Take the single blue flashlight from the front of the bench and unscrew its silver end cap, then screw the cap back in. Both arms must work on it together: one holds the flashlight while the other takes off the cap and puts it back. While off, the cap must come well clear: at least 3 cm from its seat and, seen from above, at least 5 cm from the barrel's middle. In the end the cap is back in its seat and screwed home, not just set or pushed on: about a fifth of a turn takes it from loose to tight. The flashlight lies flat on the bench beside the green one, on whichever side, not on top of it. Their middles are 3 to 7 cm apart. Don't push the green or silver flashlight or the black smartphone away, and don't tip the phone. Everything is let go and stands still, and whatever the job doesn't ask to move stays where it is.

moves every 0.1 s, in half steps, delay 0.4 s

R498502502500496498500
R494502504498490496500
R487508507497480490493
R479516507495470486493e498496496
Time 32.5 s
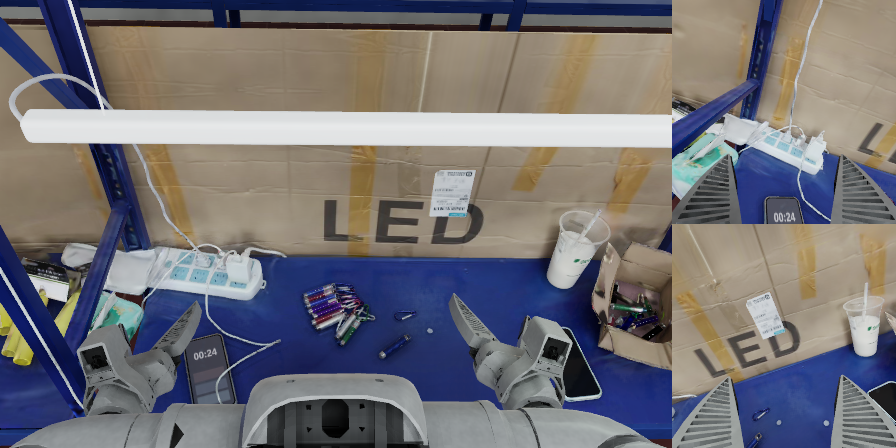C546 R563697389501535594595529488119e600647234 L429699386498536593595472513119e388641237

R477522506493466483494e494504496
R487520507495468484500
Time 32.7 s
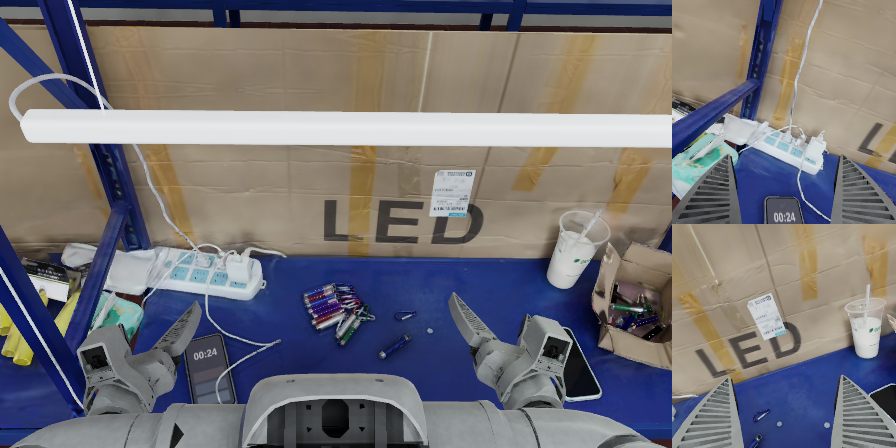C546 R563696390499535594596528490119e601647234 L429699386498536593595472513119e388641237

R483516509495466484495
R479520507495466484500e516518525
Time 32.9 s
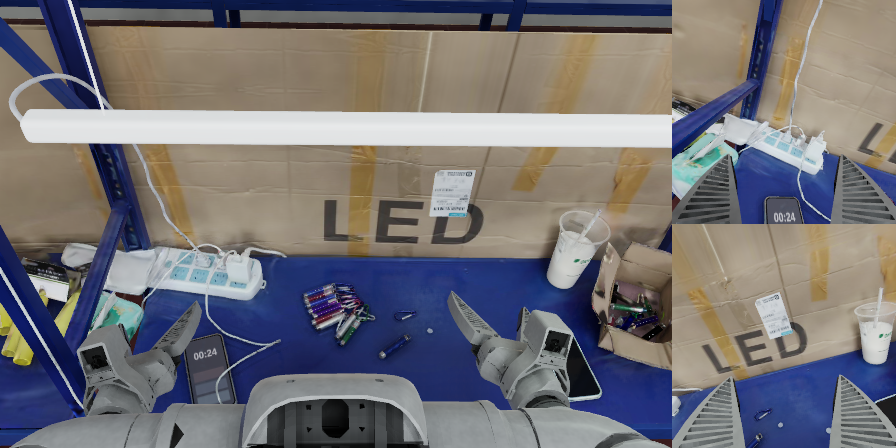C546 R561696391493535593597524499113e602645235 L429699386498536593595472513119e388641237

R477520506495466484495e510530527
R487512513497468482500
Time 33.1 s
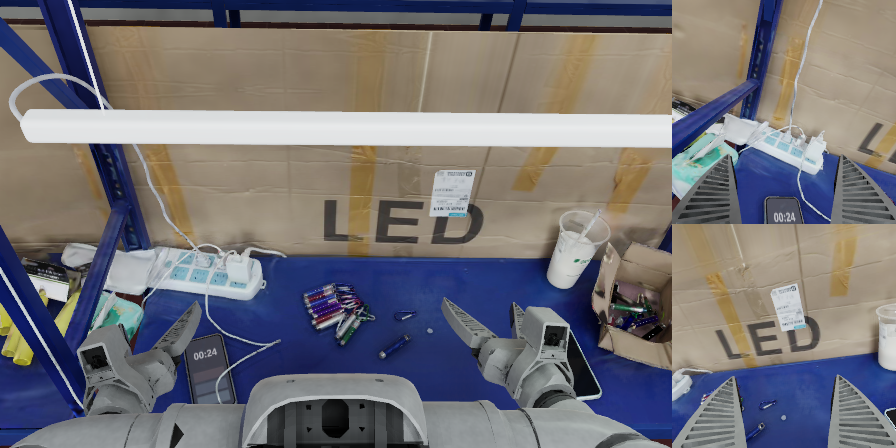C546 R559697392483537591598518510110e602646235 L429699386498536593595472513119e388641237

R485512513497466482500
R481514511495464484500e528526554
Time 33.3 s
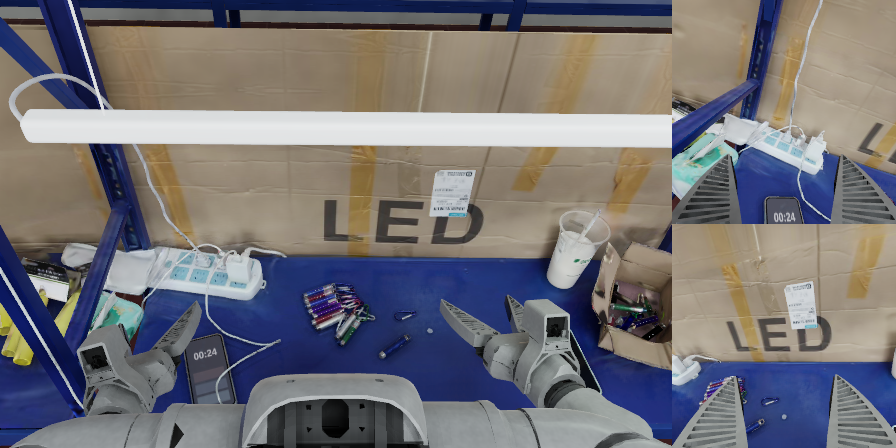C546 R557699393474540588597513522106e605646238 L429699386498536593595472513119e388641237

R483516511495464484494e524532558
R489508517499466482494
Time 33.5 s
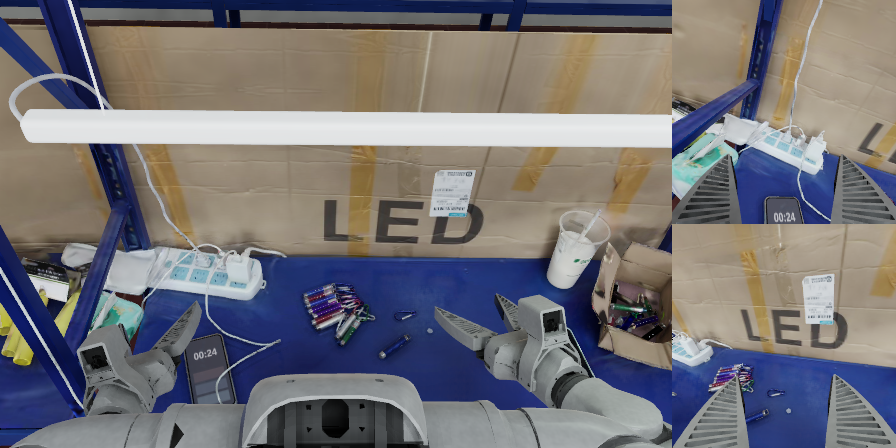C546 R555700394467543584594507534103e606648241 L429699386498536593595472513119e388641237

R487508515499466482494
R483512513497466482500
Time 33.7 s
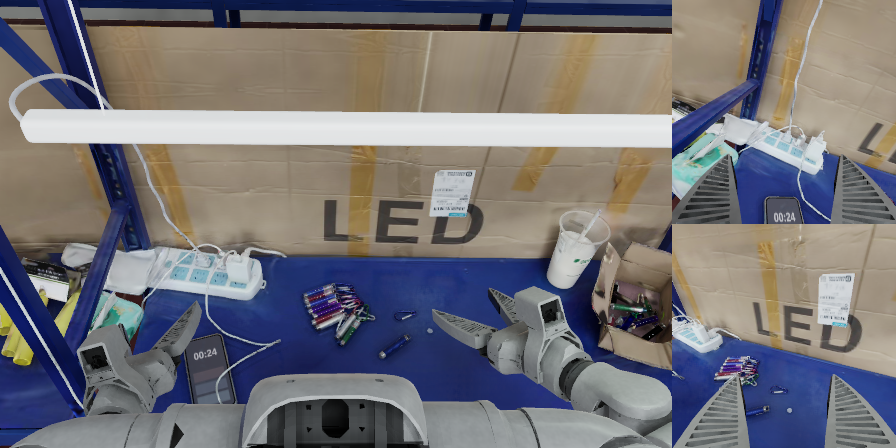C546 R553702394459546579589502545102e610649246 L429699386498536593595472513119e388641237

R483514511495466482495e531498578
R483512511497464482500e528494582
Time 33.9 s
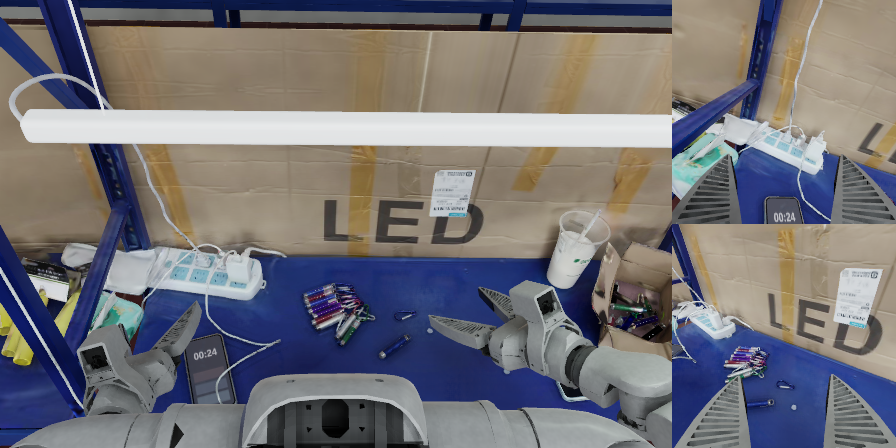C546 R551703395452550572583498556097e612651252 L429699386498536593595472513119e388641237

R487508515499464482500
R485508513499464482500
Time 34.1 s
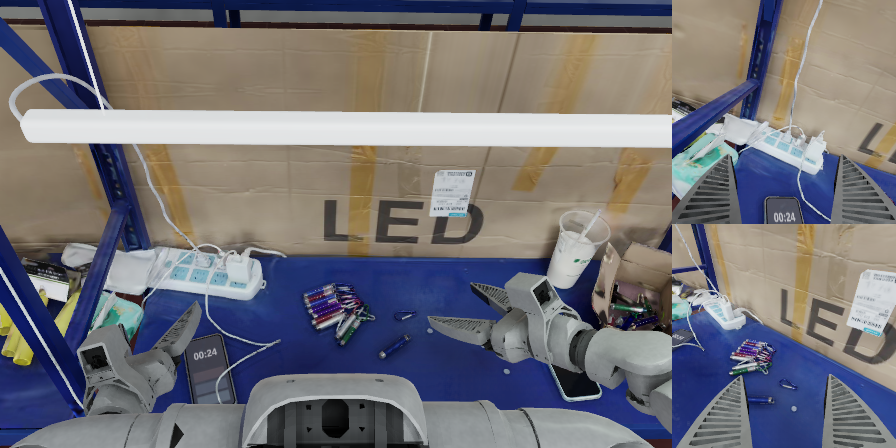C546 R549704396447553566575494566093e616651258 L429699386498536593595472513119e388641237

R483508513499464482494
R483508513497464484494
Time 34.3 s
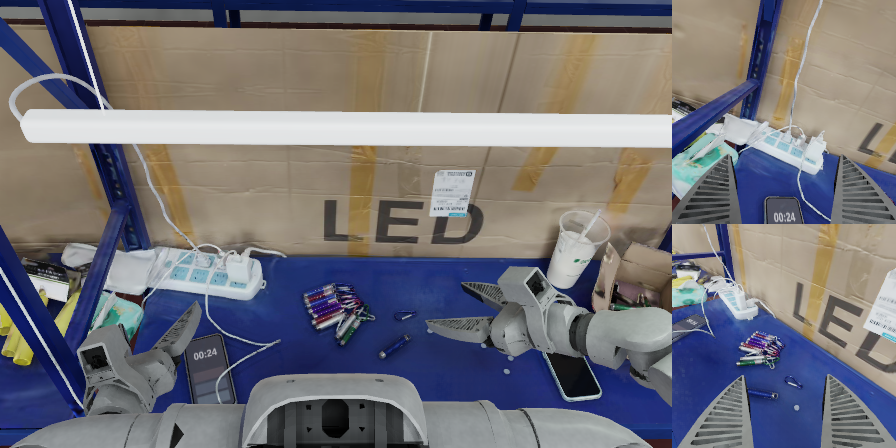C546 R548706397442558558566491575090e619650266 L429699386498536593595472513119e388641237

R485506513497466484494
R485508509499468484500
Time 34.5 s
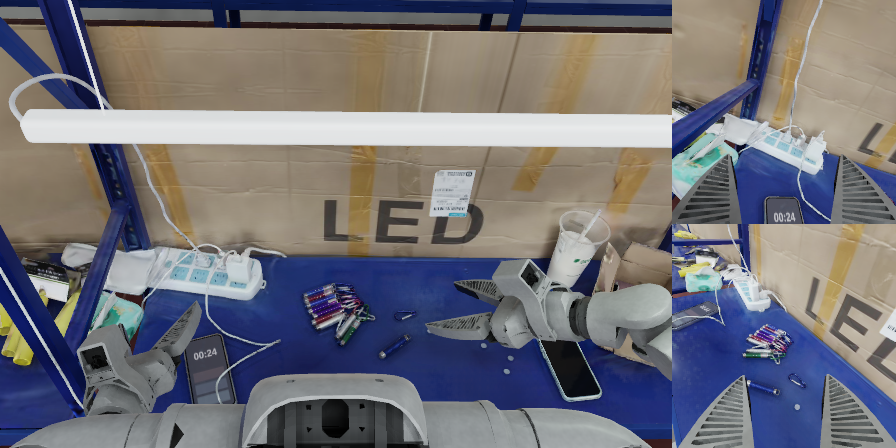C546 R546707398439562550555488583089e622648274 L429699386498536593595472513119e388641237

R485508507499474488500e500484562
R488508505499476490500
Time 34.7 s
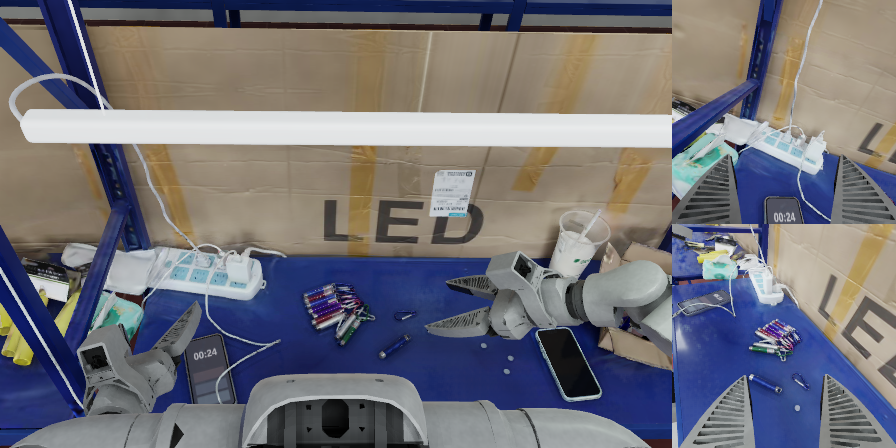C546 R545709398437566541544486589084e623645282 L429699386498536593595472513119e388641237

R491496517503474488494
R492476535507472486494
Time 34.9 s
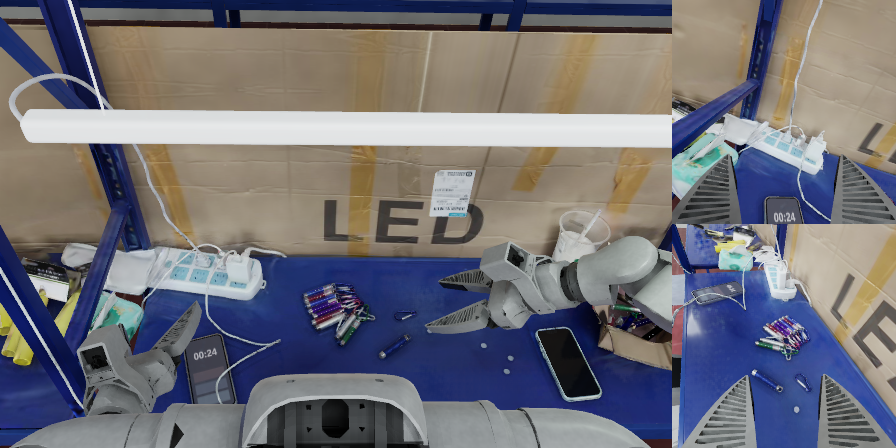C546 R544709399437570533532485593080e624643290 L429699386498536593595472513119e388641237

R489472541509468485494e488542587
R487472541507460480500e475566603
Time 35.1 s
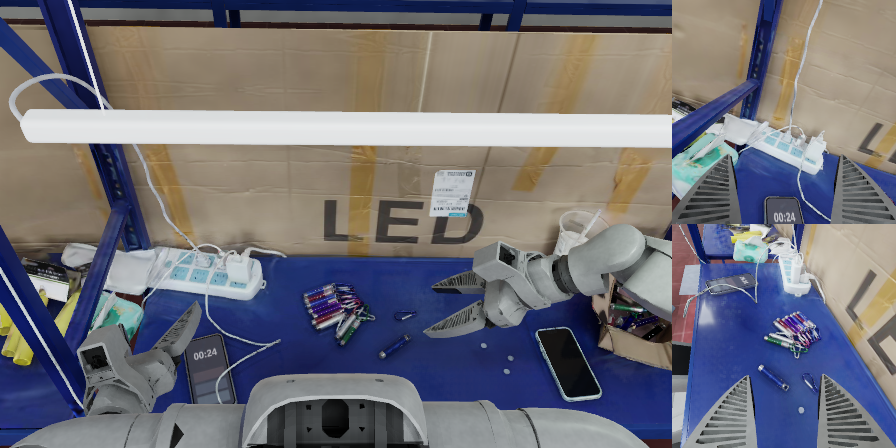C546 R542713397437574525523487596079e624642296 L429699386498536593595472513119e388641237

R481474541506454478495e459580621
R473476542506446478500e446576639
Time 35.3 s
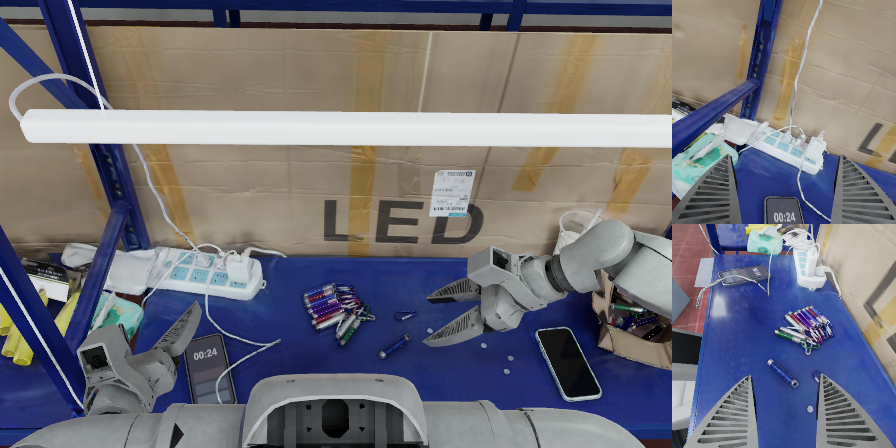C546 R542716396438576519516488598074e624644300 L429699386498536593595472513119e388641237

R467476544506442476500e454528649
R465474546506442476500e462476650
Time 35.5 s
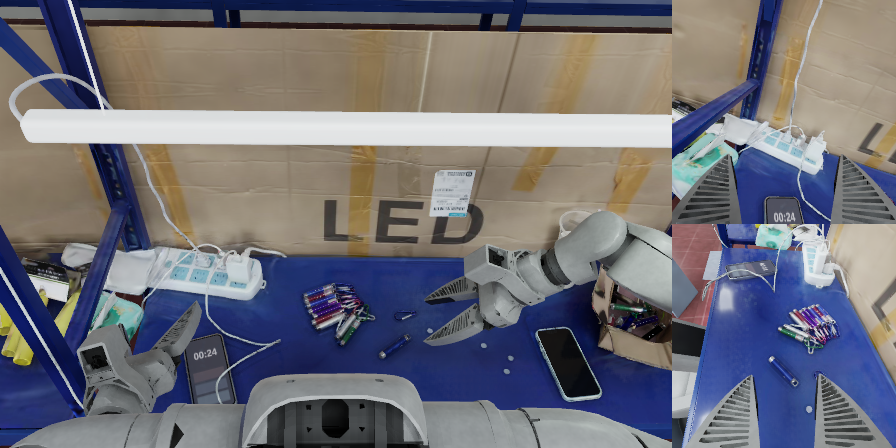C546 R542717396439578515509488599070e623647304 L429699386498536593595472513119e388641237

R475474544508442474494e470434644
R487476543508442472494e472404636
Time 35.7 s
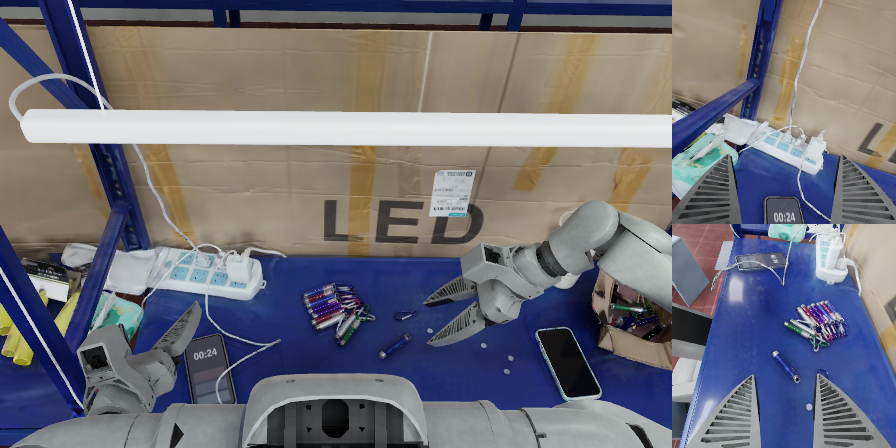C546 R542719396442581508499489599067e621652310 L429699386498536593595472513119e388641237

R495478544508444472500e467388634
R501478544508444470500e459380629
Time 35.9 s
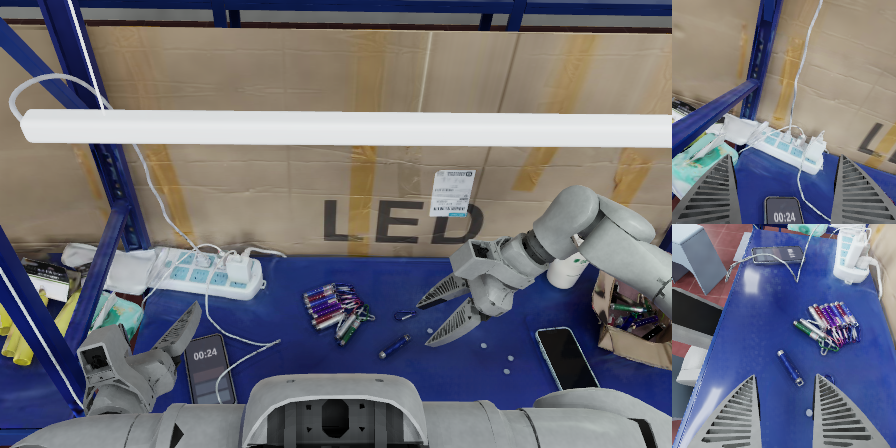C546 R540720397445583499486491599066e618656318 L429699386498536593595472513119e388641237

R503486544508446470500e449386623
R501488548508450474500e442400610
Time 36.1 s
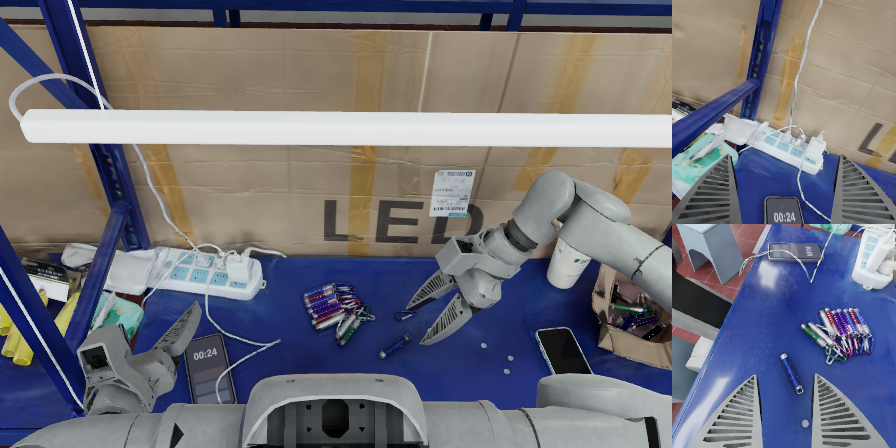C546 R537722397449586492473493596061e616653327 L429699386498536593595472513119e388641237

R501480546509468483500e457426575
R487478537508488495500
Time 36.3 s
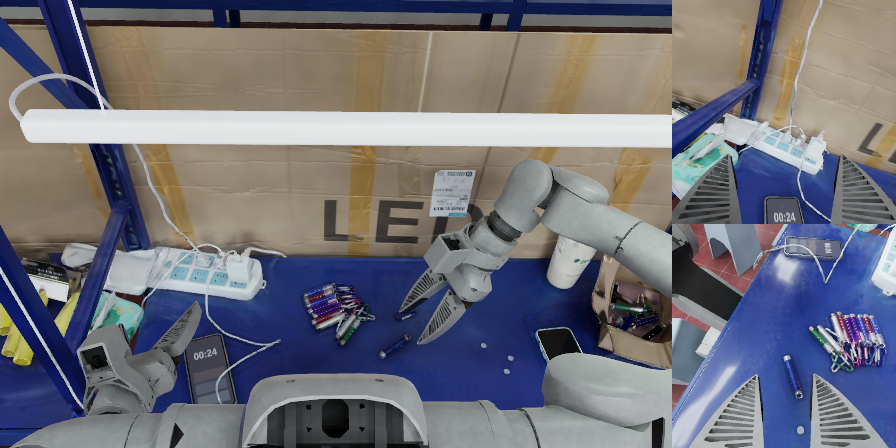C546 R535723397455588484460496591059e614648336 L429699386498536593595472513119e388641237

R487502513
R492514501
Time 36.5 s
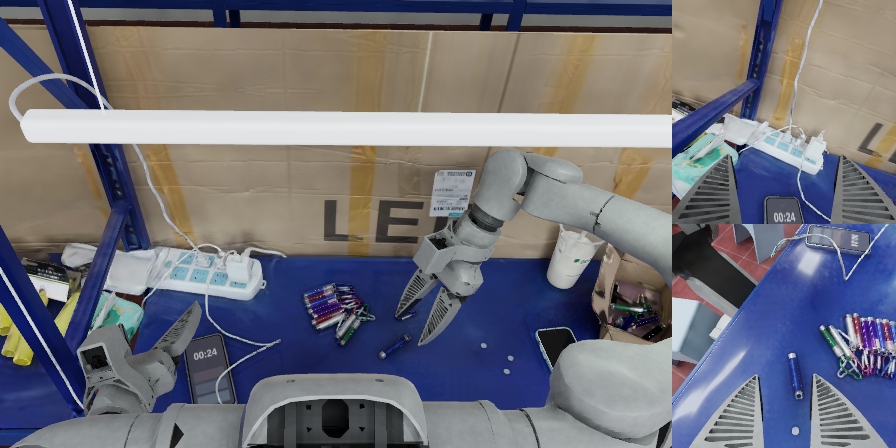C546 R535725398465591477446500584059e610640345 L429699386498536593595472513119e388641237

R494516500e495478508
R494514500e495472508
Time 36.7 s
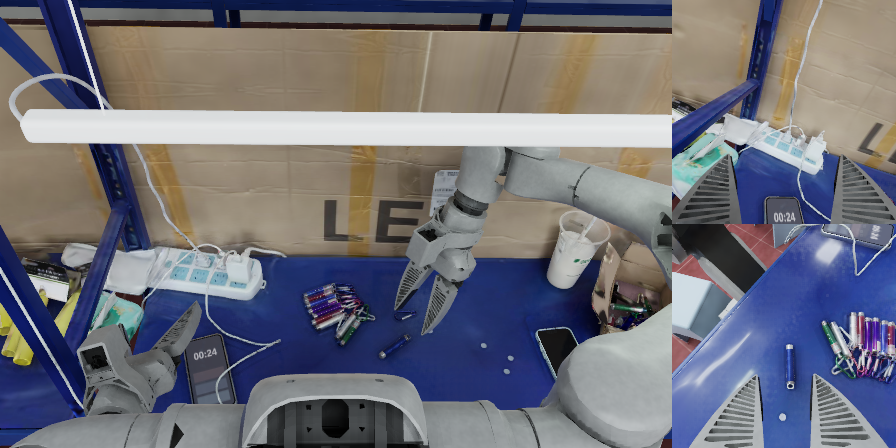C546 R535723403472593477438501579059e606634352 L429699386498536593595472513119e388641237

R491496513
R491502509
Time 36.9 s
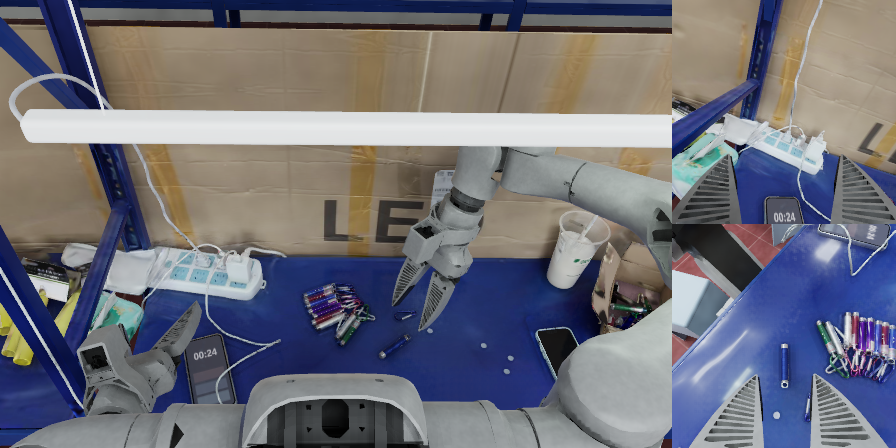C546 R534723404472594478438500578059e605633353 L429699386498536593595472513119e388641237

R494510502
R496508500e496478506
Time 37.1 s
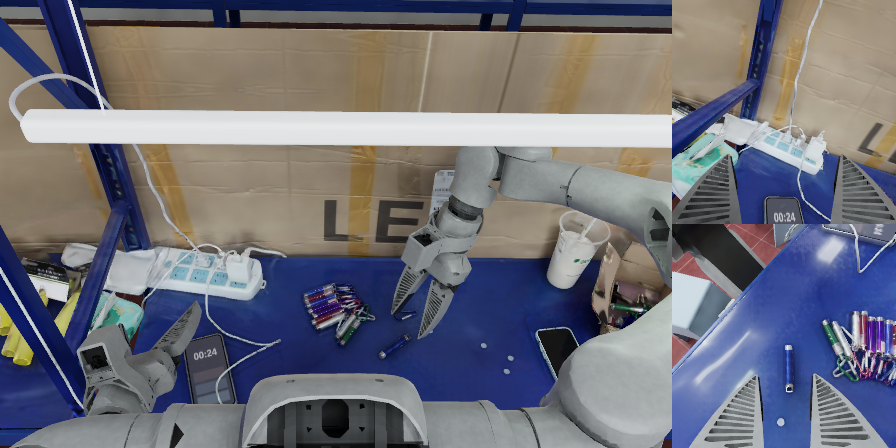C546 R534727402473593476438502578059e605632353 L429699386498536593595472513119e388641237

R498506498e498478504
R495488512
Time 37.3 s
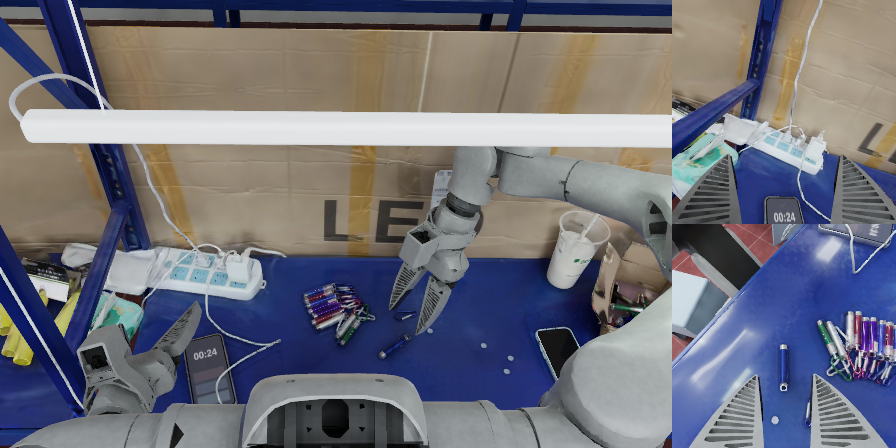C546 R533726404472593478438500578059e604630354 L429699386498536593595472513119e388641237

R496494506
R498496502
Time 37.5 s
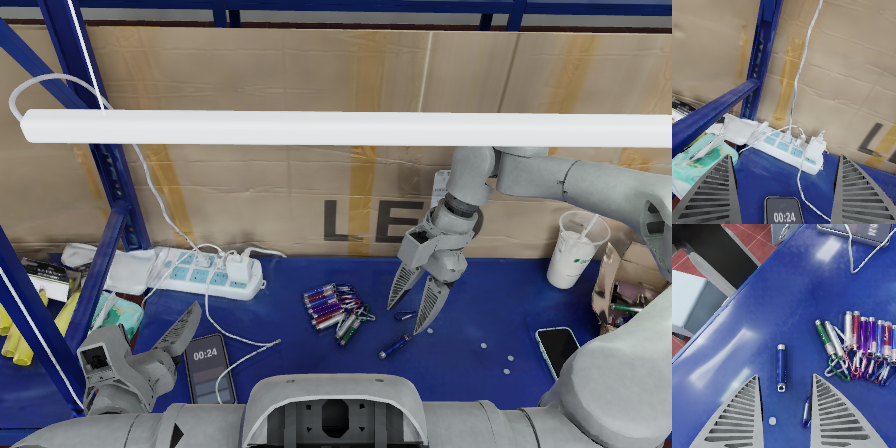C546 R533728403472593477438501578059e604630355 L429699386498536593595472513119e388641237

R498496502
hold
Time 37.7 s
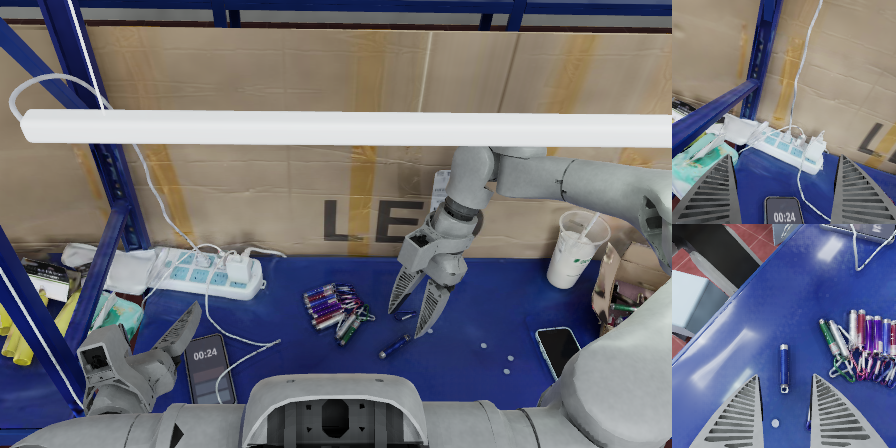C546 R533728403473593477438501578059e604628355 L429699386498536593595472513119e388641237

hold
hold
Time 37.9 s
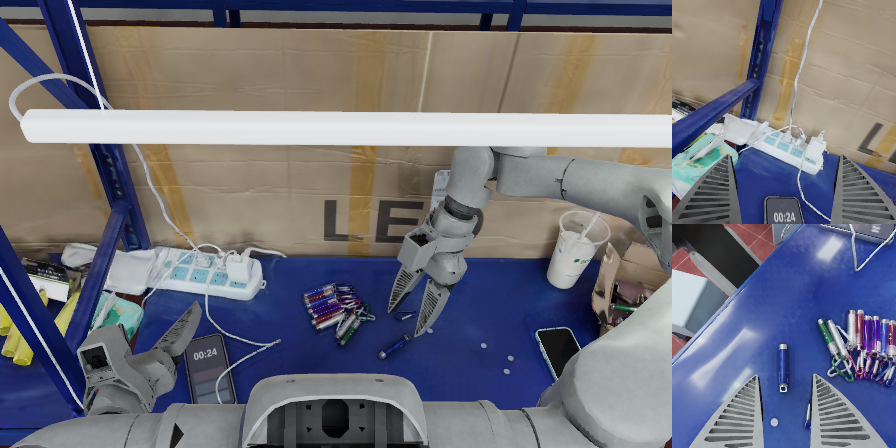C546 R533728404473593477438501578059e603628355 L429699386498536593595472513119e388641237

R496508496502500500485
R493518491500500500485
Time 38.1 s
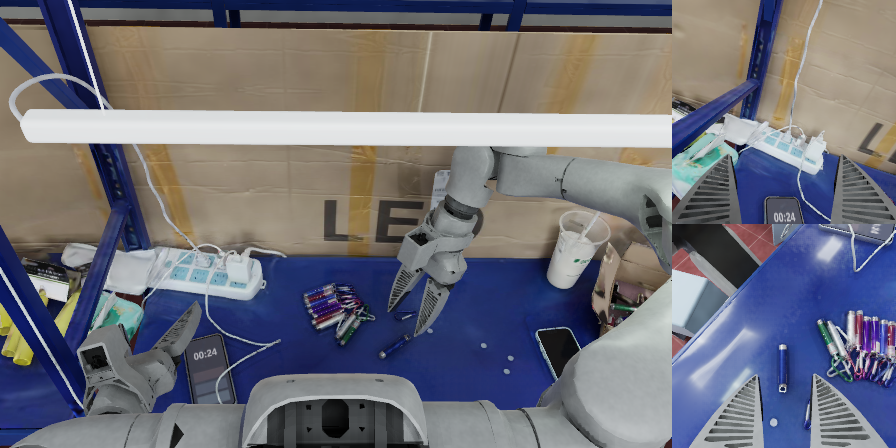C546 R533728404472593477438501578059e603628355 L429699386498536593595472513119e388641237

R493534483500502500490
R494548477e500500500
R494550476498502498494e496500504
R489538485
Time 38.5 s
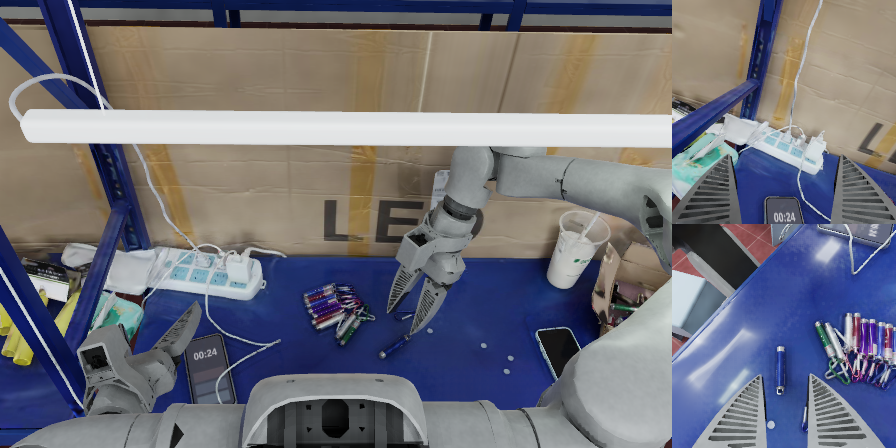C546 R531728404471593478437499578047e604628355 L429699386498536593595472513119e388641237

R491534487498500498494
R497534484
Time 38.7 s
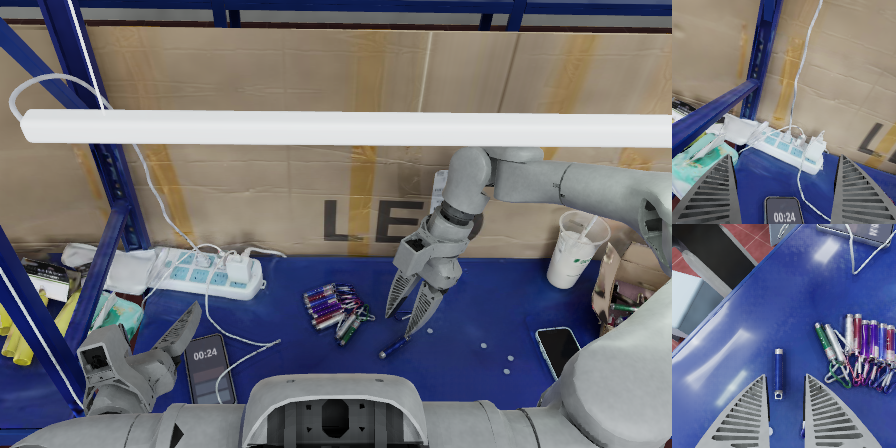C546 R531731402471593479438499579042e604628355 L429699386498536593595472513119e388641237

R501526490500500498494
R504520494
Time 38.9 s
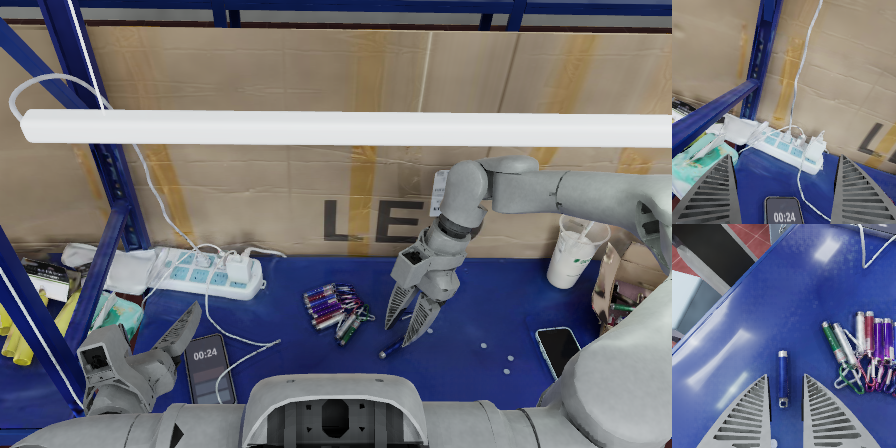C546 R529735401471593479439499579037e604629355 L429699386498536593595472513119e388641237

R505514492498502498492
R506510494498502498494e498494504
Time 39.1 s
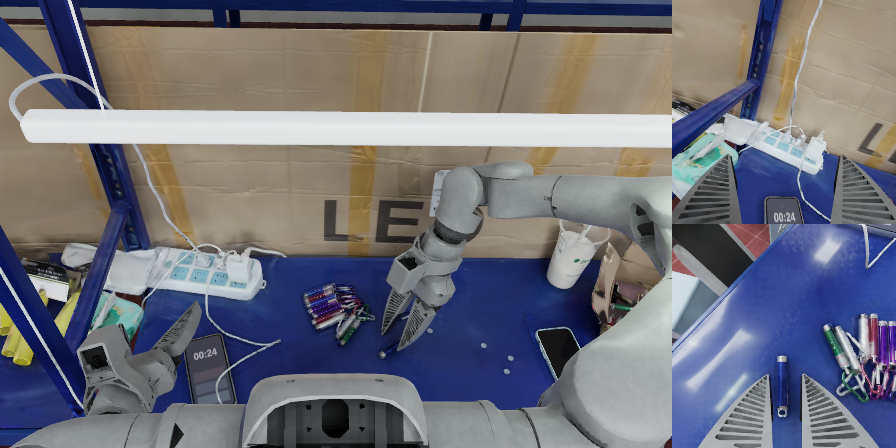C546 R528738400471593478438499579033e603629356 L429699386498536593595472513119e388641237

R506508496e498492504
hold
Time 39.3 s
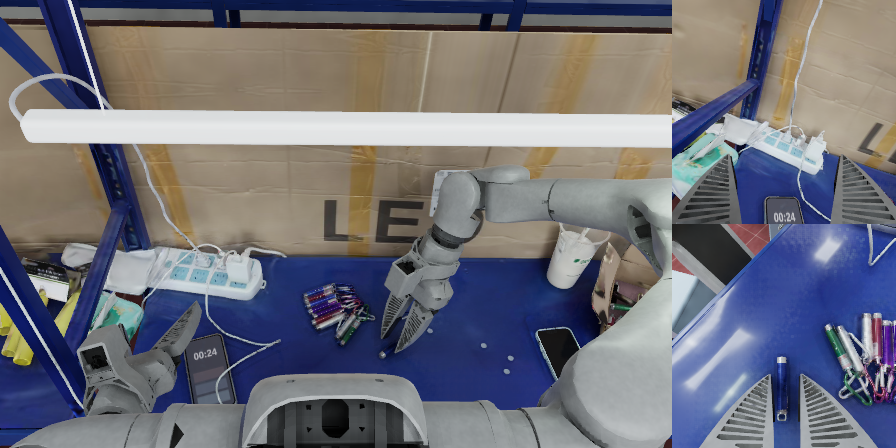C546 R527740400471593479438499579029e603630356 L429699386498536593595472513119e388641237

hold
R502502496
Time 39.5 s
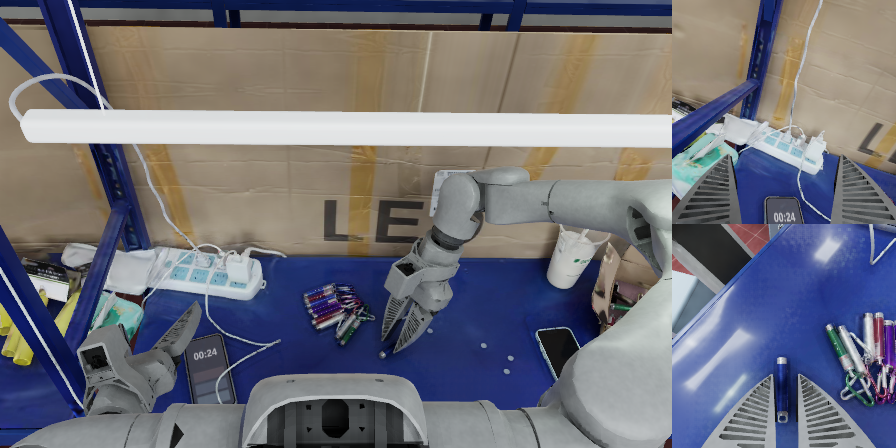C546 R528741399471593478439499579023e603630356 L429699386498536593595472513119e388641237

R502502496500500498479
R502502496500500498479
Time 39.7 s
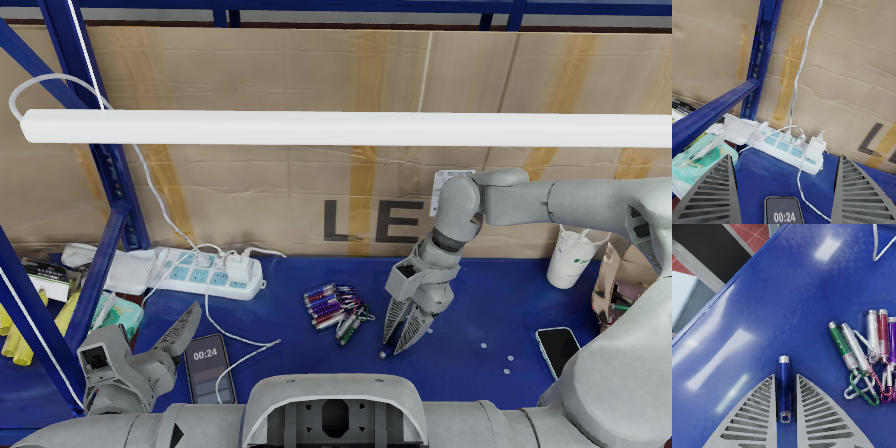C546 R528741399471593479439499579021e602629356 L429699386498536593595472513119e388641237

R500502500500500500491
R502502500500500500491
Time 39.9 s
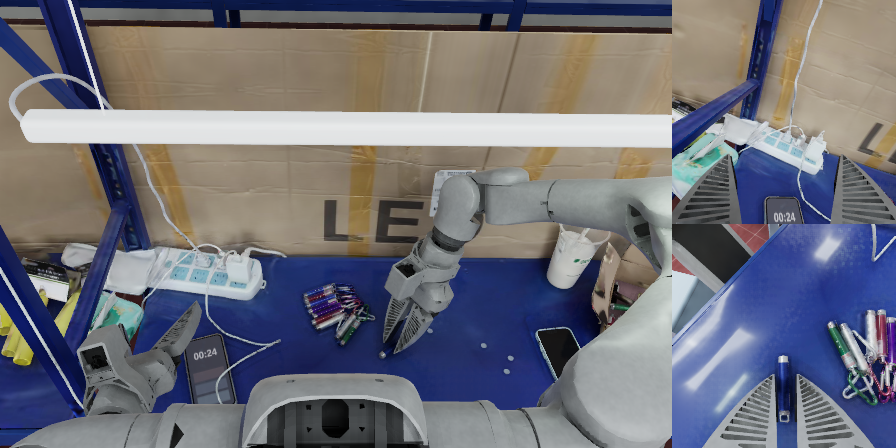C546 R528741399471593479439499579021e602629356 L429699386498536593595472513119e388641237

R500502500500500500491
hold
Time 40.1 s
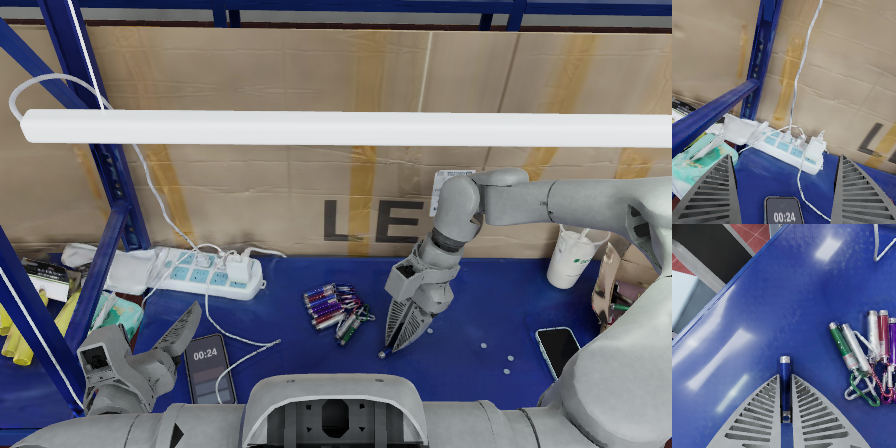C546 R528741399472593478439500579010e602629356 L429699386498536593595472513119e388641237

hold
hold
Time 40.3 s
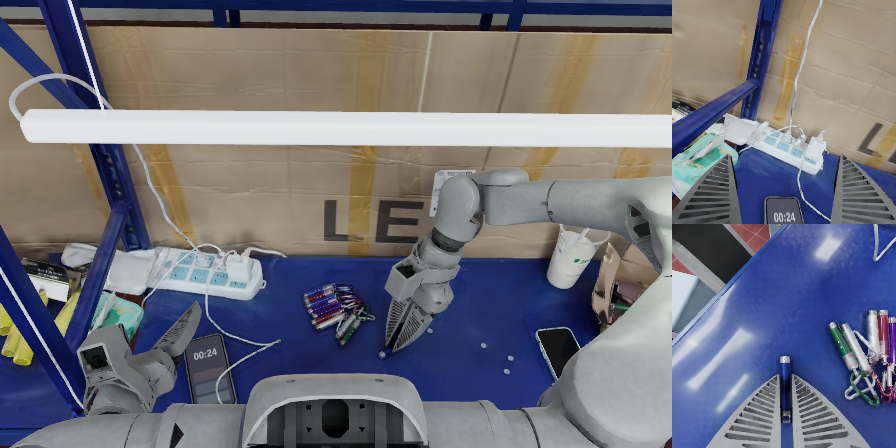C546 R528741399472593479439500579010e602629356 L429699386498536593595472513119e388641237

hold
R498484500 L502500500500500500495
R498468500 L504500498500500500495
R496456500487516507491 L512500497500502500491
R492454503477532514491 L516498497502502500494
R495464508473540516491 L524498496502504500490e515514489
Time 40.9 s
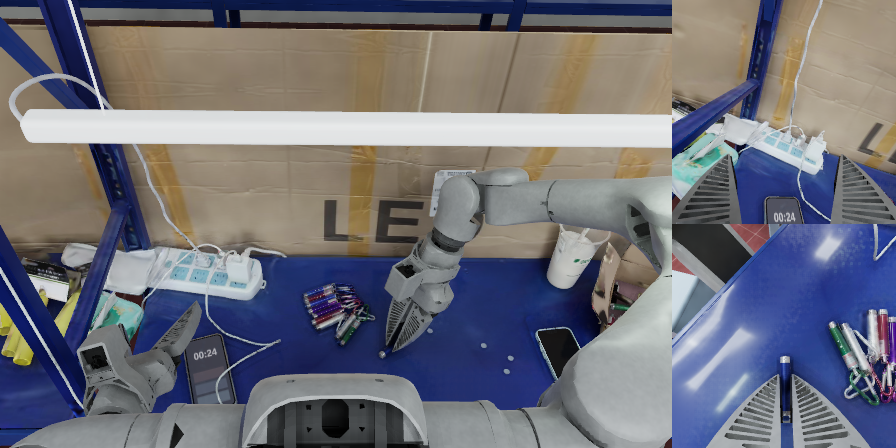C546 R528741399472593479439500579010e602629356 L429699386498536593595472513118e388641237

R498474504471542518491 L528498494502504498493e515514489
R496476504469544518491 L535500492502504498490
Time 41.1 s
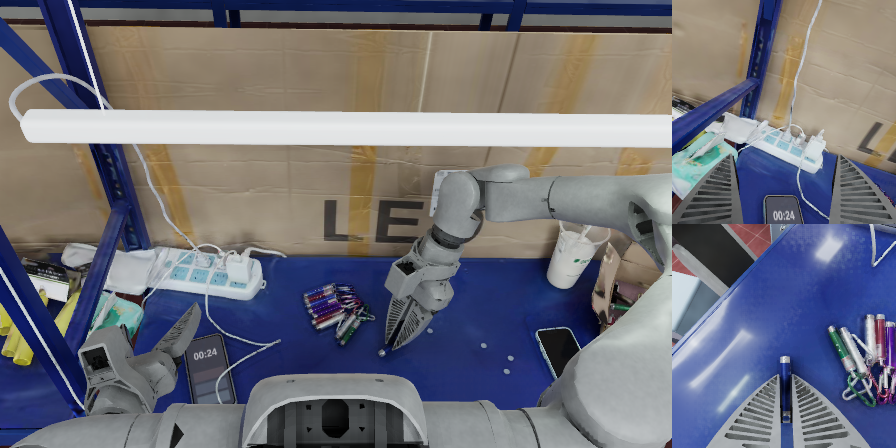C546 R527737398470593477440501580010e603628356 L430699386498537593595472513113e388642237

R496478504467546518491 L541498493504504498494
R494478504467546518491 L545498493504506498490
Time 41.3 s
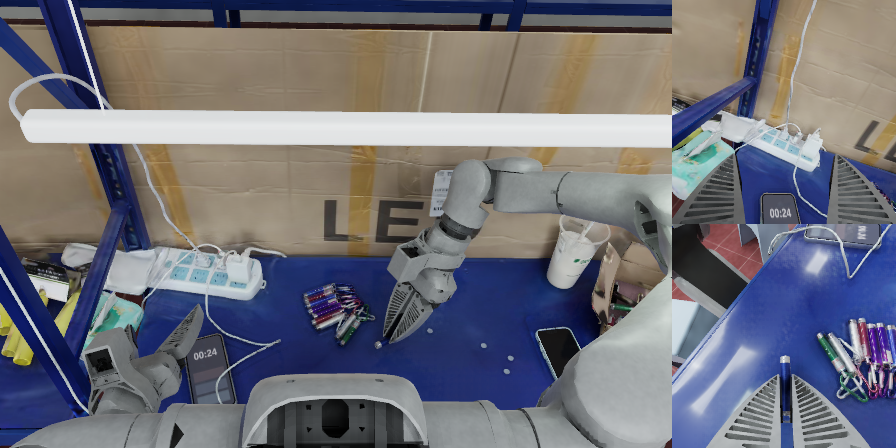C546 R526733398462588473450505587010e604629355 L432700385499536593595472512106e388642237

R492480503469544518491 L545500491504506498493
R490480503469544520491 L547500491504508498490
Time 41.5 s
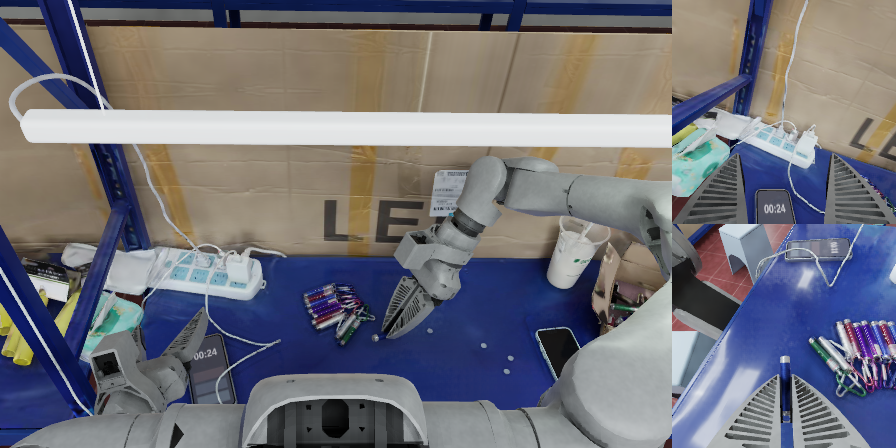C546 R525730399452582470463511592010e605631353 L435700384501536593595471511099e390644236

R490480503467544520491 L547500493504508498494
R490482505467546518491e522512469 L551502493504508498490
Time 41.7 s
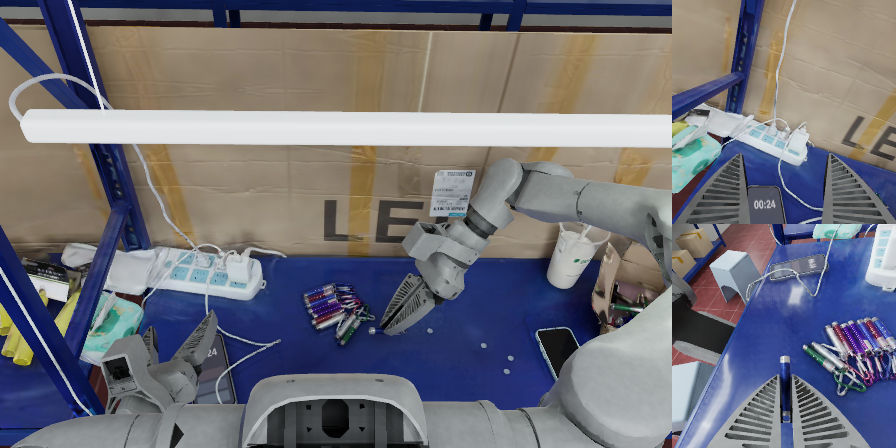C546 R523727399441575470477520595010e606633352 L440700383503535594595470509093e390645236

R485482507469546518491 L550500495504508498493
R484482503469544518491 L548500495506510498490
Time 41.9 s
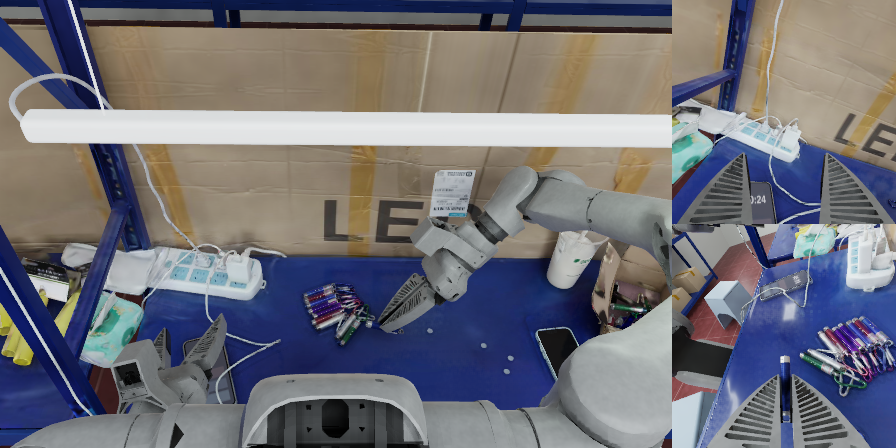C546 R522724399432567472490530595010e608635349 L444700382505534594595469506086e390646236

R484482501467544520491 L548500495506510498494
R482484499467542520491 L550502497506510498491
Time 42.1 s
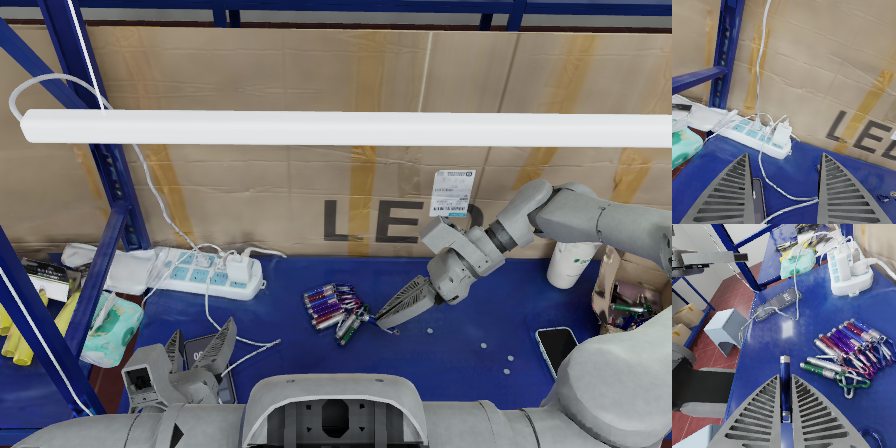C546 R520722400423559476502541591010e610637346 L449701381508533594595468503079e391648237

R480486501467542520491 L550500499506512496494e490522525
R478486500467544520491 L550502503506514496490e488520529
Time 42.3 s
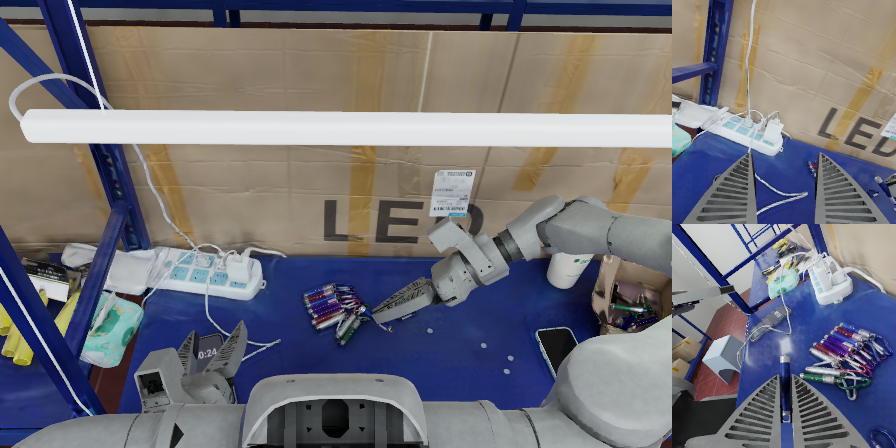C546 R518720401416551483514551585010e612638343 L455701380511532594595467500072e391650238

R478488498467544520491 L554502504506514496493
R476488496467542520491 L552504508506514496490
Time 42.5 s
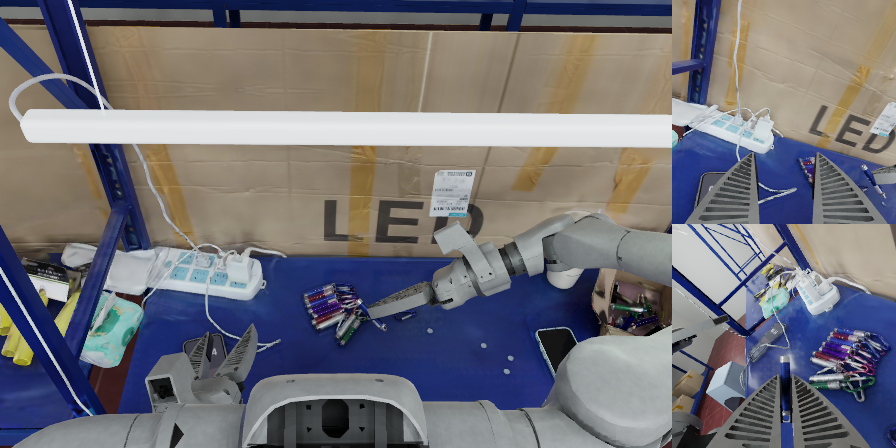C546 R516717402410543492522561576010e615639338 L460702379514530594594467496066e391652239

R474488498469542520491 L549502511508516497493
R472488502469544520491 L547504519510518495490
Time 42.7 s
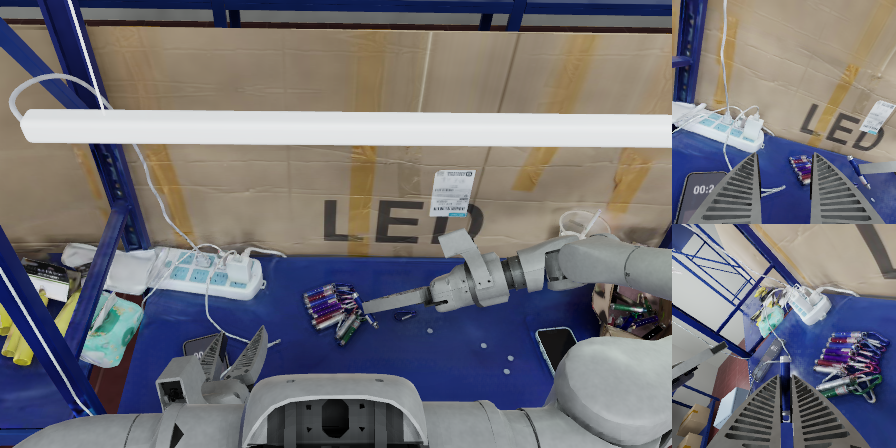C546 R513715403407536502529571564010e617640334 L465702379519528594594466492060e390654241

R472488504469544520491 L546506523509520493493
R470486504468542522491 L540506531508516495490
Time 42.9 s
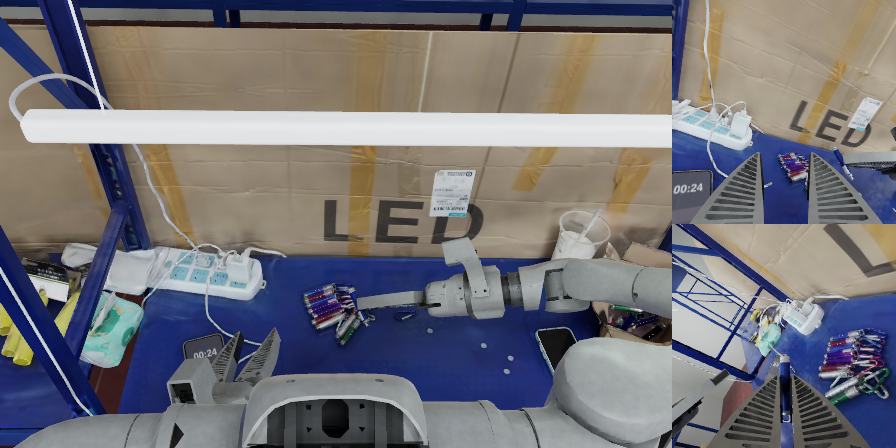C546 R510714403405530513532580550010e619641328 L470703380524526594592464487053e390657243

R470486506468542522491 L536504537506512496494
R468490506469544520491 L529506540504506498491
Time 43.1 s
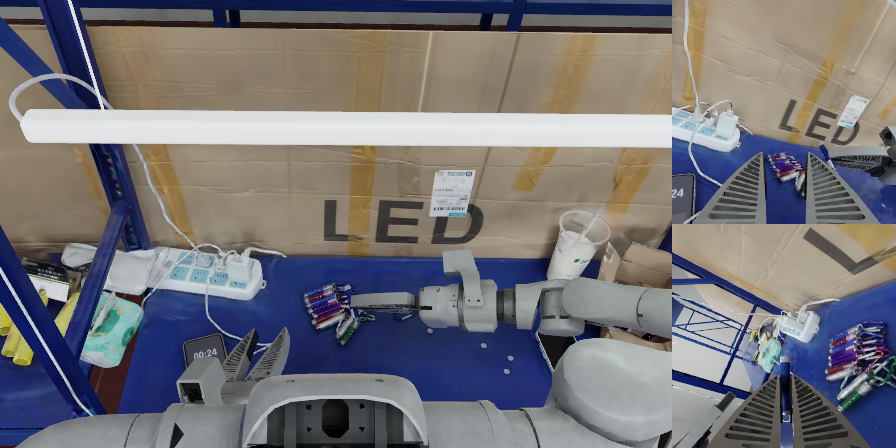C546 R507713404406526524533588535010e621642322 L475703381530523593591463480046e389659246

R466490506471544520491 L525506542502502500493
R468490504473540518491 L519504541
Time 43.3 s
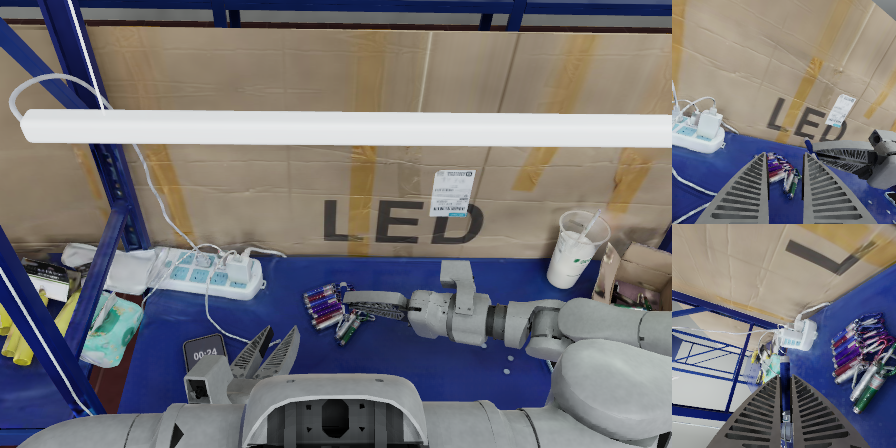C546 R504711405409522536531593520010e622642317 L480704383536520591588462473039e389662249

R468494500475534516491 L513504539
R474496498483522511491 L512504533
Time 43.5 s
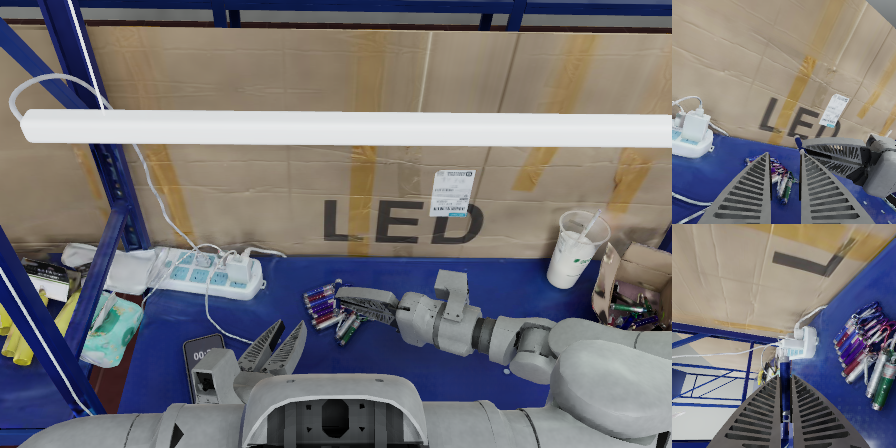C546 R501710406414521547526597504010e622643314 L483705386540518590587461469033e389666253

R482500497489514507491 L510504529
R492498499494506504491 L506504523
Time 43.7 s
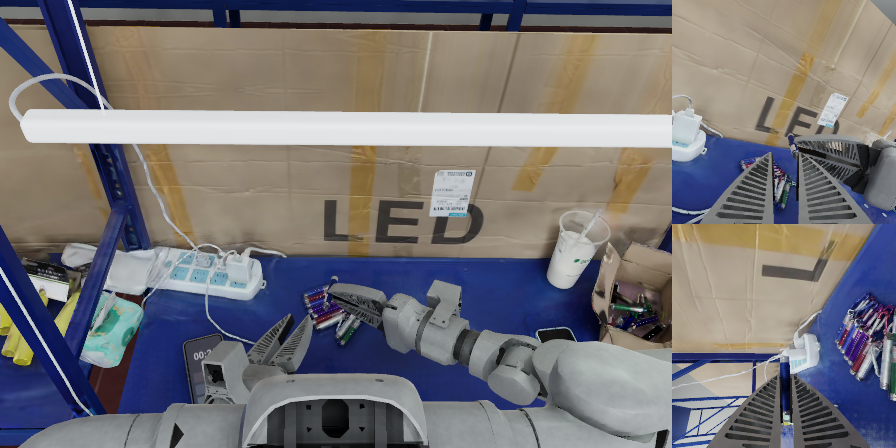C546 R498709407421520558518598491010e622644313 L486705390540518590587462468028e391670255

R496494502 L505504518
R500494504 L503504512
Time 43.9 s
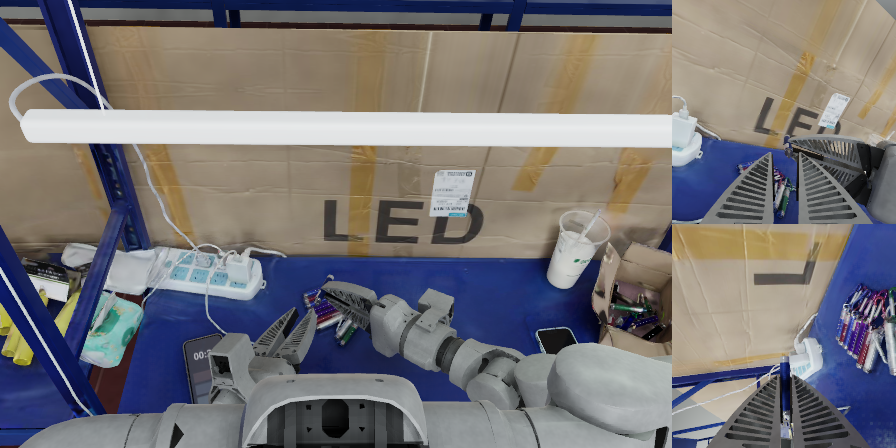C546 R495708407427521565512598481010e622646314 L488706393540517590587462468028e392674258

R500494504 L501504508
R500496502 L500504504
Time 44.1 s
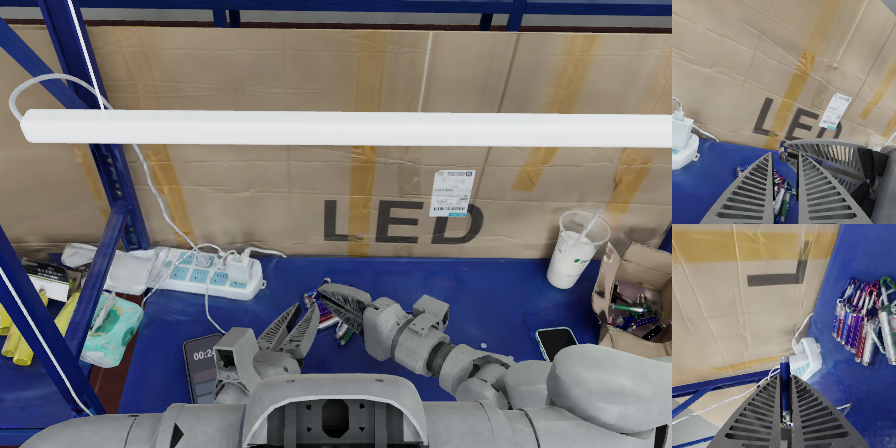C546 R494709407429523567509597477010e621647316 L489706396540517590587462468028e393676260

R500496502 L500504502
R500496502 L500504500
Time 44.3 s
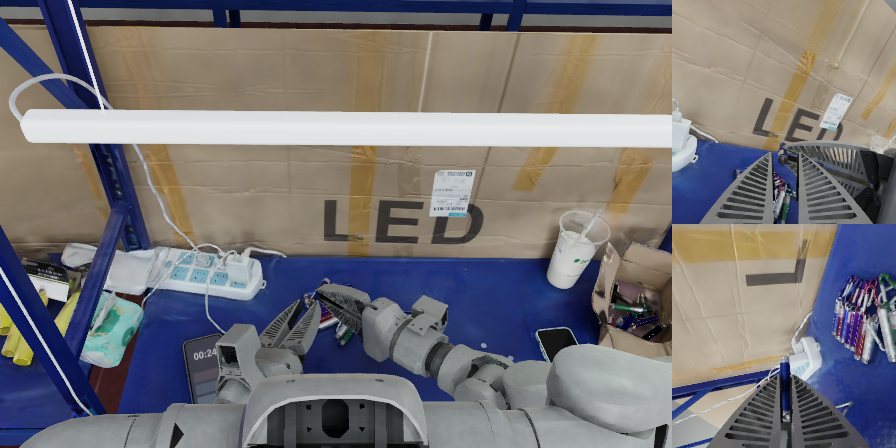C546 R494709407429523567509597477010e621647316 L489706397540517590587462468028e394677261

R500496502 L500504500
L500504500
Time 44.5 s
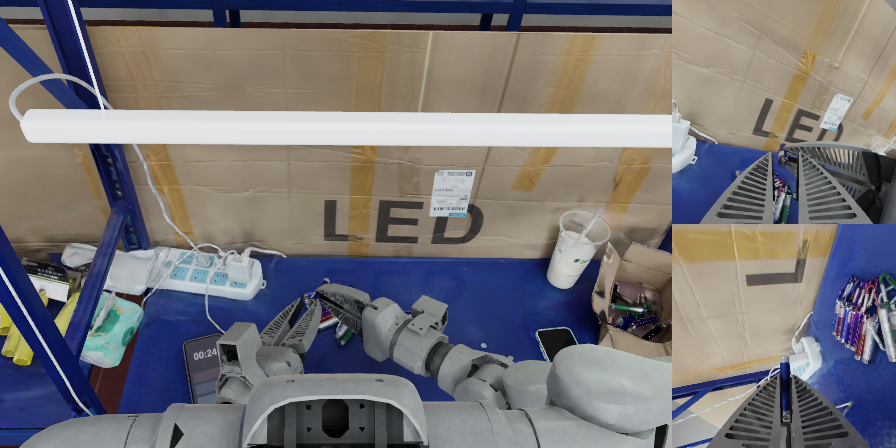C546 R494709407429523567509597477010e621647316 L489706398540517590587462468028e394678261

hold
hold
hold
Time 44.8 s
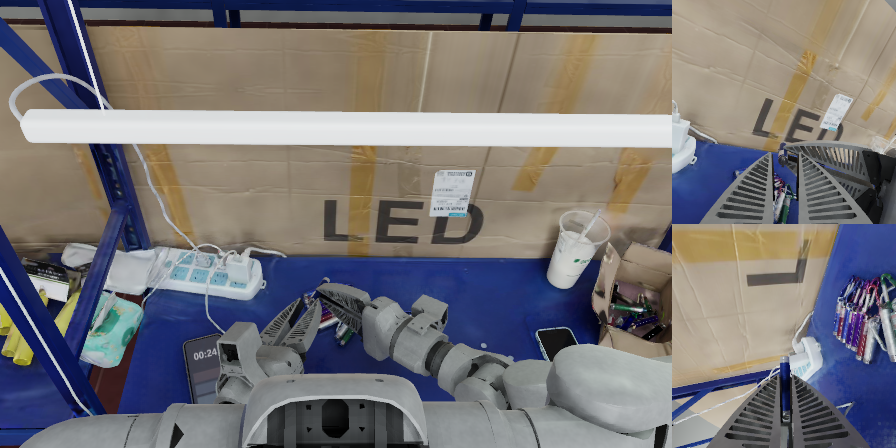C546 R494709407429523567509597477010e621647316 L489706398540517590587462468028e394678261

L500502502500500500492
L502502506500500500492
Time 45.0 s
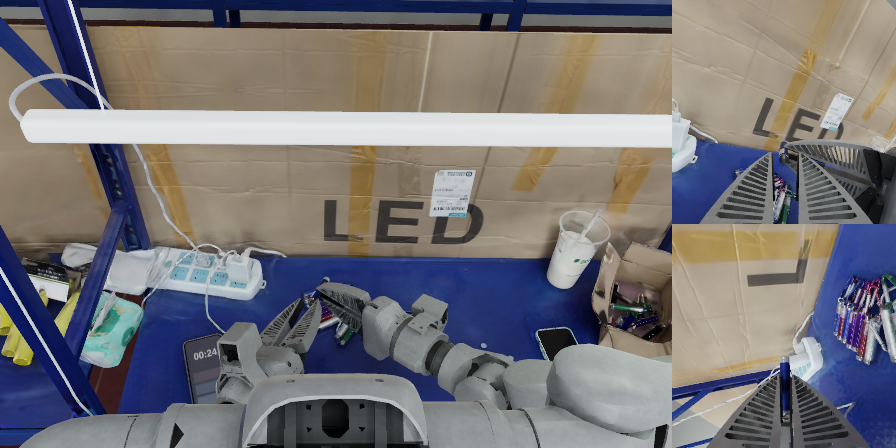C546 R494709407429523567509597477010e621647316 L489706398540517590587462469028e394678261

L502502506
L501502508
L502502504500500500493
L502500502500500500493
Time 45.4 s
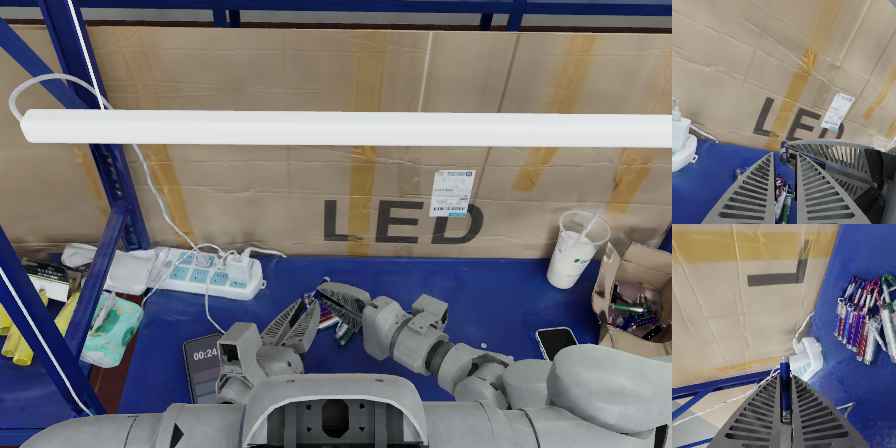C546 R494709407429523567509597477010e621647316 L489707398540517590587462469021e394678261

hold
hold
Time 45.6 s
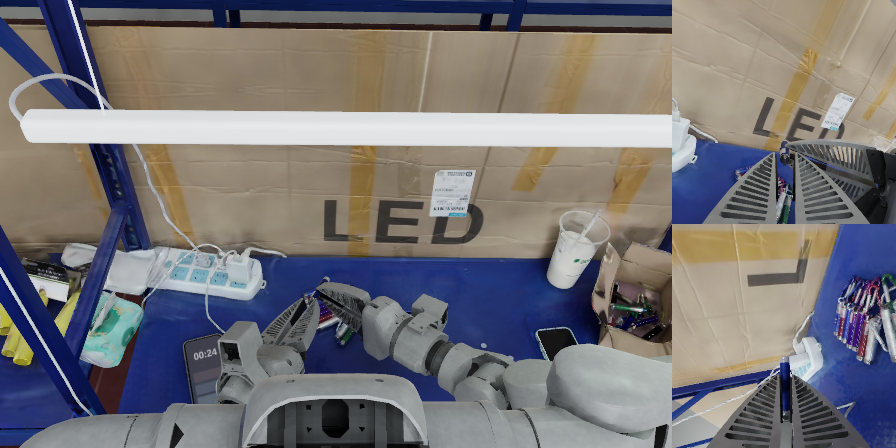C546 R494708407429523567509597477010e621647316 L489707399540517590587462469019e395679262

hold
hold
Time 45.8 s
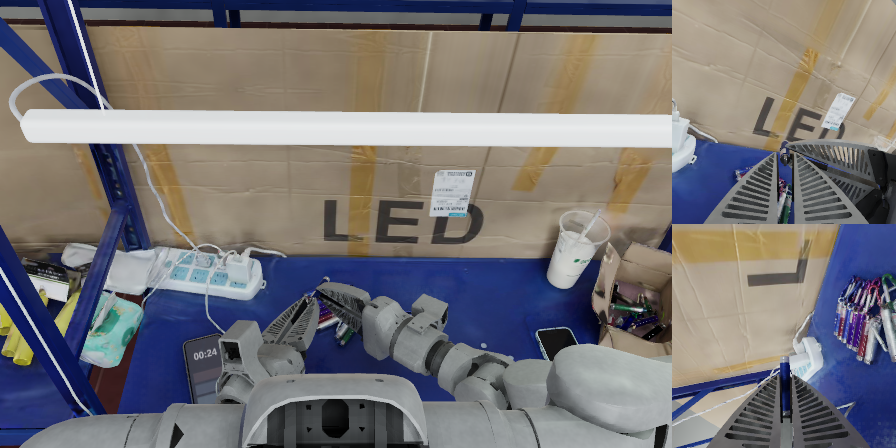C546 R494708407429523567509597477010e621647316 L490707399540517590587462469014e395679262

L500500500500500500487
L500500500500500500487
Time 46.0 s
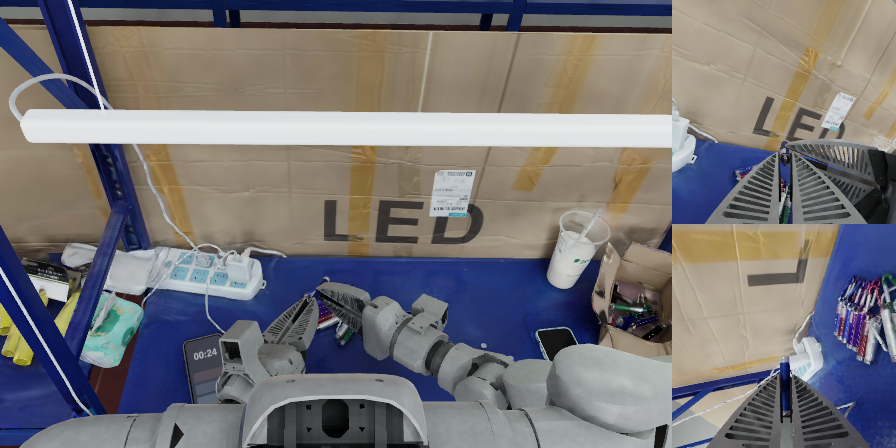C546 R494708407429523567509597477010e621647316 L490707399540518590587462469012e395679262

hold
hold
hold
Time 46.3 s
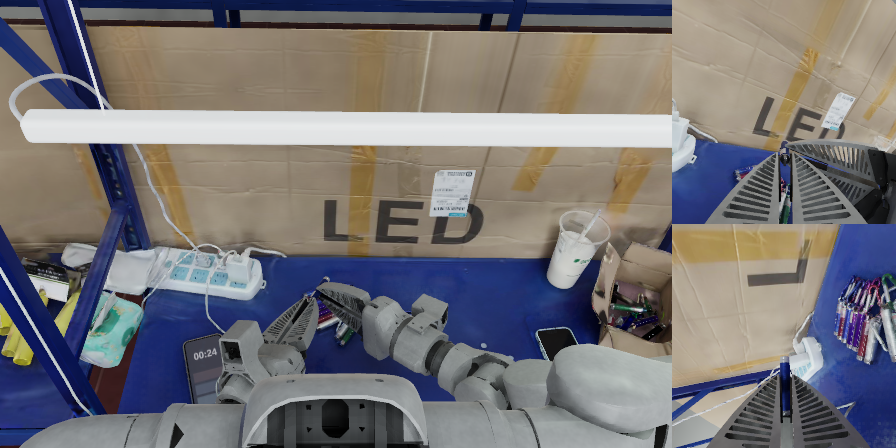C546 R494708407429523567509597477010e621647316 L490707399540518590587462469008e395679262

hold
hold
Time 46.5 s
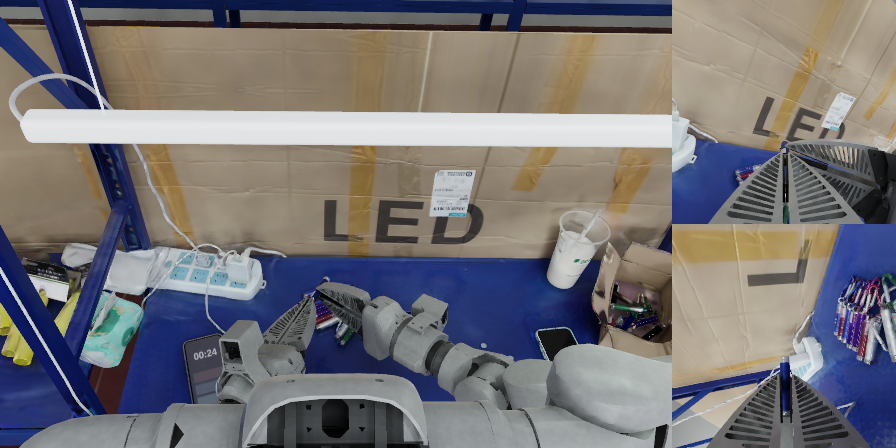C546 R494708407429523567509597477010e621647316 L490707399540518590587462469003e395679262

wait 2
L500502500489496479498
L502502500481492459497
L500500500471486432498
L500500500462482413498
L498500500458480409498
R496500498 L498500498458480407498
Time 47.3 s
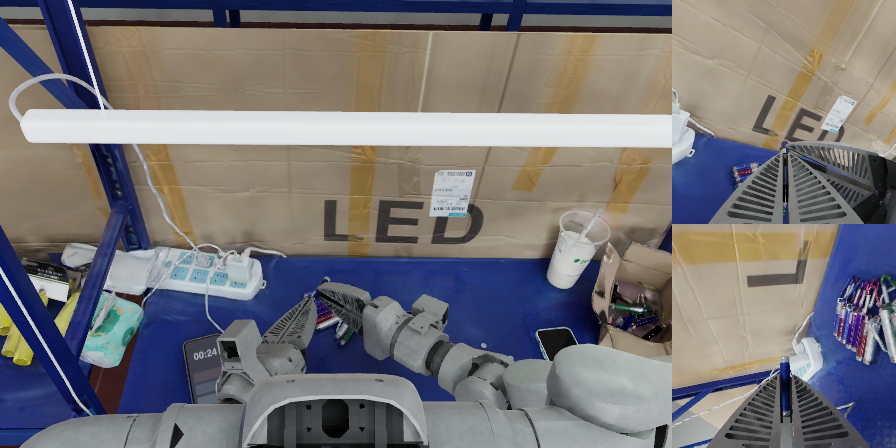C546 R494709407429523567509597476010e621647316 L490707399540518590583452472003e396680261

R496500498 L498498498460482411498
R496498498 L498498498462482413498
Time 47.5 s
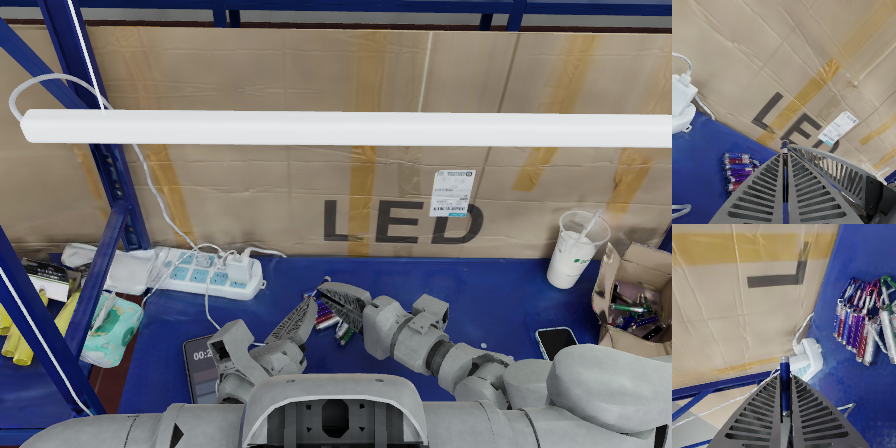C546 R494709407430523567509597477010e621647316 L490707400540518590568428484003e400681258

L498498498472486436498
L498500498481490457498
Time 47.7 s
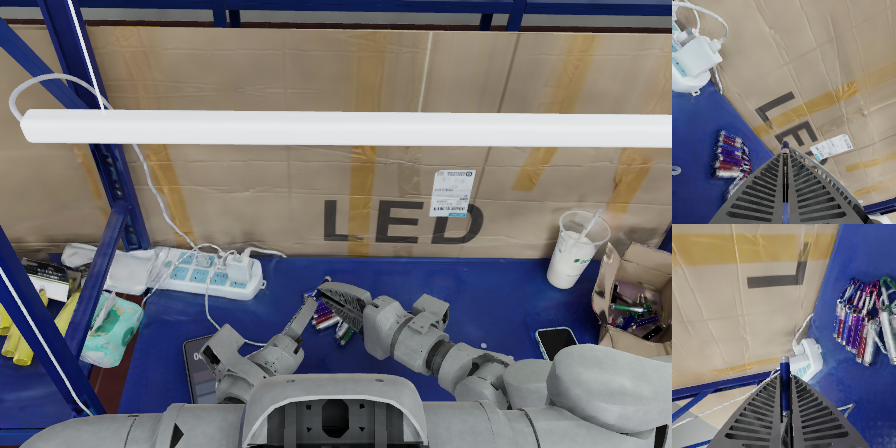C546 R494709408430523567509597477010e621647316 L490707400540518590540408501003e406682254

L498500494491496479498
L497498490
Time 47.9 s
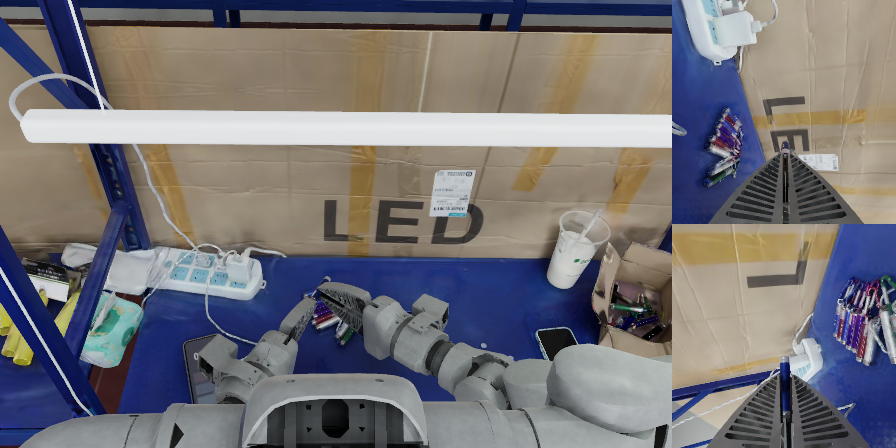C546 R494709407430523567509597477010e621647316 L490707400540518590508402516003e410683250

L493498479
L490496471
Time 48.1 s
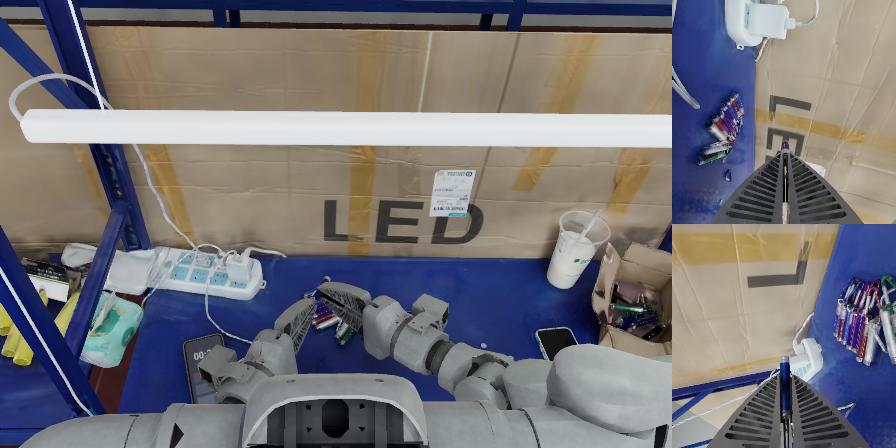C546 R494709408429523567509597477010e621647316 L490707400540518590486404525003e414683248

L486494467
L486494465
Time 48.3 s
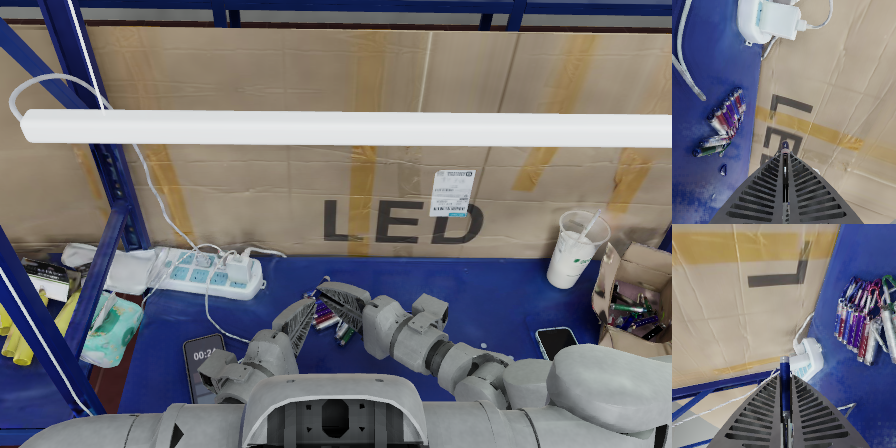C546 R494708407429522567509597477010e621647316 L489707399540518590481406527003e415683246

L490496471
L492496477
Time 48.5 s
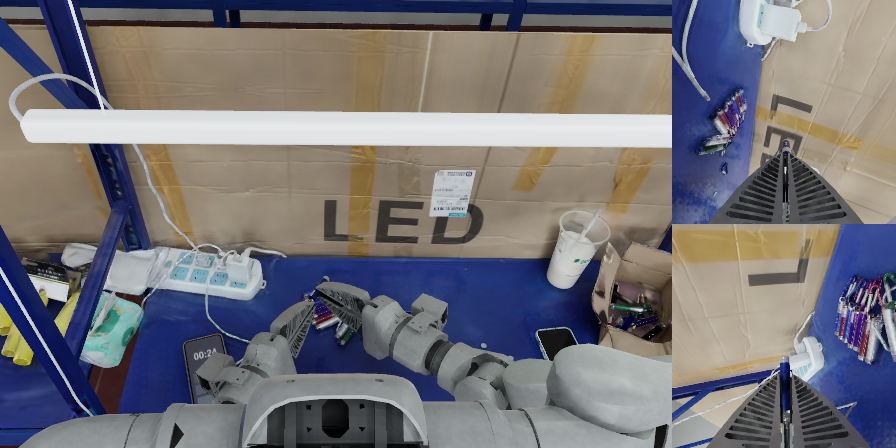C546 R493708407429522567509597477010e621647316 L489707397540518590481406527003e414681245

L495496488
L498498494
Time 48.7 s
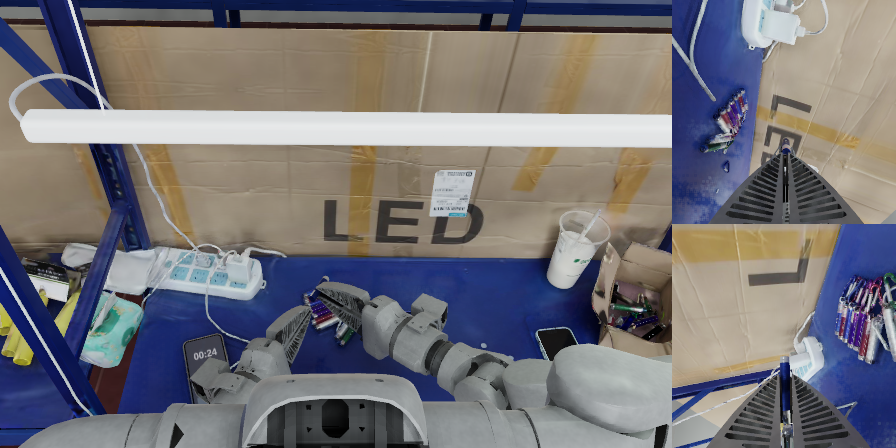C546 R493708407429522567509597477010e621647316 L487706394540518590481406527003e413678242

hold
hold
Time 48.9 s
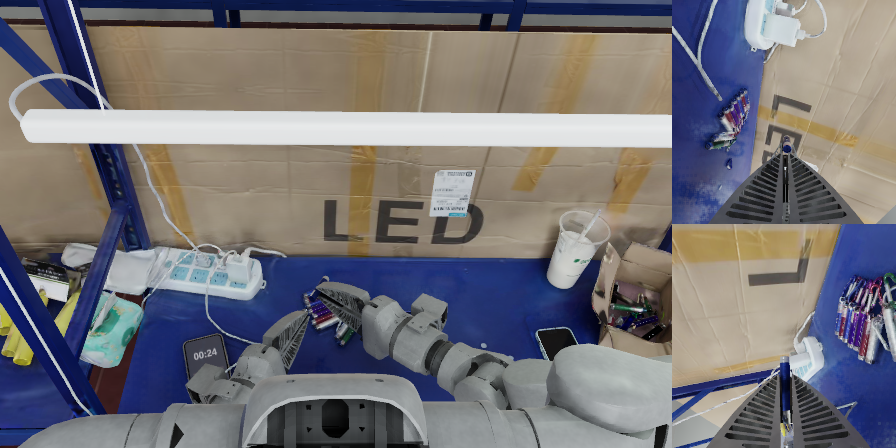C546 R493708407429522567509597477010e621647316 L486706392540518590481406527003e412676240

hold
hold
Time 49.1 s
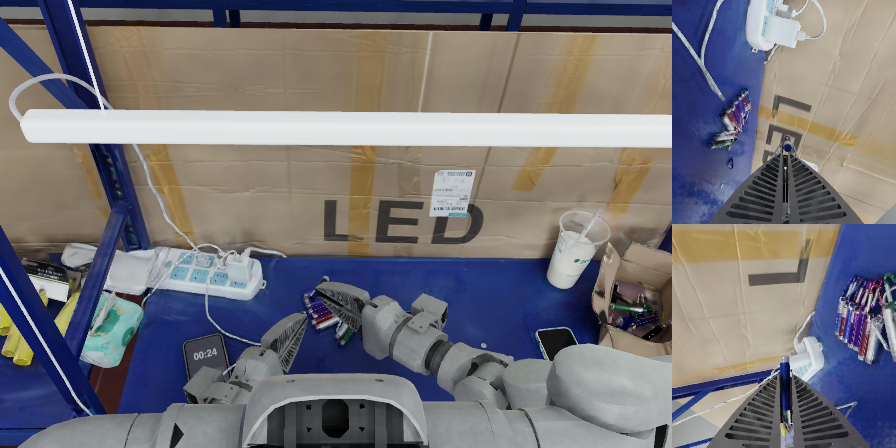C546 R493708407429522567509597477010e621647316 L486706391540518590481406528003e412675239

hold
L503500508
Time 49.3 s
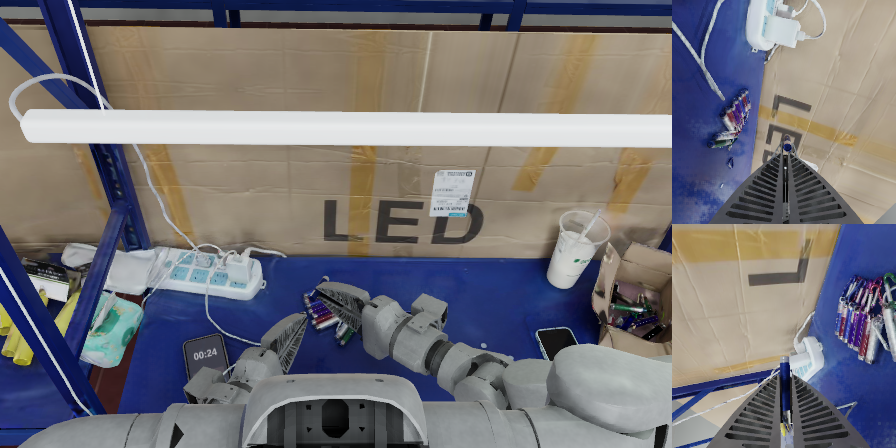C546 R493708407429522567509597477010e621647316 L486706391540518590481406527003e411675239

L505502514
L508506523
L508508527
L504506522
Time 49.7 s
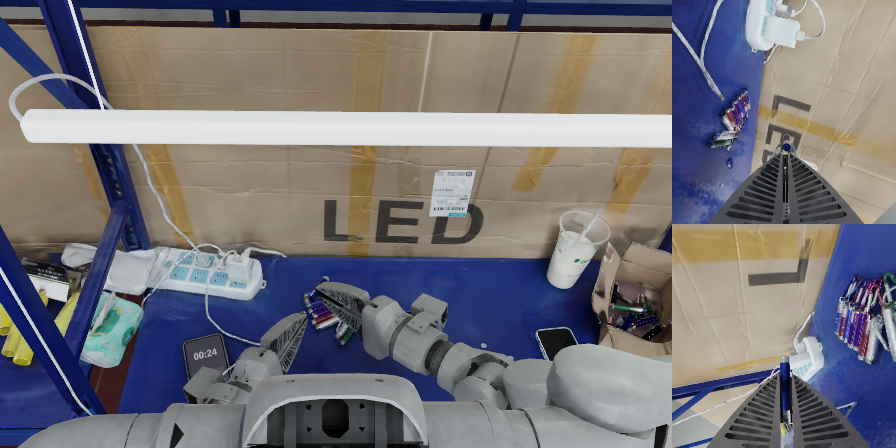C546 R493708407429522567509597477010e621647316 L486705391540518590481406527003e411675239

L503506518
L503508516
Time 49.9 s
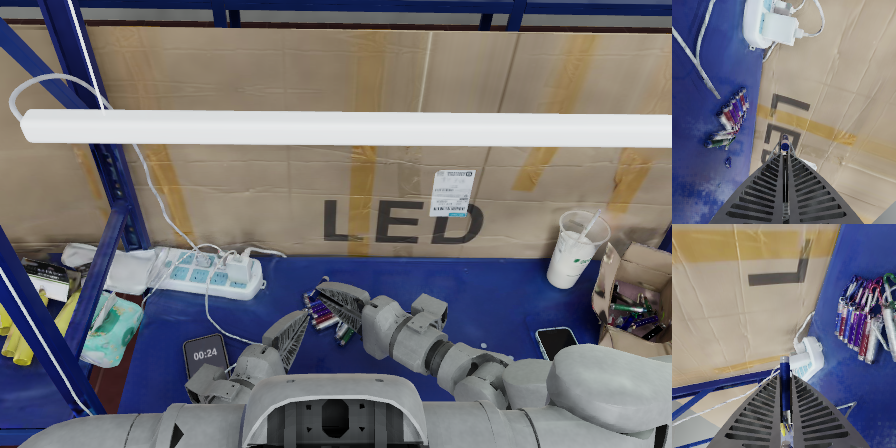C546 R493708407429522567509597477010e621647316 L487705392541517590480406527002e412676241

L501506512
L499506508
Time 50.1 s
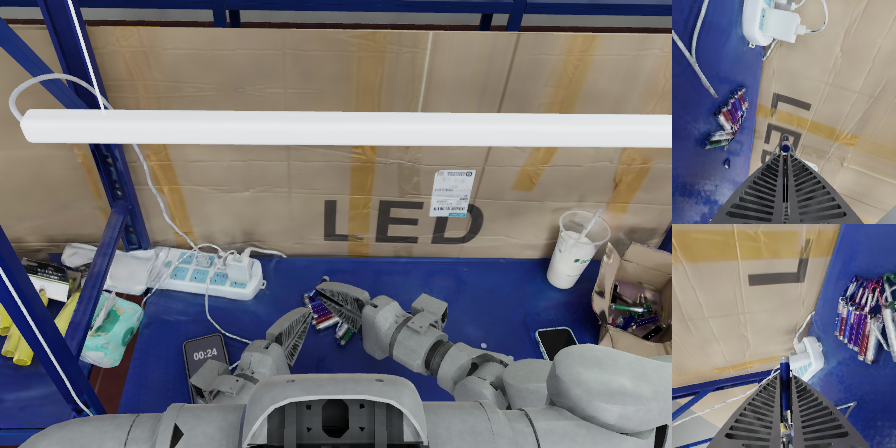C546 R493708407429522567509597477010e621647316 L488705394541517590480406527002e413678242

L499506508
L499508510
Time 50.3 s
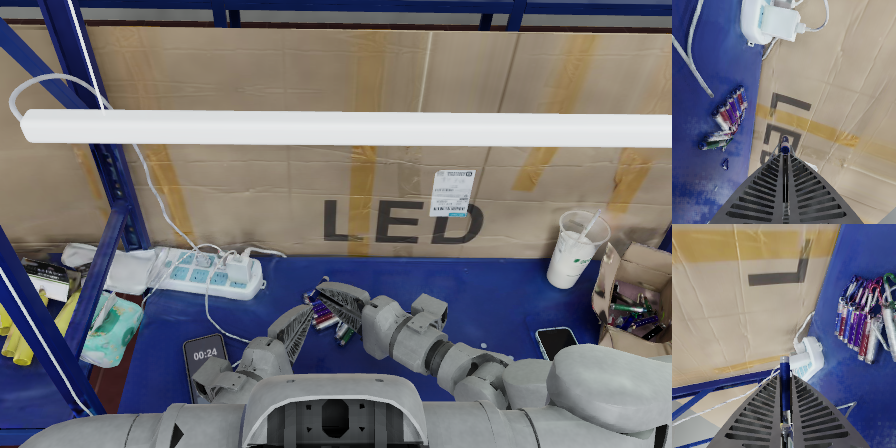C546 R493708407429522567509597477010e621647316 L489706396541517590480406527002e413680244

L501506510
L501506508
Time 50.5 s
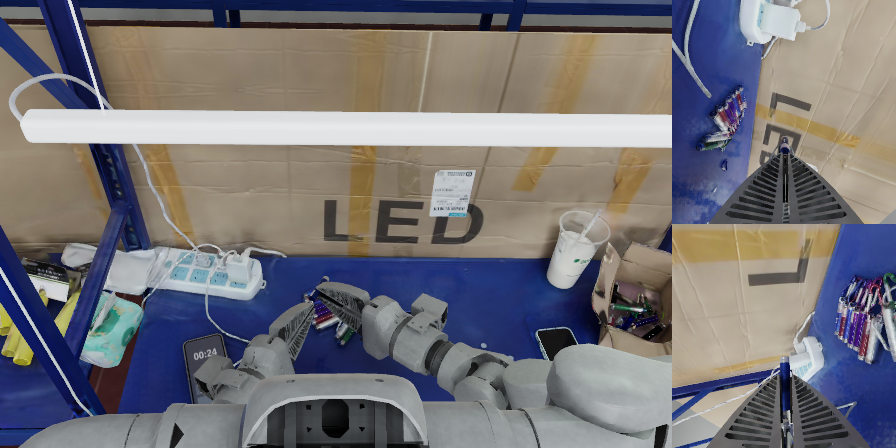C546 R493708407429522567509597477010e621647316 L489706397541517590480406527002e414680244

L499506510
L501508510
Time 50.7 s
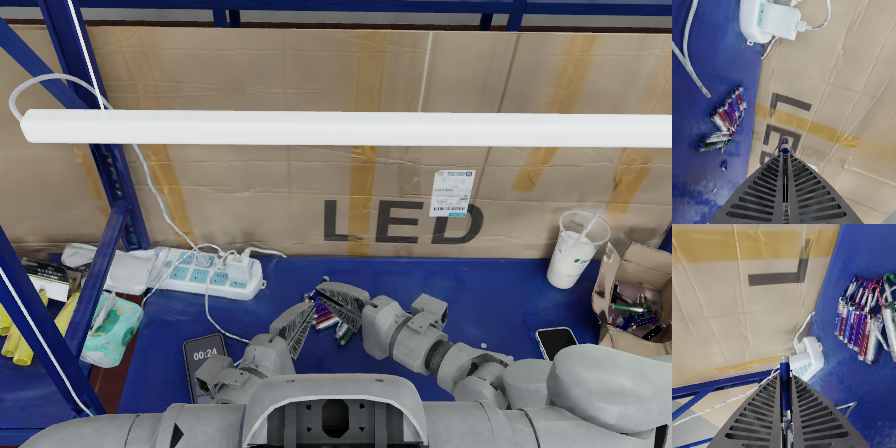C546 R493708407429522567509597477010e621647316 L489706397541517590480406527002e414681245

L503506512
L503504508
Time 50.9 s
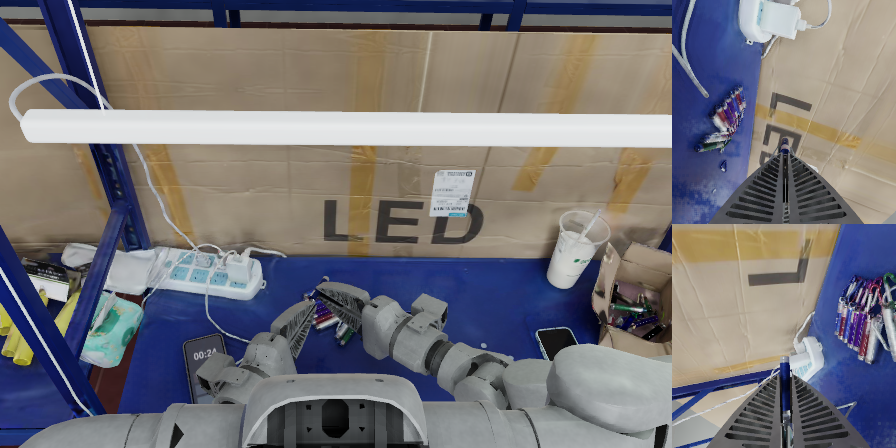C546 R493708407429522567509597477010e621647316 L490706398541517590480406527002e414682245

L502504504
hold
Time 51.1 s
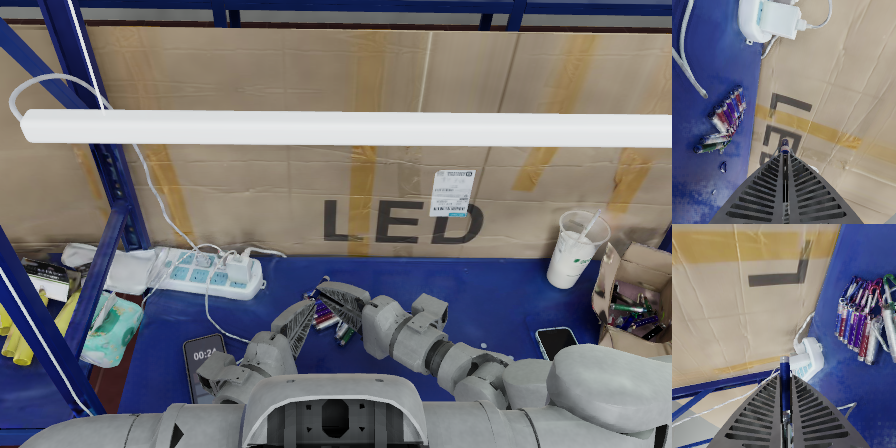C546 R494708407429522567509597477010e621647316 L489706399540517590480406527002e415682246

hold
L502502500505502514498
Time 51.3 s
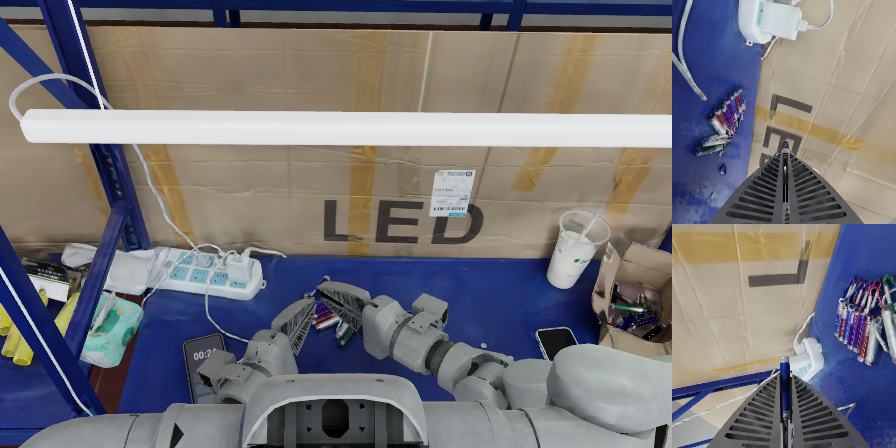C546 R494708407429522567509597477010e621647316 L490707399540517590480406527002e415683247

L502502500510504527498
L500502500514508533498
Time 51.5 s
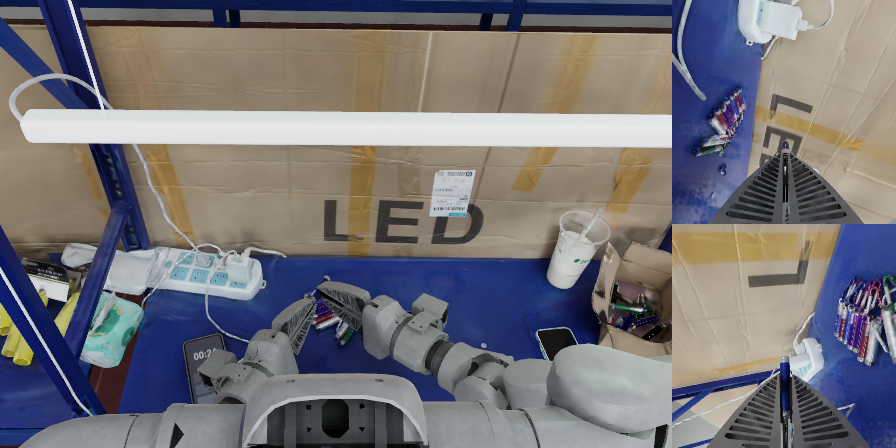C546 R494708408429522567509597477010e621647316 L490707400540517590480406527003e415683247

L502502500517508537498
L502502500519508543498
L502502502519508543498
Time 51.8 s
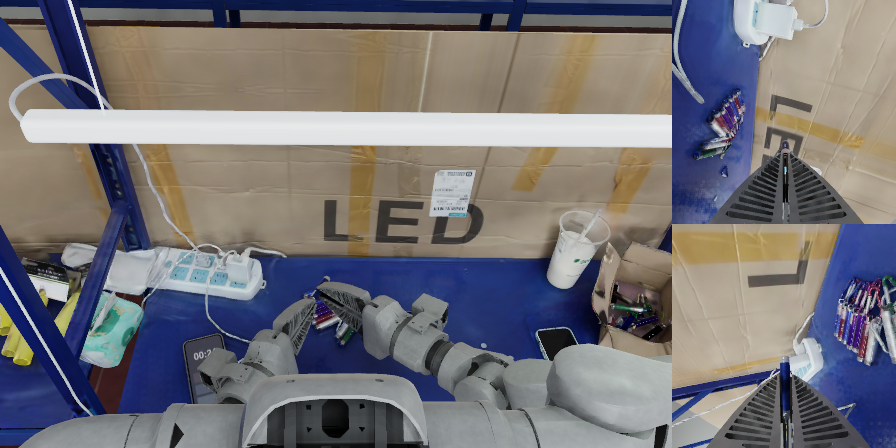C546 R494708407429523567509597477010e621647316 L490707400540518590486404525003e414683247

L502502502524512558498
L500502502531516572498
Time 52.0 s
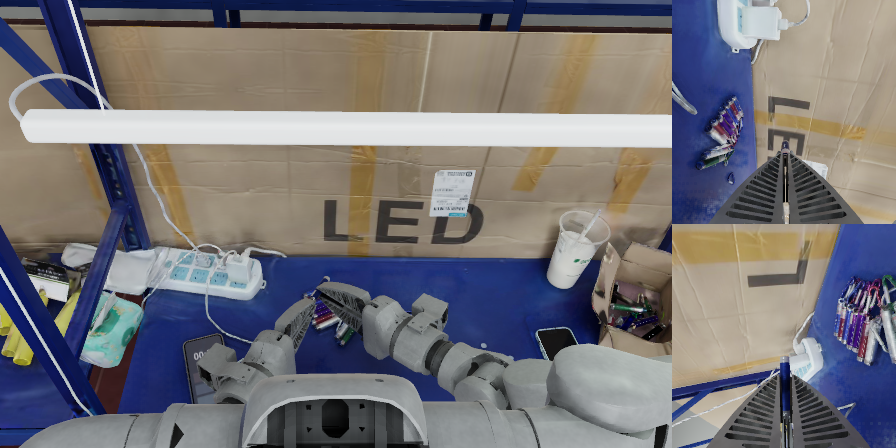C546 R494708407429523567509597477010e621647316 L490707399540518590499402520003e412683248

L500502500534518581498
L500504500538516585498
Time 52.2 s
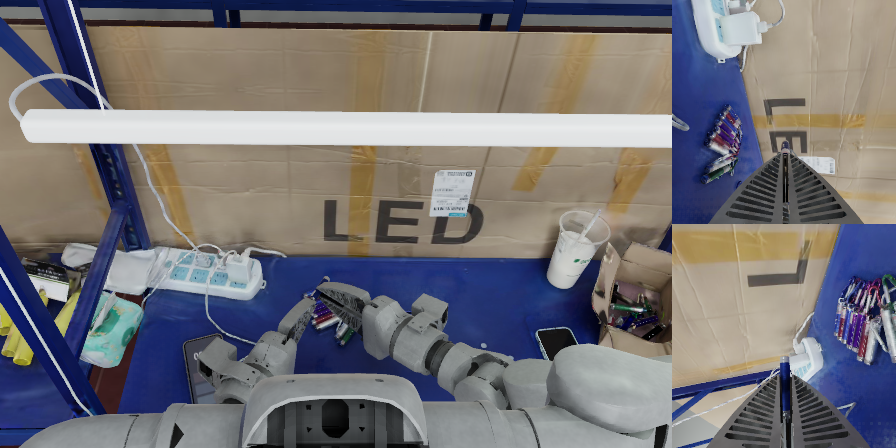C546 R494708407429523567509597477010e621647316 L490707399540518590514402513003e410683250

L502504502533514574498
L500504502528514564498
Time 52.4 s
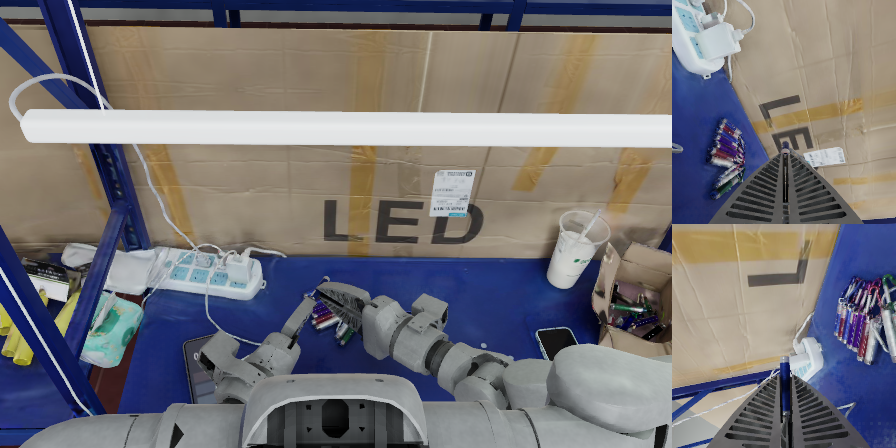C546 R494708407429523567509597477010e621647316 L490707400540518590537407502003e407682252

L500502502521510550498
L500502500515508537498
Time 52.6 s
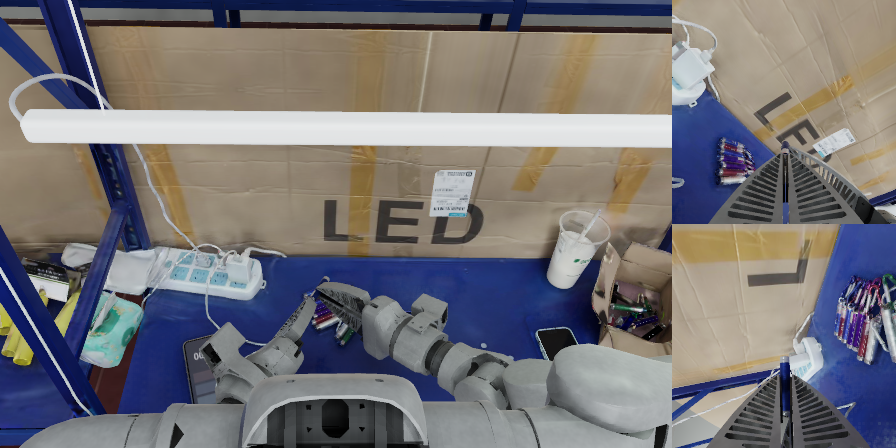C546 R494708407429523567509597477010e621647316 L490707399540518590562423488003e402681256

L500502502512506527498
L500504502510504523498
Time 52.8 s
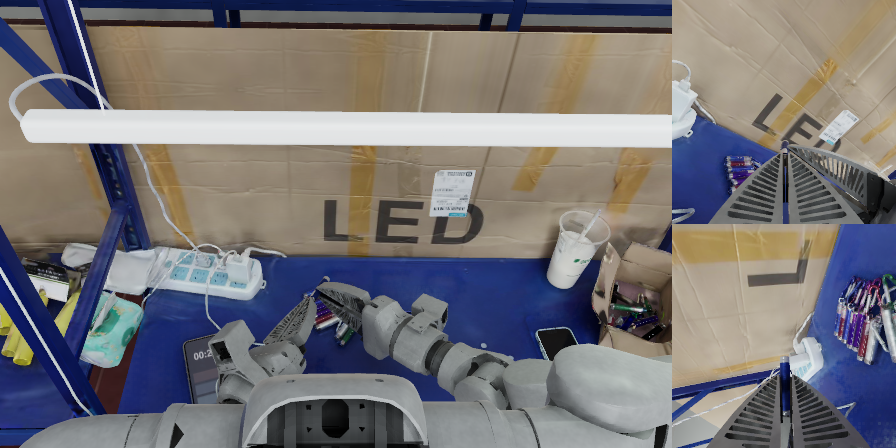C546 R494708407429523567509597477010e621647316 L490707399540518590578443476003e398680259

L500502502509504521498
L500500500500500500498
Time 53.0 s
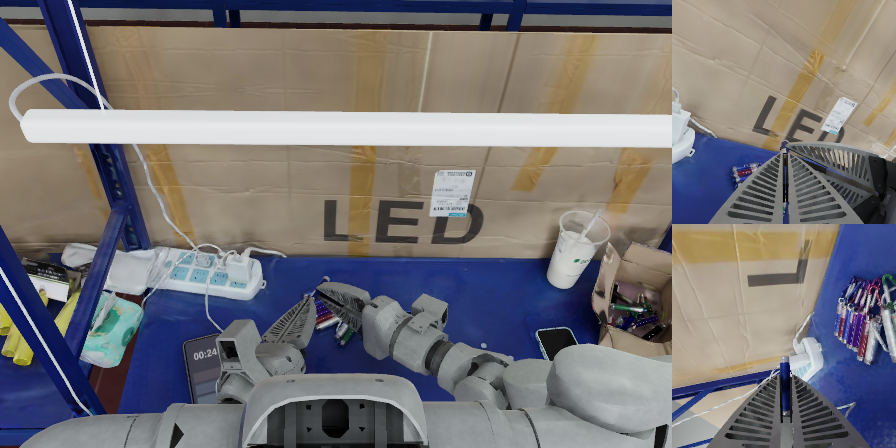C546 R494708407429523567509597477010e621647316 L490707399540518590586458470003e396679262

L500500500500500500498
hold
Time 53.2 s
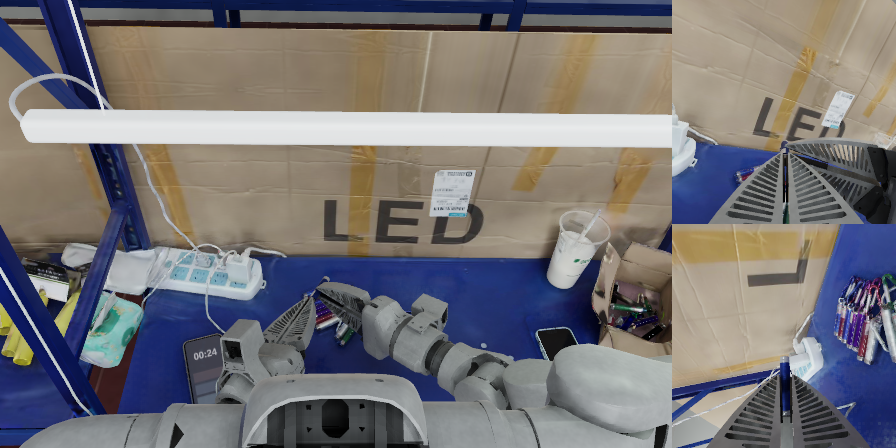C546 R494708407429523567509597477010e621647316 L490707399540518590588466467003e394679263

hold
hold
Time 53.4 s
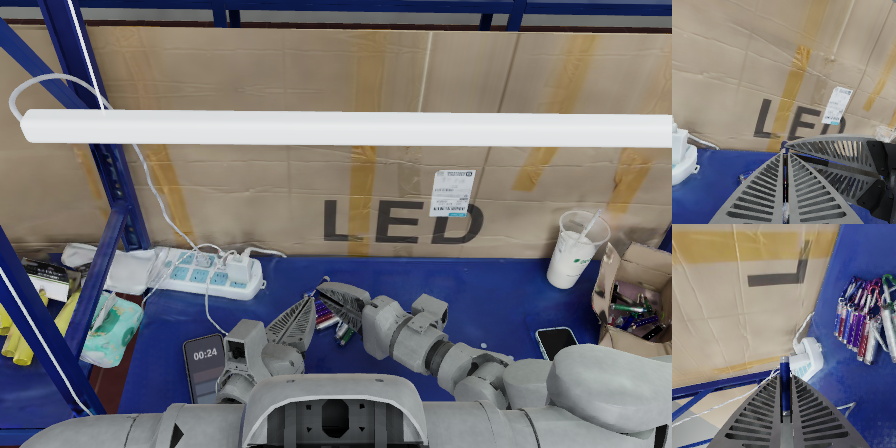C546 R494708407429523567509597477010e621647316 L490707400540518590589471466003e393678264

hold
L500500500502500502533
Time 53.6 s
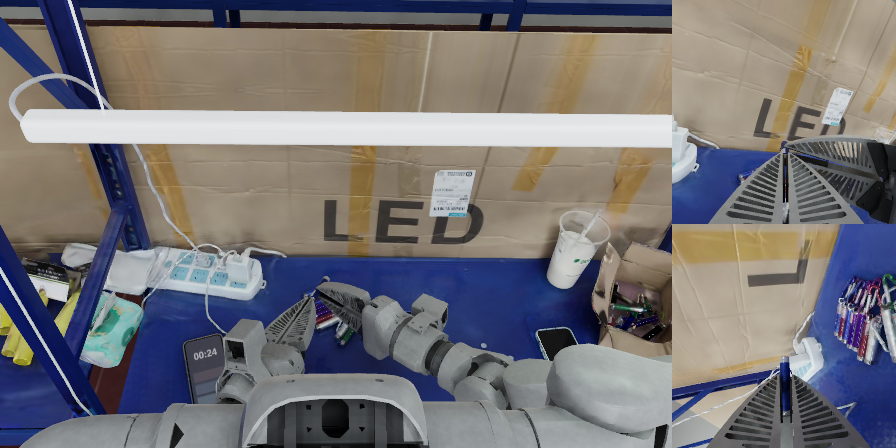C546 R494708407429523567509597477010e621647316 L490707399540518590589470466003e393678264

L500500500502500502533
L500500502500500500522
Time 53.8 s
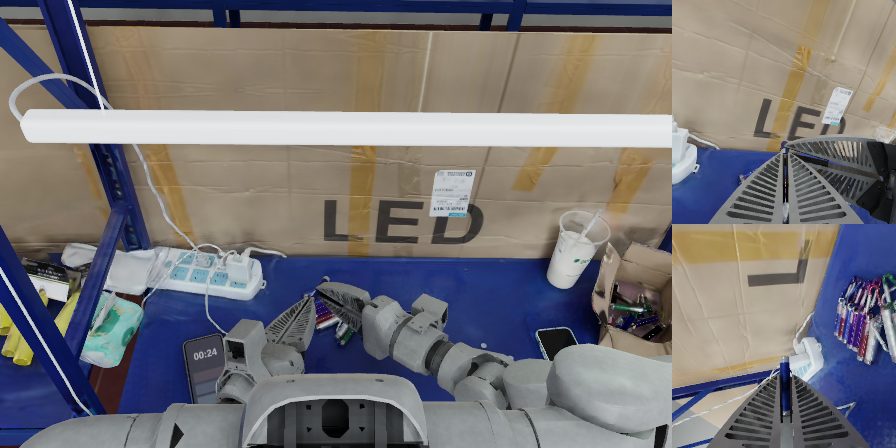C546 R494708407429523567509597477010e621647316 L490707399540518590589471466003e393678264

hold
hold
hold
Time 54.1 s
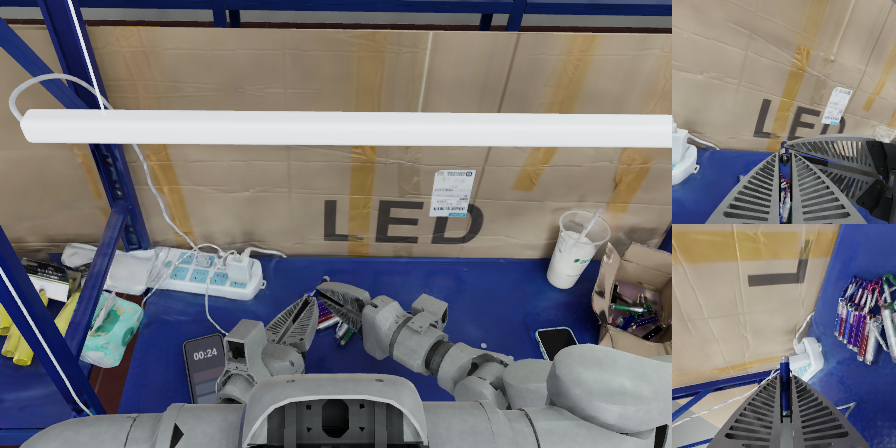C546 R494708407429522567509597477010e621647316 L490707399540518590589471465022e393678264

hold
L496500494
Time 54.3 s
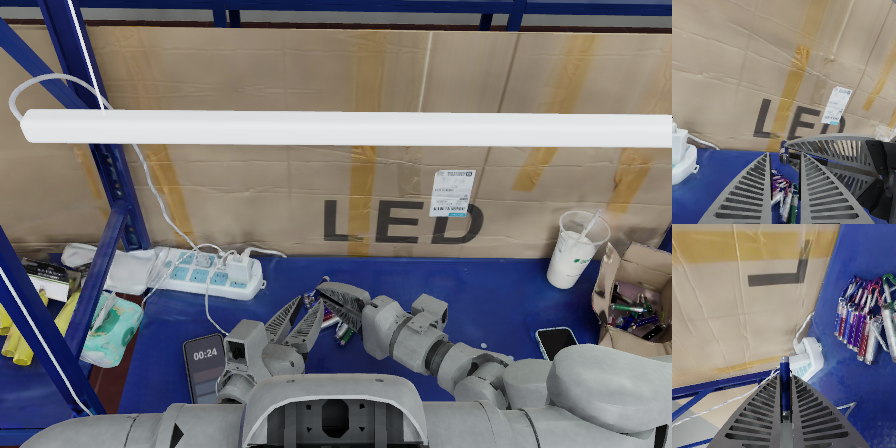C546 R494708407429522567509597477010e621647316 L490707399540518590589472465033e393678264

L493498487
R500502506499498492491 L488494471
R497504512497496486491 L483490459
R501498520496492478491 L478488448
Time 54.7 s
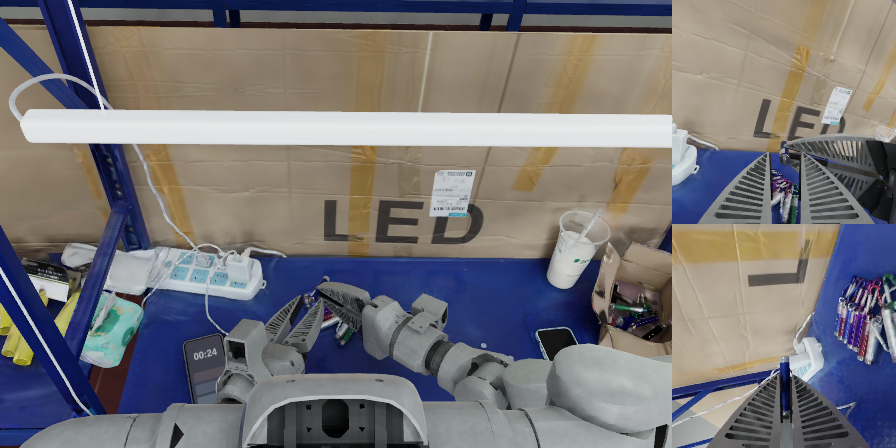C546 R494708407429522567509597477010e621647316 L490707399540518590589472465033e393678264

R502496526494488470491 L472486444
R508492527496488468491 L472486444
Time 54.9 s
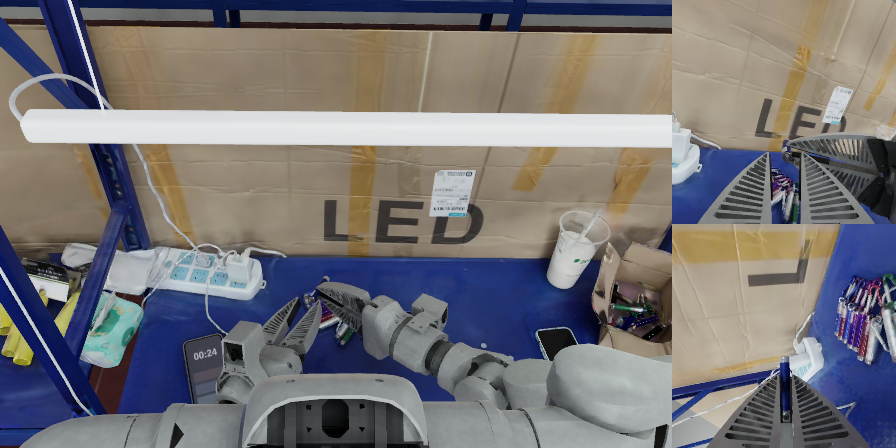C546 R493709407429524567510597476010e621647316 L488707398540518590590472466033e392677263

R510492525496486468491 L472488448
R515498519496486468491 L477488458
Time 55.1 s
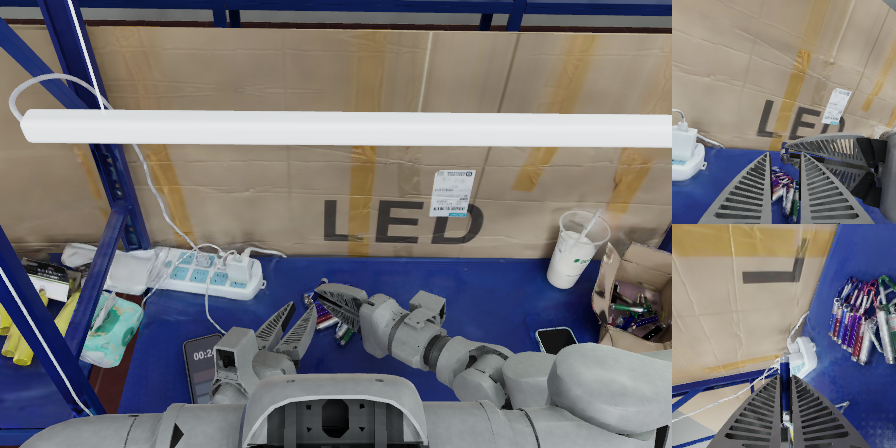C546 R493710408429530564517595474010e621646317 L486706394540517590590472466033e390673260

R521500517496486468491 L482492467
R525504512496484468491 L488494477
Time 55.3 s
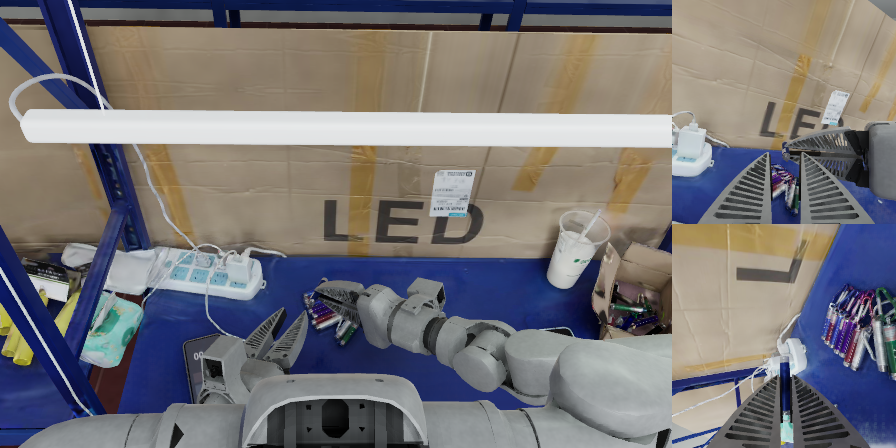C546 R493711409431540560529592472010e621644318 L482704390540517590590472466033e387667256

R528504508496484468491 L493496483
R530510504496484468491 L499496492
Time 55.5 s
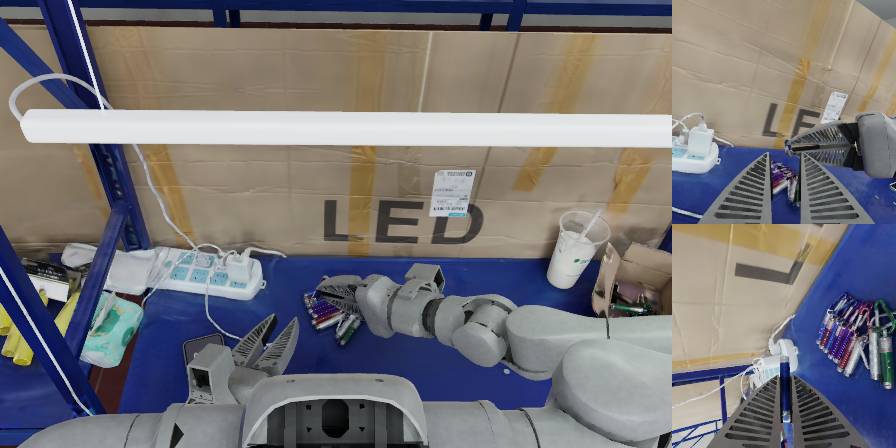C546 R494712410433549555541587472010e621641321 L479702386540517590590472466033e385661254

R532512500496484468491e492466535 L502496496
R534514494498482468491 L502496498
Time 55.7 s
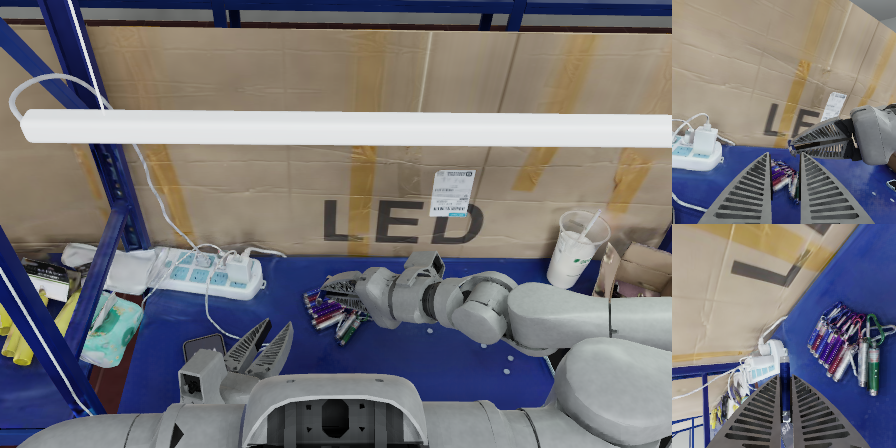C546 R497713411436558551552581473010e621639323 L477702383540517590590472465033e384657252

R536512495500482468491 L502498498
R539518491500482468491 L502498498
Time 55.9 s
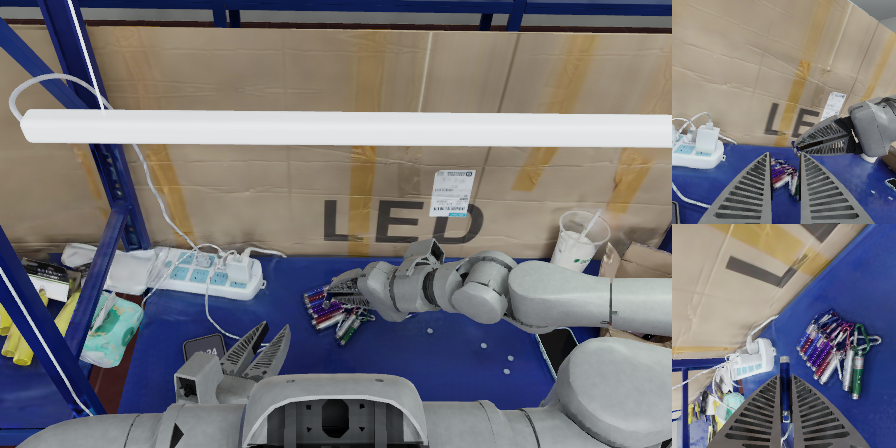C546 R500714411441566546563574475010e621636326 L476702382540518590590472466033e383656251

R537524485500480470491 L502498498
R535526482502480470491
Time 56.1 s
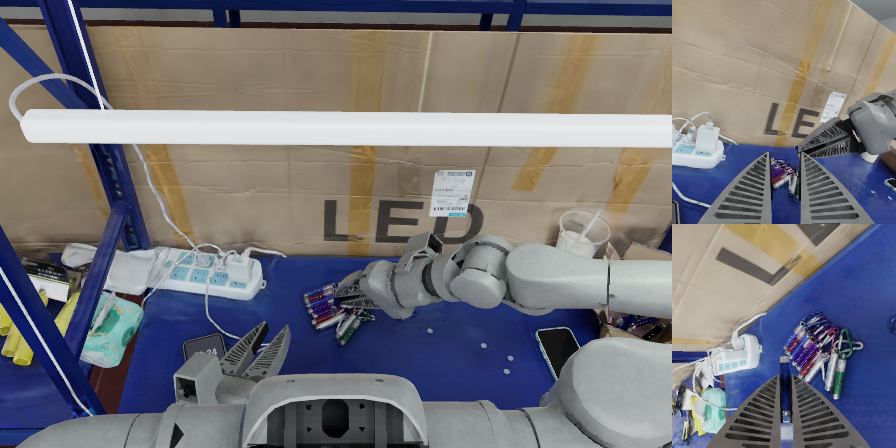C546 R503717410446574541572565478010e620634329 L476701382540518590590472466033e383655251

R537530481502480468491
R533532480504480468491
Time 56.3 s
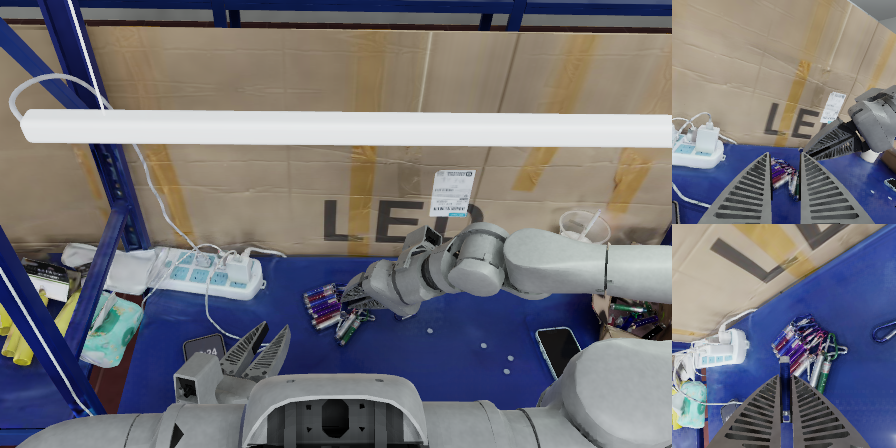C546 R506718408452580537581557483010e619631332 L476701382540518590590472466033e383655251

R529532480506480468491
R521538479508482472491
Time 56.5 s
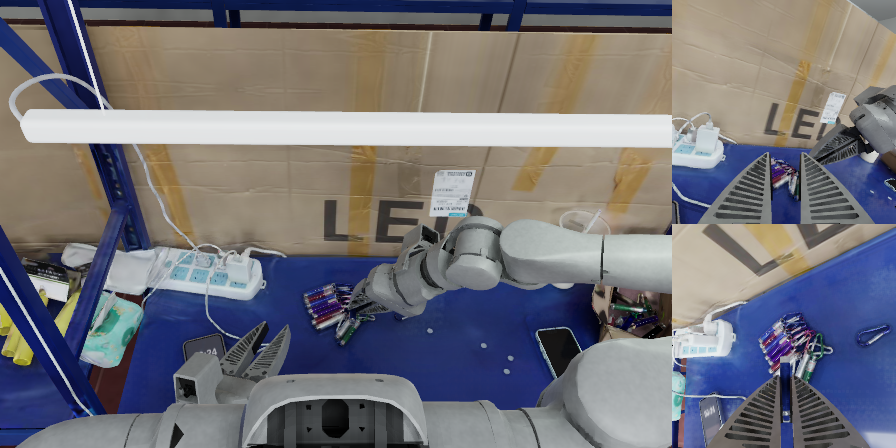C546 R510721406458584534587548489010e618630335 L476701382540518590590472466033e383655251

R513538483508484478491
R509530487503492486491
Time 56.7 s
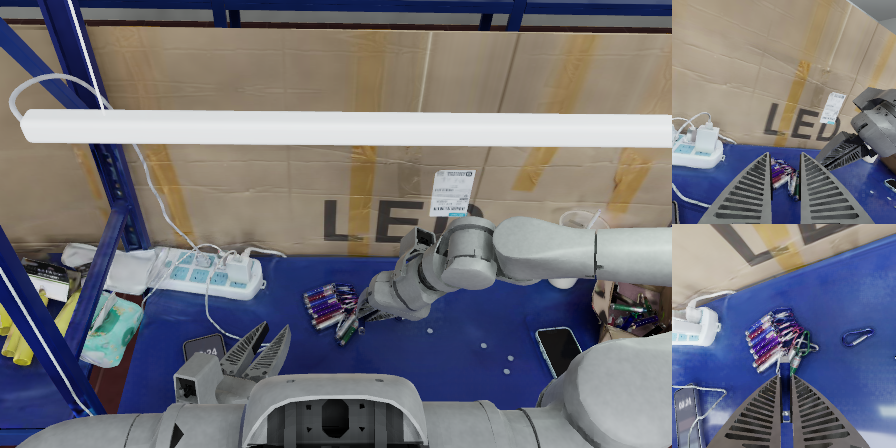C546 R514724404466588532593537496010e617628337 L477701382540518590589472466033e383655251

R504526494e491488515
R502526498e493488512
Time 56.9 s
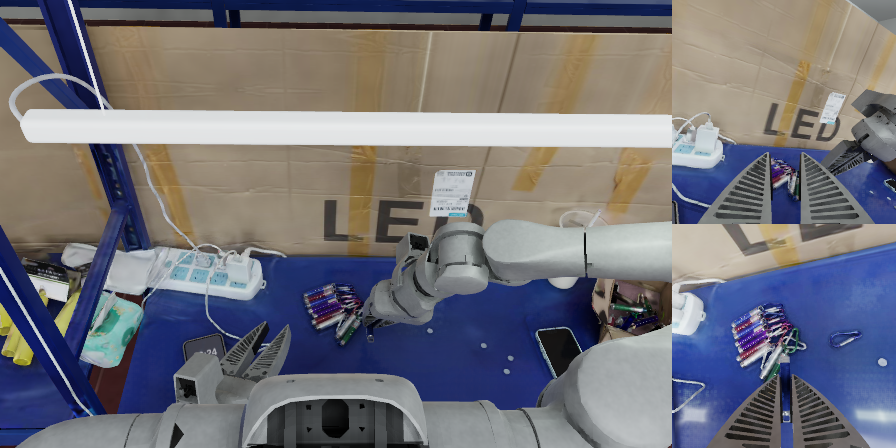C546 R517728402473591533596527503010e615628340 L477701382540518590589472466033e383655251

R499514514
R501512512
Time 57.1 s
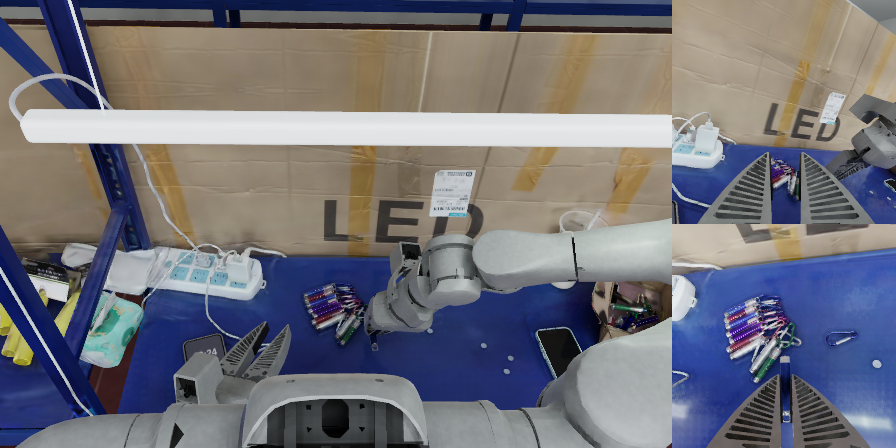C546 R518731401478591534597520509010e614628343 L477701382540518590589472465033e383655251

R502514506
R502514502
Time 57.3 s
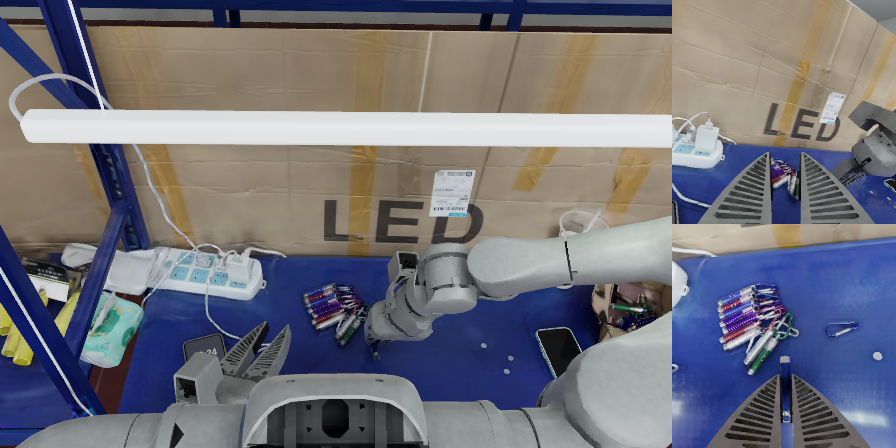C546 R518735399479592532598519510010e613627344 L477701382540518590589472465033e383655251

R502512504e495486508
R504512504e495482510
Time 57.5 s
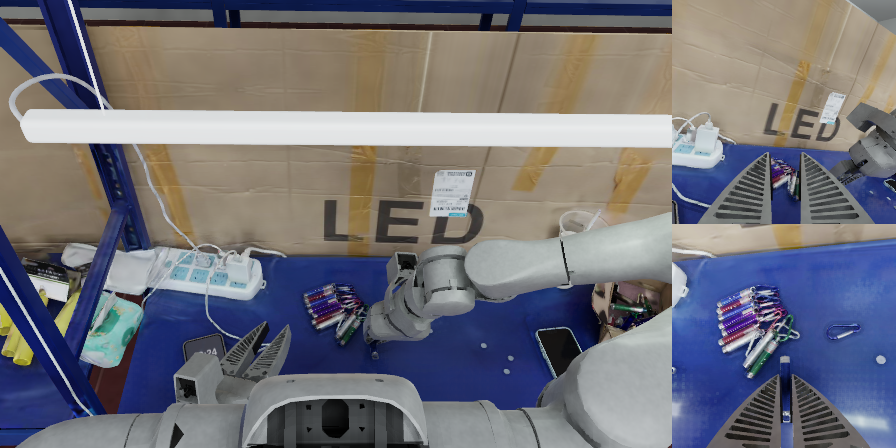C546 R518736400479592533598519510010e612627345 L477701382540518590589472465033e383655251

R501500512
R501502510
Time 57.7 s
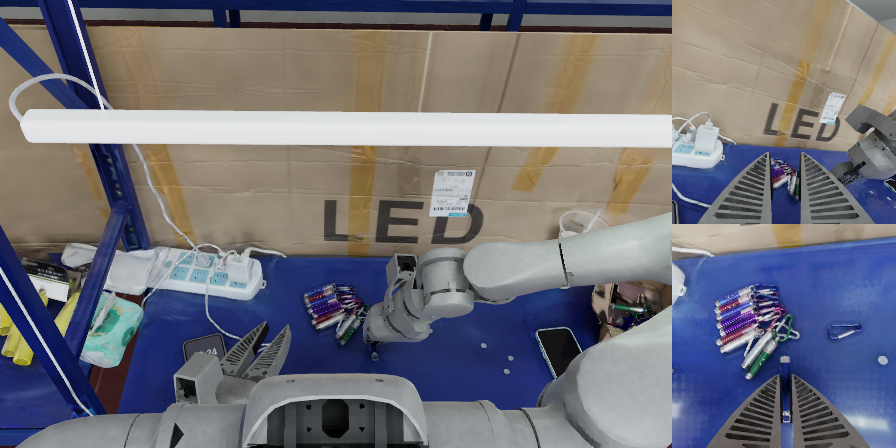C546 R518737400479592533598519510010e612627346 L477701382540518590589472465033e383655251

R501506508
R504506506
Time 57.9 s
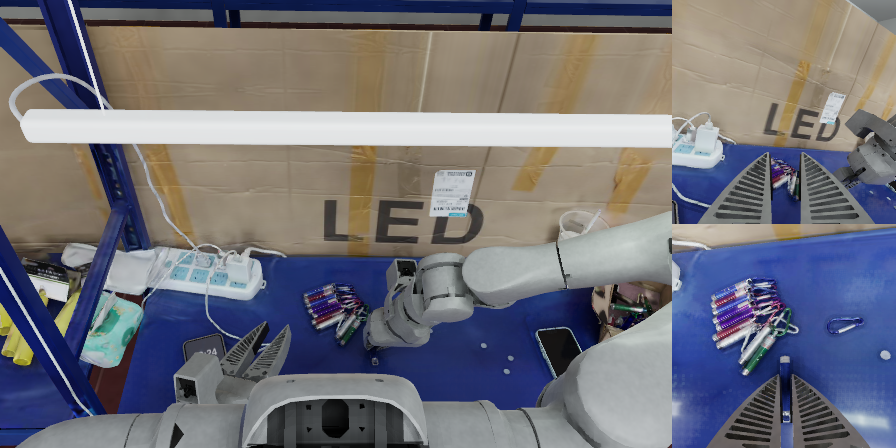C546 R518739399479592533598519510010e611627346 L477701382540518590589472465033e383655251

R504504504e498490502
R504500504e500490502
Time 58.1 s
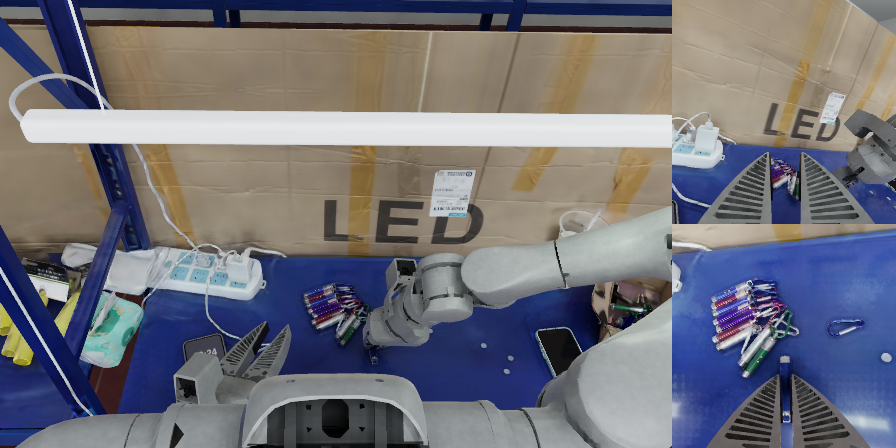C546 R518739399479592533598519510010e611626347 L477701382540518590589471465033e383655251

R501494510
R502498506
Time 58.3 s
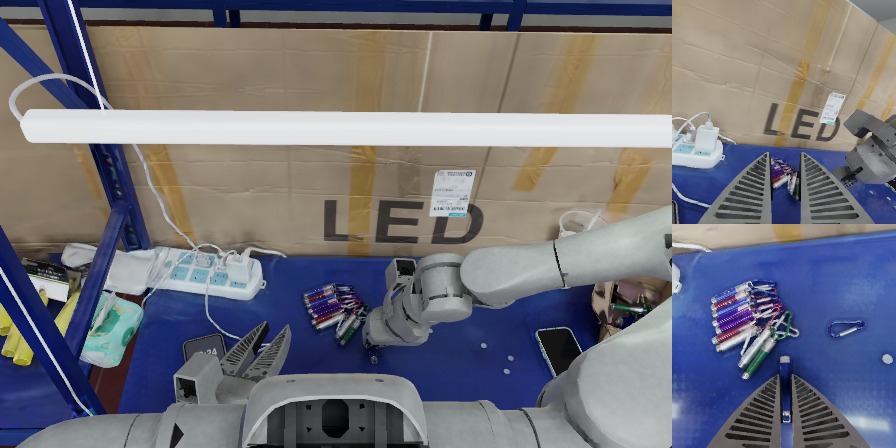C546 R518740400479592533598519510010e611626347 L477701382540518590589471465033e383655251

R502498506
R502498506
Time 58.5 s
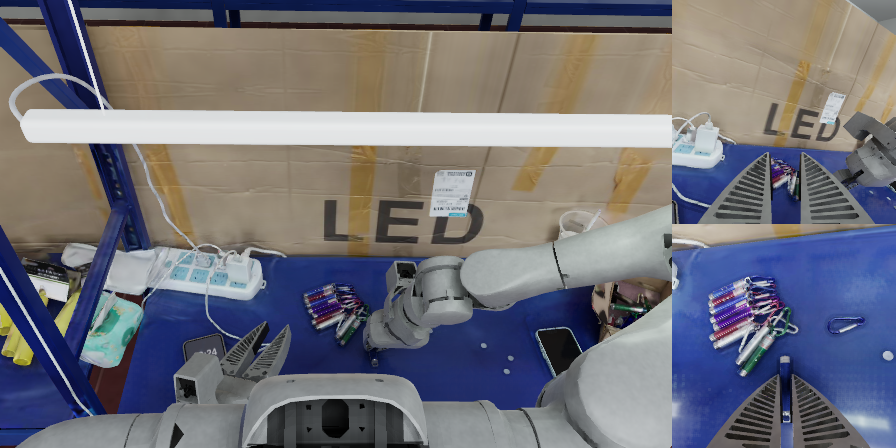C546 R518740399479592533598519510010e611625347 L477701382540518590589471465033e383655251

hold
hold
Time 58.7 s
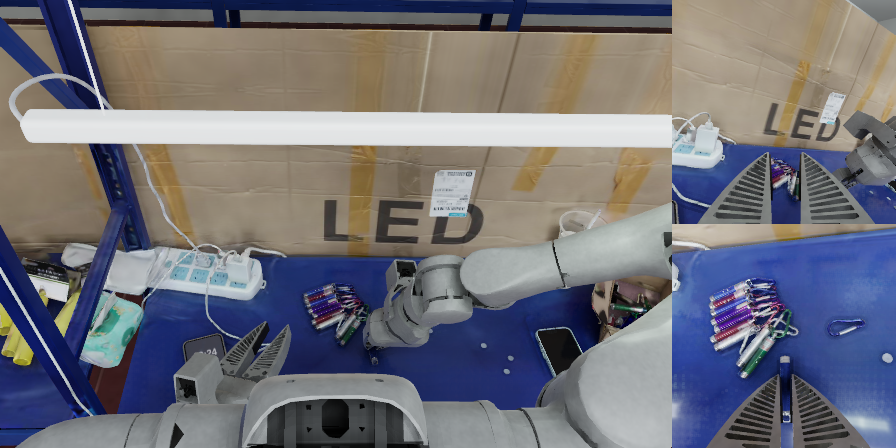C546 R518740400479592533598519510010e610625348 L477701382540518590589471465033e383655251

hold
hold
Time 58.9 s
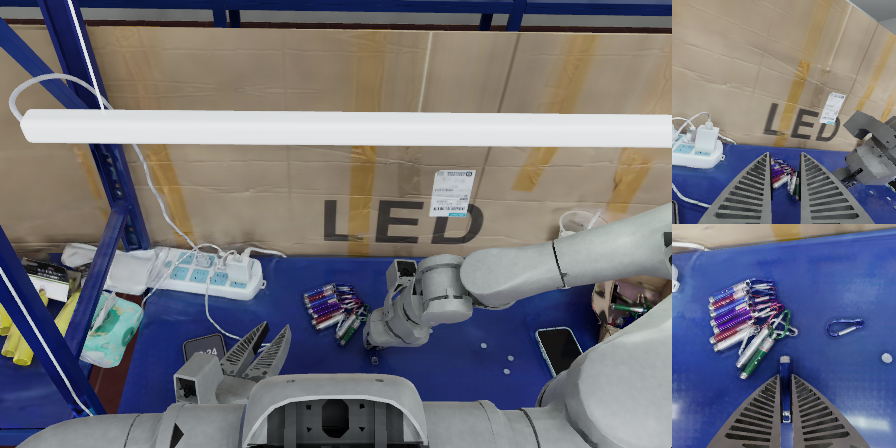C546 R518740400479592533598519510010e610625348 L477701382540518590589471465033e383655251

hold
R500504500
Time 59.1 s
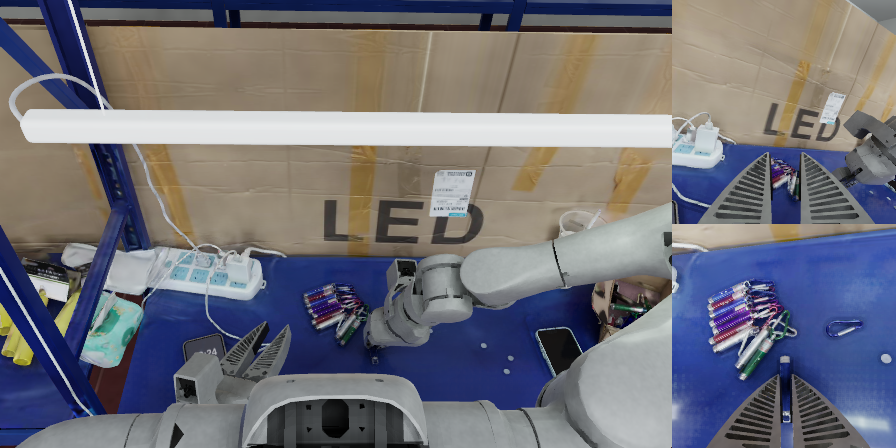C546 R518740400479592533598519509010e610625348 L477701382540518590589471465033e383655251

R500506500
R500506498500498500514
R500504498500498500511
R500504496500500500509
R502504494
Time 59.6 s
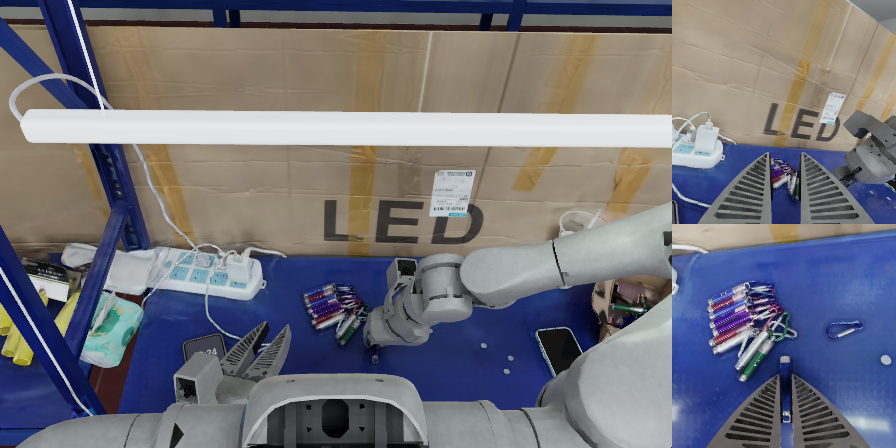C546 R518740400479592534598519509010e610625348 L477701382540518590589471465033e383655251

R502504494
R502504494
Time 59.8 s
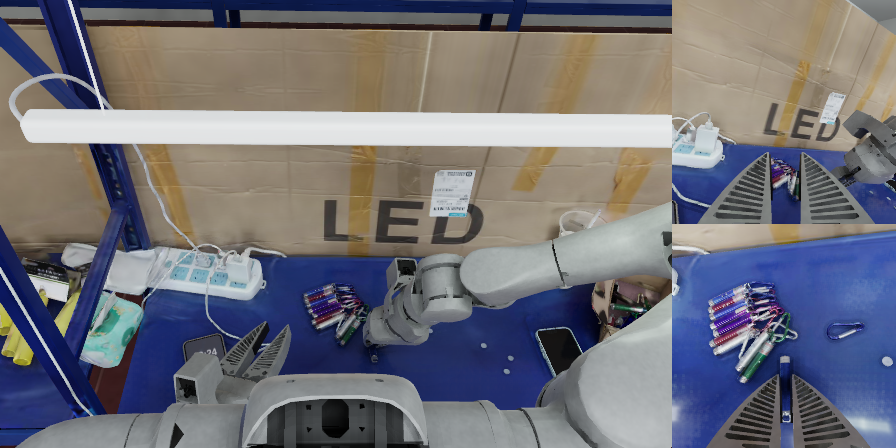C546 R518740401479592534598519509015e610625348 L477701382540518590589471465033e383655251

R502496494
R503488492
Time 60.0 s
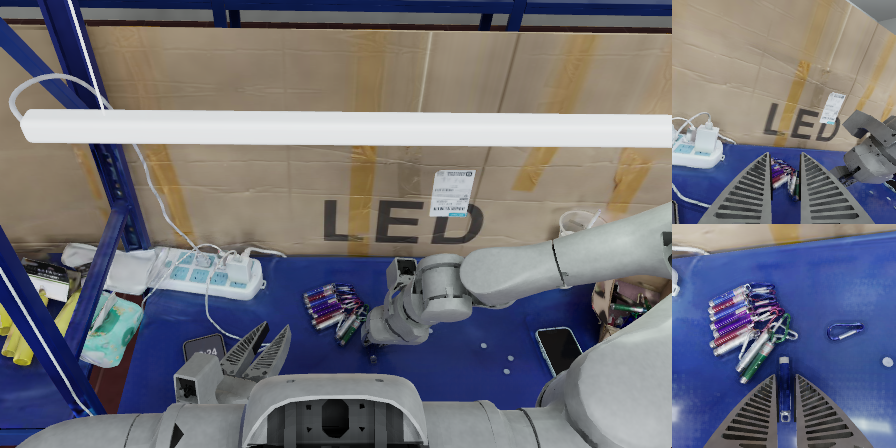C546 R518740401479592534598519509019e610625348 L477701382540518590589471465033e383655251

R509468489500498500516e511472487
R513452481500498500516e518464477
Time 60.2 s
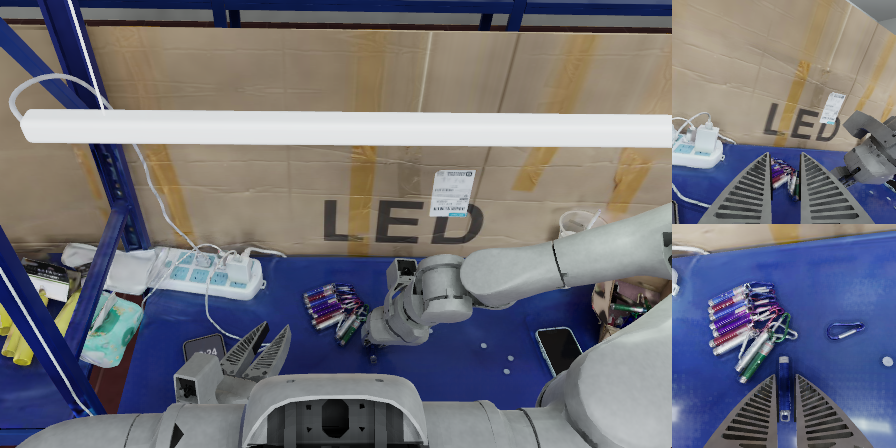C546 R518740401479592534598519509019e610625348 L477701382540518590589471465033e383655251

R509434485502500500533
R511430483500500500527
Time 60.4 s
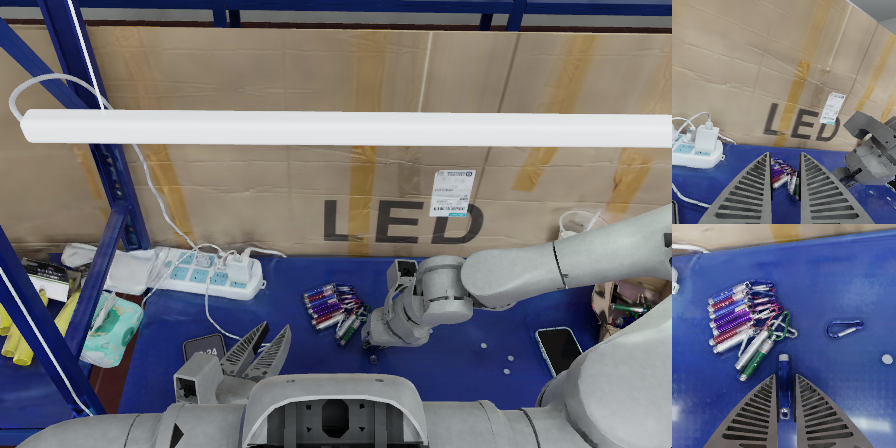C546 R518740400479592534598519509019e611625347 L477701382540518590589471465033e383655251

R509448485500500500514
R509464493
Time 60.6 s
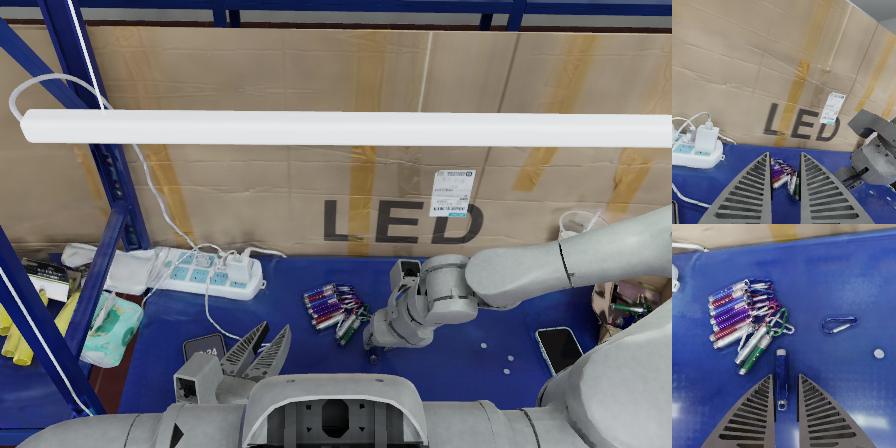C546 R520737398479592533598519510030e612622345 L477701382540518590589471465033e383655251

R504482494
R502492498e502488496
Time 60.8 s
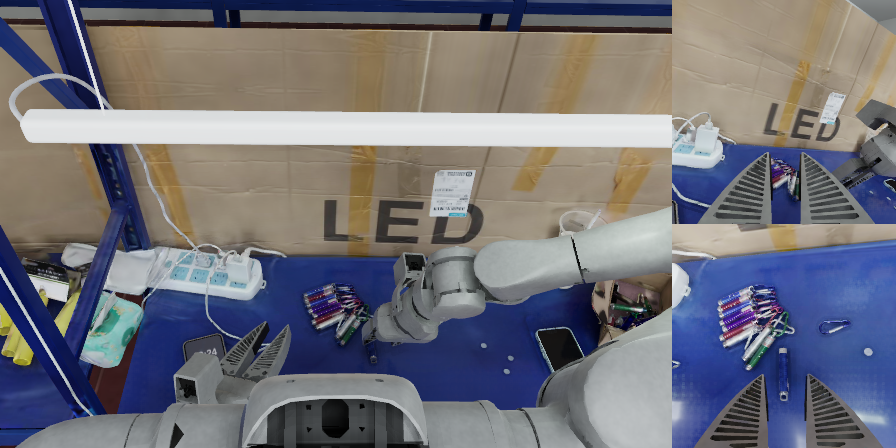C546 R521731396479592534598519510052e614619343 L477701382540518590589471465033e383655251

hold
R498496500
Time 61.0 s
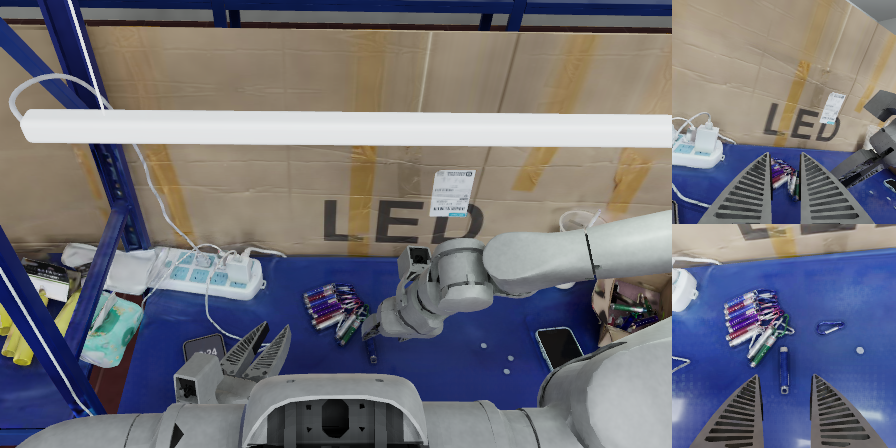C546 R522726395479592534598519510059e616618340 L477701382540518590589471465033e383655251

hold
hold
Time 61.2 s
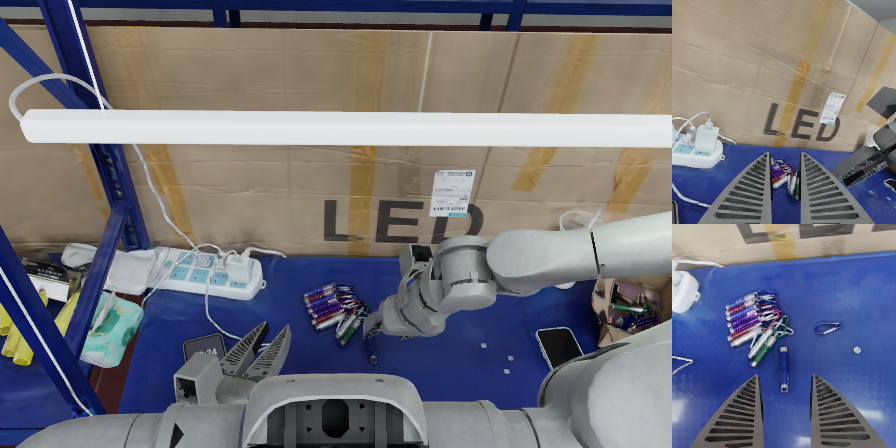C546 R522725395479592534598519509059e616617339 L477701382540518590589471465033e383655251

hold
hold
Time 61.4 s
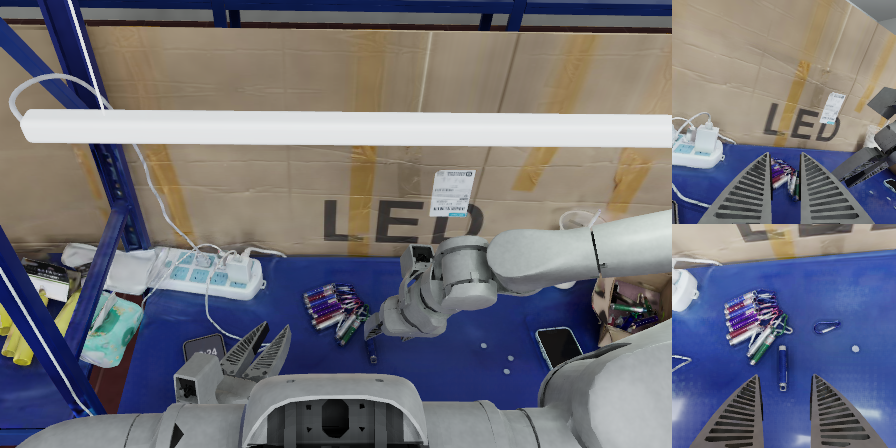C546 R522725394479592534598518510059e616617339 L477701382540518590589471465033e383655251

hold
hold
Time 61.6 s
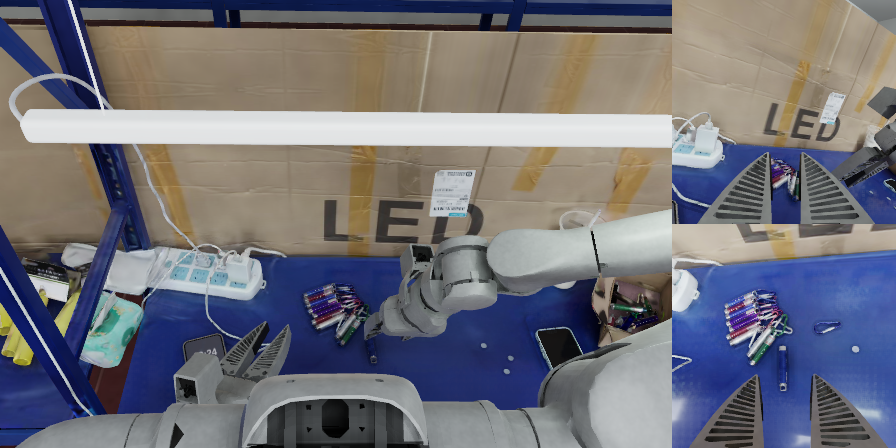C546 R522725394479592534598518510059e616617339 L477701382540518590589471465033e383655251

hold
hold
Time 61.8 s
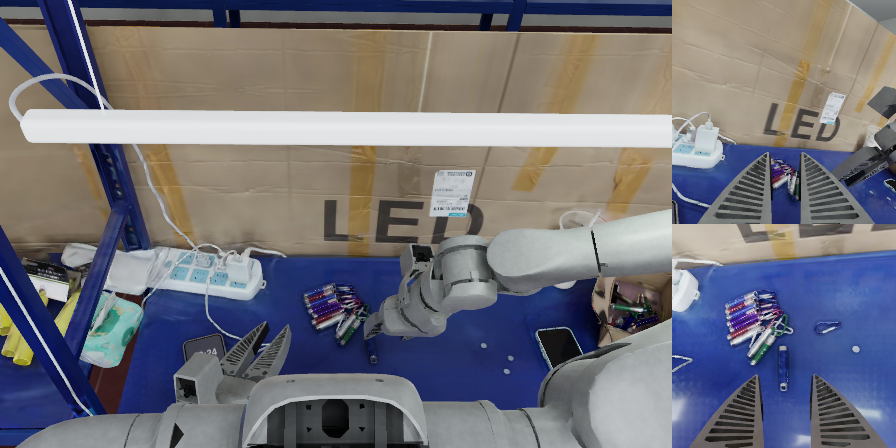C546 R522725394479592534598519510059e616616339 L477701382540518590589471465033e383655251

hold
hold
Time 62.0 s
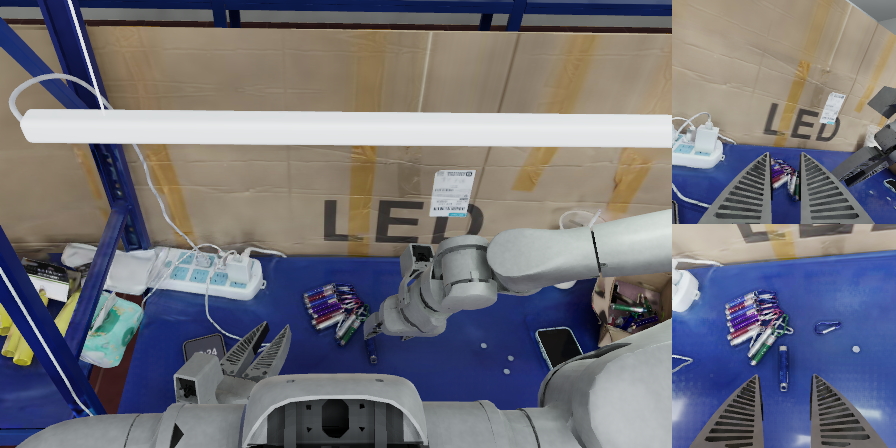C546 R522725394479592534598519510059e616616339 L477701382540518590589471465033e383655251

hold
hold
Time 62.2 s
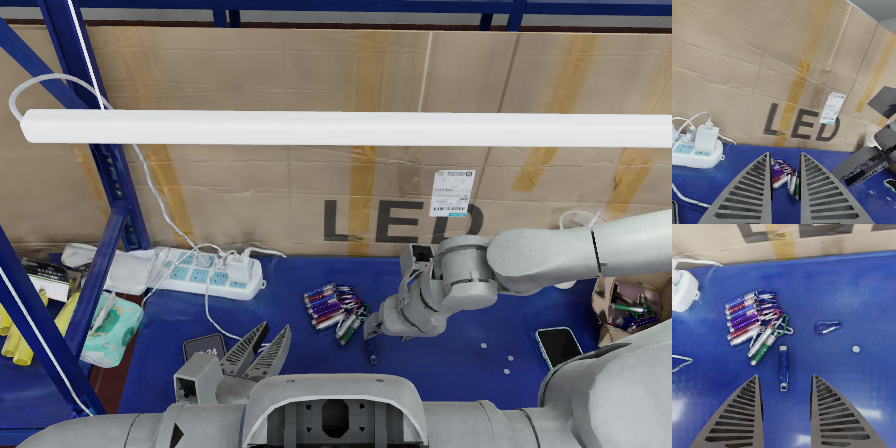C546 R522725394479592534598519510059e616616339 L477701382540518590589471465033e383655251

hold
hold
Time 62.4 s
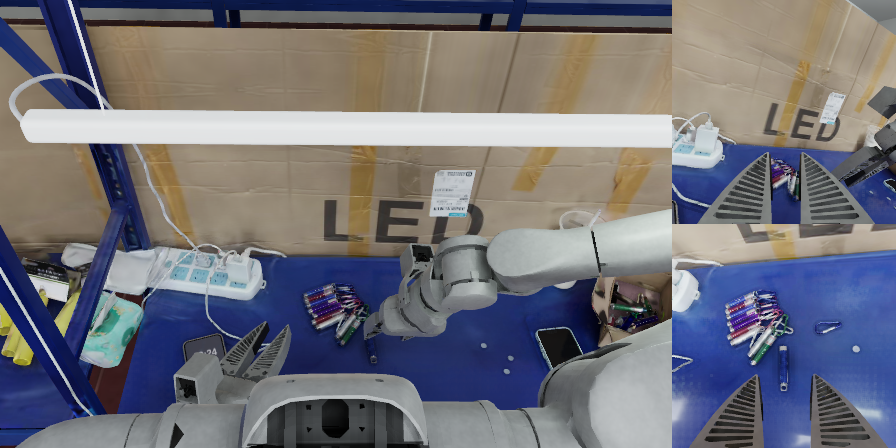C546 R522725394479592534598519510059e616616339 L477701382540518590589471465033e383655251

done
